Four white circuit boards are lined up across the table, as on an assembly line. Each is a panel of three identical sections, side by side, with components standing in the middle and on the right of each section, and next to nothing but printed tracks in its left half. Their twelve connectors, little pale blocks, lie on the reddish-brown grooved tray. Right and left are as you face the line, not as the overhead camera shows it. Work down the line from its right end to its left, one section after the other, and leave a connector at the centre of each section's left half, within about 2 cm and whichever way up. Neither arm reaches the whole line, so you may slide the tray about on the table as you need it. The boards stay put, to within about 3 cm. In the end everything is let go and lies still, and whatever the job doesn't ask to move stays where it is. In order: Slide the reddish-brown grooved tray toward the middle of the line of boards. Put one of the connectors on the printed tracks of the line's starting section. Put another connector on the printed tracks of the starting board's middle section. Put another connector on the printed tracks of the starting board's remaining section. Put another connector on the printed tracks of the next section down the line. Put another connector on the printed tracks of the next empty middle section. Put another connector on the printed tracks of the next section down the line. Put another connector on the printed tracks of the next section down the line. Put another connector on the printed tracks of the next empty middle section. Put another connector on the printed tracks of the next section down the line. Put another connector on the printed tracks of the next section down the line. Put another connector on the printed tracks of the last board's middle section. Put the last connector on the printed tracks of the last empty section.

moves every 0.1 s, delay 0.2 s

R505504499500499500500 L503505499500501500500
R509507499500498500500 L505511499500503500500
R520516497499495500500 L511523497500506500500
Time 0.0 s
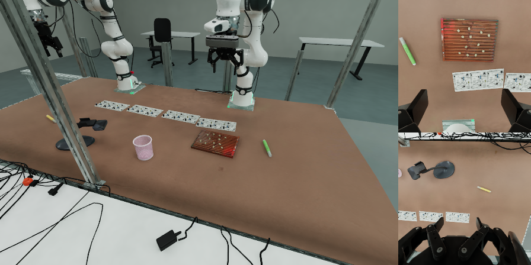C535 R295567528504600507404501529088e325499638 L528568458503600508406500534088e573499561

R529522495498492500500 L517534496499510501500
R536527494497491499500 L521538495499512501500
R540529496497489499500 L523539497499513501500
R539528498497489499500 L522535498499514500500
R539527500497488498500 L521533499499515500500
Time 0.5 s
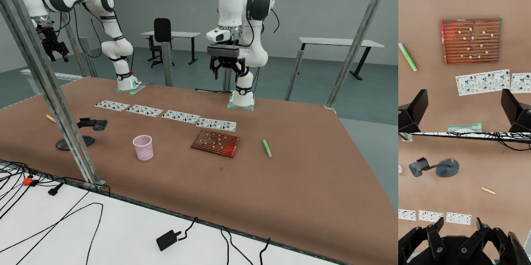C535 R303575526503600507403502523088e327499637 L531577456503600508409499541088e574499561

R539525501497487498500 L520532499499516500500
R539524501496487498500 L520531498498517500500
R540524500496486498500 L521532497498519500500
R541524500495485497500 L522533497498520500500
R540524501495484497500 L522533497498520500500
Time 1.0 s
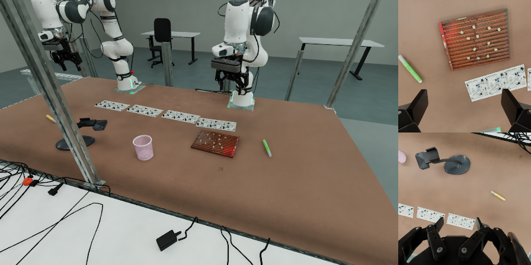C535 R317587523503600506400502509088e329499637 L536590455502600508417498556088e574499561

R540524501495483497500 L522533497498520500500
R541525500496483496500 L521533497498521499500
R541524500496483496500 L521533497498521499500
R541525498496482496500 L520533496498521499500
R541527496496481496500 L520534496498521500500
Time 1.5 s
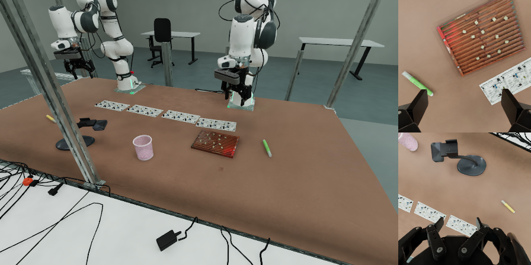C535 R332597522503600502401503489088e331499637 L542603454502600506432497573088e575499559

R540528495496481496500 L520533496499520500500
R540530494496481496500 L520534496499520500500
R541530493496481496500 L520534496499521499500
R541530493496481496500 L519534496498521499500
R541530493496481496500 L518534497498521500500
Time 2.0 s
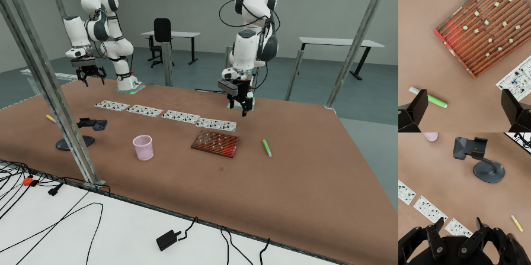C535 R346608521505600499406505467088e333500635 L548616453502600505451497587088e575500556

R541530493497481496500 L518534497498521500500
R541529493497482497500 L519533497499520500500
R541529492497482497500 L518534497499520500500
R542529492496481496500 L517534497499521500500
R541529492496481496500 L516534497498521500500
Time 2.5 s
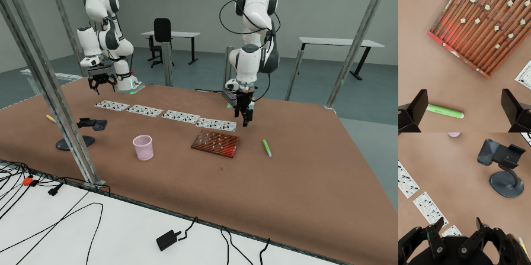C535 R360619520508600497416505446088e336502629 L553629451502600503473497596088e575502551

R541529492496481496500 L515535497498521500500
R541530493497482497500 L515535498498521500500
R541529492497482497500 L514535498499520500500
R542529491497483497500 L513535498499520500500
R542529489497483497500 L511536498499519500500
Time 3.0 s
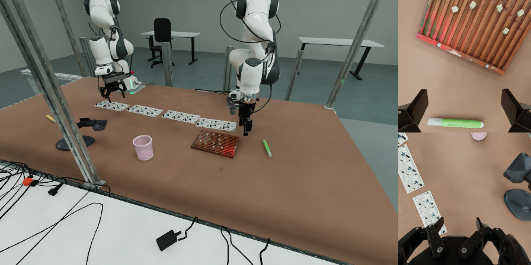C535 R374631518511599495431504428088e339506622 L557642450501600502497498600088e575506544

R540527488497484497500 L509534498499518500500
R529520488497488498500 L506525499499513500500
R525517488497488498500 L504523500499514500500
R522514488497487498500 L503521500499514501500
R520511489497487499500 L503519499499514501500
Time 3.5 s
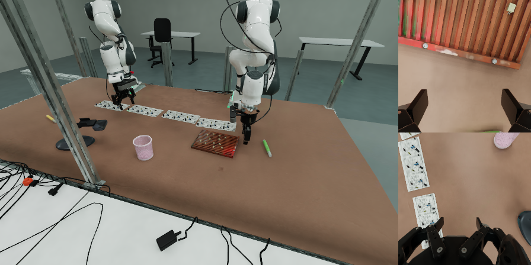C535 R387641517515599495445504417088e342511615 L561654450501600501515498599088e575510537

R519510490497488499500 L503519500499513501500
R517509491497489499500 L502517500499511500500
R515508491497489499500 L501514500499510500500
R511506492497491499500 L500510499499508500500
R510505492497492499500 L500508499499508501500
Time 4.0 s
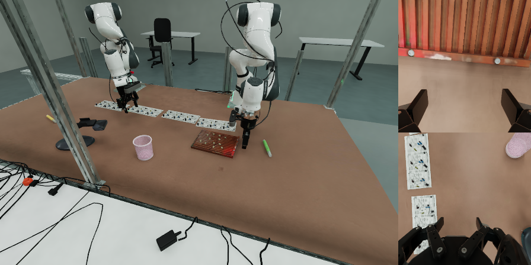C535 R393645516517598495456503410088e344514611 L562662450500600501528499596088e575513533

R510505492497492500500 L501508498499507501500
R509505492498492500500 L502507498499507500500
R509504492498493499500 L502507498499505500500
R509504492498493499500 L501507498499504500500
R507503493498495499500 L500505498499504500500
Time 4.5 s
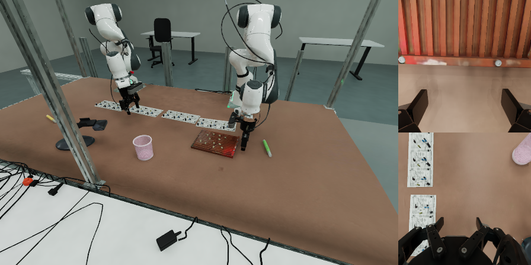C535 R396648516518598495464502407088e344516609 L562665450500600501533499594088e575515531

R506502493498496499500 L500503498499504500500
R504501493498497500500 L500501498499504500500
R503500494498497500500 L500500497499503500500
R503499494 L500500497499503501500
R503499494 L500500498
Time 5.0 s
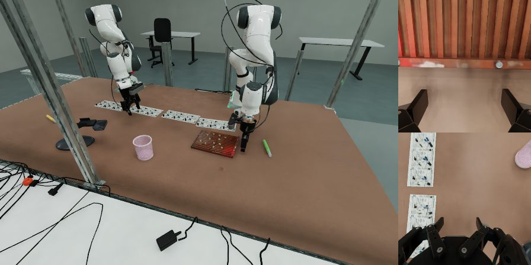C535 R397649515518598495467501406088e345517608 L562667450500600501534499594088e575516530

R503500495
R502500496
R501501498
hold
hold
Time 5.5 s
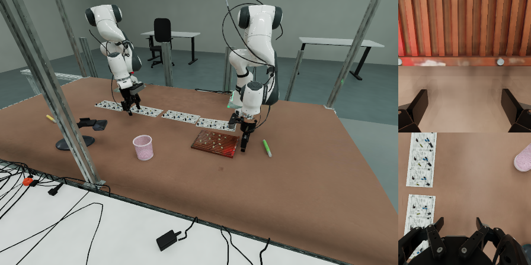C535 R398648514518598494469500405088e345517608 L562666449500600500536500593088e576516529

hold
hold
hold
hold
hold
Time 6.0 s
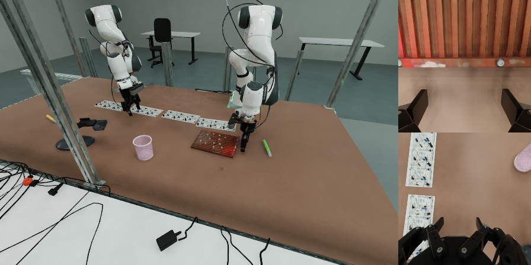C535 R398649514518598494469500405088e345518607 L561667450499600500536500593088e576516529

L498501499
L495501499
L492502498
L492502497
L493502497
L495501497
L496501497
L497500497
L497500497
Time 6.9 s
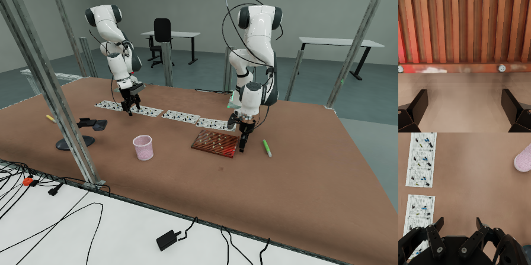C535 R398649514519598494469500405088e345518607 L560667450499600500537500593088e576516529

L497500498
L498501499
hold
hold
L502500500
L503499500
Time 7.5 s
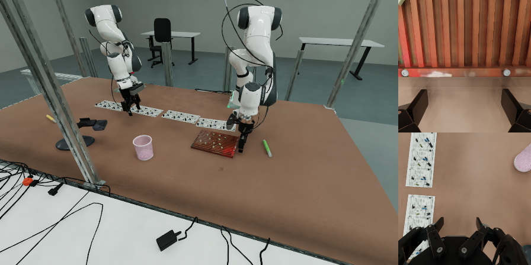C535 R398649514519598494469500405088e345518607 L559667449499600500537501593088e576517529

L503499500
hold
hold
hold
hold
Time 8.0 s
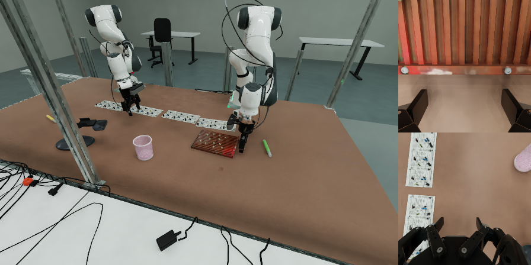C535 R398649514519598494469500405088e345518607 L559667449499600500536501593088e576517528

L497500500
L494500499
L492501498
L493501498
L495502498
L498502499
L500502499
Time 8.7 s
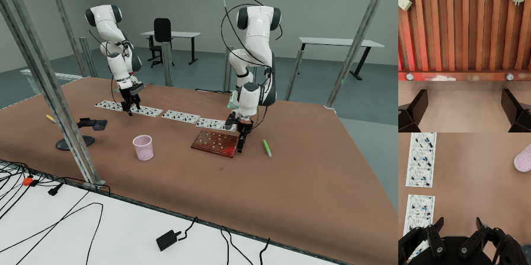C535 R398649514519598494469500405088e345518607 L557667448499600500536500593088e575517528

L501502499
L501502499
hold
L498501498
L495501497
L492500496
L490500495
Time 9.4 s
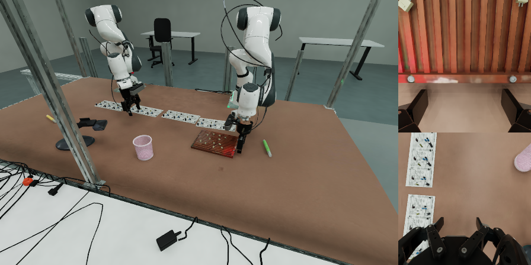C535 R398649514518598494469500405088e345518607 L557668448500600500536500593088e574518528

L492500497
L494500498
L497500499
hold
L494500501
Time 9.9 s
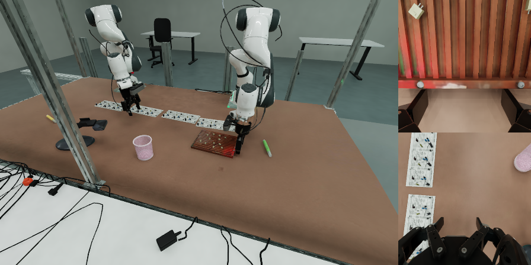C535 R398649514518598494469500405088e345517607 L555668447500600500536500593088e573518527

L489500503
L482500504
L478499505
L472499507500501500500
L467499509
L459499512500502500500
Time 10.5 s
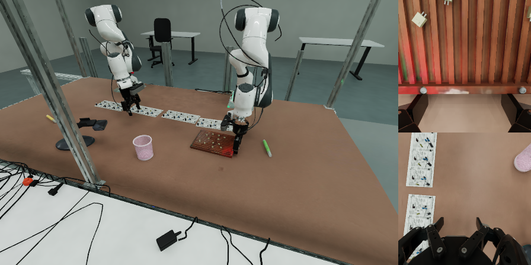C535 R398649514518598494469500405088e345517607 L551668447500600500536500593088e572518527

L453499514
L450499516501503501500
L449499518501503501500
L449499519501503501500
L450500519
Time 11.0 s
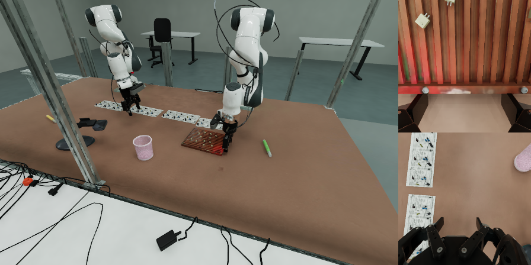C535 R398649514518598494469500405088e345517607 L538668451501600500538500592088e566518529

L451500520
L451500520
L451500521
L451500521
L451500522
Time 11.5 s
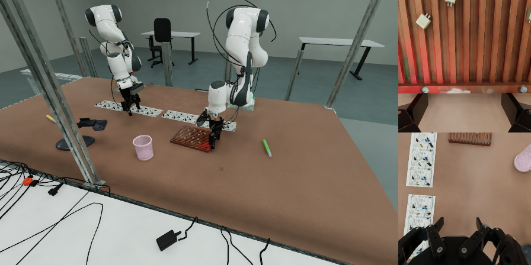C535 R398649514518598494469500405088e345517607 L521667457501600500540500592088e560519531

L451500522
L451500522
L451500523
L451500523500499502500
L451501524500498502500
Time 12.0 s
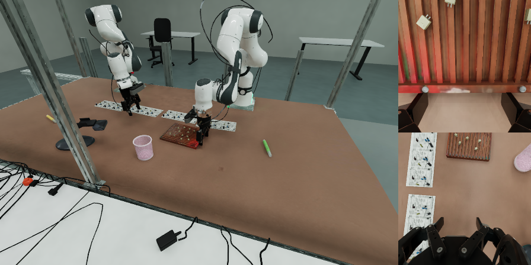C535 R398649514518598494469500405088e345517607 L505667465501600500540500592088e554519533

L452501524501497501500
L452501524501497501500
L451500523501496501500
L450500523500496502500
L450500522500496502500
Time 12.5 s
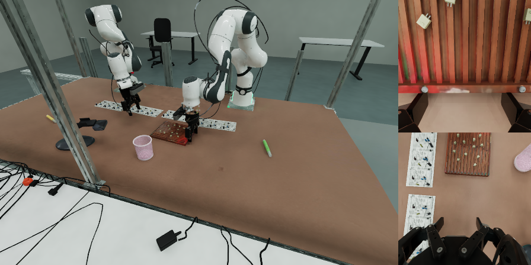C535 R398649514518598494469500405088e345517607 L489667473502600500537500593088e548521536

L450500522501497502500
L451500520501498501500
L454500518
L461501514501498502500
L466501511
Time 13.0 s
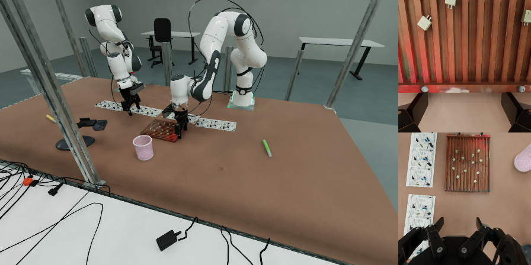C535 R398649514518598494469500405088e345517607 L473667480502600499533500594088e541523538

L471501509
L474500508
L477500508
L479499508
L480499508
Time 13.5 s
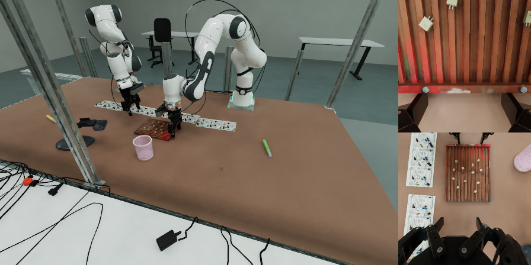C535 R398649514518598494469500405088e345517607 L464668483502600499531500595088e537526539

L481499508
L482499508
L482499508
L482500508
L484500507
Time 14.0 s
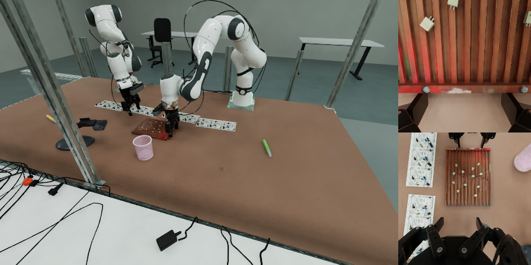C535 R398649514518598494469500405088e345517607 L461668484502600499531500595088e535527539

L486500506
L488499506
L490499506
L490499506
L490499506
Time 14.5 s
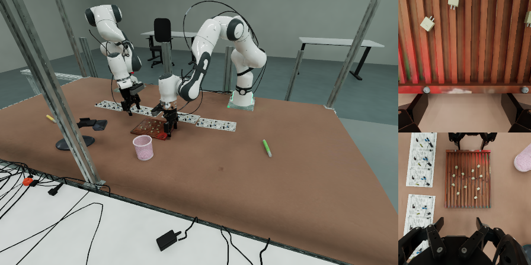C535 R398649514518598494469500405088e345517607 L459668485502600499531500595088e534528539

L491499505
L494499503
L497500501
hold
hold
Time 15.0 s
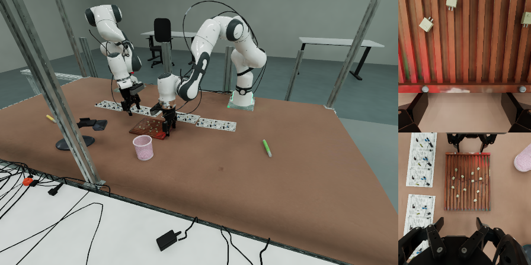C535 R398649514518598494469500405088e345517607 L457667486500600500532500595088e534529539

hold
hold
hold
hold
hold
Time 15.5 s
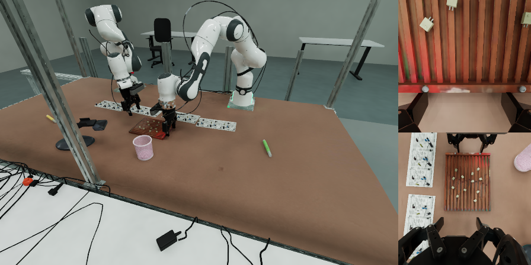C535 R398649514518598494469500405088e345517607 L456668486500600500531500595088e534529539

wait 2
R503500494501497501460 L505495499
R505501489501494502460 L508491498
R512504476501488505460 L514483496
R519509464500482507460 L518475496
R521513461500482506470 L519472498
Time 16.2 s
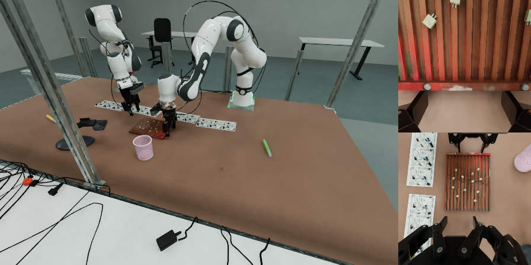C535 R398648513517598494470500404064e345518607 L457667485500600500530500595088e535528538

R522520460501479507477 L527465500
R519525461501476508490 L534461502
R515528466501474509500 L542459503501500498500
R513529471501474509500 L548459503501499498500
R509528479501478508500 L551462503502497499500
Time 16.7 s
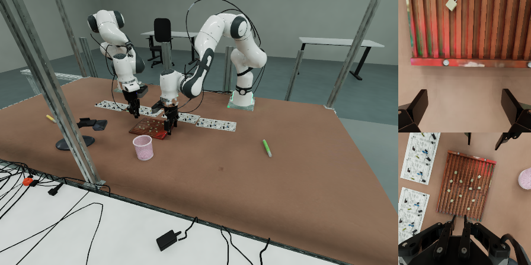C535 R404649504509600498493498400025e349527600 L461660480499600499529502596088e539524539

R506525484501481506500 L553465503502497499500
R503521488501487504500 L555469502502496499500
R501518491501492502500 L555472502502496499500
R500514492500495501500 L552475503501496499500
R500512494500495501500 L548477504501497499500
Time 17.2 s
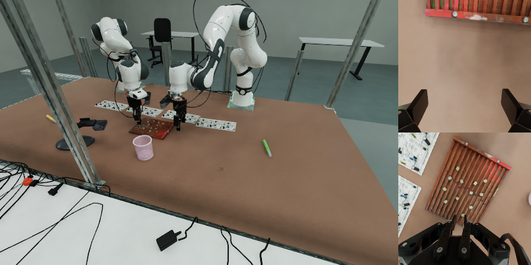C535 R406657499501600500513500401025e354536594 L473650476499600499524501597088e547516542

R501510494500496501500 L542480505501498499500
R502510494500496501500 L536482506501498499500
R502509494500496501500 L531484507
R502510494500496501500 L528486508
R501509494500496500500 L525487509501500499500
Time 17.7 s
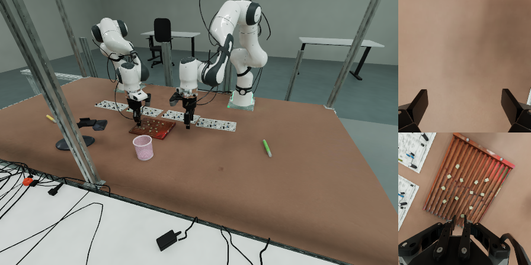C535 R406659499500600500515500401025e354538593 L487645472499600499518501598088e554511544

R501509494500496500500 L522487509
R501509494500496500500 L521487509501500499500
R501509494500497500500 L521487509
R502509494500497500500 L522487508502500500500
R502509494500497500500 L520488509
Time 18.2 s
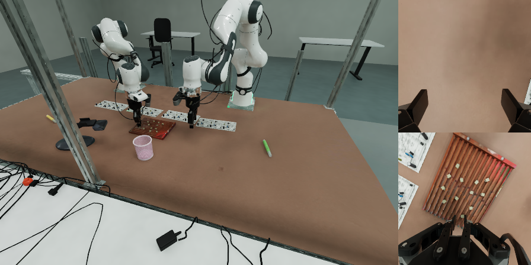C535 R406660499500600500515500401025e354539593 L492643471500600499516501599088e556509546

R502509494500497500500 L518489509
R502508494500497500500 L515490510
R502508494500497500500 L513491511
R502507494500497500500 L511492510
R501505496 L508493508
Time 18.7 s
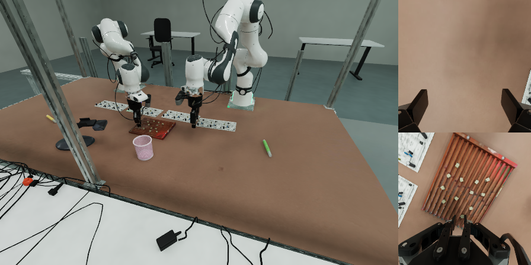C535 R406660499500600501516501401025e355539593 L495642471500600500516500599088e558508547

R501503498 L504496505
L500499502
R500498501 L497501500
R499497502 L496503498
R499497502 L497503498
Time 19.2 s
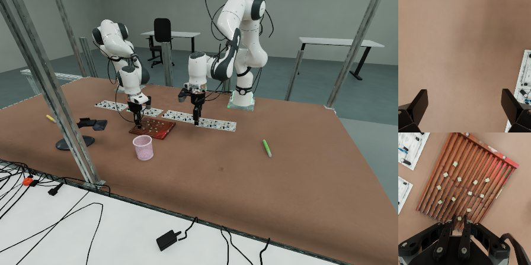C535 R407663497500600500518500402025e355542592 L498639473500600500516500599088e560506550

R499498502 L497503497
R499498502 L498503497
R499498502 L498503497
R499498502 L498503497
R499498501 L497503497
R499498501 L497502497
R499498501 L497502497
R499498501 L497501497
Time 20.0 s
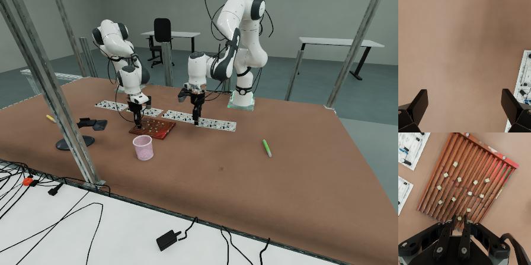C535 R407662497500600501518501402025e355542592 L498639474500600501517499599088e560506550

R499498501 L497501497
R499498501 L498500498
R499499502
hold
R499501502
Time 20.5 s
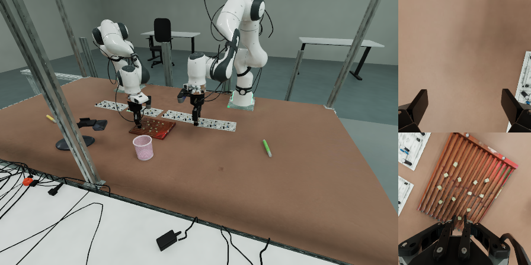C535 R407662497500600500518500402025e355542592 L497640473500600501517499599088e559507549

R499501502
R499501502
hold
hold
hold
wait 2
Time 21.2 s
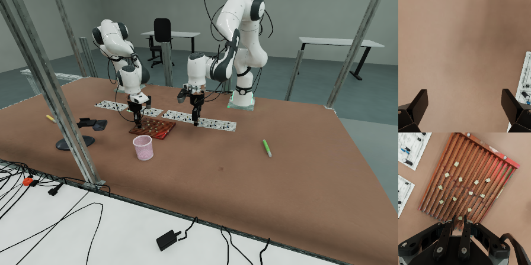C535 R406662498500600501518501402025e355542592 L497640473500600501517499599088e559507549

hold
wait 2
R500500499499500500474
R501500499499500500474
R501500499499500500475
R501500499499500500490
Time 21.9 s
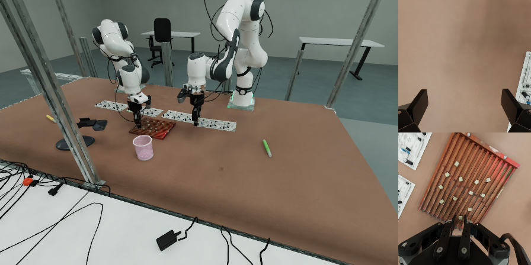C535 R406662498500600501518501402025e355541592 L497640473500600501517499599088e559507549

R500500499500500500492
R500500499500500500492
R500500500500500500492
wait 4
R500494500
R500488500
R494478506
R488471513
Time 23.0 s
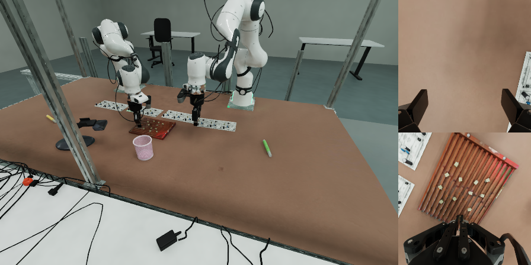C535 R406662497500600500518500402008e355540592 L497640473500600501517499599088e559507549

R478473524501501500492
R471477533502502500492
R467485539502503500492
R466491542501503499492
R467495543501504498492
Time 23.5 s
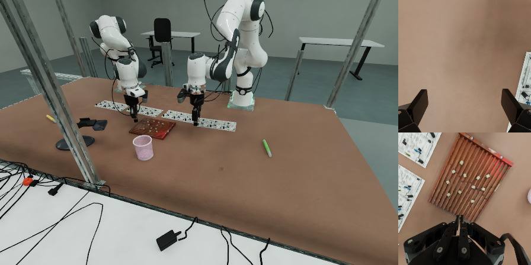C535 R400653501499600499517499402008e352532597 L497640473500600501516499599088e559507549

R468497544501505498492
R469497543501506498492
R470496542501507498492
R471496541501508497492
R472495540501509497492
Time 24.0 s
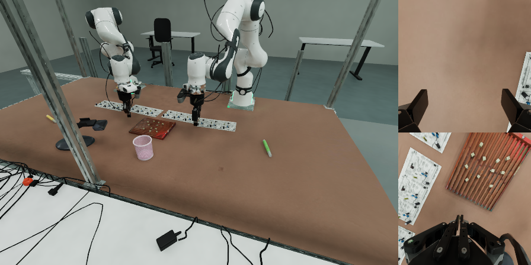C535 R386653514497600500514500401008e345520605 L497640473500600501516499599088e559507549

R471495539500509497492
R471495539500510497492
R471494538500510498492
R471494537500510498492
R470493536500511498492
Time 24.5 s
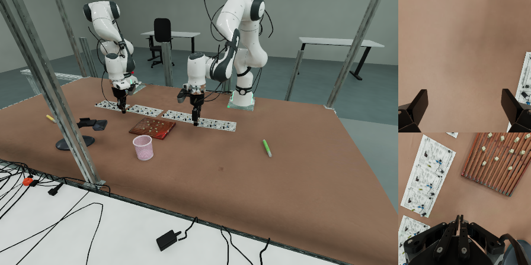C535 R373653528498600500507501400008e340512614 L497640473500600501516499599088e559507549

R470493534499511498492
R469494534499511498492
R469494534499511498492
R470493533499511498492
R470493532499511498492
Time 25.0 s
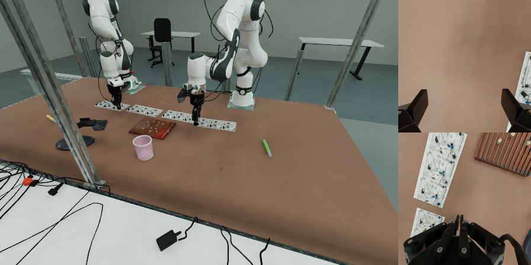C535 R360653542498600501498501400008e337505623 L497640473500600501516499599088e559507549

R469492532499510498492
R469492531499510498492
R469492531498509498492
R469492530498508498492
R468492530498508498492
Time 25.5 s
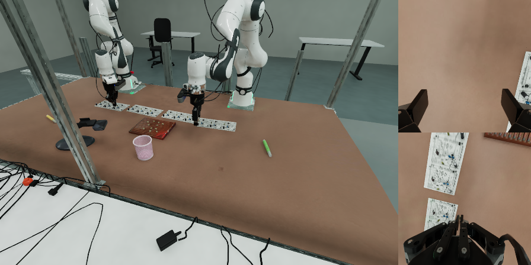C535 R347653555498600502486502401008e334501633 L497640473500600501516499599088e559506549

R468492529498507498492
R467492528498507499492
R467492528498506499492
R467492528498506499492
R466492528498506498492
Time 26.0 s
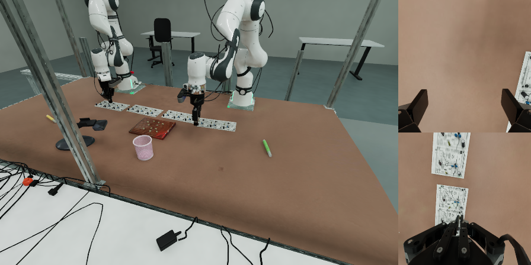C535 R334653568498600502476502403008e332498642 L497640473500600501516499599088e559506549

R466494527498505498492
R466496527497505498492
R470500523497504499492
R473503519497504499492
R481501510498502499492
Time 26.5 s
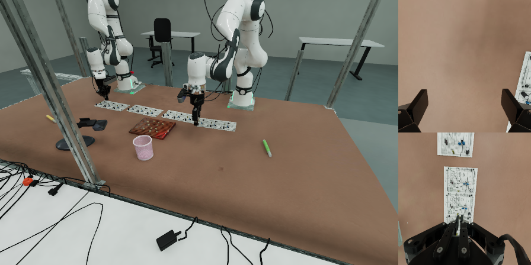C535 R323654580499600502470502405008e330496650 L497640473500600501516499599088e559506549

R485504504498501500492
R487507499
R490506496
R491509495499501500492
R493512494
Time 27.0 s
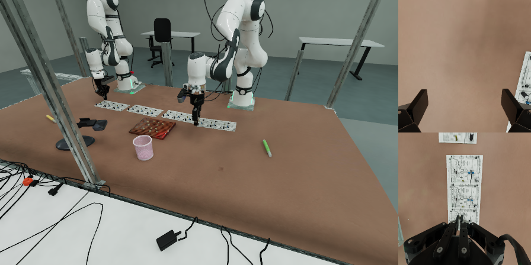C535 R317657588500600501466501406008e329496652 L497640473500600501516499599088e559506549

R493512492
R493514492
R493514492
R493512491
R494511490
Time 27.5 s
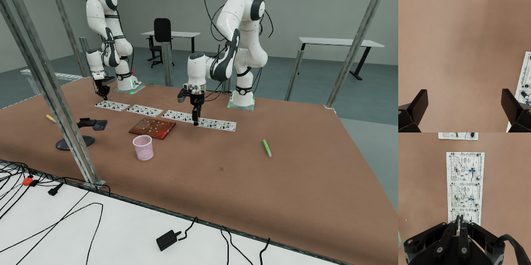C535 R316658589500600500466500406008e328496650 L497640473500600501516499599088e559506549

R494510490
R494510489
R493510489
R493510489
R493510488
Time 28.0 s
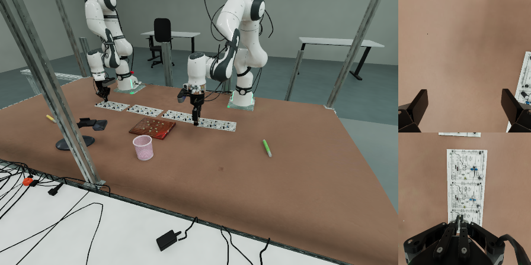C535 R316661589500600500467500406008e328497647 L497640473500600501516499599088e559506549

R494508488
R494507488
R494506487
R493505487
R493505487
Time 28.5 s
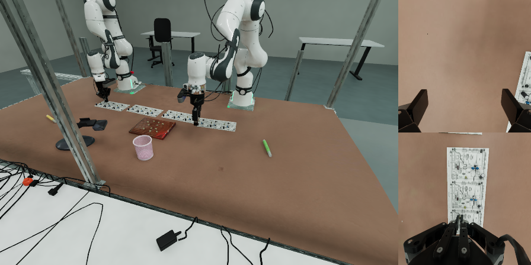C535 R316662590500600500467500406008e327497644 L497640473500600501516499599088e559506549

R494505489
R496505493
R499504497
hold
hold
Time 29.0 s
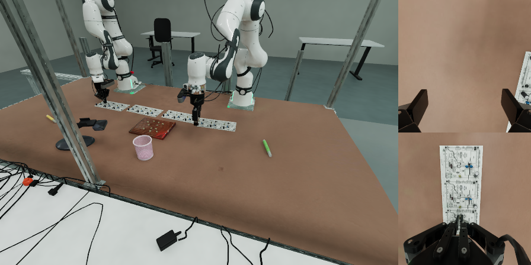C535 R315663586500600500465500406008e326498641 L497640473500600501516499599088e559506549

R501497501
R501496501
R501496501
R501496501
R501496501
R501496501
R501497501
R501496501
R501497501499500500518
R501497501500500500518
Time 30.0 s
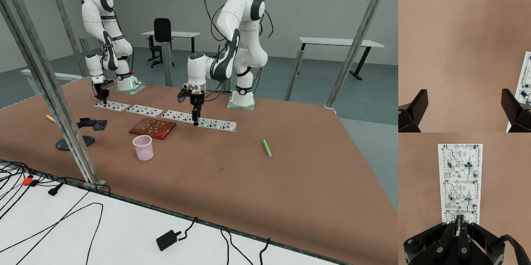C535 R315664586500600501465501406008e325499639 L497640473500600501516499599088e559506549

R501498502500500500518
R501499502500500500509
R501500502
hold
hold
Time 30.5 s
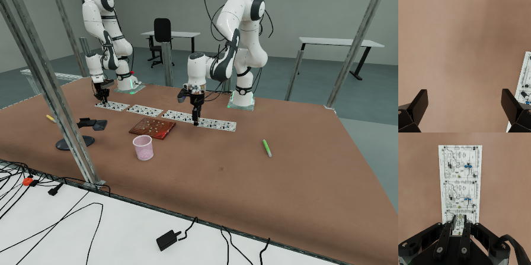C535 R315663586500600500465500406026e326498641 L497640473500600501516499599088e559506549

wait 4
R500495499
R500489499
R505477496
R510466493
R522465484
R531467477499500500500
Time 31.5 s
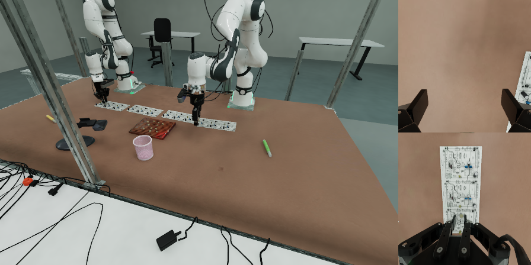C535 R315661586500600500465500406026e327498644 L497640473500600501516500599088e559506549

R538476473499502499500
R542486471500503499500
R543494469501503499500
R543499468502504498500
R543503467502504498500
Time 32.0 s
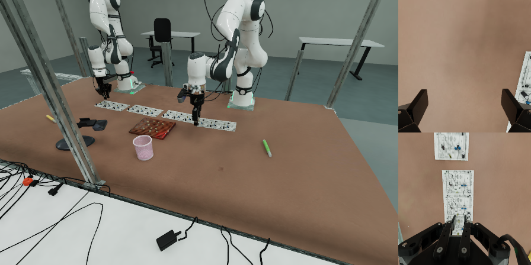C535 R324651580499600498465498407026e331496655 L497640473500600501516500599088e559506549

R544507466503505498500
R545511465504505498500
R546513465504505497500
R546514464504505498500
R546514464504505498500
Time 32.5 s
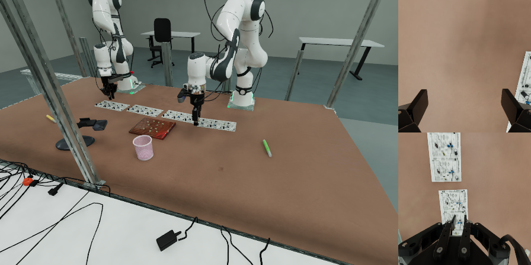C535 R340648569498600497460496408026e334496651 L497640473500600501516500599088e559506549

R545514464504505498500
R545514464504505499500
R544514464503505499500
R544515464503505499500
R545515464503505499500
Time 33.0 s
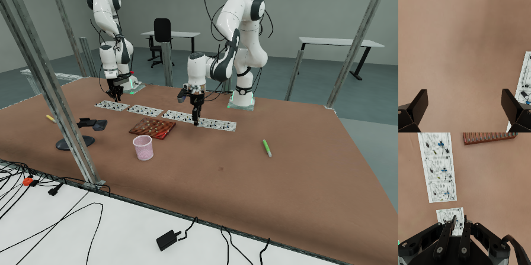C535 R355647558499600497454497411026e336498640 L497640473500600501516500599088e559506549

R545515464504505499500
R545515464504505499500
R545516464503505500500
R545516464503505500500
R545517464503505500500
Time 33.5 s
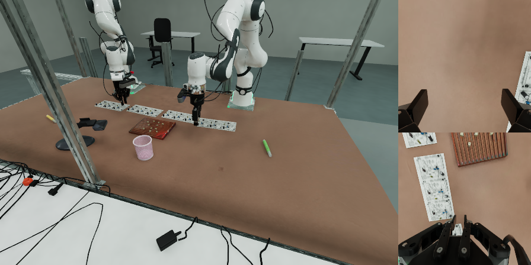C535 R368647548500600498449498414025e338501631 L497640473500600501516500599088e559506549

R545517464503504500500
R544517464503504500500
R544518464503505500500
R544519463503505500500
R544519463503505500500
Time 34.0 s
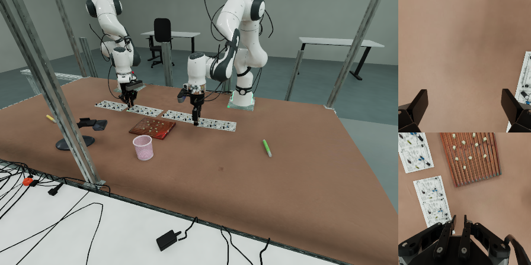C535 R385647536500600498444498417025e343507621 L497640473500600501516500599088e559506549

R544520463503504500500
R543520462503504501500
R543522462503504501500
R543523462502504501500
R539527464502503501500
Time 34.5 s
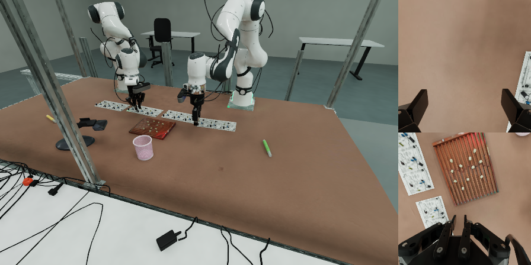C535 R400646526501600498439499420025e348514612 L497640473500600501516500599088e559506549

R534529468502503501500
R523528475502502501500
R518530479
R514531483
R510528487
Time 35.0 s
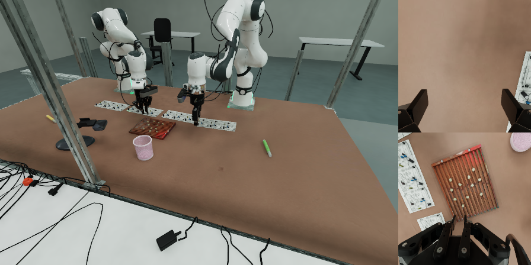C535 R412648517501600499437500422025e354523605 L497640473500600501516500599088e559506549

R507530490502502502500
R504530492
R503528494
R502528494
R502528495
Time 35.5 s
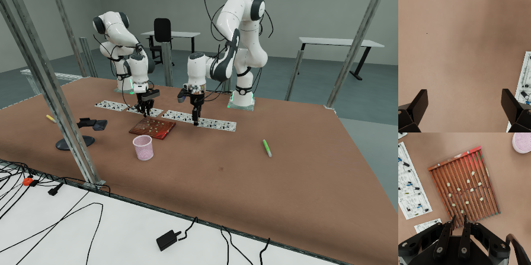C535 R415652514501600499436500423025e356528602 L497640473500600501516500599088e559506549

R502527495
R502527495
R502527494
R502526494
R503525494
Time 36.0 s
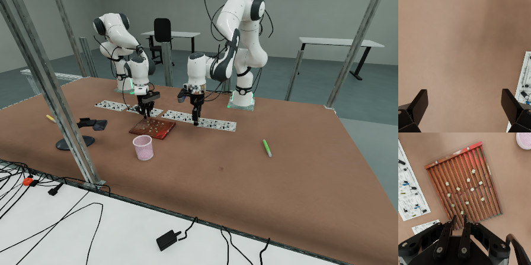C535 R415655514500600500436500423025e357529600 L497640473500600501516500599088e559506549

R503525494
R503523494
R503522493
R503522493
R504521493
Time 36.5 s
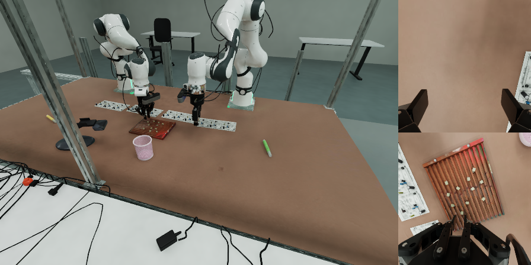C535 R415657514500600500436500423025e357530600 L497640473500600501516500599088e559506549

R504521493
R504520494
R503517496
R501511498
R500503499
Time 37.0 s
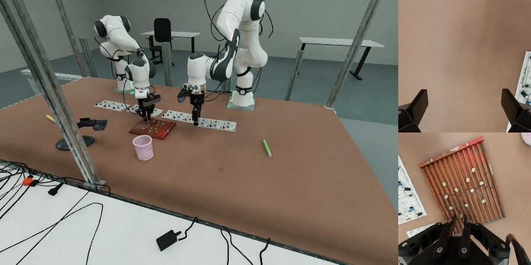C535 R416660513499600500436500424025e358533599 L497640473500600500516500599088e559506549

R499497500
R498497502
R498497503
R498498503
R498498503
R498498503
R498498503
R498498503
R498498503
R498498503
R498497503
R498497503
R498497503
R498498503
R499499502
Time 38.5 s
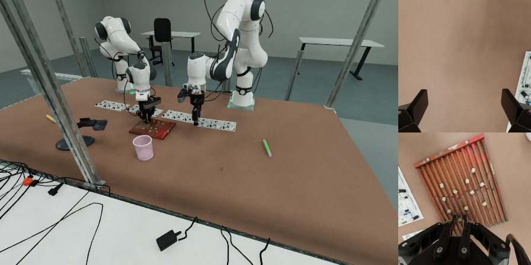C535 R416662512500600500435500424026e359535597 L497640473500600501516499599088e559507549

hold
hold
hold
R500500499500500499474
R500500499500500499474
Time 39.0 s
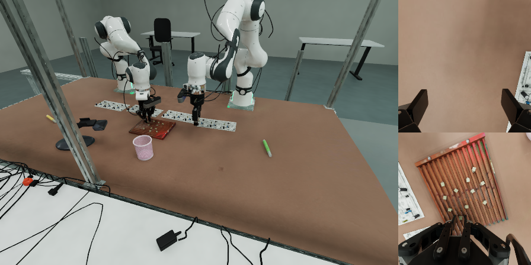C535 R416662513499600500436500423026e359534598 L497640473500600501516499599088e559507549

R500500499500500499474
R501500500500500499490
R501500500500500499493
R502500500500500499493
R502500500500500499493
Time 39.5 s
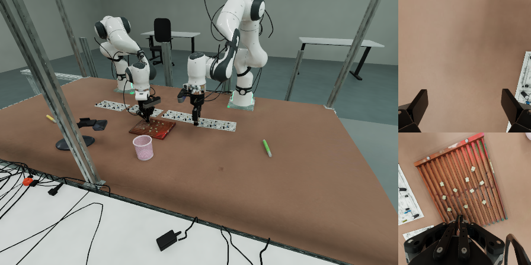C535 R415662512499600500435500424007e359534598 L497640473500600501516500599088e559507549

R502500500
R502500500
R502500500
hold
R502494500
R501488500
R494479505
R487471512500499500493
R476473522
R468476529501498501493
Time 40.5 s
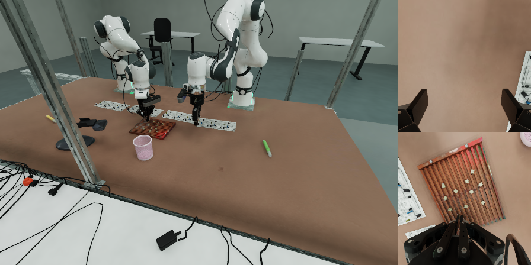C535 R416659512500600499435500424007e358532599 L497640473500600500516500599088e559507549

R463484534501497500493
R461490536501496500493
R461495536501495499493
R462497536501495499493
R463497535501494499493
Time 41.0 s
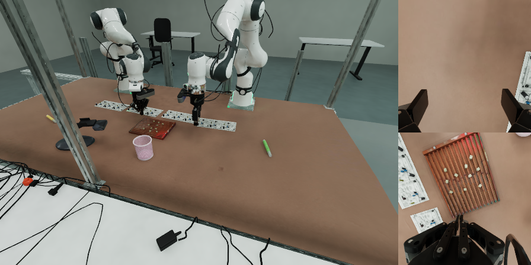C535 R404652521499600500436499423007e352521606 L497640473500600500516500599088e559507549

R464497534500494499493
R464496534500494498493
R464495533500494498493
R464494533500493499493
R464493532500493499493
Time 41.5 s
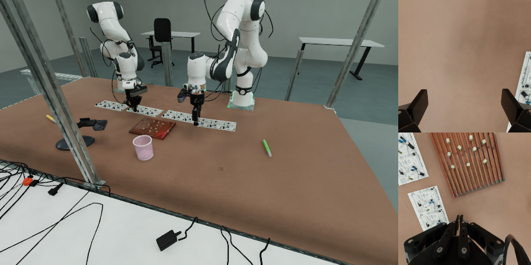C535 R390653533499600500440499420007e346512614 L497640473500600500516500599088e559507549

R465493531500493499493
R466493530499493498493
R465493530499493498493
R465493530499492498493
R465493530499492499493
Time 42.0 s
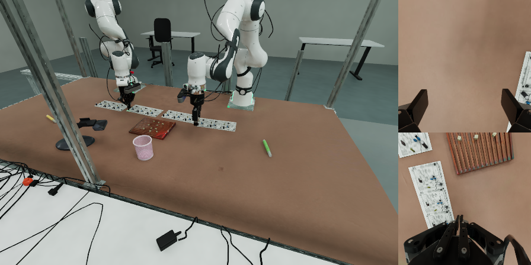C535 R376653545499600501446500416007e341506623 L497640473500600500516500599088e559507549

R466493529499492499493
R466492528499493499493
R466492527499493499493
R465492526498493499493
R465492525498493499493
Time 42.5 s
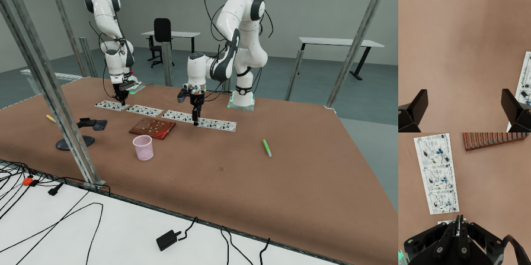C535 R362653558499600502453501412007e337501632 L497640473500600500516500599088e559507549

R464492525498494499493
R463492525498494499493
R463494524498494499493
R464496524498494499493
R467500521498495499493
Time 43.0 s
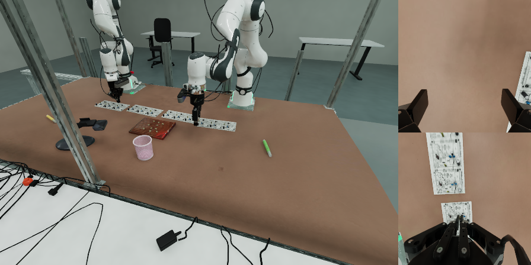C535 R350653568499600502458502409007e335498641 L497640473500600500516500599088e559507549

R472503517498495499493
R481501509498496499493
R487504503498497499493
R490506498498497499493
R493505495498497499493
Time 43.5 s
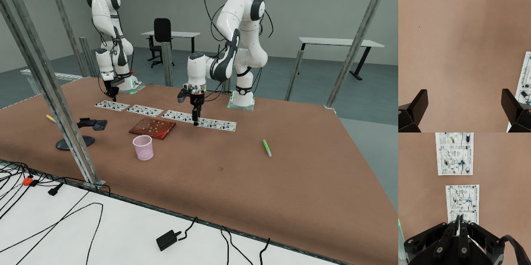C535 R338656579499600502462502408007e333497647 L497640473500600500516500599088e559507549

R495508494498497500493
R496510492499497500493
R497510491499497500493
R498512490
R498514490
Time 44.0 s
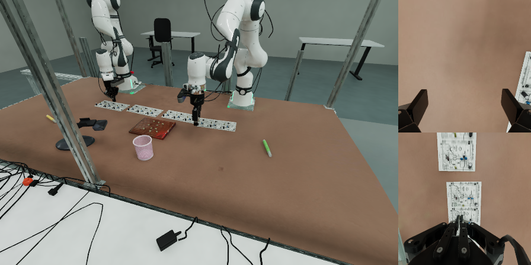C535 R336658581499600500463500407007e333497647 L497640473500600500516500599088e559507549

R498512490
R499512490
R499511489
R499510489
R499510488
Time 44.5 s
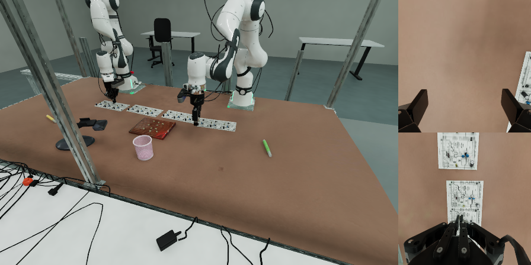C535 R336660582500600500465500406007e332497643 L497640473500600500516500599088e559507549

R499510488
R499510488
R498508488
R498507487
R498506487
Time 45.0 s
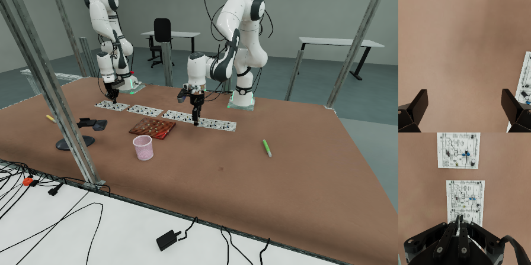C535 R336662582500600500465500406007e332498641 L497640473500600500516500599088e559507549

R498505486
R499505486
R499505488
R500505492
R501504496
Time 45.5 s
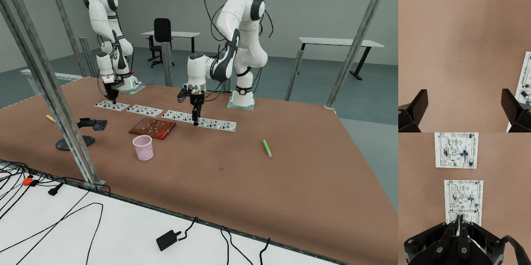C535 R335662580500600499465499406007e331498639 L497640473500600500516500599088e559507549

R501502499
hold
R501497501
R501497501
R501497501
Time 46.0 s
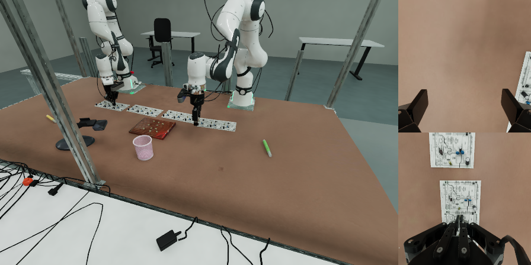C535 R335664579500600500465500406007e331500635 L497640473500600500516500599088e559507549

R501497501
R501497501
R501497501
R501497501
R500497501
R499497501
R499497501
R499497501
R499497502500500500519
R499498503500500500519
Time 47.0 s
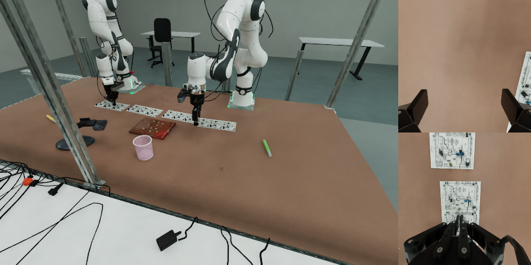C535 R336664578500600500465500406007e331500636 L497640473500600500516500599088e559507549

R499499503501500500519
R499500503501500500509
R500500501
hold
hold
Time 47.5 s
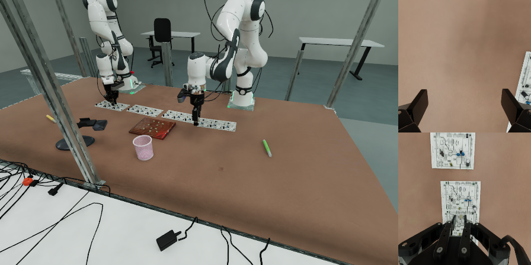C535 R335663579500600499465499406026e331499637 L497640473500600500516500599088e559507549

hold
hold
hold
hold
R501494498
R501488498
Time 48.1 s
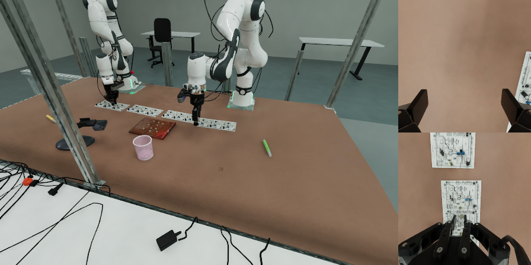C535 R335664579500600500464500407025e331499637 L497640473500600500516500599088e559507549

R505477494
R509467489
R517467480499501500500
R524470473499502500500
R529480468499504500500
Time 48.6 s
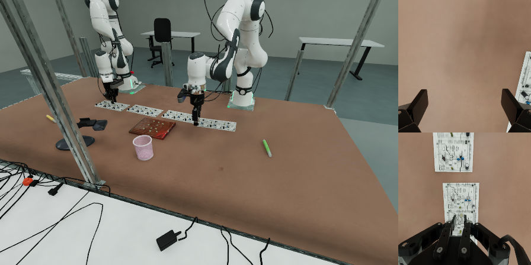C535 R337658578500600501464501407025e332498643 L497640473500600500516500599088e559507549

R531489465500506500500
R533498463500509500500
R534505461501510500500
R534511459502511500500
R534516458502512500500
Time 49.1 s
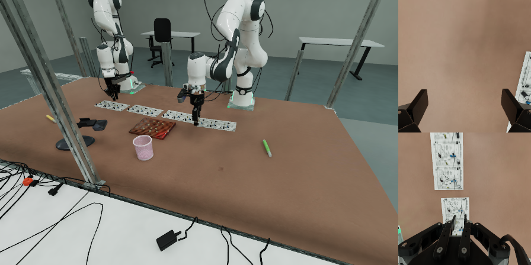C535 R346648568500600499461499408025e335496648 L497640473500600500516500599088e559507549

R533518456502513501500
R533519456502513501500
R533518456502513501500
R532518455502514501500
R532518455502515501500
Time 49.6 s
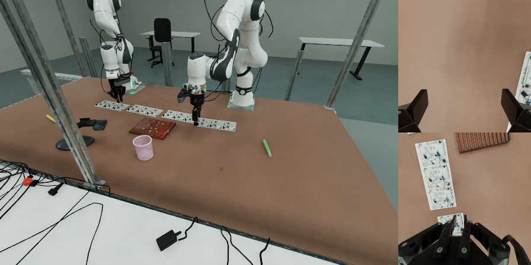C535 R360647554501600498448499415025e337499638 L497640473500600500516500599088e559507549

R532518454502516501500
R531518454502515501500
R530519454501515502500
R528520453501516502500
R527521453501516502500
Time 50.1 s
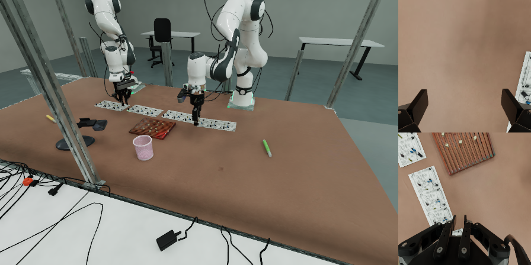C535 R373646541502600499434501425025e339504626 L497640473500600500516500599088e559507549

R527521452501517502500
R526521452501517503500
R526522451501516503500
R526522451501516503500
R526523450500516503500
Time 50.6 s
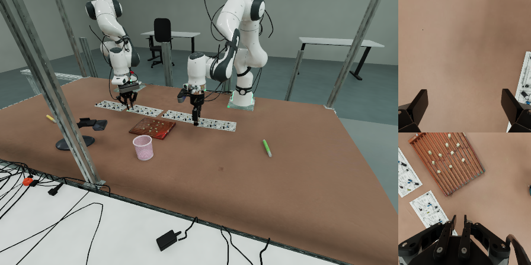C535 R386646528502600500421502438025e344510616 L497640473500600500516500599088e559507549

R525524450500516503500
R525524450500515503500
R525525450500514503500
R525525449500514503500
R525527448500513503500
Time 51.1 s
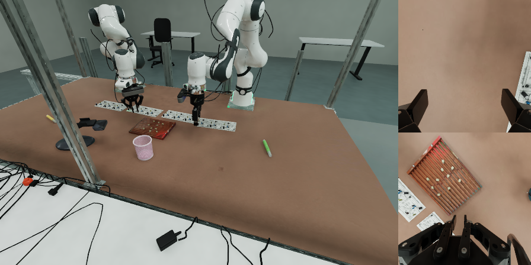C535 R399645515502600500412502452025e350519607 L497640473500600500516500599088e559507549

R525528448500513503500
R522532451500512503500
R519534455500511503500
R510534464500509503500
R505536469500509503500
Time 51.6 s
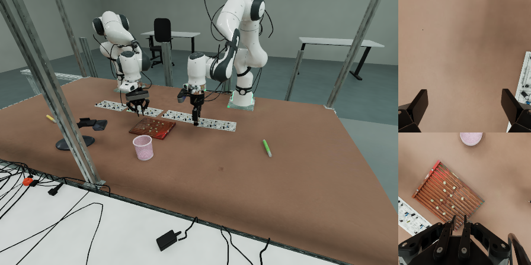C535 R410645503502600501408502462025e356530600 L497640473500600500516500599088e559507549

R501537473499508503500
R497534478499507502500
R495535482499507502500
R492535486500507503500
R491532487500506503500
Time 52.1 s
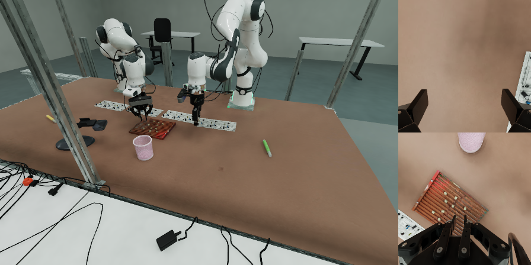C535 R416650496502600501406502467025e361541594 L497640473500600500516500599088e559507549

R490532488500505503500
R490533489499505502500
R490531490499505502500
R490531490499505502500
R490531489499505502500
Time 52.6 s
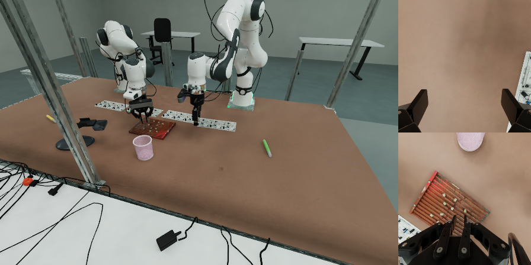C535 R416653495502600501405502469025e362544593 L497640473500600500516500599088e559507549

R490531489499505502500
R491531488498505502500
R491531488498505502500
R491530488498505502500
R491528487498504502500
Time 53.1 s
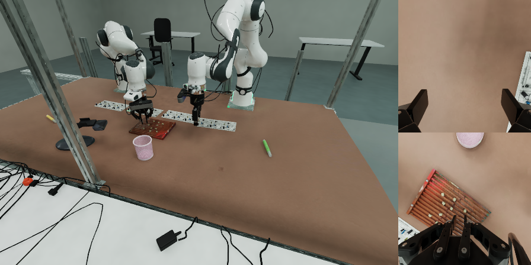C535 R416655495501600502405502469025e362545593 L497640473500600500516500599088e559507549

R491527487498504502500
R491527487498504502500
R491527487498504502500
R490526488498504502500
R491525489498504502500
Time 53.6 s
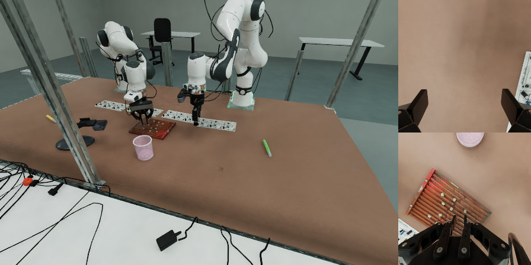C535 R416655495501600502405502469025e362546593 L497640473500600500516500599088e559507549

R494521493499503502500
R497514496
R499505498
hold
R499496502
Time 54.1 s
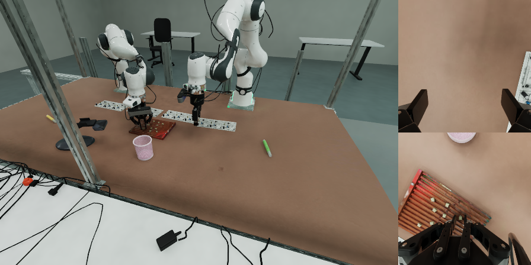C535 R414662492500600501404500473025e362551591 L497640473500600500516500599088e559507549

R498497503
R498498503
R498498504
R498498504
R498498504
R498498504
R498498504
R498498504
R498498503501499500474
R498498503500499500474
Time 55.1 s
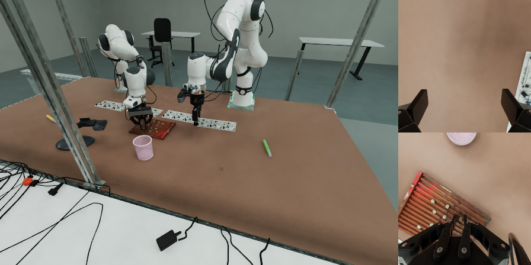C535 R414662491499600500404499473025e363552591 L497640473500600500516500599088e559507549

R499498502500499500475
R499499502500500499490
R500499500500500499493
R500500499500500499493
R501501498500500499493
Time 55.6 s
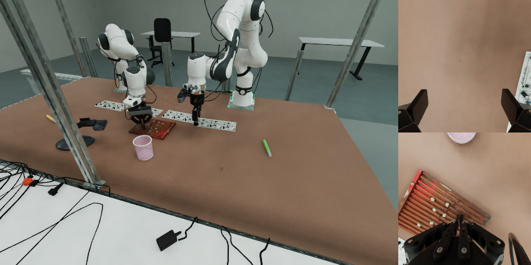C535 R414662493499600501404499473007e363551591 L497640473500600500516500599088e559507549

R501501498
R502501499
R502501499
R502501499
R502495499
R502490499
R497479505
R491470512500498500493
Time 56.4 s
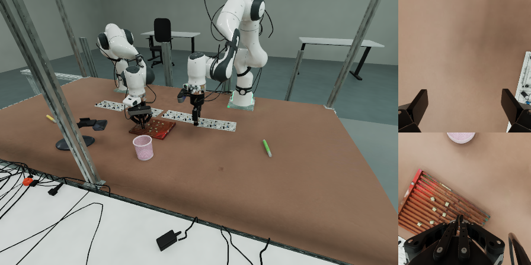C535 R414661493499600501404499473007e362549591 L497640473500600500516500599088e559507549

R482471524500496500493
R474475535500495500493
R469483543500493500493
R465489548501491500493
R464493550501489500493
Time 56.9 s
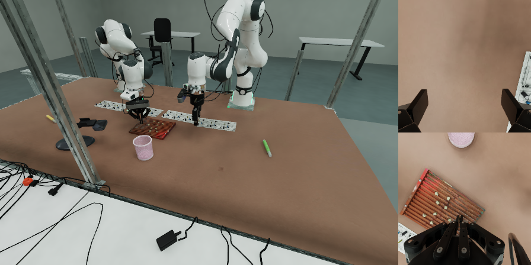C535 R411654496500600500404500471007e359540594 L497640473500600500516500599088e559507549

R464495549500488500493
R465496547500487501493
R465495546500486501493
R466495544499485501493
R466494542499485500493
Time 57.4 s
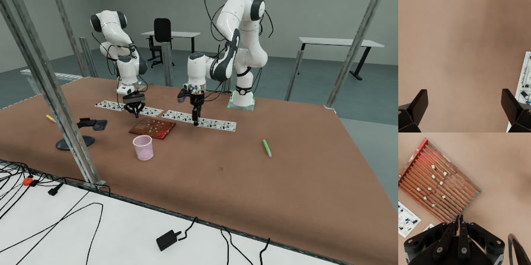C535 R399653512500600501409500459007e352525603 L497640473500600500516500599088e559507549

R466494542499484500493
R465494541499483500493
R466493541499482500493
R466493540498482500493
R466493539498482500493
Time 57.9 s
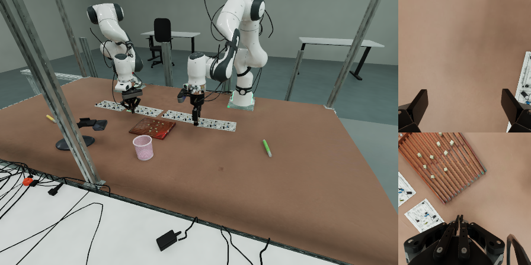C535 R388653528500600502418501443007e346514612 L497640473500600500516500599088e559507549

R466492539498482500493
R466492539498482500493
R467492538498483500493
R467492538498483500493
R468491537498484500493
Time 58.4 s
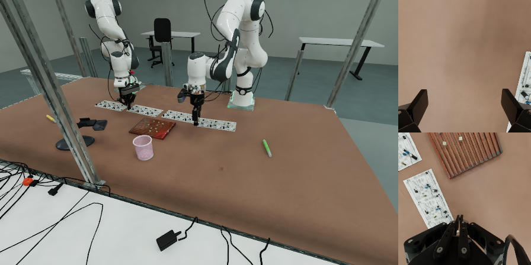C535 R377653543500600502433501426007e341507621 L497640473500600500516500599088e559507549

R468491537498485500493
R469491537498486499493
R470493536499487499493
R471495536499488499493
R474499531498489499493
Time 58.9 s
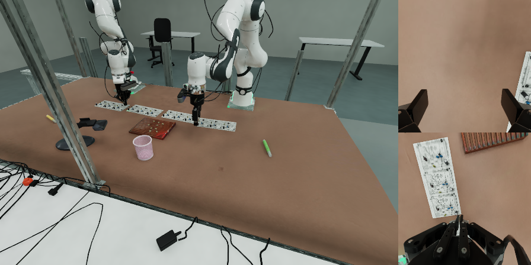C535 R365654559499600502450501414007e338501632 L497640473500600500516500599088e559507549

R478502526498491498493
R485501516498494498493
R489504509498495498493
R492505503498496499493
R494504498498497499493
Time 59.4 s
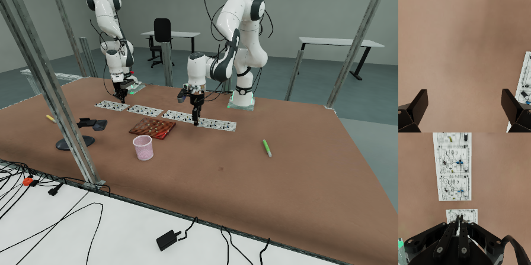C535 R357656571499600502461501408007e337499639 L497640473500600500516500599088e559507549

R495506495499497499493
R495508492499497499493
R495507491
R496510490
R497512490
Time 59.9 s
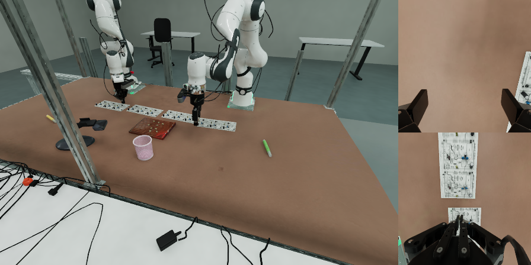C535 R356658574499600501464501407007e336499639 L497640473500600500516500599088e559507549

R498511490
R498511490
R498511490
R498510489
R499510489
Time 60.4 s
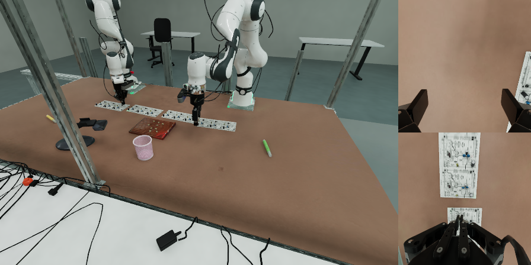C535 R355660574499600501466501406007e336499637 L497640473500600500516500599088e559507549

R499509489
R499509489
R500507489
R500506488
R500505488
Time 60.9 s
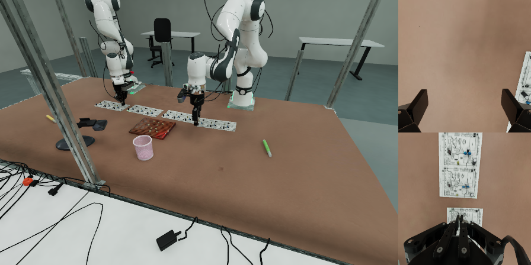C535 R355662574500600501467501406007e336500635 L497640473500600500516500599088e559507549

R500505488
R500505488
R501505489
R502504492
R502503495
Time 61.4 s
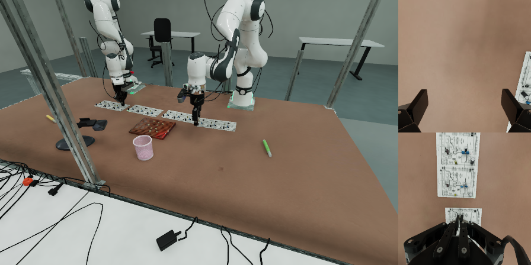C535 R355663573500600500466500406007e336501633 L497640473500600500516500599088e559507549

R502501499
R502499501
R501498502
R501497501
R499497501
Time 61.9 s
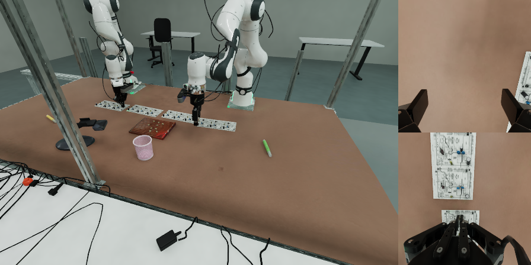C535 R355664571500600501465501406007e336502630 L497640473500600501516500599088e559507549

R499497501
R498497501
R498497501
R499497501
R499497501
R499497501499500500519
R499497501499500500519
R499497501499500500519
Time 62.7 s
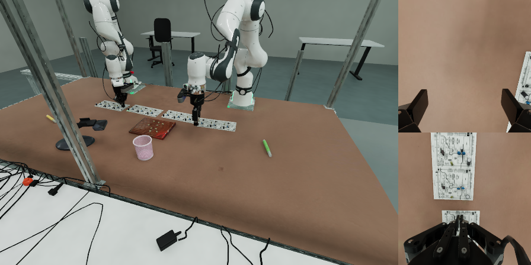C535 R355664571500600501465501406007e336502630 L497640473500600501516500599088e559507549

R499498502500500501509
R499498503
R499499502
R499500502
hold
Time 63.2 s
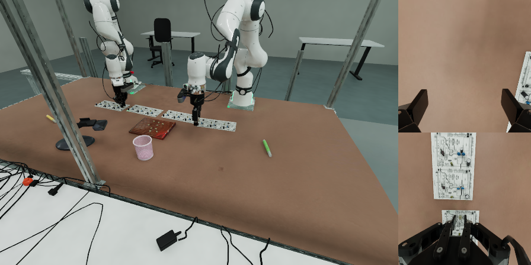C535 R355664571500600500465500406025e336501631 L497640473500600501516500599088e559507549

hold
hold
hold
R500494500
R500488500
R505476495
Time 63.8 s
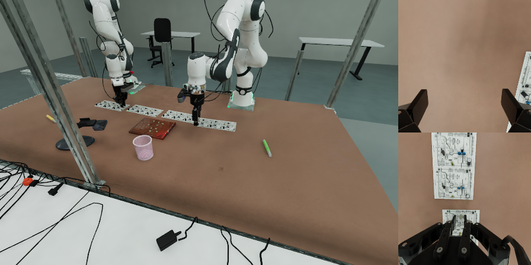C535 R355663572500600500465500406025e336501632 L497640473500600501516500599088e559507549

R510466490
R520466481500500499500
R527469474
R534479468500500498500
R537489465
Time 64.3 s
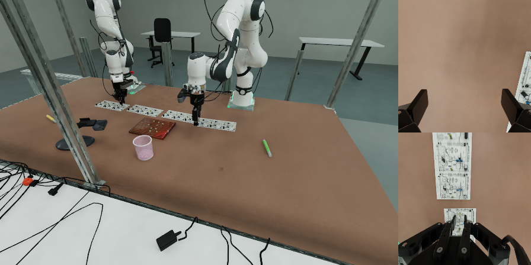C535 R357655569498600500463499407025e337499638 L497640473500600501516500599088e559507549

R540498463502503497500
R542505462502504497500
R543511461503505497500
R543515459504505498500
R542517458504504498500
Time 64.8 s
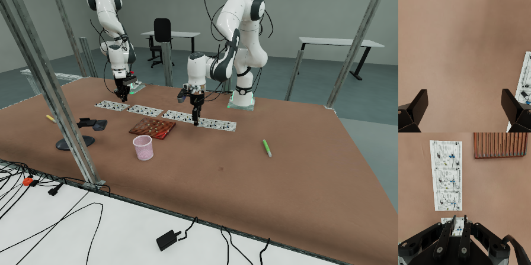C535 R367647558498600497462496408025e338499639 L497640473500600501516500599088e559507549

R542517457503504498500
R543517456503505498500
R542516456503505499500
R541516457503505499500
R541516457503505499500
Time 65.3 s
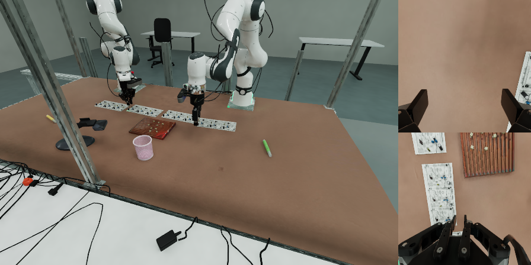C535 R380647545499600497456497410025e341504627 L497640473500600501516500599088e559507549

R540516457503505499500
R539517456503505499500
R539517455502505499500
R539518455502505499500
R539519455502505499500
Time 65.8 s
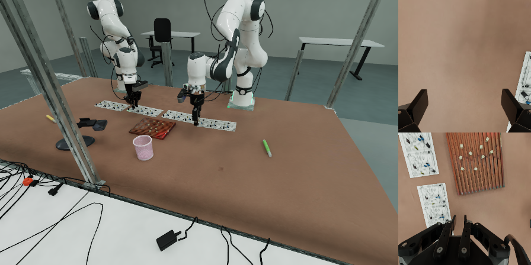C535 R393647533499600498451498413025e346510617 L497640473500600501516500599088e559507549

R539519456503505499500
R539520455503505499500
R539521455502504499500
R539523455502504499500
R536526458502504499500
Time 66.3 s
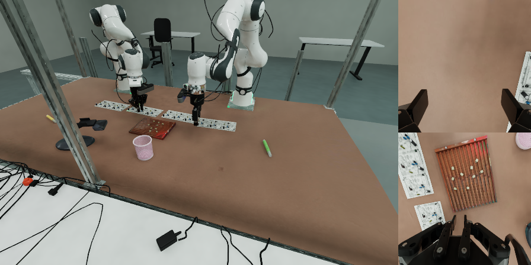C535 R405646520499600498445498416025e352519608 L497640473500600501516500599088e559507549

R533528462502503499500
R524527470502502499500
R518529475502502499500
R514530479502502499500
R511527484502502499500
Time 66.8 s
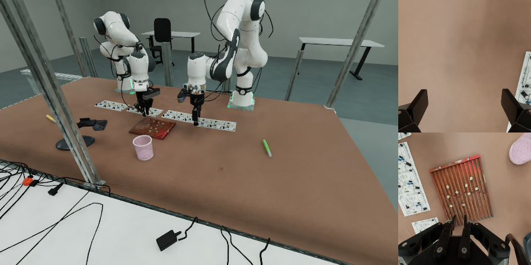C535 R416648509499600498443498418025e358529601 L497640473500600501516500599088e559507549

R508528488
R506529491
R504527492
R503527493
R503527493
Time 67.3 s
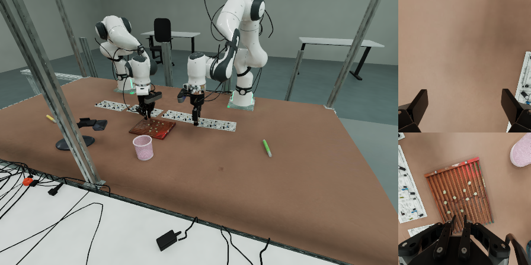C535 R419652506499600499442498419025e360535598 L497640473500600501516500599088e559507549

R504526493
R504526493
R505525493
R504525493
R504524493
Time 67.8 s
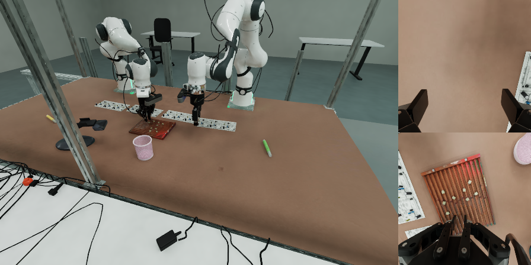C535 R418655506498600500441498419025e360537597 L497640473500600501516500599088e559507549

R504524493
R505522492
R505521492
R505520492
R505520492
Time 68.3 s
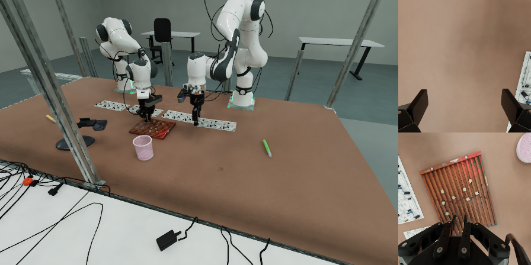C535 R418657506498600500441499419025e361538596 L497640473500600501516500599088e559507549

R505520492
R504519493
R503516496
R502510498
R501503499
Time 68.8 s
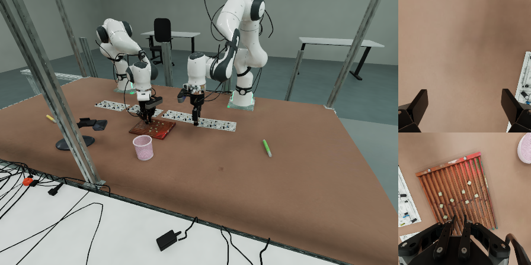C535 R419660504499600500441499419025e361540595 L497640473500600501516500599088e559507549

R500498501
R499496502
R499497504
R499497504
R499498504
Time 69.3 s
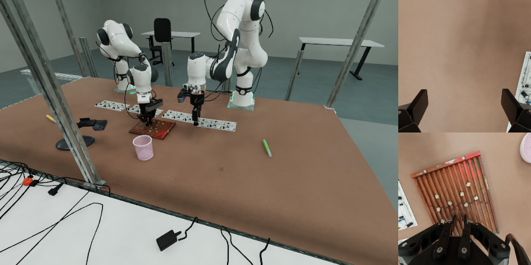C535 R420662503499600499441499419025e362542594 L497640473500600501516500599088e559507549

R499498504
R499498504
R499498504
R499498504
R498492503
R498486503
R503475506501501500500
R509466510501503500500
R518471515501506500500
R525479519501510500500
R529492521501513500500
R531502521501514500500
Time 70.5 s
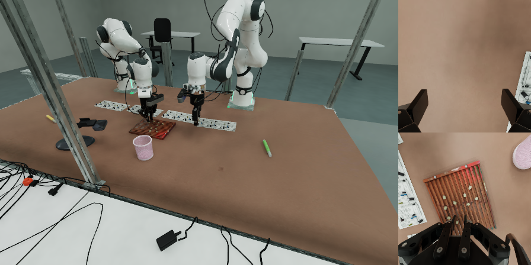C535 R422655504500600500440500420025e361539596 L497640473500600501516500599088e559507549

R522505516501511501500
R516510511500511501500
R511514506500512501500
R507514503500510501500
R506517500500509500500
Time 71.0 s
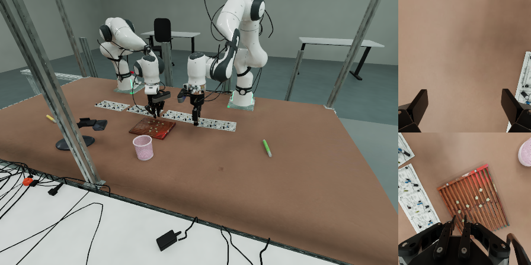C535 R432652511500600500430500428025e365538598 L497640473500600501516500599088e559507549

R505518498500507500500
R505516496499506500500
R505516495499505499500
R507516494498504499500
R507516494498504499500
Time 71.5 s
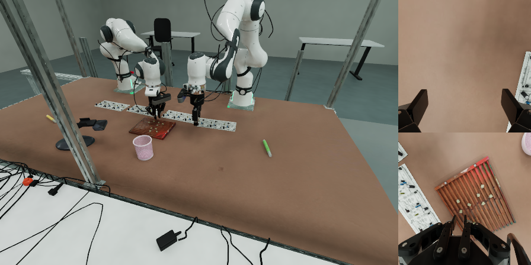C535 R432656513499600502426500433025e366539598 L497640473500600501516500599088e559507549

R507516495498503499500
R506515495499503500500
R506513495499503500500
R506512494498503500500
R507511493498503500500
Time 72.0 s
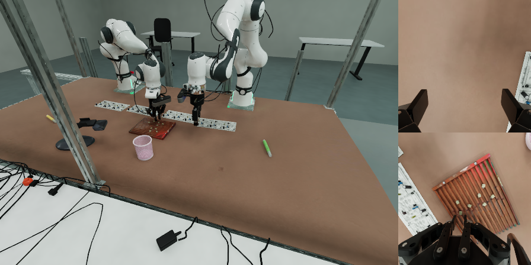C535 R432659513499600502425501434025e366541597 L497640473500600501516500599088e559507549

R507509493498503499500
R507509493498503499500
R507508493498503499500
R507508494498503500500
R506508494498503500500
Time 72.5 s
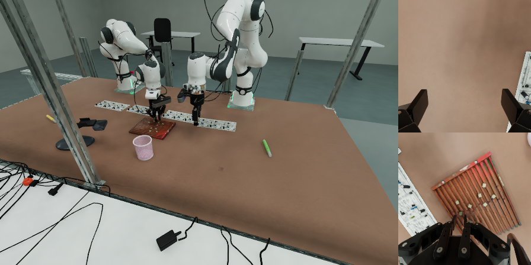C535 R432660513499600502425501434025e367541597 L497640473500600501516500599088e559507549

R506507494
R506505495
R504502496
R502500497
R500499498
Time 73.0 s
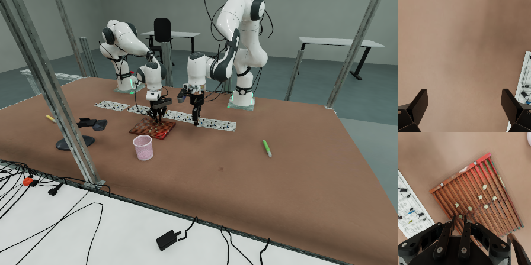C535 R434662512499600500424500435025e368543597 L497640473500600501516500599088e559507549

R498499500
R498499501
R498499502
R499499502
R499499502
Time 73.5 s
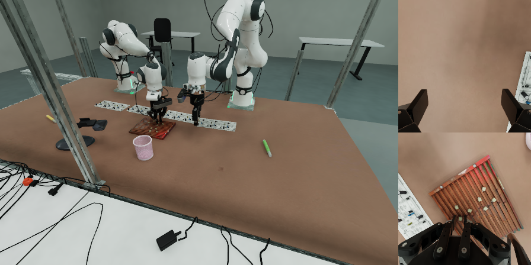C535 R434662511499600500423499436025e369544597 L497640473500600501516500599088e559507549

R499499502
R499499502
R499499502
R499499502501500500474
R499499502501500500474
R499499502501500500475
R499499501500500500490
R499499501500500500493
R500499501500499500493
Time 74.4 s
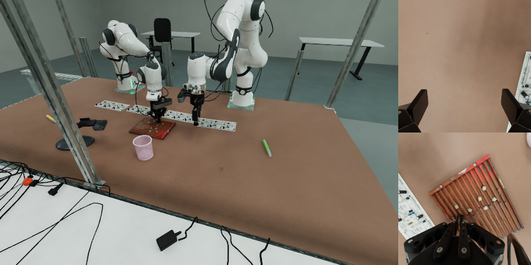C535 R434662511499600500423499436007e369543597 L497640473500600501516500599088e559507549

R500499501500499500493
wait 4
R499493500
R498487500
R493477506
R487469512
R477471524501497500493
R469476534501496500493
R463484541501494500493
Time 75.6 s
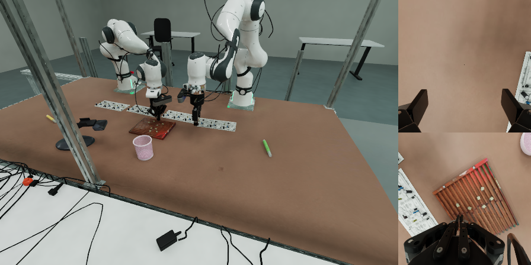C535 R434658511499600500423499436007e368541598 L497640473500600501516500599088e559507549

R461491543500493499493
R461495544499492499493
R461497543499491498493
R461497543499490498493
R461497542499489499493
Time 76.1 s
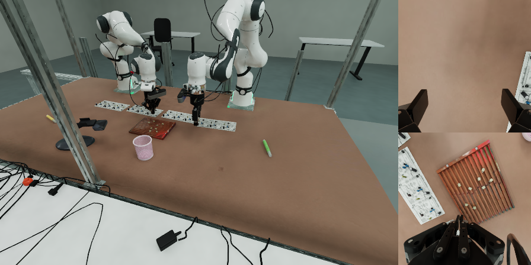C535 R424652523498600501427500431007e361527605 L497640473500600501516500599088e559507549

R462496541499488499493
R463495540498488499493
R464495539498488498493
R464495539498488498493
R464494538498488498493
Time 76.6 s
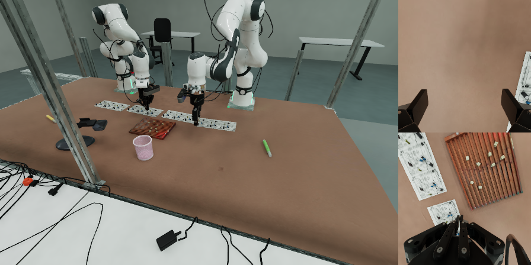C535 R409653539498600502438501422007e353515613 L497640473500600501516500599088e559507549

R464494538498488498493
R465494538498488498493
R465496538498489498493
R466498538497490498493
R469502534497491498493
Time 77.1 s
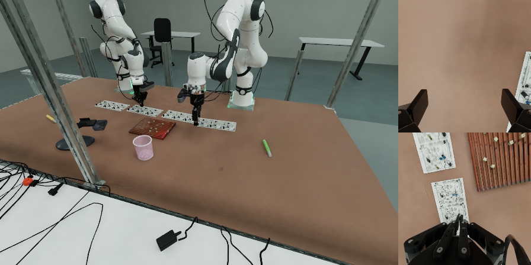C535 R398653551498600503449501414007e348508622 L497640473500600501516500599088e559507549

R473504529497492498493
R482502519498494498493
R488505512498495498493
R493507506498495498493
R496506502497496498493
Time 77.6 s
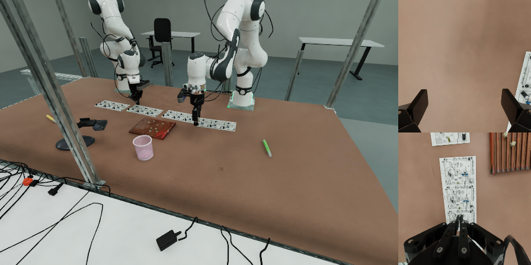C535 R386656564498600502458501409007e344503629 L497640473500600501516500599088e559507549

R498508499497496498493
R498509497498497498493
R499508495498497499493
R499510494498497499493
R500512493498497499493
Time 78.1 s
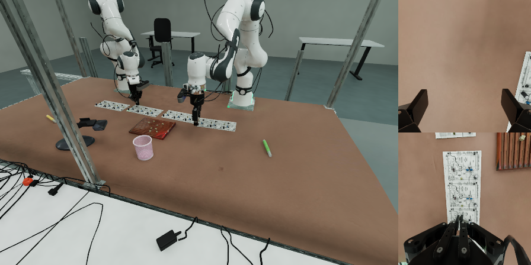C535 R385658567499600502461502408007e344503629 L497640473500600501516500599088e559507549

R500512493498498499493
R500513493
R500513492
R501512492
R502511492
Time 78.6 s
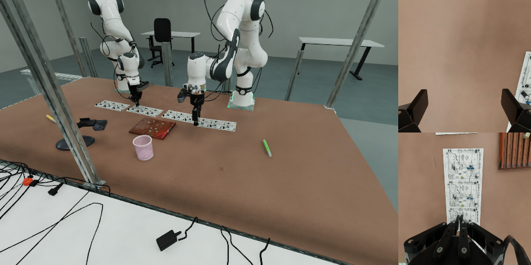C535 R384660568499600502462501408007e344503628 L497640473500600501516500599088e559507549

R502511492
R503510492
R503509492
R503507492
R503506492
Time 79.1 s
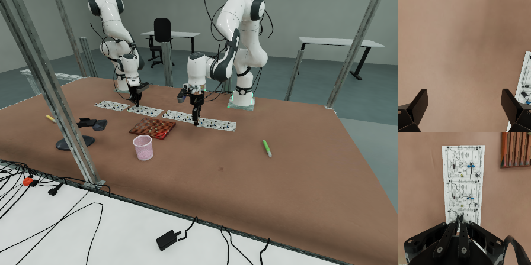C535 R384662568499600502463502407007e344504626 L497640473500600501516500599088e559507549

R503506492
R503505493
R503504495
R504503497
R503501498
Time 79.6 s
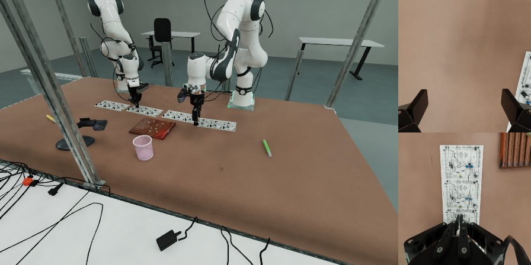C535 R384663566499600501463500407007e344505625 L497640473500600501516500599088e559507549

R502499500
hold
R499498501
R498498501
R498498501
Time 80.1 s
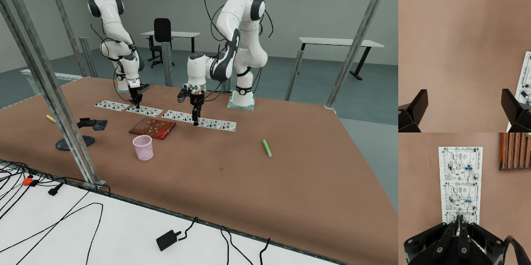C535 R385664565500600500463500407007e345506624 L497640473500600501516500599088e559507549

R498498501
R499498501
R499498501
R499498501
R499498501
R499498501500500500515
R499498501500500500515
R499498501500500500515
R499498501500500500506
R499498501
R499498501
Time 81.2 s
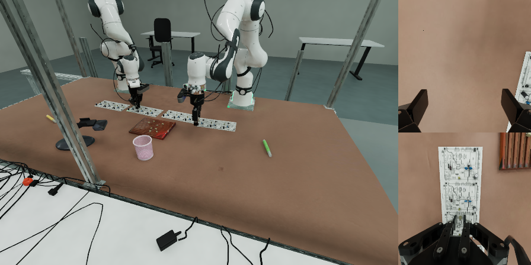C535 R385664565500600500463500407022e345506624 L497640473500600501516500599088e559507549

R499498501
R499499501
R499499501
R499500502
R499500502
R499494502
R499488501
R503476495
R507467490
R513467480500501499500
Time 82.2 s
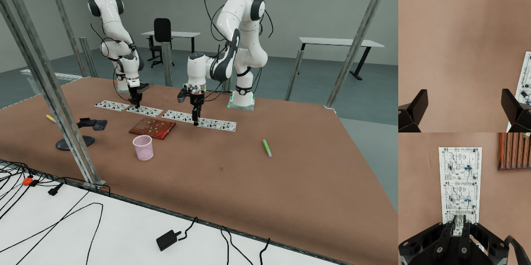C535 R385662565499600500462500407022e345505625 L497640473500600501516500599088e559507549

R519471470
R524481462501502499500
R527491458502503499500
R530500456503504498500
R534508456503506498500
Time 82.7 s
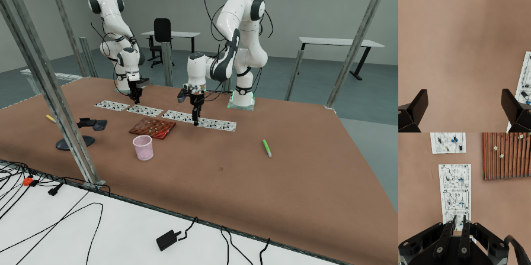C535 R388650558498600498460497408022e344503631 L497640473500600501516500599088e559507549

R537515454503507498500
R539518453504508498500
R537518454503508499500
R535518453503508500500
R533517452502508500500
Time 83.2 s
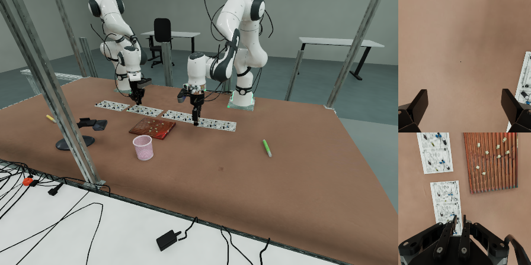C535 R396647545499600498455498411022e346506624 L497640473500600501516500599088e559507549

R532517451502508500500
R532517450502508500500
R531519450502508501500
R532521450502507501500
R530525453502507501500
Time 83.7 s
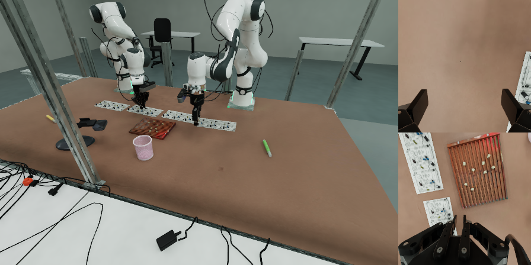C535 R406647530501600499446499416022e351514613 L497640473500600501516500599088e559507549

R528527456501506501500
R520526467501504501500
R516528473501504501500
R513529477501504501500
R510526482501503501500
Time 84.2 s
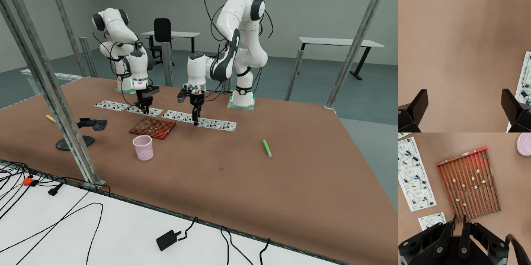C535 R414648518501600500441500419022e355523605 L497640473500600501516500599088e559507549

R508527485501502502500
R506527489501502502500
R504525491
R504525492
R503525492
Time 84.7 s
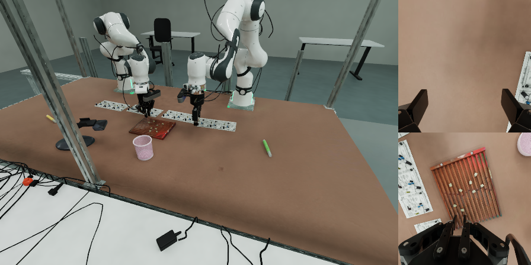C535 R417653514501600500439501421022e357529601 L497640473500600501516500599088e559507549

R503525492
R503525492
R503525492
R504524491
R504523491
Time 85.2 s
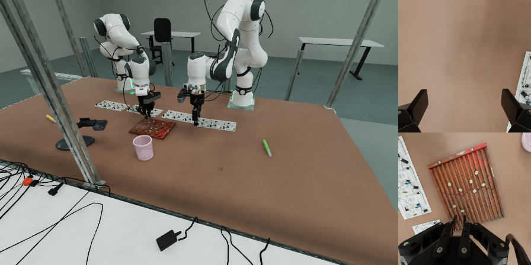C535 R417656514501600501439501421022e358530600 L497640473500600501516500599088e559507549

R504522490
R504521490
R504520490
R505519490
R505519490
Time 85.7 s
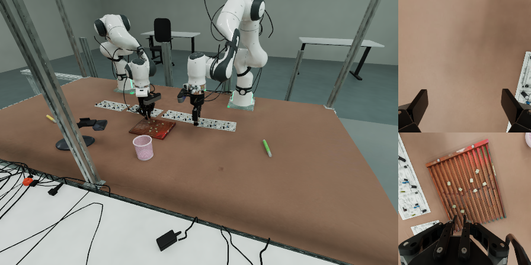C535 R416657514500600502439502421022e358531599 L497640473500600501516500599088e559507549

R504518491
R503515494
R501509497
R500503499
R499497500
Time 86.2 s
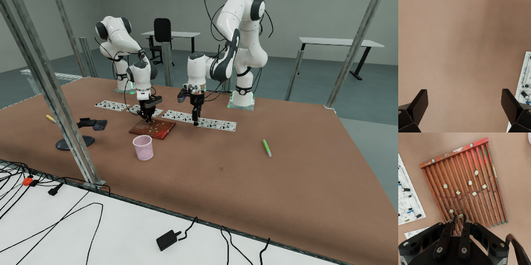C535 R418662512499600501438500421022e360535598 L497640473500600501516500599088e559507549

R498496502
R498497503
R498497503
R498497503
R498497503
R498497503
R498497503
R498497503
R498498503500500500478
R498498503500500500478
R498499503500500500478
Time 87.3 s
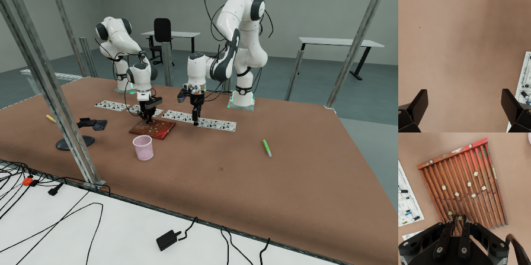C535 R418662511500600500438500421022e360536597 L497640473500600501516500599088e559507549

R498499503500500500492
R499500502500500500492
R499500500500500500492
hold
hold
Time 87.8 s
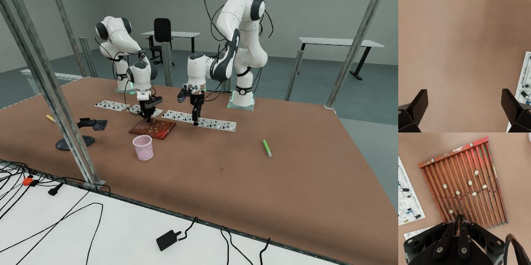C535 R417662512499600501438500421008e360535598 L497640473500600501516500599088e559507549

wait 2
R501495499
R501489499
R498479507
R496470515
R492472529501498500492
R489475541501497500492
R487483549502495499492
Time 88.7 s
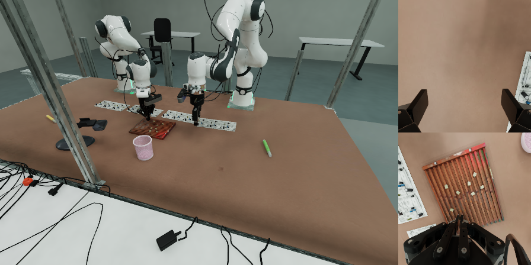C535 R417658512499600499438499421008e360533599 L497640473500600501516500599088e559507549

R486490552501494499492
R486495552501492498492
R485497552501491498492
R486497548500490498492
R486496546500489499492
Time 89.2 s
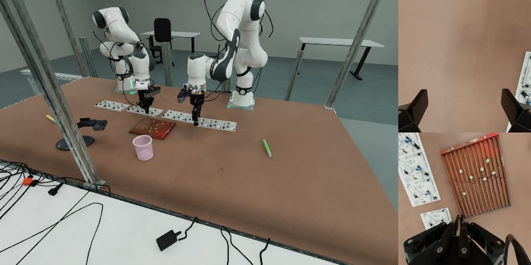C535 R413652528498600500442499419008e355520609 L497640473500600501516500599088e559507549

R487496545500488499492
R487498544500488499492
R488500543499488498492
R488504539499489498492
R489506534499490498492
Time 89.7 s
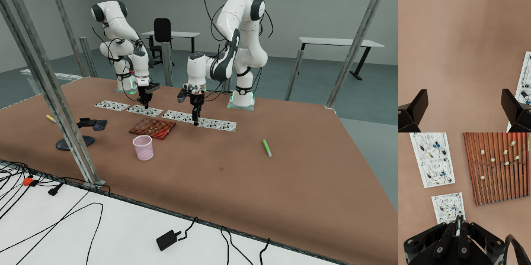C535 R408653546498600501451500413008e352512617 L497640473500600501516500599088e559507549

R493504523499492498492
R496506514499492498492
R498508508499493498492
R500506503500494498492
R502508500500494499492
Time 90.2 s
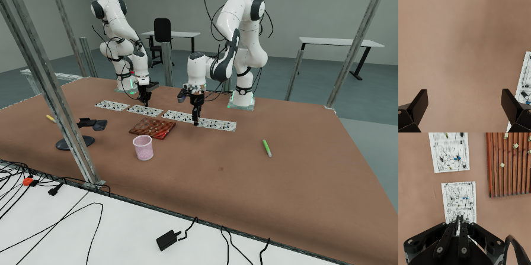C535 R404656557498600501457500410008e350508622 L497640473500600501516500599088e559507549

R503509497500495499492
R505508495500495498492
R506510495500496498492
R506512494500496498492
R506512494500497498492
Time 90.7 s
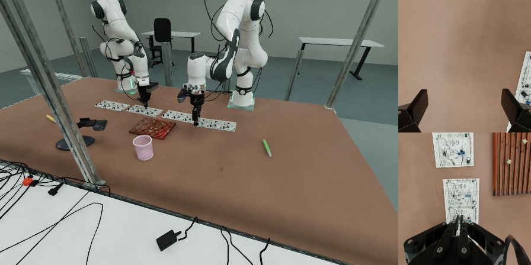C535 R402658559498600500460500408008e350508622 L497640473500600501516500599088e559507549

R506513493500497498492
R506513493500498498492
R506513493
R506513493
R506512493
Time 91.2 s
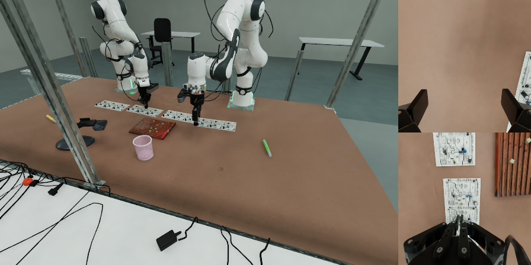C535 R403660560498600500461499408008e350509621 L497640473500600501516500599088e559507549

R506511493
R506509493
R507508493
R507507493
R507507493
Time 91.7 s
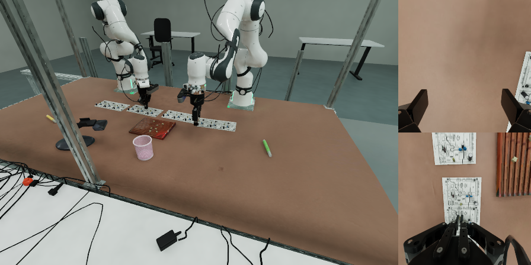C535 R402662560499600500461500408008e351510620 L497640473500600501516500599088e559507549

R506507493
R505505493
R504503494
R503501496
hold
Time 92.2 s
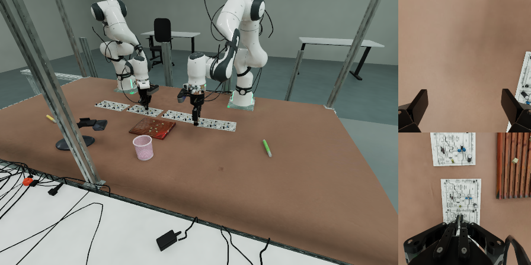C535 R403664559500600500462500408008e351511618 L497640473500600501516500599088e559507549

hold
R499498502
R499498502
R499498502
R499498502
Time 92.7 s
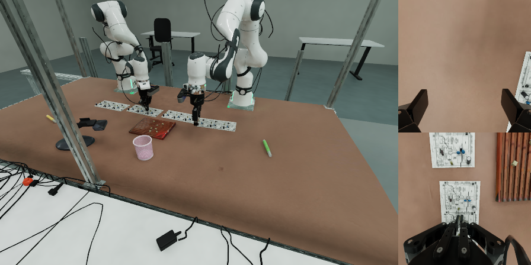C535 R404664557500600500463500407008e352512617 L497640473500600501516500599088e559507549

R498498502
R498498502
R498498502
R498498502
R498498502500500500518
R498498502500500500518
R498498502500500500518
R498498502500500500509
R498498502
R499498501
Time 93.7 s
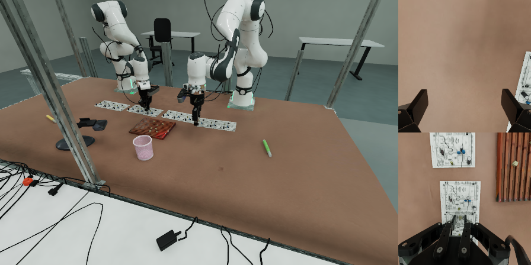C535 R404664558500600500463500407026e352512617 L497640473500600501516500599088e559507549

R499498501
R499498500
hold
hold
hold
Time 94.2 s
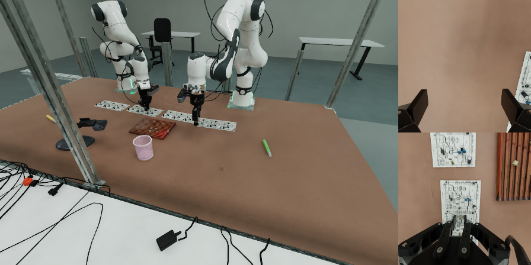C535 R404664558500600500463500407026e352511617 L497640473500600501516500599088e559507549

R501495500
R501489500
R503477495
R506467490501502500500
R512467480501504500500
R518470470501506500500
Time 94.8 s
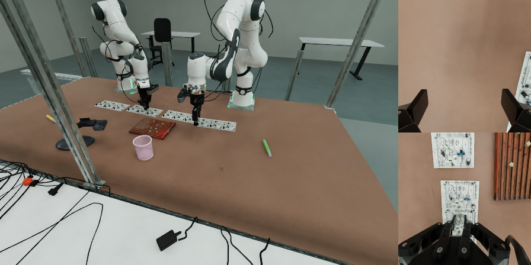C535 R404662557500600500463499407025e351510619 L497640473500600501516500599088e559507549

R523481462501509499500
R525491458501511499500
R528501455502514499500
R530510452502516499500
R531515452502517499500
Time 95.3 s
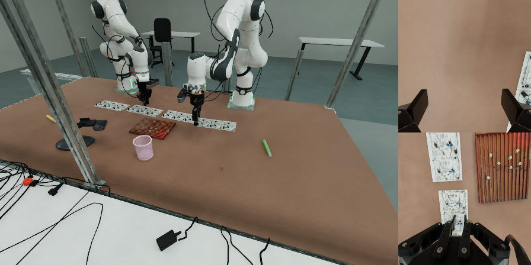C535 R408648547499600498457498410025e350509621 L497640473500600501516500599088e559507549

R531518451502517499500
R531518452502518499500
R532518451502518500500
R532518451502518500500
R530521453502517500500
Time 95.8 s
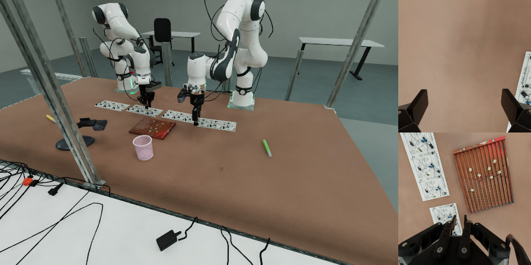C535 R414647534500600498444499417025e354515614 L497640473500600501516500599088e559507549

R528523457502516500500
R521523467502513500500
R518525473501512500500
R515526477501511500500
R512523483501509500500
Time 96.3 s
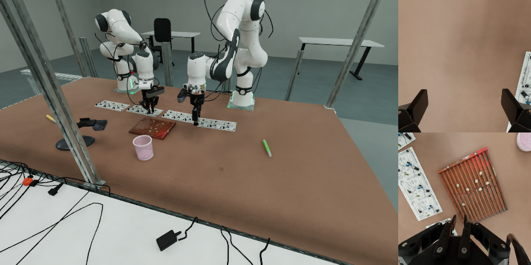C535 R421649520500600499432499427025e359525605 L497640473500600501516500599088e559507549

R510524487501508500500
R508524490501508500500
R507522492501507500500
R506522493501506500500
R506522493501506500500
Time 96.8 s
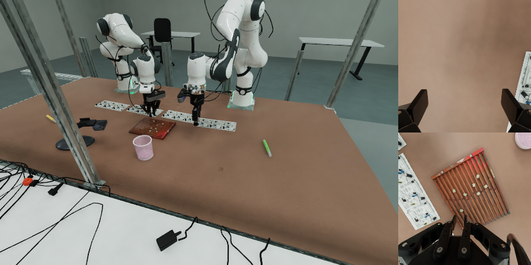C535 R424654516500600500427500431025e362530602 L497640473500600501516500599088e559507549

R506522492500505500500
R506522492500505500500
R507521492500505500500
R507521492500505499500
R507520491500505499500
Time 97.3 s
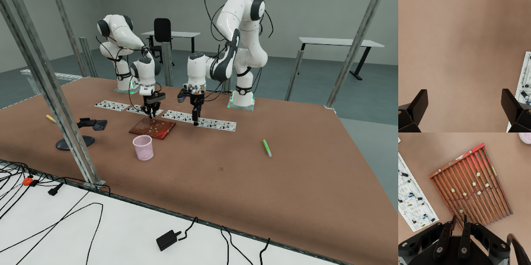C535 R424656516499600501427500432025e362532601 L497640473500600501516500599088e559507549

R507519491499505499500
R507518491499505499500
R507517491499505499500
R507516491499505499500
R507515491499504499500
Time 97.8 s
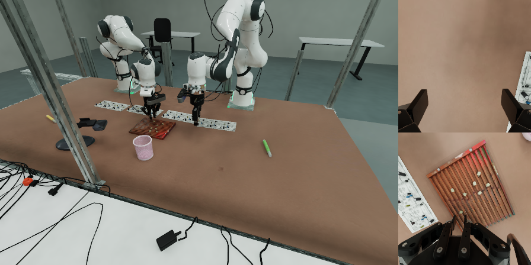C535 R424658516499600501426500432025e363533600 L497640473500600501516500599088e559507549

R507515491499504499500
R506514493500504500500
R505511495
R503506496
R501501498
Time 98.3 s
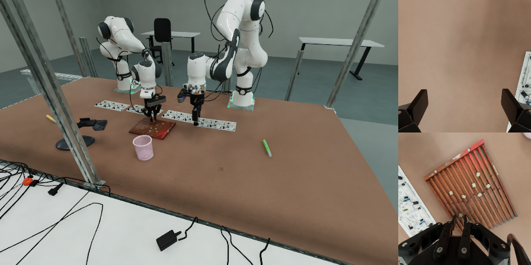C535 R425661515500600500424500435025e364535599 L497640473500600501516500599088e559507549

R499497500
R498496502
R497497503
R497497503
R497497504
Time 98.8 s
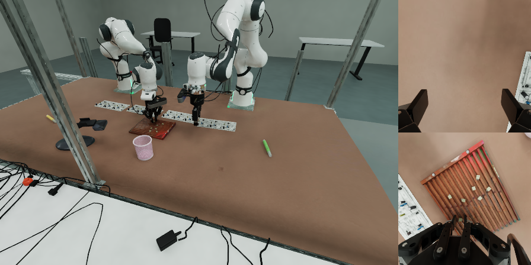C535 R426662514500600500423500436025e365538598 L497640473500600501516500599088e559507549

R497497504
R497497503
R498497503
R498497502
R498497502
R498497502
R499498502
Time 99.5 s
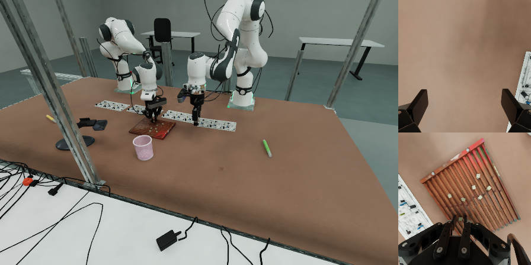C535 R426662514499600501423500436025e365538598 L497640473500600501516500599088e559507549

R499499502
R499500502
R499501502
hold
hold
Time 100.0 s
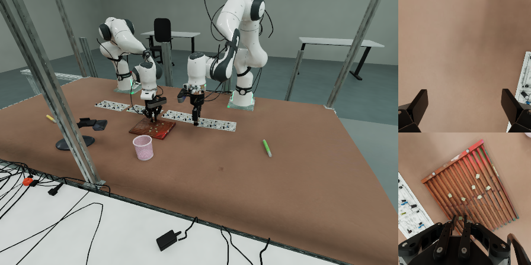C535 R425662514499600501424500436025e364537598 L497640473500600501516500599088e559507549

hold
hold
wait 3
R500500499499499499474
R500500499499499499474
R500500499499500499474
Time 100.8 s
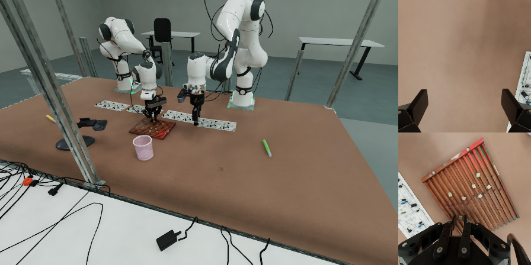C535 R425662515499600501424500436025e364537599 L497640473500600501516500599088e559507549

R500500499500500500490
R499500499500500500492
R499500499500500500492
R499500499500500500492
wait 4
R500494500
R501488500
R500478508500498500492
R500470517500497500492
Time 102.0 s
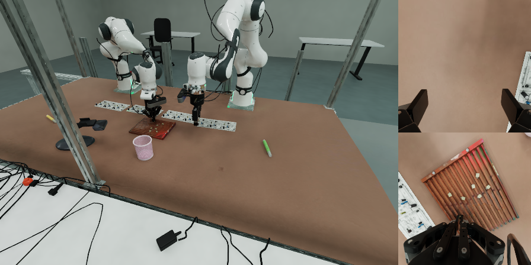C535 R425661514500600500423500436008e364536599 L497640473500600501516500599088e559507549

R498472532501493500492
R498476545502490501492
R496485553502486501492
R495492556501483500492
R495497553500482500492
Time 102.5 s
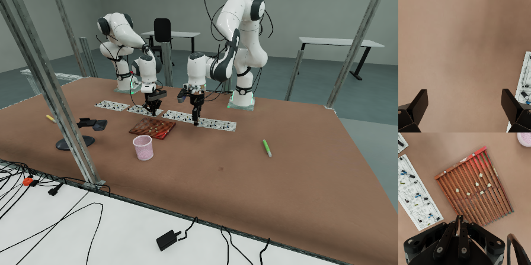C535 R426653521500600500427500432008e362528604 L497640473500600501516500599088e559507549

R494501552500481500492
R494502550500480500492
R495506544499480500492
R495508537499481500492
R496506525499486500492
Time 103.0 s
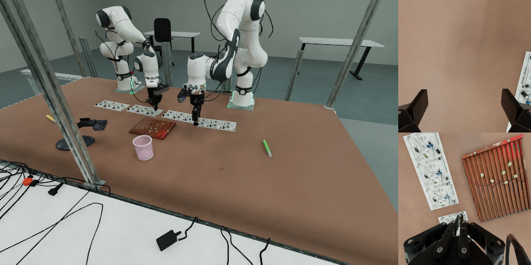C535 R425653540499600501443501418008e359519611 L497640473500600501516500599088e559507549

R497509516499488499492
R499510509499488499492
R500508505500490499492
R501509502500492500492
R502510499500493499492
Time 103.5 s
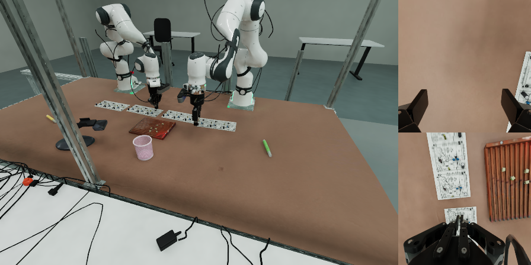C535 R424657550499600500456500410008e358516614 L497640473500600501516500599088e559507549

R504509498499494499492
R504511497500495499492
R505513497500496499492
R506514496500497499492
R506515495
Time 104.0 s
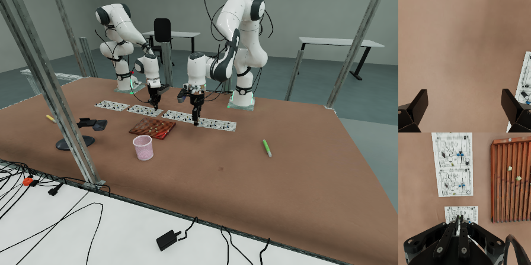C535 R423658551499600500460500408008e358516614 L497640473500600501516500599088e559507549

R506515495
R506514494
R505513494
R505512493
R505510493
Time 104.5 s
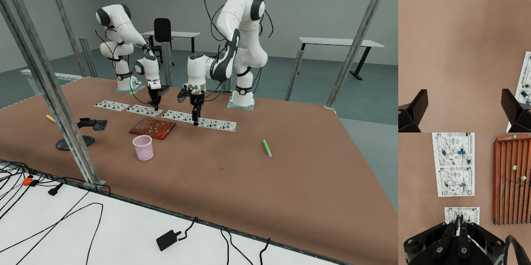C535 R423661551499600500461500408008e359517613 L497640473500600501516500599088e559507549

R505509493
R505508493
R505508493
R505508493
R505507494
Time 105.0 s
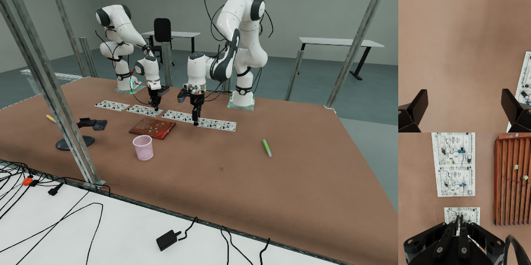C535 R423662551499600500462500408008e359518613 L497640473500600501516500599088e559507549

R505506494
R505503495
R503501497
R502499499
R500498501
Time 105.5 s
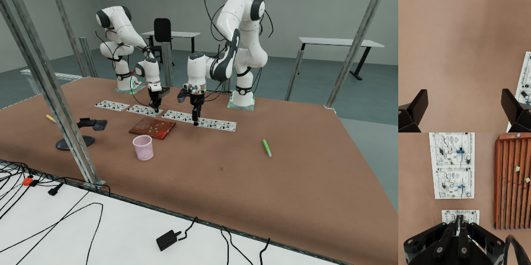C535 R424664550500600500462500407008e360519611 L497640473500600501516500599088e559507549

R499498502
R499498503
R499498503
R499498503
R499498503
R498498502
R498498502
R498498502
R498498502500500501518 L495501503500500500460
R498498502500500501518 L490501506499500500460
R498492501500500500518 L478502513499501500460
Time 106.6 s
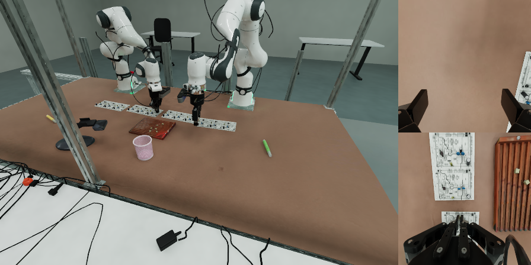C535 R425664549500600500463500407008e360520611 L497640473500600501516500599088e559507549

R498486501500500500509 L468504518499501500460
R496473498 L460505522500502500471
R493462497500500498500 L455506523500502500478
R484460491499499496500 L453507522500503499492
R476462487499499494500 L452509519499503499500
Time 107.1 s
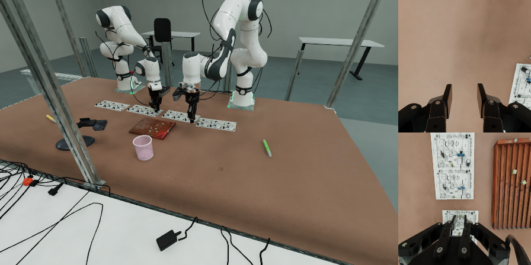C535 R424662549500600500463500407025e359519611 L491640478500600500519500598034e557507551

R468472483499498492500 L451511518500504499500
R464481481499498490500 L451512518500504499500
R464489479498498487500 L451512518501504499500
R465495478497497485500 L452511518501504499500
R466498477496497484500 L452511518501504499500
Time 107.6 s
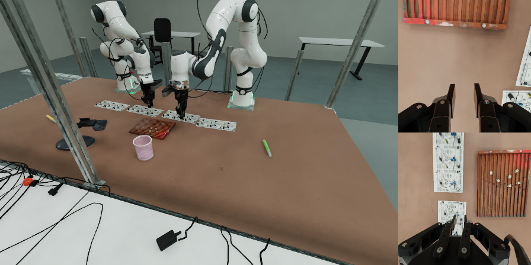C535 R415649541506600498467501406025e350512616 L473641489499600499526501597026e552508552

R467499477495497484500 L452511518501505499500
R468499476495497484500 L452512519501505498500
R468500475495496483500 L451514519501504498500
R469501473495496483500 L452518519501504498500
R469503471495497483500 L452522518501503499500
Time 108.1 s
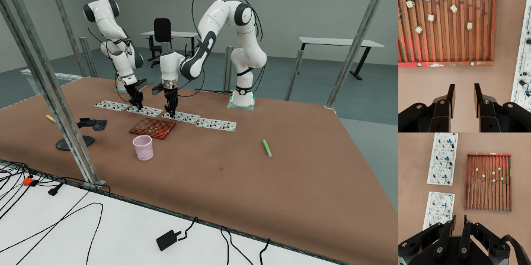C535 R402649533523597496473502404025e340511614 L460642497499600500533501594026e546512551

R471506469495497483500 L458527515501503499500
R473508467495498483500 L464531512501502499500
R474509465496498483500 L473531506501502499500
R477507464496499484500 L479530502
R487506469497500487500 L484522498
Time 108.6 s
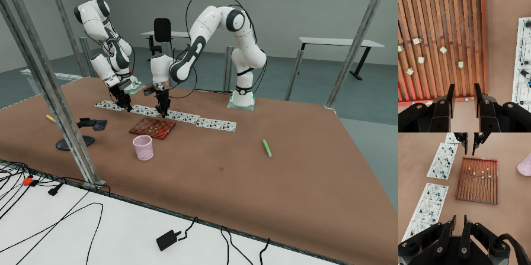C535 R385648524541591493482501402025e323513612 L445649506500600500540500592026e537519549

R491505473499501489500 L487518497
R495503476500501490500 L488515497
R495502478500500491500 L489513497499499501500
R497501481500501492500 L490512497
R497502483500501492500 L490512498
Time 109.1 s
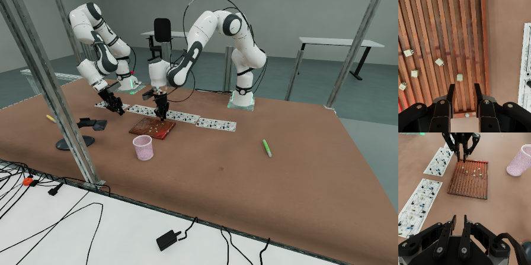C535 R375650516550586492484499401025e312519608 L443655507501600501542499591026e533523547

R498503485500501493500 L491513498
R499503486500501493500 L491513498
R500503487500502493500 L491512498
R502503489500502494500 L491513498
R504502490500502494500 L491513497
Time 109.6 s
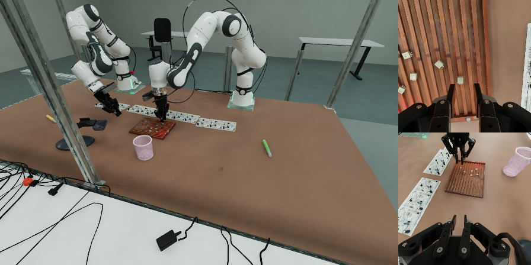C535 R372650513553584492486499401025e309521607 L443657507500600500542500591026e533524547

R506502492500502495500 L491513497
R507502492501502495500 L491513497
R506502493501502495500 L491513497
R506502493501502495500 L491512496
R505503493500502496500 L491510496
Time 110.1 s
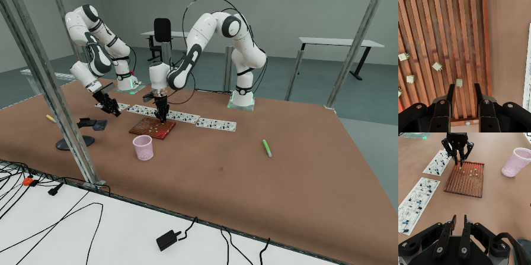C535 R371650512554584491486499401025e308522607 L443659507500600500542500591026e532525547

R503503495500501497500 L491509496
R502502497 L491508496
L491508496
L492508496
R499498501 L492508497
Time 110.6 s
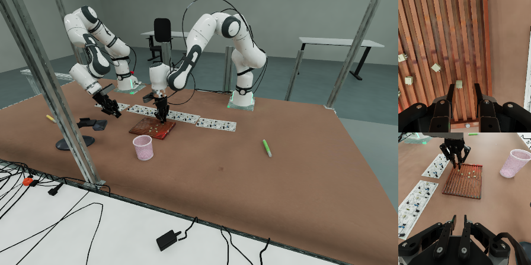C535 R373651510558581491484500401025e306524605 L442660507500600500542500591026e532525546

R499498501 L494506499
R499499501 L496503500
R498499501
R498499501 L500498501
R498499501 L501497501
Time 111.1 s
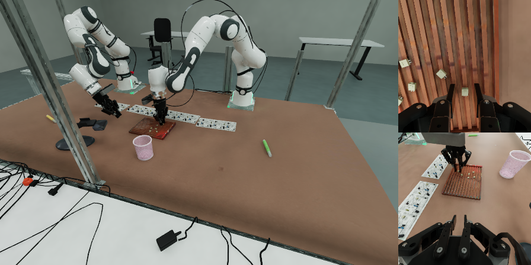C535 R373650510558581491484500401025e306525605 L440662506500600500541500591026e530528545

R498499501 L502497502
R498499501 L502498502
R498499501 L503498501
R498499501 L503498501
R498499501 L503498500
R498499501 L503498500
R498500502 L503498500
R499500502 L503498500
R499501502 L503498500
R499501503 L503498500
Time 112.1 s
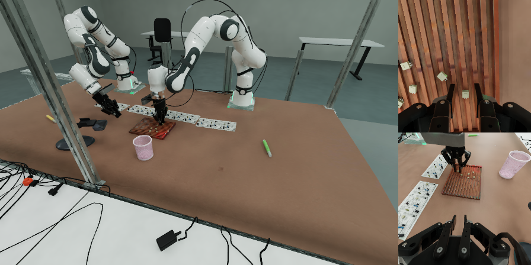C535 R373650510558581491484500401025e306524605 L440662506500600500541501591026e530528545

R499502503 L503498501
R499501502 L503498501
L503499502
L503499502
L503500502
L502500501
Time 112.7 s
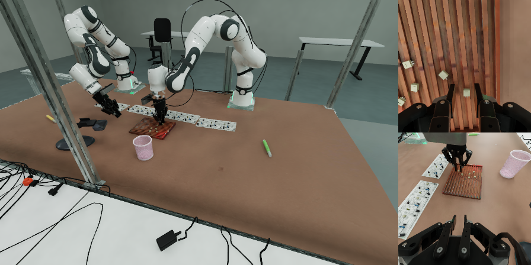C535 R373650510557581491484500401025e306524605 L440662506499600500541501591026e530528545

hold
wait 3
L500501500
L500502500
L500502500500500500474
L499501500500500500474
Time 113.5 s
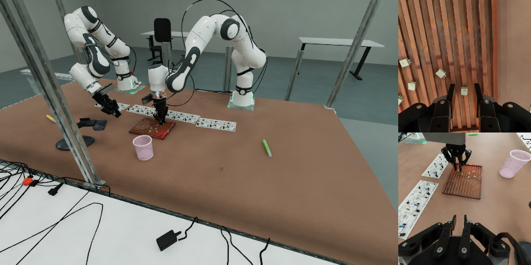C535 R372650510557581491484500401025e306524605 L441662506500600500541500591026e531527545

L499501500500500500475
L499501500500500500491
L499501500500500500494
L499501500500500500494
L499501500500500500493
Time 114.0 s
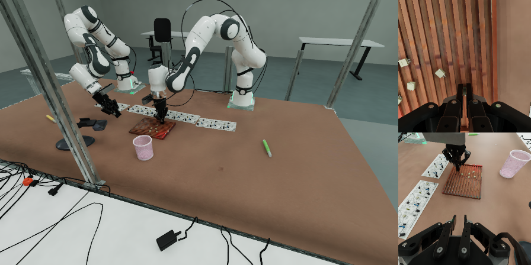C535 R372650510557581491484500401025e306524605 L441662506500600500541500591006e531527545

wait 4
L499495500
L499489500
L501479507
L504469514
L509469526
L515473536
L519481544501498500493
L521488547
L520493547500497500493
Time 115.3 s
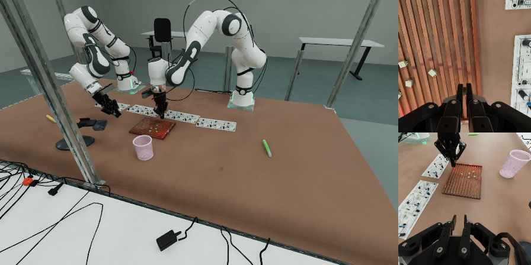C535 R372650510557581491484500401025e306524605 L441654513500600500541500591006e534522549

L518496546500496501493
L516499546500496501493
L515500545500496502493
L514504541499497502493
L512506535499497502493
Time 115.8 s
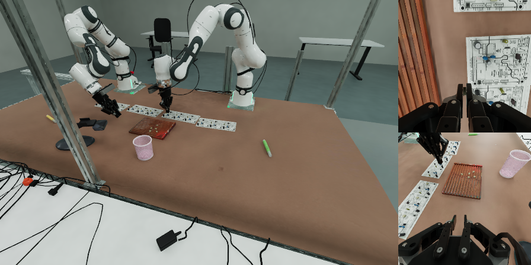C535 R372650510557581491484500401025e306524605 L448653530502600501539499592006e537515555

L508504523499497502493
L505506515499498502493
L502508509499498503493
L501506504499498503493
L499508502499498502493
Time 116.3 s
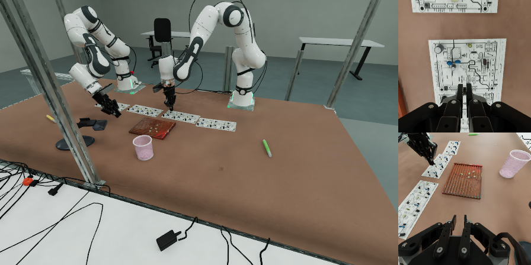C535 R372650510557581491484500401025e306524605 L452657542502600501537498593006e538513559

L498509500
L496508499
L494510499
L494512498
L493511498
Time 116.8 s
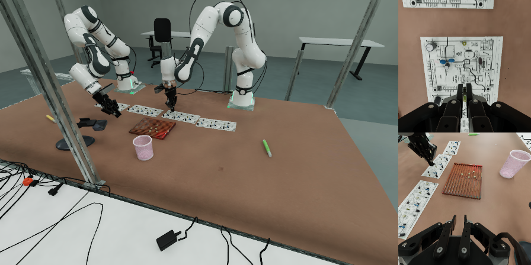C535 R373650510557581491484500401025e306524605 L453659543502600501536498593006e538513559

L493512497
L493512497
L493512497
L493511497
L493510497
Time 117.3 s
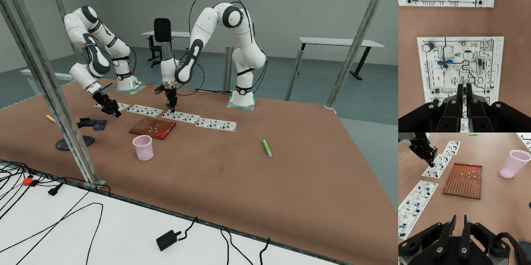C535 R373650510557581491484500401025e306524605 L454661544502600501536498593006e537514558

L492510497
L492508497
L492507496
L492506496
L492506496
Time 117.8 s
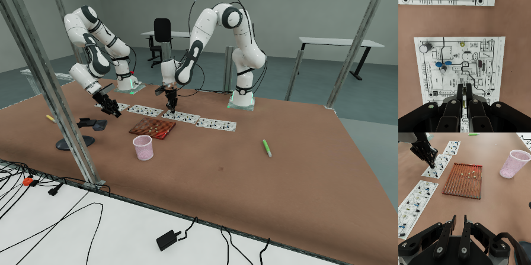C535 R373650510557581491484500401025e306524605 L454662544502600501536498593006e536515558

L492506496
L493506497
L494504498
L495502499
L496500498
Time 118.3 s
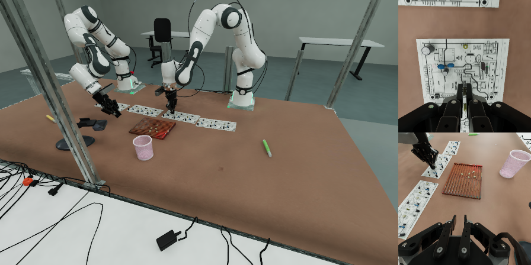C535 R373650510557581491484500401025e306524605 L453664543501600500536499593006e535515558

L497499498
hold
hold
hold
hold
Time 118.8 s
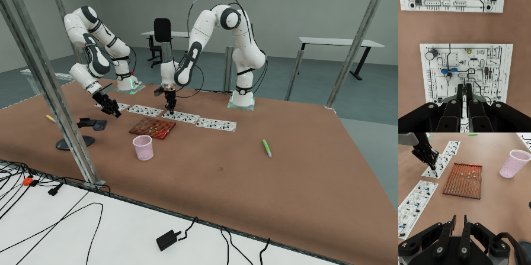C535 R373650510557581491484500401025e306524605 L451664543500600500535500594006e534516558

hold
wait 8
L500499500500500500519
L500499500500500500519
L500499500500500500519
L500499500500500500509
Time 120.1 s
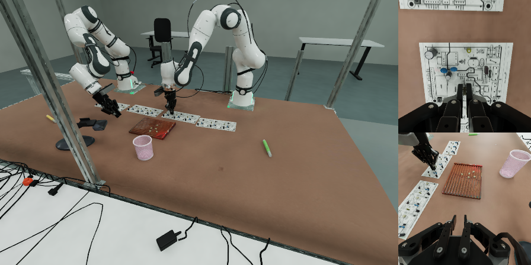C535 R373650510557581491484500401025e306524605 L452664543500600500535500594012e534516558

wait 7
L500494501
L500488501
L498476495500499500500
L496465490500497501500
L492463479500494501500
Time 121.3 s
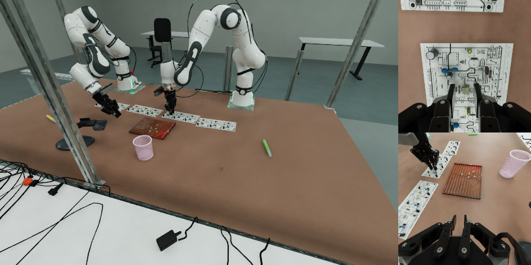C535 R373650510557581491484500401025e306524605 L451664543501600500535500594026e534516558

L489466472501491501500
L487476468502487501500
L484485466503484501500
L482494466503481501500
L479500465503479501500
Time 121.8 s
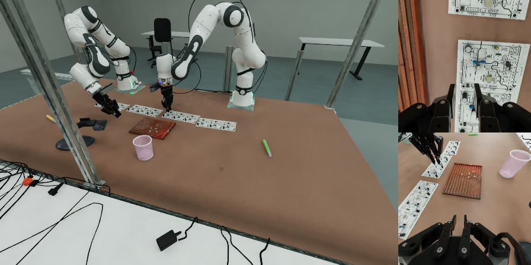C535 R373650510557581491484500401025e306524605 L448652532501600497528502596026e538514558

L476506464504478501500
L474509464504477501500
L473512463504477501500
L472512463503477501500
L473514466503479501500
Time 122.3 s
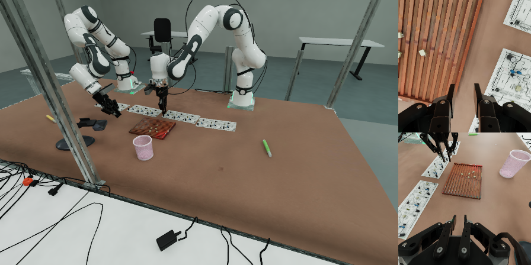C535 R373650510557581491484500401025e306524605 L443649519501600497506503600026e536517554

L475515470503481501500
L479513482504486501500
L482515487503488502500
L484517491503488502500
L488514495503491501500
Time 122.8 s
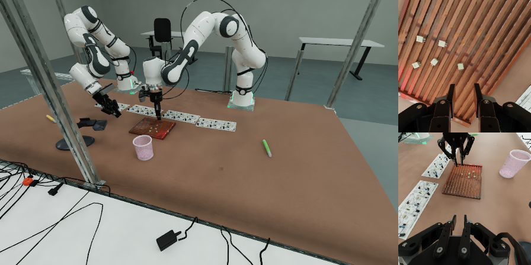C535 R373650510557581491484500401025e306524605 L436652504501600497481503598026e530526549

L490515499503492501500
L491516501503494501500
L492513503502495501500
L493513504502496501500
L493513504502497502500
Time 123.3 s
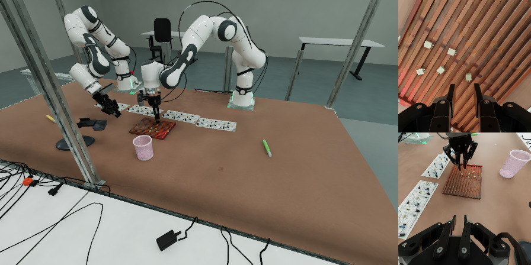C535 R373650510557581491484500401025e306524605 L435656501501600498472502596026e527530546

L492513504502498502500
L492513503502498502500
L491513503501498502500
L491512503501498502500
L491511503501498503500
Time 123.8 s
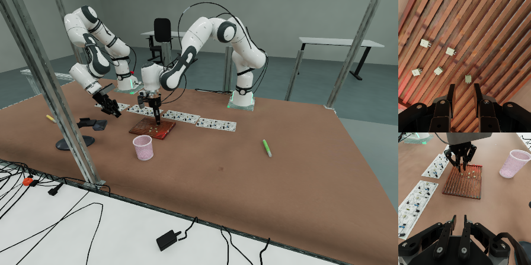C535 R373650510557581491484500401025e306524605 L435659502502600499471502596026e527531546

L490510502501499503500
L491508502501499503500
L491507502
L492506502
L492506502
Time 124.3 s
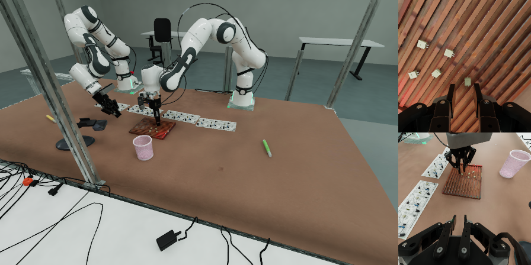C535 R373650510557581491484500401025e306524605 L435660502502600499471501596026e526532546

L492506502
L493506502
L495505502
L497503501
hold
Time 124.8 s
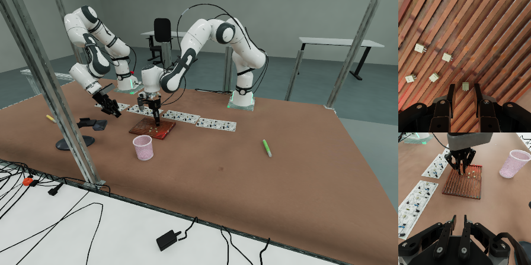C535 R373650510557581491484500401025e306524605 L433662502500600500469500595026e525533546

hold
L501498499
L501498499
hold
hold
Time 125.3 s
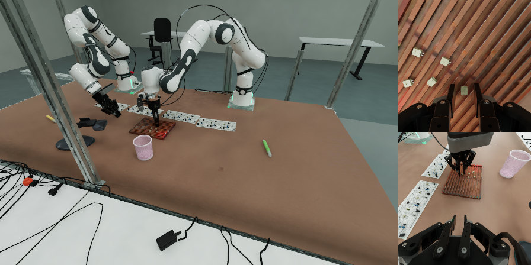C535 R373650510557581491484500401025e306524605 L432662502500600500470500595026e524534546

hold
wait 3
L502499501500500499474
L502499501500500499474
L502499501500500499475
L502499501500500499491
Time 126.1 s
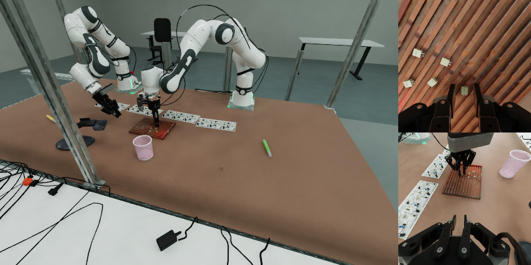C535 R373650510557581491484500401025e306524605 L432662502500600500470500595017e525534546

L501499501500500500493
L501499501500500500493
L501499501500500500493
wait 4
L501493500
L501487501
L507477506
L513469511500502500493
L524471520500505500493
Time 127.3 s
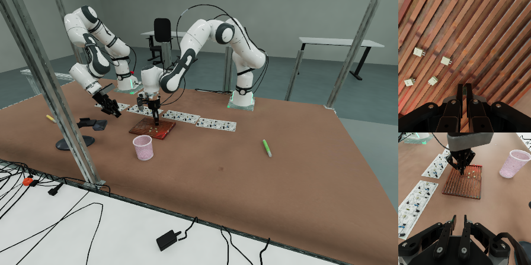C535 R373650510557581491484500401025e306524605 L433661502500600500470500595007e525532547

L534476528501507500493
L542484533501510500493
L545490534501512500493
L545495533500515501493
L544497532500516502493
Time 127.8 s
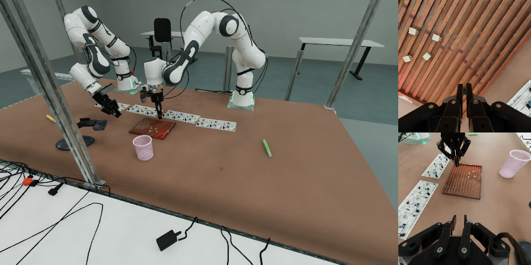C535 R373650510557581491484500401025e306524605 L439652509501600500477500597007e531524551

L543498531499518502493
L543497530499519502493
L543497529498520502493
L542496528498520502493
L542498528498520502493
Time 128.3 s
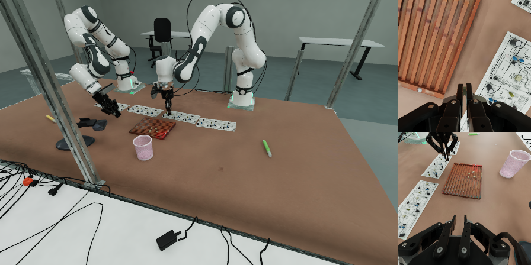C535 R373650510557581491484500401025e306524605 L453653520502600502498498600007e539514555

L542500527497519502493
L538504524497518502493
L534506521497516502493
L524504513497512502493
L517506508497511502493
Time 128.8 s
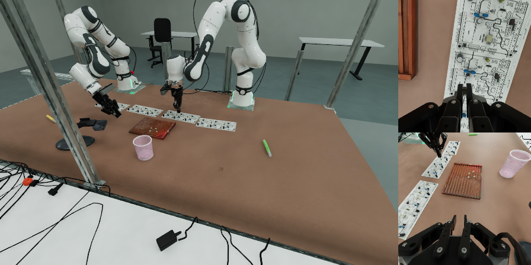C535 R373650510557581491484500401025e306524605 L467654532502600503520497598007e546508560

L512508504497510502493
L507506501498508502493
L504508500498506503493
L501509498498506503493
L500509498498505502493
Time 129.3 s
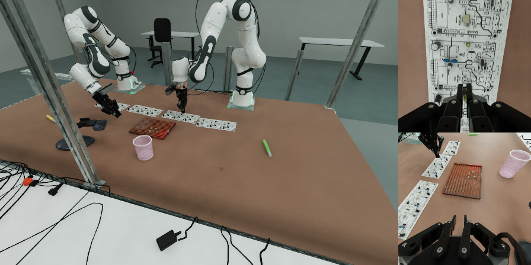C535 R373650510557581491484500401025e306524605 L473658535502600502531498595007e548507561

L499510498499503502493
L497512498499502502493
L497512497499502502493
L497513497499502502493
L497513496
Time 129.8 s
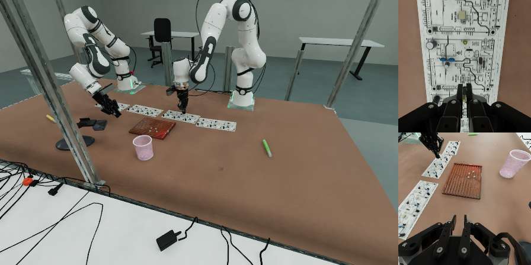C535 R373650510557581491484500401025e306524605 L474659536502600501534498594007e547507561

L496512496
L496511495
L496511495
L496510495
L496509495
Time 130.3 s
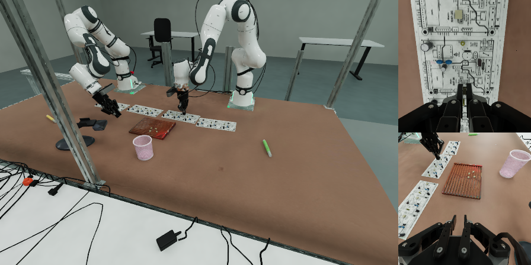C535 R373650510557581491484500401025e306524605 L474661536502600501535498594007e546508560

L496508495
L495507495
L495506495
L496506496
L497504498
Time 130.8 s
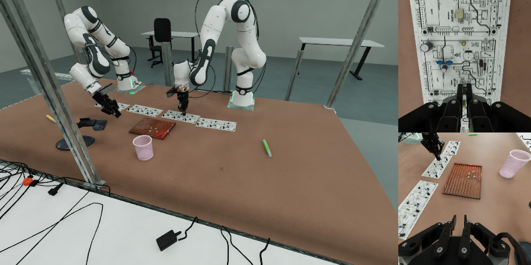C535 R373650510557581491484500401025e306524605 L474663536501600501536499593007e546509559

L498502499
L498500499
L498499499
L498498499
L499499499
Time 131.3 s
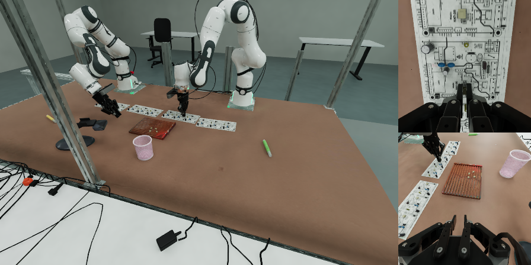C535 R373650510557581491484500401025e306524605 L473664535500600500536500593007e545509558

hold
hold
hold
hold
L500500501500500500515
L500500501500500500515
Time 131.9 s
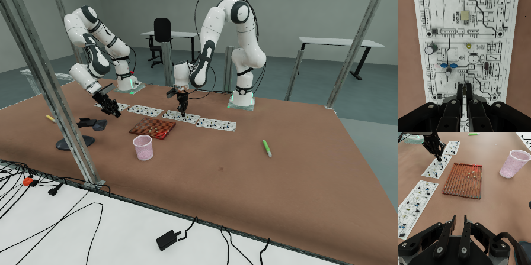C535 R373650510557581491484500401025e306524605 L473664535500600500535500594007e545509558

L500500501500500500515
L500500501500500500506
hold
hold
hold
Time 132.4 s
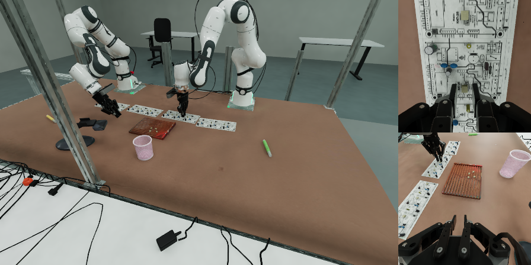C535 R373650510557581491484500401025e306524605 L473664535500600500535500594022e545509558

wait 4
L500494501
L500488501
L496476497
L492464492
L484460483500498500500
L478461478
L473470475501497500500
L469479474502497500500
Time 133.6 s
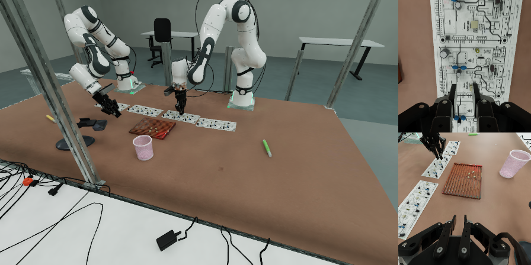C535 R373650510557581491484500401025e306524605 L469658532500600499534501594022e546508558

L466488474503497500500
L463497474504496500500
L460503472504495500500
L459506471504494500500
L459506471504494500500
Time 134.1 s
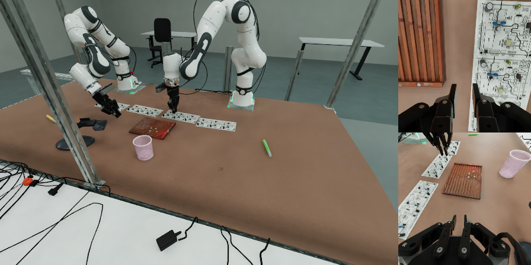C535 R373650510557581491484500401025e306524605 L458650521500600497531503595022e545510556

L459505472504494500500
L459504472503494500500
L458503473503493500500
L457503473503493500500
L457504473502494500500
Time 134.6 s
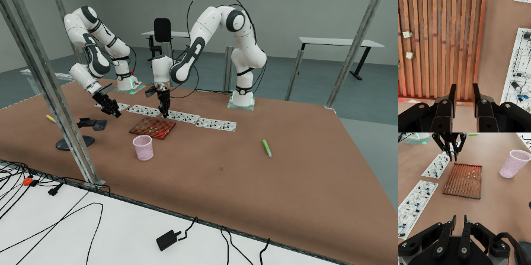C535 R373650510557581491484500401025e306524605 L445651509500600498524502597022e537519549

L456505474502495500500
L458508477502495500500
L461509480502496500500
L470508488502497500500
L475510492502497500500
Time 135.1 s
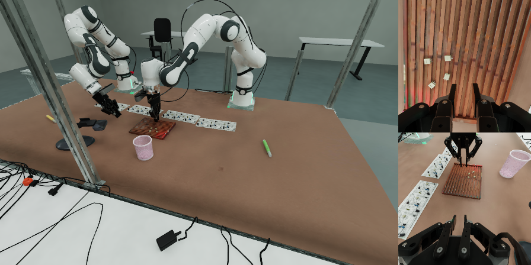C535 R373650510557581491484500401025e306524605 L433652498500600498517502599022e530529543

L479511495502498500500
L484508498
L487509500
L490509502502499499500
L492507504
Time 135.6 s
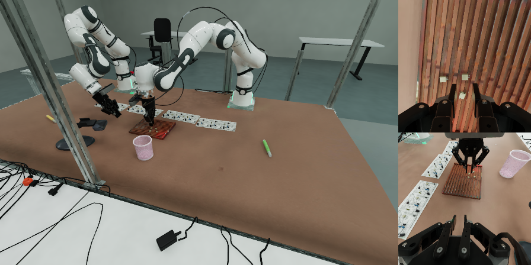C535 R373650510557581491484500401025e306524605 L427656493500600499514501599022e525538541

L493507505
L493507505
L494506505
L494506505
L494505505
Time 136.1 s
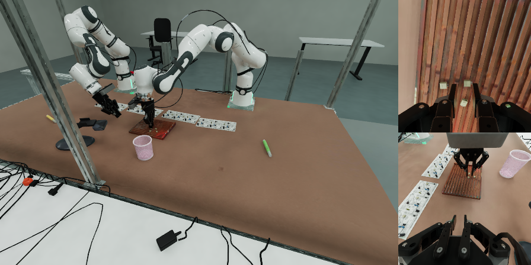C535 R373650510557581491484500401025e306524605 L426659493501600499513501599022e524541540

L494504505
L493503505
L493503504
L492502504
L492501504
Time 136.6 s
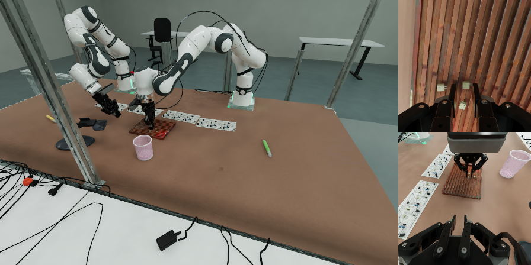C535 R373650510557581491484500401025e306524605 L426661493501600500513500599022e523543540

L492500504
L492500504
L493499504
L493500504
L495500503
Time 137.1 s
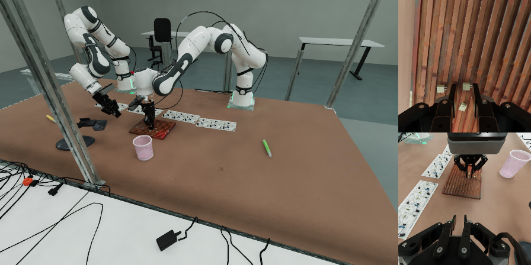C535 R373650510557581491484500401025e306524605 L426662493501600499513500599022e523543540

L497500502
hold
hold
L502500499
hold
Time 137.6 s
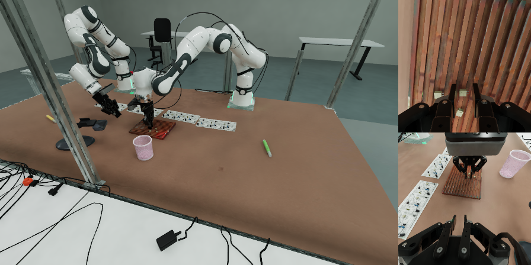C535 R373650510557581491484500401025e306524605 L424662494501600500512500599022e522544541

hold
hold
hold
L501500500500500500478
L501500500500500500478
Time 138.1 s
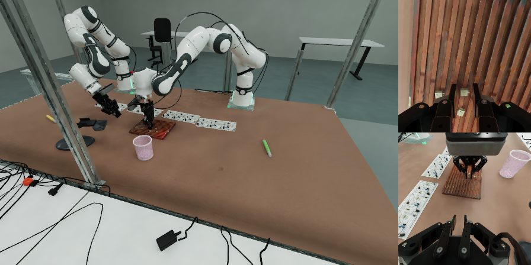C535 R373650510557581491484500401025e306524605 L424662494501600500513500599022e522544541

L501500500500500500478
L501500500500500500493
L501500500500500500493
L501500500500500500493
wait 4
L500494501
L500488501
L508478505
L515468509
L529467516501501500493
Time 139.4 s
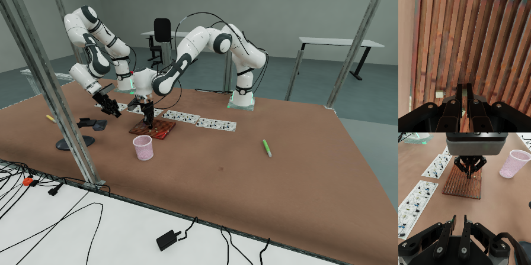C535 R373650510557581491484500401025e306524605 L424662493501600500513500599007e522543541

L542470523
L551477527501502500493
L555483530500503500493
L557488532500504500493
L557491532500504500493
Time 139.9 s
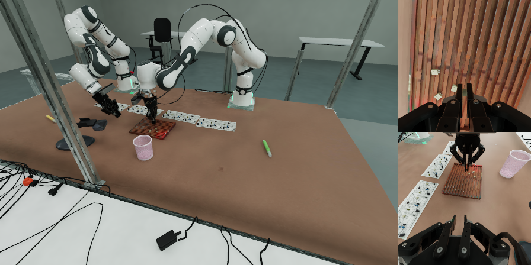C535 R373650510557581491484500401025e306524605 L431654497500600500514500599007e528533543

L557491531500504500493
L556491530500504500493
L555491529500504500493
L554490529500505501493
L553490529500505501493
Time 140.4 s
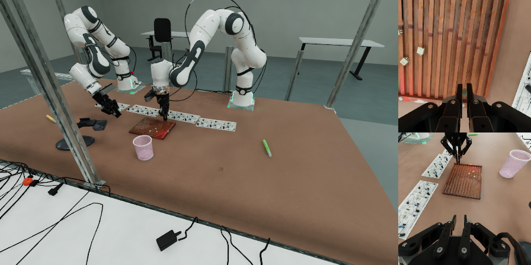C535 R373650510557581491484500401025e306524605 L448654505501600500520500598007e537520547

L553490528500505501493
L553489528500505501493
L553489527499505501493
L553489527499504501493
L553490527499504501493
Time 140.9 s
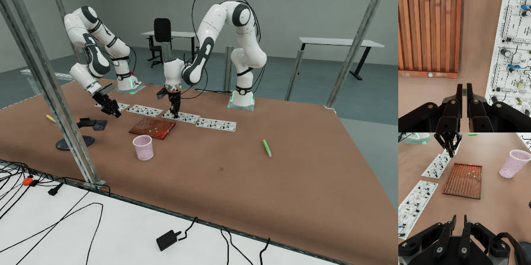C535 R373650510557581491484500401025e306524605 L465654514501600501527499596007e545512552

L552492527499504501493
L552494526499504501493
L547497523498503501493
L542500520498503502493
L530498514
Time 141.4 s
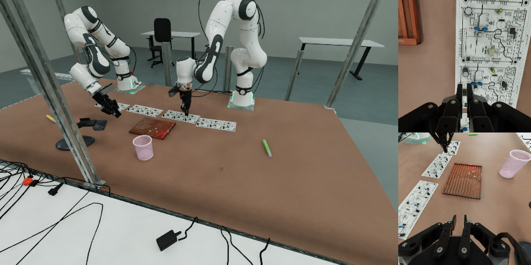C535 R373650510557581491484500401025e306524605 L481655522502600502532498595007e553505558

L523501511
L517503508
L512501505499501501493
L509503503
L506505501
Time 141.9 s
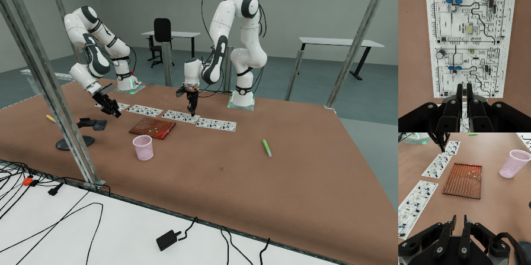C535 R373650510557581491484500401025e306524605 L490658527501600501534498594007e556503561

L505504500
L504507499
L504509498
L503508498
L503509497
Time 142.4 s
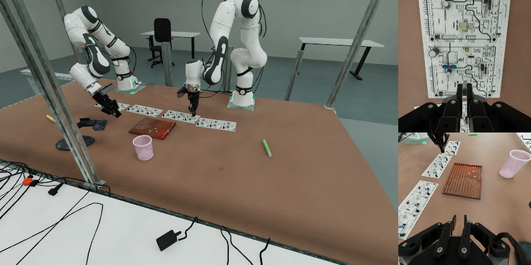C535 R373650510557581491484500401025e306524605 L491659528501600502535498594007e556503561

L503508497
L502508497
L502508497
L501507498
L501506498
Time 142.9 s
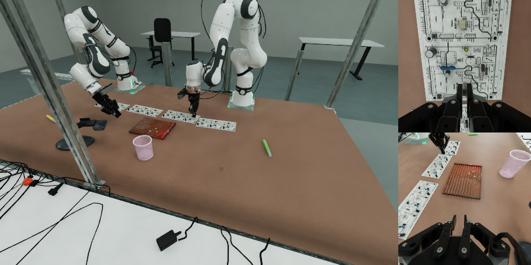C535 R373650510557581491484500401025e306524605 L492662528500600502536498593007e555504559

L500505498
L500503498
L500502498
L500502498
L499502498
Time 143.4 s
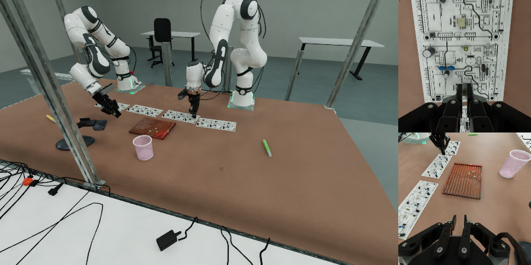C535 R373650510557581491484500401025e306524605 L492663528500600502537498593007e554505558

hold
hold
hold
hold
hold
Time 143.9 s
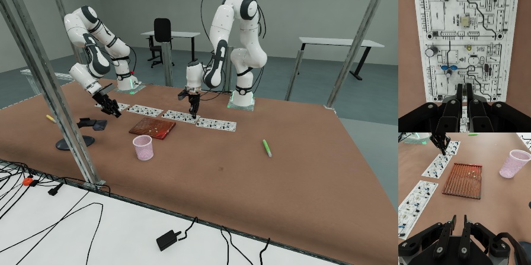C535 R373650510557581491484500401025e306524605 L492664528500600501535499594007e554505558

hold
hold
hold
L501499500500500500519
L500499500500500500519
L500499500500500500519
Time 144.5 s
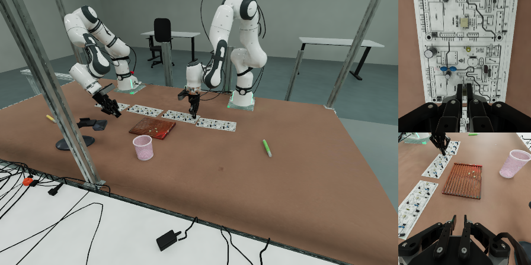C535 R373650510557581491484500401025e306524605 L492664528500600500535500594007e553505558

L500499500500500500508
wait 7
L500493500
L500487500
L495475496
L490464493
L481462487
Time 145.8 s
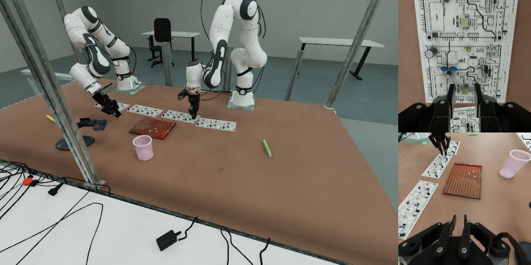C535 R373650510557581491484500401025e306524605 L492663528500600500535500594026e554505558

L473464482500500500500
L467474478501499500500
L463484477502498500500
L460493478503497499500
L457501478504496499500
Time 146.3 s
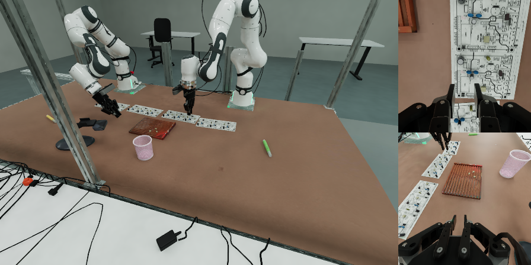C535 R373650510557581491484500401025e306524605 L483652521499600497534503594026e556503561

L454507478504495499500
L452510478504494499500
L451511477504494499500
L452510475503494498500
L453509473502494498500
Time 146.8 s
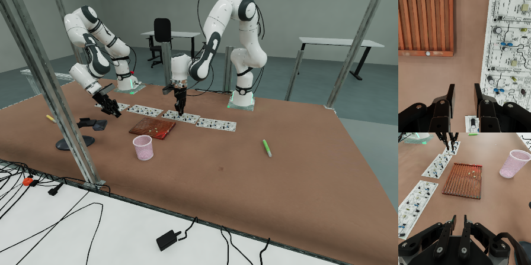C535 R373650510557581491484500401025e306524605 L469649513499600498529502596026e551507556

L454509472502494498500
L454509472501494498500
L455509472501495498500
L455509471501495498500
L454509471501495498500
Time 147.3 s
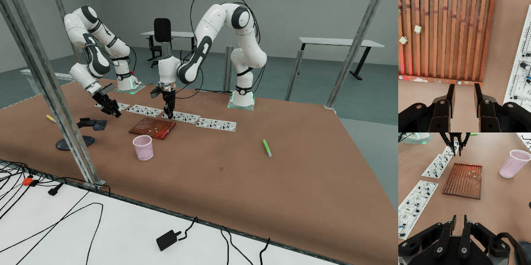C535 R373650510557581491484500401025e306524605 L454649504498600499522501598026e542516548

L454509470501495498500
L454510470501495498500
L453512471501495498500
L456515473501496498500
L460517476500496498500
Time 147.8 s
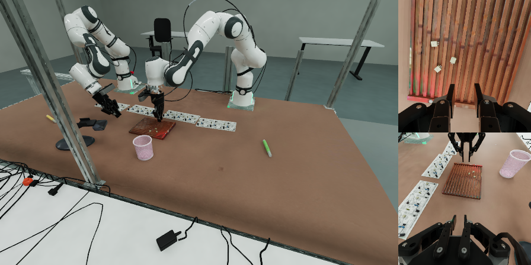C535 R373650510557581491484500401025e306524605 L439649494499600500515500599026e534526543

L471516482500497498500
L478518485
L483518488501498498500
L488514491
L491515493
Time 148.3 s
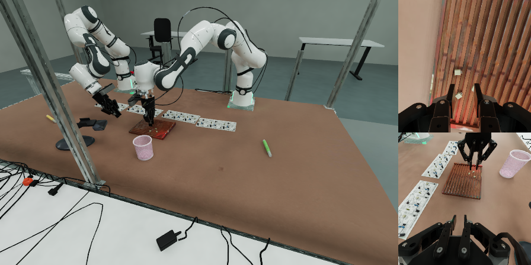C535 R373650510557581491484500401025e306524605 L427653488499600500511500599026e526538539

L494516496
L496514497
L498514498
L498514498
L498514498
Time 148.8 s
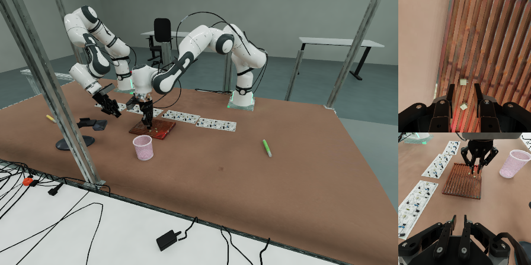C535 R373650510557581491484500401025e306524605 L425656486499600500510500599026e524544538

L498514498
L498513498
L497512498
L497511498
L496510498
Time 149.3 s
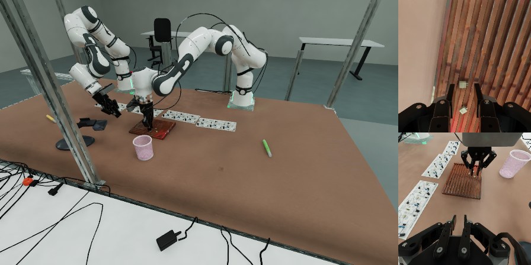C535 R373650510557581491484500401025e306524605 L426659486500600501510499599026e523545538

L496509497
L496508497
L496508497
L497507497
L497507498
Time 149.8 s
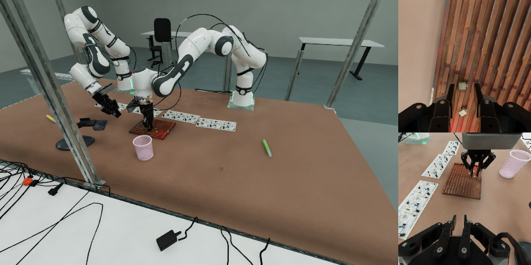C535 R373650510557581491484500401025e306524605 L425660486500600501510499599026e523546538

L497507498
L498505499
L498503499
hold
L501498500
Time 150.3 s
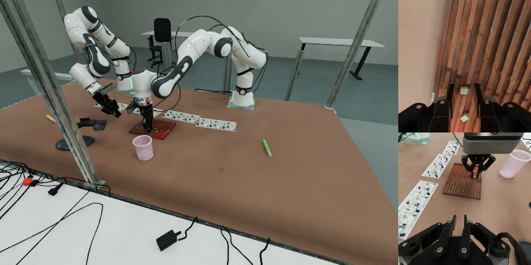C535 R373650510557581491484500401025e306524605 L425662486500600500510500599026e522548537

L502497500
L502498501
L503498501
L503498501
L503498501
L502498501
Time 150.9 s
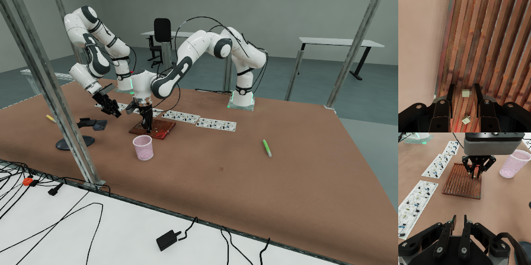C535 R373650510557581491484500401025e306524605 L424662485500600500510500599026e522549537

L502498501
L502498501
L501498501
L501498501
L501498501
L501498501
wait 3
L501501501
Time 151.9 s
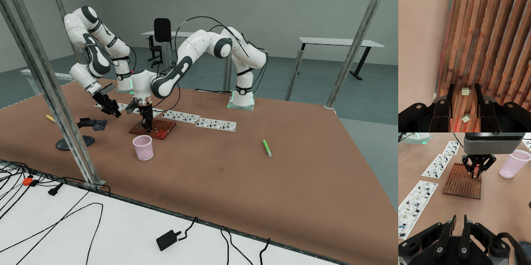C535 R373650510557581491484500401025e306524605 L424662485500600500510500599026e522549537

L501501501500499500474
L501501501500499500474
L501501501500500500474
L501501501500500500491
L501501501500500500493
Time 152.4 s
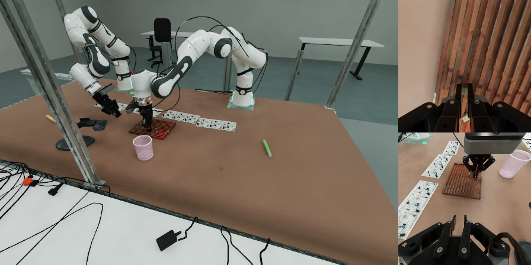C535 R373650510557581491484500401025e306524605 L424662485501600500510500600008e522548537

L501500501500500500493
L501500501500500500493
hold
hold
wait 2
L500494499
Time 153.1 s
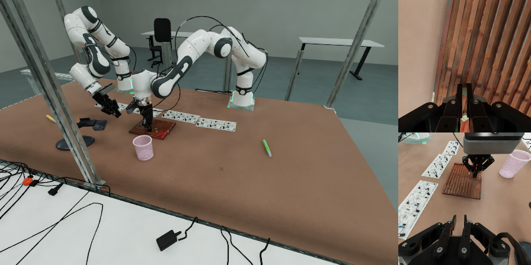C535 R373650510557581491484500401025e306524605 L425662486501600500510499599007e522548538

L499488499
L507478502
L515470505
L529472509
L540475512
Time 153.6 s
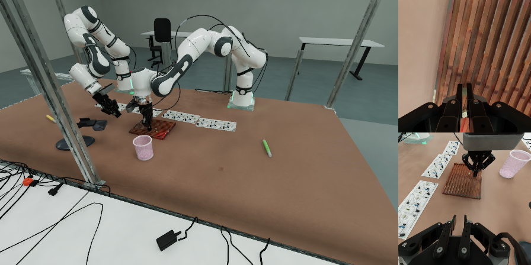C535 R373650510557581491484500401025e306524605 L425659486501600500510500599007e523545538

L546483515501501501493
L549490518
L549494520501502502493
L548496522502503502493
L546495521502504502493
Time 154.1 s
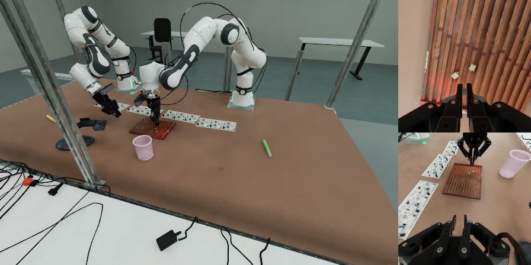C535 R373650510557581491484500401025e306524605 L439653489502600499510501600007e531531541

L544494520501504502493
L543493519501505503493
L542493518501506503493
L542493517501506503493
L542492517501506503493
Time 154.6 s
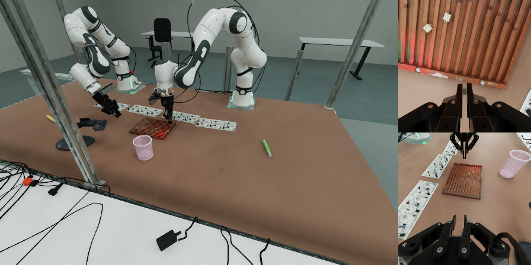C535 R373650510557581491484500401025e306524605 L457653496503600499511501599007e540519545

L540492516501506503493
L539492516501506503493
L538491515501506503493
L537491515501505504493
L536490514501505504493
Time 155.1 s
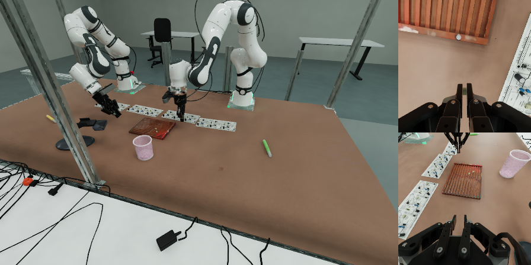C535 R373650510557581491484500401025e306524605 L475654502504600499515500599007e549511550

L536490514501505504493
L535489514501505504493
L535490514501504504493
L534490513501504504493
L534492512500504504493
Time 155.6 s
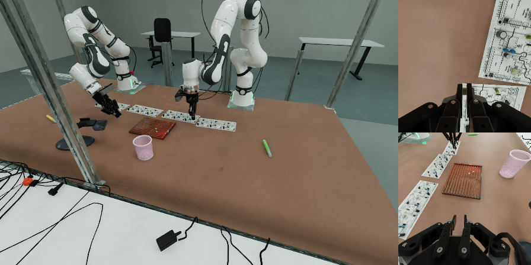C535 R373650510557581491484500401025e306524605 L493654508504600500519500598007e557504556

L534493511500504504493
L530497510500504504493
L524500507500504504493
L512498502499503504493
L504501498499503504493
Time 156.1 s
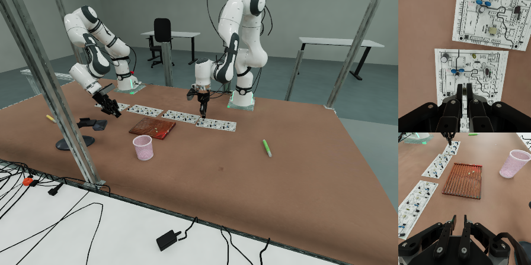C535 R373650510557581491484500401025e306524605 L509656515504600501522498598007e564500563

L499503495499503504493
L495502493499503504493
L493504490499503503493
L491506488499503503493
L489506487499503503493
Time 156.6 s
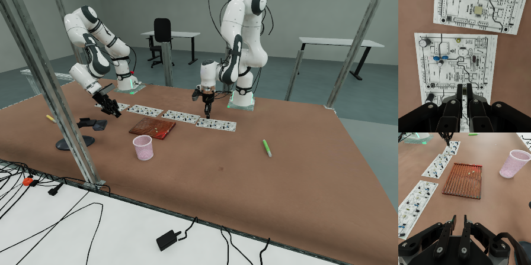C535 R373650510557581491484500401025e306524605 L515658518503600501522499597007e565500564

L489508486499503503493
L488510487500502502493
L488509487
L487509487
L486509486
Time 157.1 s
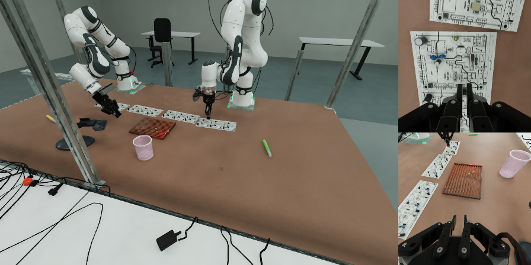C535 R373650510557581491484500401025e306524605 L516660519502600500524499597007e565500563

L485509486
L485509486
L484508486
L484507486
L483506486
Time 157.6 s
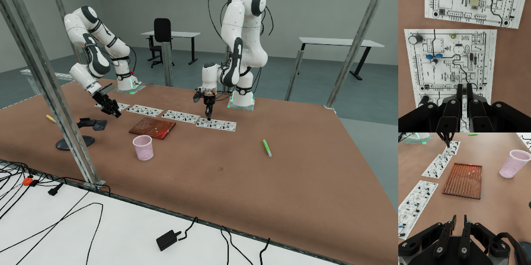C535 R373650510557581491484500401025e306524605 L517662519502600501525499597007e564501561

L483504485
L483504485
L482503485
L482503485
L484503487
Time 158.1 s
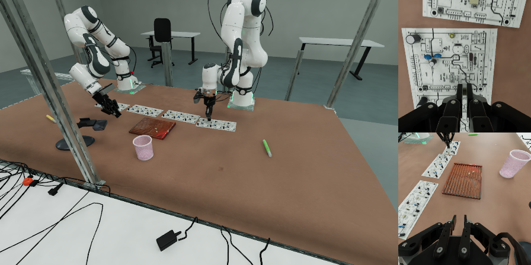C535 R373650510557581491484500401025e306524605 L517663519502600501524499597007e563501560

L487503490
L492502494
L496501498
hold
L501497501
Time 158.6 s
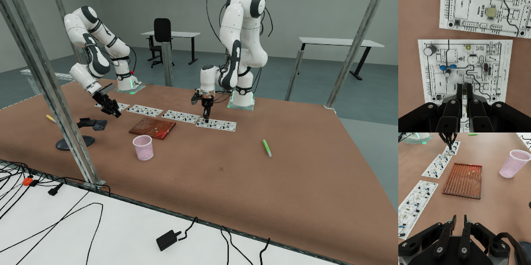C535 R373650510557581491484500401025e306524605 L513664515500600501525499597007e561503556

L502497501
L502496501
L502496500
L502496501
L502497501
L502497501
L502497501
L502497501499500500519
L502497501499500500519
L502497501499500500519
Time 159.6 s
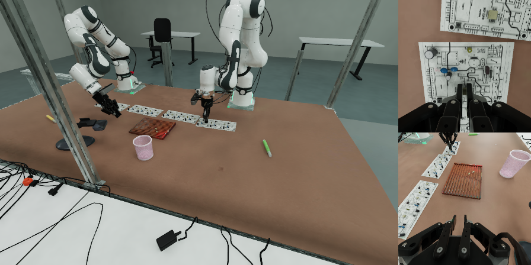C535 R373650510557581491484500401025e306524605 L512664515500600501525499597007e561503556

L503498502500500500508
L502499502
L502500501
hold
hold
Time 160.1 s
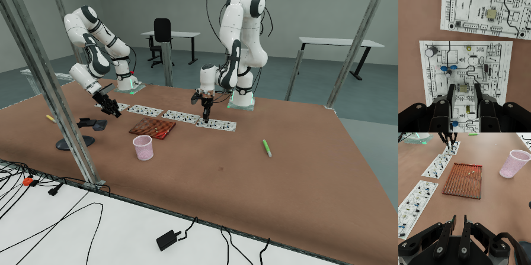C535 R373650510557581491484500401025e306524605 L513664515500600500525500597026e561503557

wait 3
L499495499
L500489499
L494477497500501500500
L489466496
L478465492501505500500
L468468488501506500500
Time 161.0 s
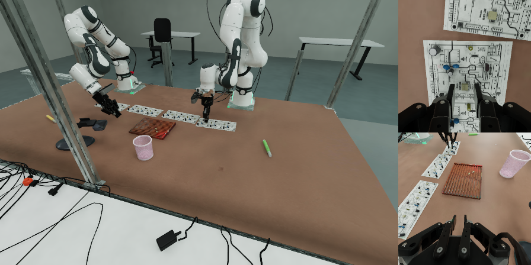C535 R373650510557581491484500401025e306524605 L512661515500600500524500597026e562502559

L459478484501508500500
L453488482502509500500
L450496482503511499500
L447504482503513499500
L445510481504514499500
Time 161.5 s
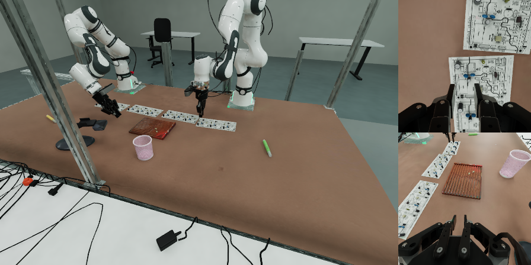C535 R373650510557581491484500401025e306524605 L502649510499600497530503595026e564500564

L444514481504515499500
L443516480504517498500
L443516479503518498500
L443515479503518498500
L444515479503518498500
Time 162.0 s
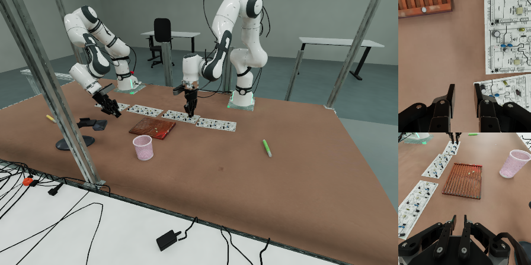C535 R373650510557581491484500401025e306524605 L486647504499600497544503590026e559504557

L444514479503518498500
L445514478503519498500
L444515478503518498500
L445515478503518498500
L444516478503517498500
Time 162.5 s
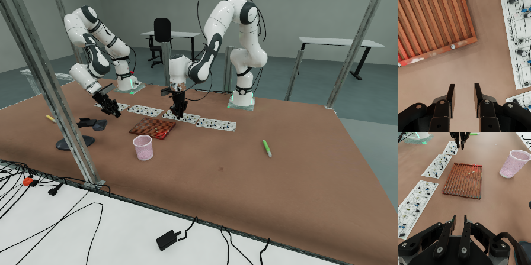C535 R373650510557581491484500401025e306524605 L468647498499600498561503579026e551511549

L445517478502517499500
L445519477502516499500
L445520477502515499500
L449523479503513498500
L454525480503512498500
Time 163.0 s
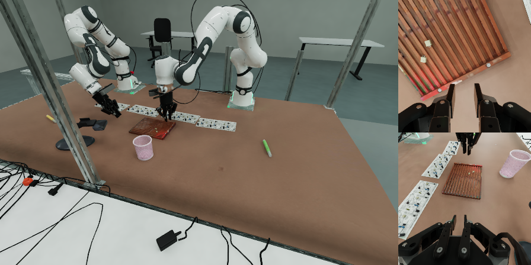C535 R373650510557581491484500401025e306524605 L451647491499600498575503566026e543520542

L466524485502509498500
L473527487502508499500
L478528489502507499500
L484525491502506498500
L488526493502505498500
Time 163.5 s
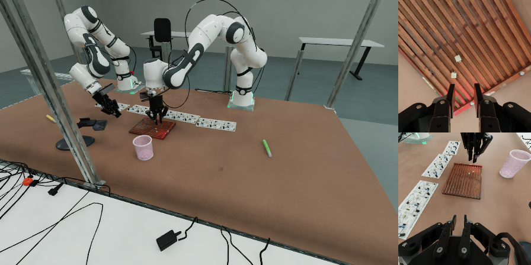C535 R373650510557581491484500401025e306524605 L439650487499600498582502557026e535530537

L491526494502505498500
L494524495502504498500
L495524496501503498500
L496524496501503498500
L496524497501502499500
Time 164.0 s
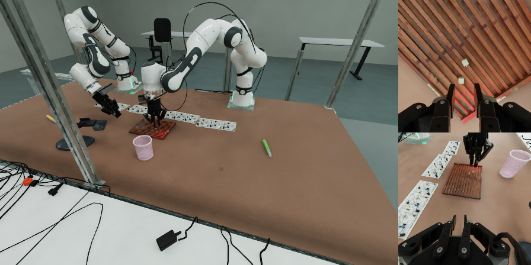C535 R373650510557581491484500401025e306524605 L436654485499600499584502554026e533534535

L495524496
L495524496
L494523495
L494523495
L494522494
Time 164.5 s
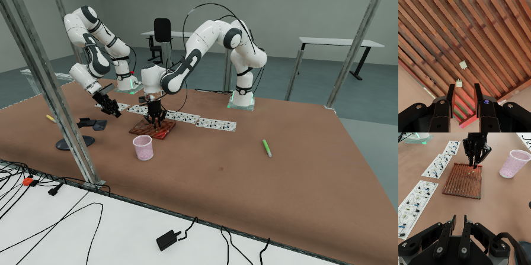C535 R373650510557581491484500401025e306524605 L436656486500600500584501554026e533535535

L494520494
L494519494
L494518494
L495518494
L495517495
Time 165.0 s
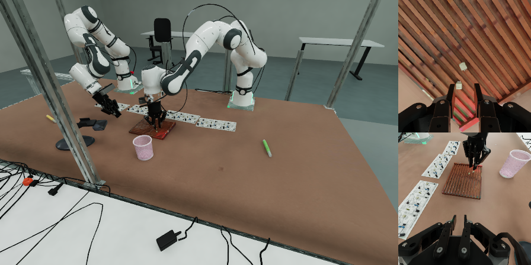C535 R373650510557581491484500401025e306524605 L436657486500600500584501554026e532536534

L496514497
L496509499
L498503500
L499498501
L501497502
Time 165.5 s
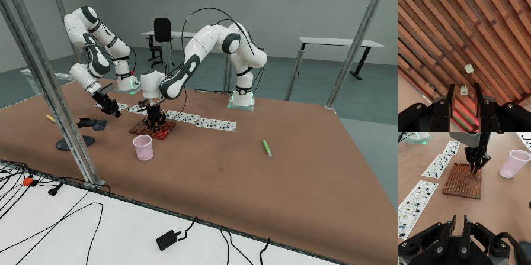C535 R373650510557581491484500401025e306524605 L435662484500600500585500553026e531540532

L502498502
L503498502
L503498502
L503498502
L503498502
L503498502
L503498502
L503498501500500499474
L503498501500500499474
L503498501500500499474
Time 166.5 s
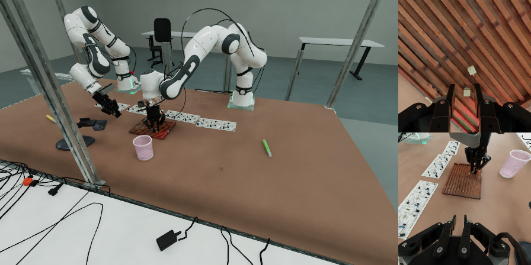C535 R373650510557581491484500401025e306524605 L434662484499600500585501553026e530541532

L503498501500500499491
L503498501500500499493
L502498501500500500493
L502499501500500500493
L501500501
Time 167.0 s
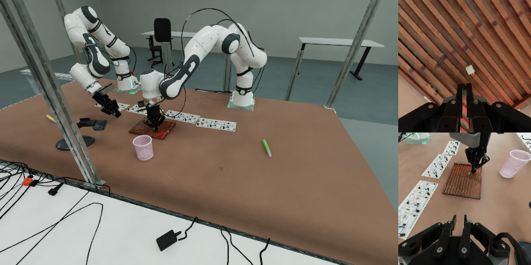C535 R373650510557581491484500401025e306524605 L435662484500600500585500553007e530541532

hold
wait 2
L500494500
L500487499
L508478501
L517470504
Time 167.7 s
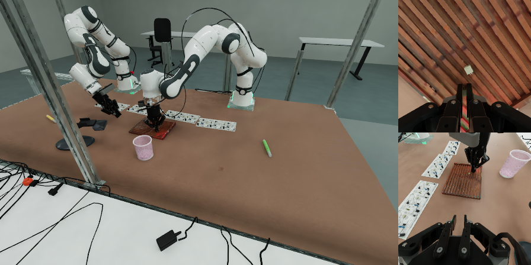C535 R373650510557581491484500401025e306524605 L435662485500600500585500552007e531539533

L531472508501497500493
L541477512501496500493
L548485515502494500493
L549491517502492501493
L548496518502490502493
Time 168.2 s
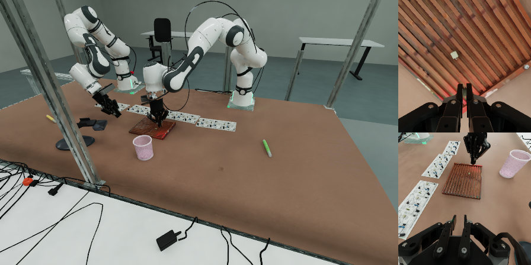C535 R373650510557581491484500401025e306524605 L442653485502600498585499552007e536531535

L547497519502488503493
L545497519502487503493
L545496518501486504493
L543495517501485504493
L543494516501484504493
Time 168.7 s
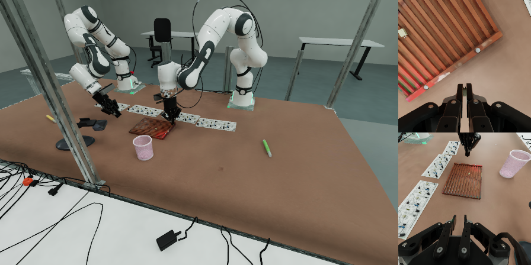C535 R373650510557581491484500401025e306524605 L460653489503600499582498558007e545520538

L543493515501483503493
L543493514500482503493
L541492513500482503493
L540492512500482504493
L540492511499482504493
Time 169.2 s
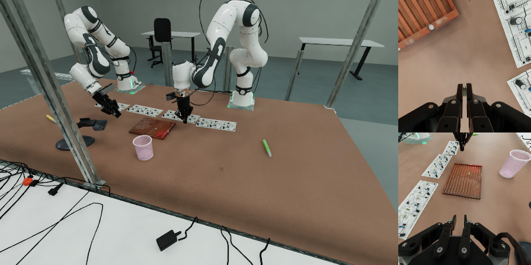C535 R373650510557581491484500401025e306524605 L478653495503600500572497569007e553511544

L540492510499482504493
L540491509499482504493
L540491508499482504493
L540490507498482503493
L540490506498482503493
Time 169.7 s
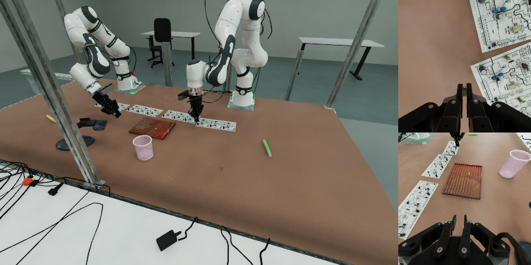C535 R373650510557581491484500401025e306524605 L498654502503600502559497581007e561505553

L539490505497482503493
L539490505497483504493
L539490504497484504493
L539492504497485504493
L539494503497487503493
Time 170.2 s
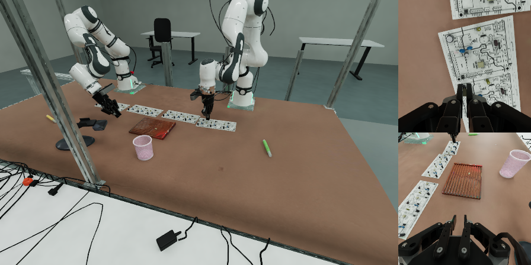C535 R373650510557581491484500401025e306524605 L516654507503600503544496590007e567500561

L534498501497489503493
L528500498497490504493
L516499494497493504493
L508502492497494504493
L503504490497494504493
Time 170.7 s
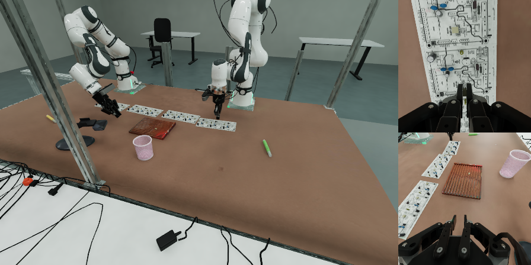C535 R373650510557581491484500401025e306524605 L532656512503600503531496595007e571498567

L499502488497495503493
L497505487497495503493
L494508486498495503493
L492507486498496503493
L491510486498496503493
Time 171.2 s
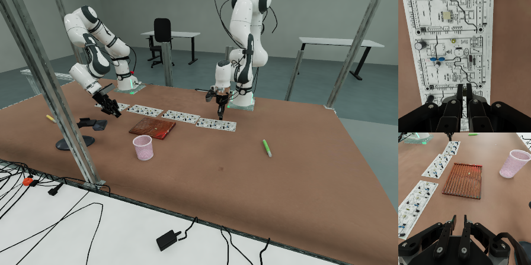C535 R373650510557581491484500401025e306524605 L536658513502600502528498596007e571498567

L491511486498496502493
L491510486499496502493
L491509486499496503493
L490509485499497503493
L489508484498497503493
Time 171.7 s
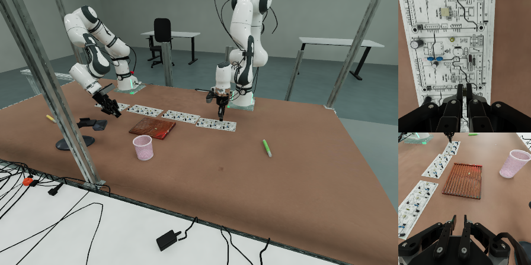C535 R373650510557581491484500401025e306524605 L536660514502600501528498596007e571498564

L490508484498497502493
L489508484499496502493
L489507484499496503493
L487506484499497503493
L487504483499497503493
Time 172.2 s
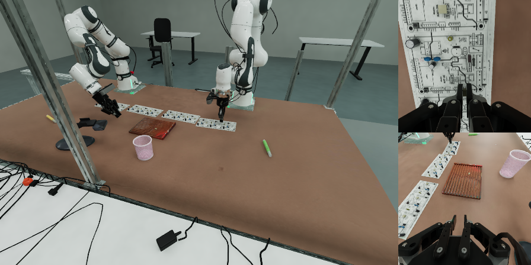C535 R373650510557581491484500401025e306524605 L537662514502600501528498596007e571499562

L488504483499497502493
L488503483498497502493
L488503483498497502493
L488503485499497502493
L490503490
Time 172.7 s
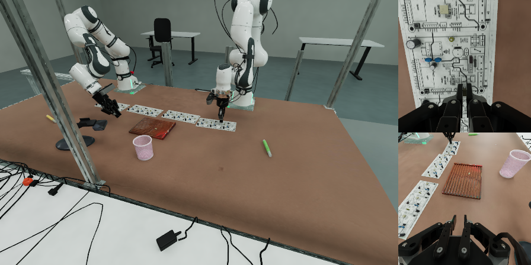C535 R373650510557581491484500401025e306524605 L537663513502600501527499596007e570500560

L493503496
L496501499
hold
L501498501
L502497501
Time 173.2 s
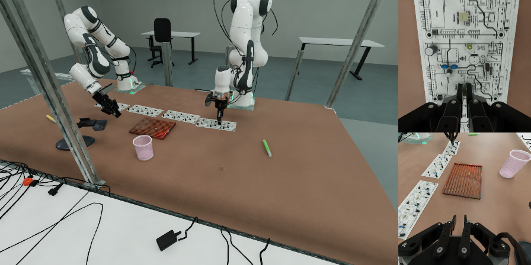C535 R373650510557581491484500401025e306524605 L533664509500600501525499597007e569501556

L502497501
L502497501
L502497501
L502497501
L502497501
L502497501
L502497501499500500519
L502497501499500500519
L502497501500500500519
L502498502500500500509
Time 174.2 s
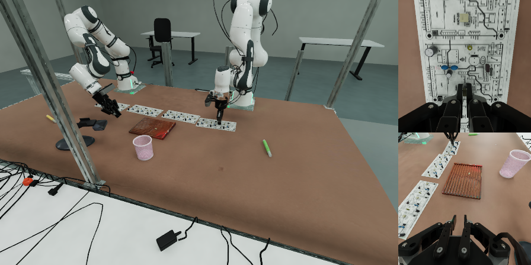C535 R373650510557581491484500401025e306524605 L533664509500600500525500597012e569501556

L502498502
L501499502
hold
hold
hold
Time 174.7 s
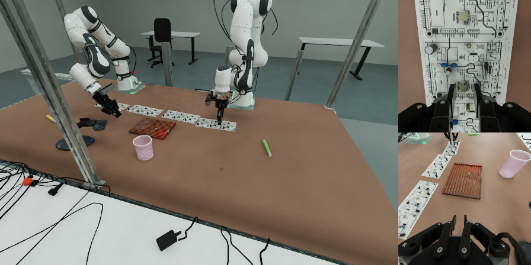C535 R373650510557581491484500401025e306524605 L534663510500600500525500597026e569501557

hold
hold
L499495500
L500489500
L495477498
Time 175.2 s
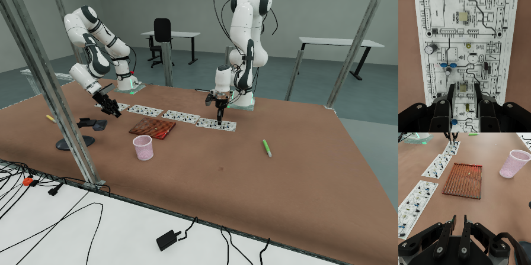C535 R373650510557581491484500401025e306524605 L534663510500600500524500597026e569500558

L491467496
L479465493
L469468489499502499500
L459477487
L452487487500502500500
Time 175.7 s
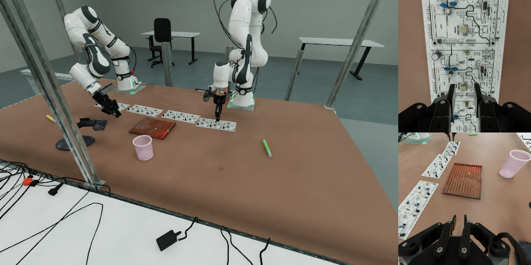C535 R373650510557581491484500401025e306524605 L530656510500600500525500597026e570498566

L447495488
L445501488501501500500
L444507487
L443511485502501499500
L443514484503502498500
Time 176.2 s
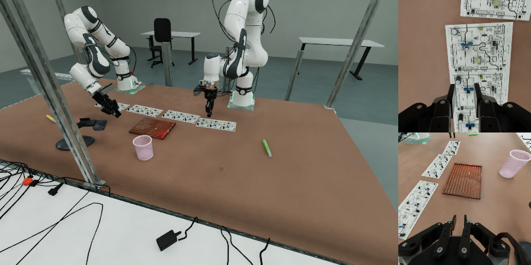C535 R373650510557581491484500401025e306524605 L515648508499600498530503595026e569498569

L443515483503502498500
L443515482503502498500
L443515481502502499500
L444515481501502498500
L445515481501502498500
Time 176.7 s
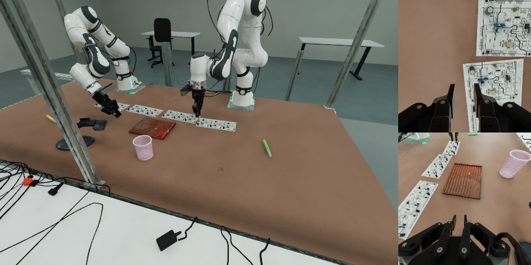C535 R373650510557581491484500401025e306524605 L498647506499600499534502594026e564500561

L445515481501502498500
L446516480501502498500
L446517479500502498500
L447518478500501498500
L447518477500501498500
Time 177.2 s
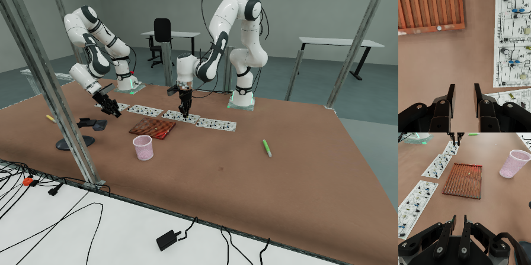C535 R373650510557581491484500401025e306524605 L477647503498600500540501592026e556506553

L447519476500501497500
L448519475500501497500
L448520475499501497500
L448522474499501497500
L449524473498500497500
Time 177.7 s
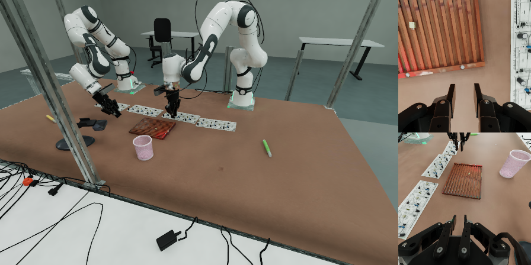C535 R373650510557581491484500401025e306524605 L459646501498600501545500589026e548513546

L449526472498499497500
L454529472498499497500
L460531472498499496500
L473531473497498496500
L480533474497498496500
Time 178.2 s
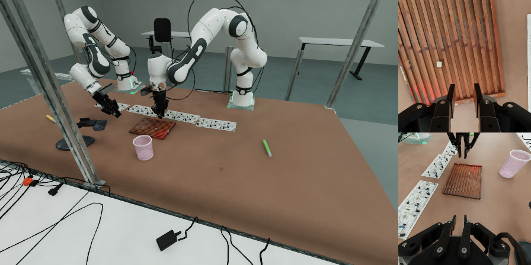C535 R373650510557581491484500401025e306524605 L440646499497600503550499587026e539523541

L485534475497498496500
L491532476497497496500
L495533477496497497500
L499534478496498497500
L502532479496498496500
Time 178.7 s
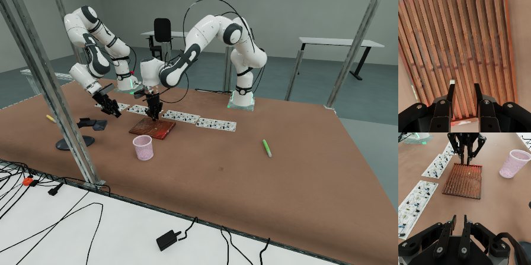C535 R373650510557581491484500401025e306524605 L433649497497600504551498586026e533530538

L502531480496497497500
L501532480496497497500
L501531480496497497500
L501532480496497497500
L500531480495497498500
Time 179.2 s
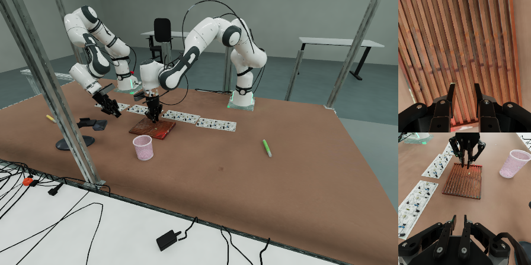C535 R373650510557581491484500401025e306524605 L432653497498600504551498586026e532533537

L500530480495497498500
L500529480495497498500
L501528481496497498500
L501527480496497498500
L501526480496497498500
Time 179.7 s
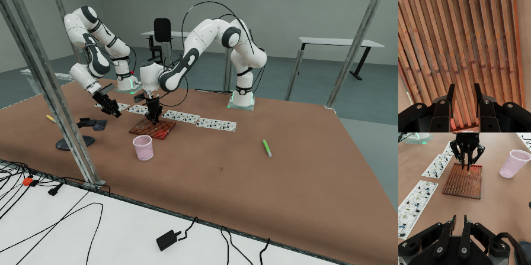C535 R373650510557581491484500401025e306524605 L432655497498600504551498586026e531534537

L501525480496497498500
L501525480495497498500
L501525480495497498500
L500524484497497498500
L500520491
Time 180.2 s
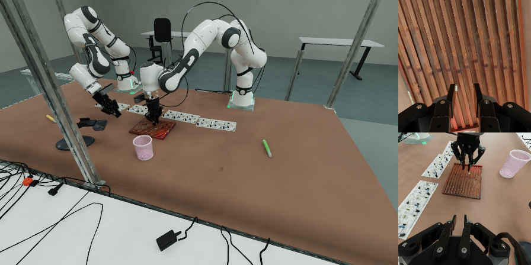C535 R373650510557581491484500401025e306524605 L433656495499600502550499586026e531535536

L499514497
L499506500
hold
L502497502
L504497501
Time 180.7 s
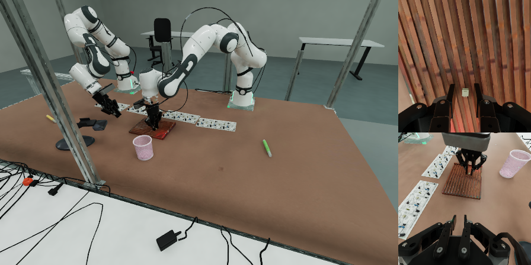C535 R373650510557581491484500401025e306524605 L432663491500600500548500588026e529540535

L504497501
L504497500
L504497501
L504497501
L504497501
L504497501
L504497501
L504497501500501499474
L503498501500501500474
L503499501500501500475
L502500502500501500491
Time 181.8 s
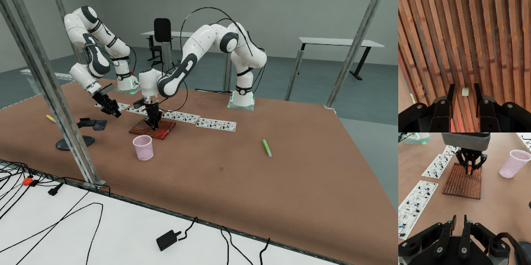C535 R373650510557581491484500401025e306524605 L432662491500600500548500588017e529540535

L502501502500501500493
L502501501500500500493
L501500500500500500493
hold
hold
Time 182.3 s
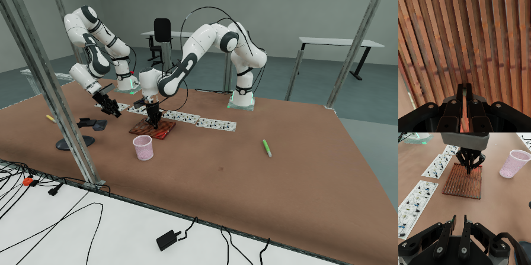C535 R373650510557581491484500401025e306524605 L433662492501600500549499587006e529539535

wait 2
L499495500
L499489500
L507479501
L516471502
L530472505
L541476509
L548484512502499500493
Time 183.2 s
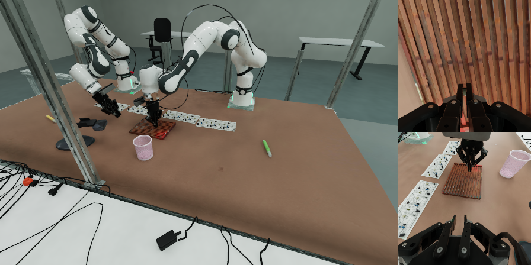C535 R373650510557581491484500401025e306524605 L433658491500600499548501587006e530536536

L549490514
L548495515503499502493
L547496516503499502493
L545496516503498503493
L544495515503498503493
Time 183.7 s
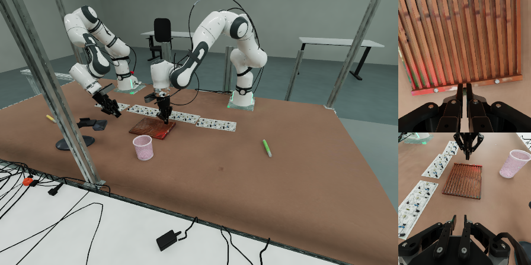C535 R373650510557581491484500401025e306524605 L452652491503600497547501588006e541523539

L543494515503498503493
L542494514503498503493
L542493513503497503493
L542493513502497503493
L540492512502497503493
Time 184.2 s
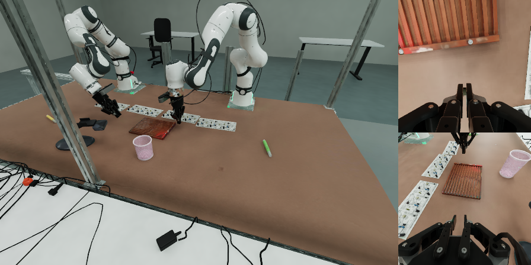C535 R373650510557581491484500401025e306524605 L469653494503600498544501590006e549515542

L540492512502497503493
L539492511502497504493
L538492509501497504493
L538492508501497504493
L539491508501497503493
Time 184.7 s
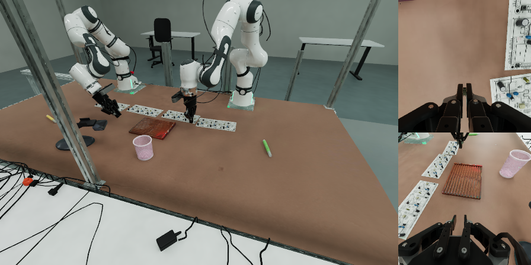C535 R373650510557581491484500401025e306524605 L490653497503600499540499592006e558507548

L537491508500497503493
L536490507500497503493
L536490506500497503493
L537490505500497503493
L537490503499497503493
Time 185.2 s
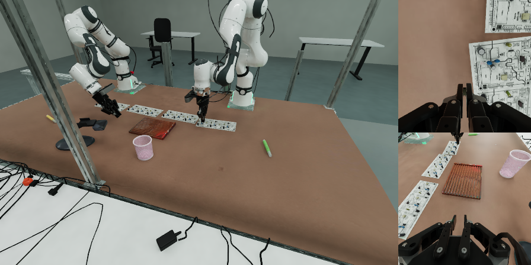C535 R373650510557581491484500401025e306524605 L508654500503600501536498593006e565503555

L538490502499497503493
L538490501498497503493
L539490500498497503493
L539490499498497503493
L539491499498497503493
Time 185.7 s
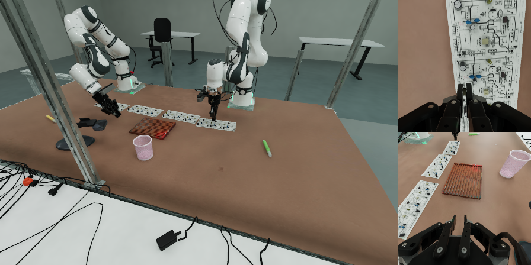C535 R373650510557581491484500401025e306524605 L525653503503600502531498595006e570499562

L539491498498497503493
L539493498498498503493
L539495497498498503493
L535499496497498503493
L529502495497499503493
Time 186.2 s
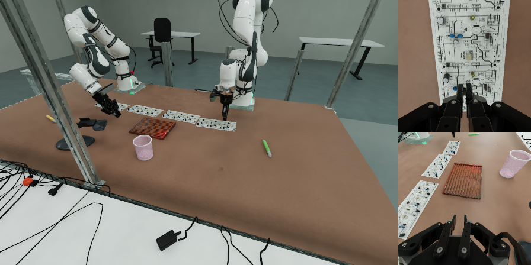C535 R373650510557581491484500401025e306524605 L543654505502600502527497596006e574497569

L517501493498499503493
L509504492
L504506490
L500505489
L499509488
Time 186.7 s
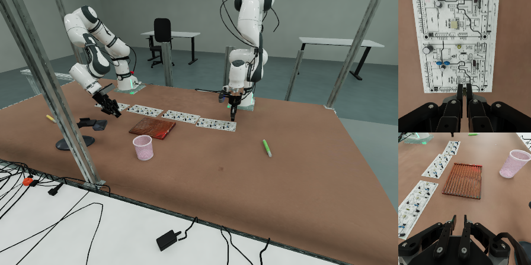C535 R373650510557581491484500401025e306524605 L554656507502600502525498597006e576497570

L497512487
L496511487
L495513487
L495513487
L495510486
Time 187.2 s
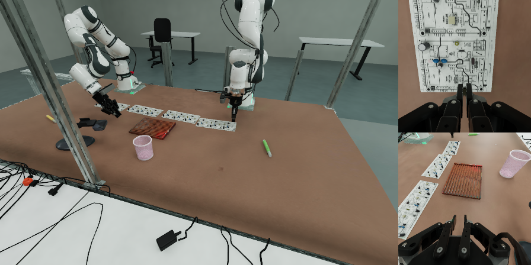C535 R373650510557581491484500401025e306524605 L555658508501600501525499597006e576497568

L494510486
L494509485
L493509485
L493509484
L493509484
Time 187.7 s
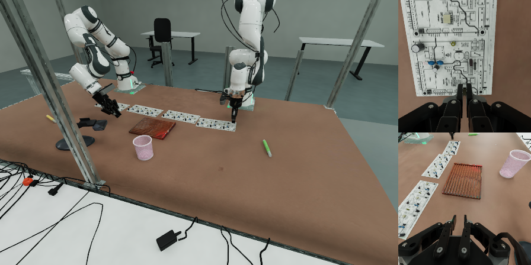C535 R373650510557581491484500401025e306524605 L556661508501600501527499596006e576498564

L493508484
L493507484
L492506483
L492505483
L492504483
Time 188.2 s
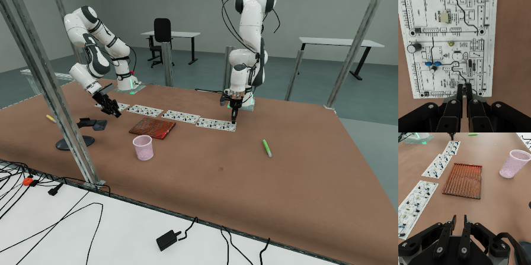C535 R373650510557581491484500401025e306524605 L556662509501600501527499596006e576498562

L492504483
L493504485
L494504489
L496503494
L498501498
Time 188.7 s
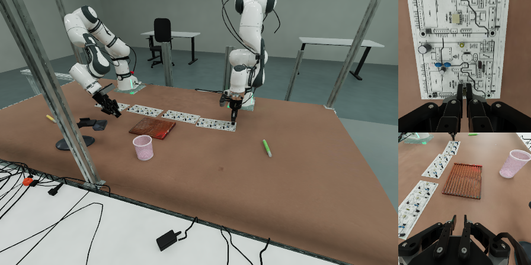C535 R373650510557581491484500401025e306524605 L555663506500600500526500597006e576499559

hold
L501497502
L501497502
L501497502
L501497502
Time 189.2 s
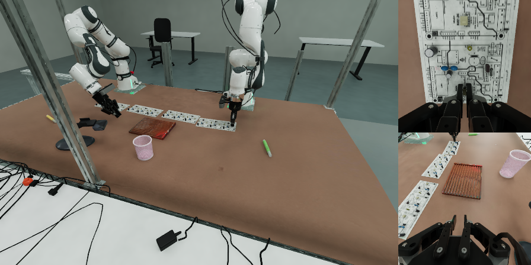C535 R373650510557581491484500401025e306524605 L554664504499600501526499597006e575500556

L501497502
L501497502
L501497502
L501497502
L501497502499500499519
L501497502499500499519
L501497502499499499519
L501497501499500500509
L500498501
hold
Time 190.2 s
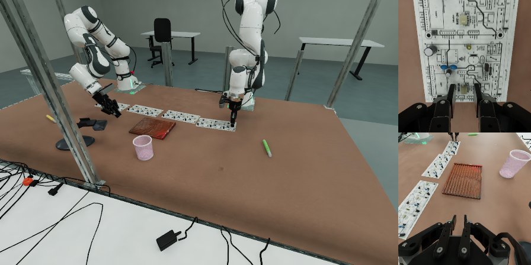C535 R373650510557581491484500401025e306524605 L554664504500600500525500597025e575500557

hold
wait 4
L500495500
L500489500
L500475500
L500463501
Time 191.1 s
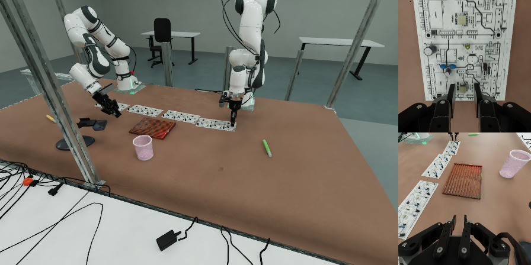C535 R373650510557581491484500401025e306524605 L554663505500600499525501597026e575500558

L497447497
L495435492
L493436487500501500540
L491441483500501500540
L490452482501501501540
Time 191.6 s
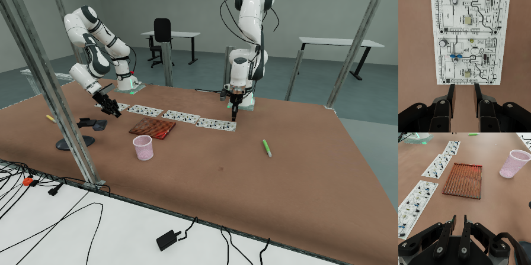C535 R373650510557581491484500401025e306524605 L554650502501600499524500597026e577496574

L489462483502502502540
L489473485503502502536
L490480487503502502523
L492488492503501502510
L494493495503501502500
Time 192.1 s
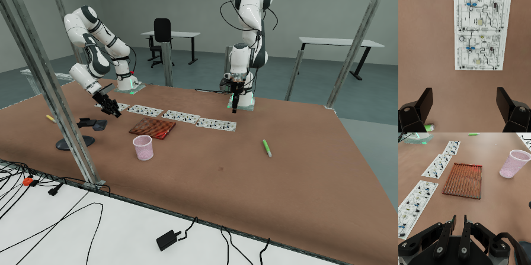C535 R373650510557581491484500401025e306524605 L553633497502600497524502597083e580495589

L495495497503501502500
L495496498503501502500
L495496498503501502500
L494496498503502502500
L495497497503502501500
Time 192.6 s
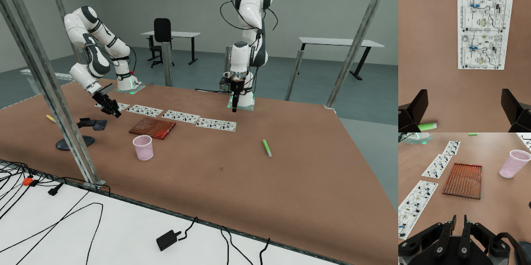C535 R373650510557581491484500401025e306524605 L552632496501600498524502597088e580496589

L497498497
L498501498
L499503499
L500504500
L500504500
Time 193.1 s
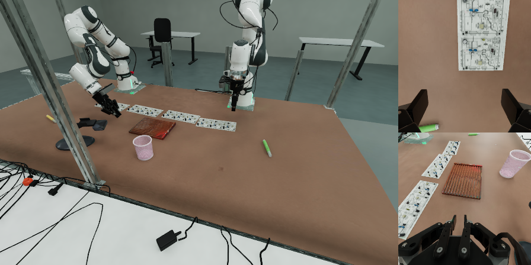C535 R373650510557581491484500401025e306524605 L551630495500600500525500597088e580495589

L500504499
L500504499
L500503498
L500501498
L500500497
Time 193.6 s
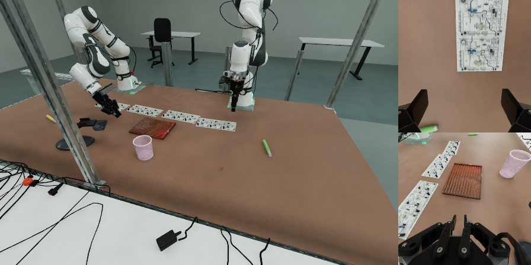C535 R373650510557581491484500401025e306524605 L551631496500600501526499597088e579495588

L500499498
hold
hold
hold
hold
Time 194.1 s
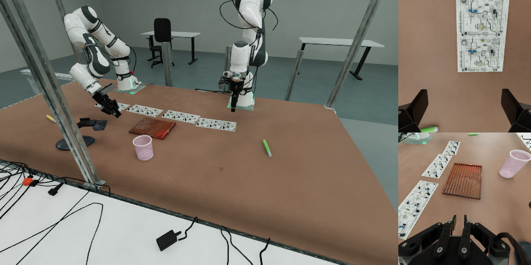C535 R373650510557581491484500401025e306524605 L551631495500600501526499597088e579495587

hold
hold
hold
hold
hold
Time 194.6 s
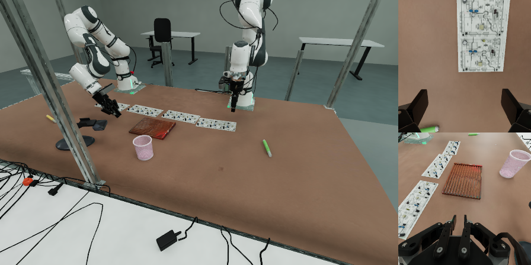C535 R373650510557581491484500401025e306524605 L551631495500600501526499597088e579495587

hold
hold
hold
hold
hold
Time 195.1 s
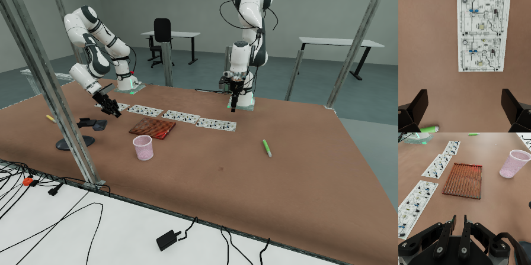C535 R373650510557581491484500401025e306524605 L551631495500600501525499597088e579495587

done
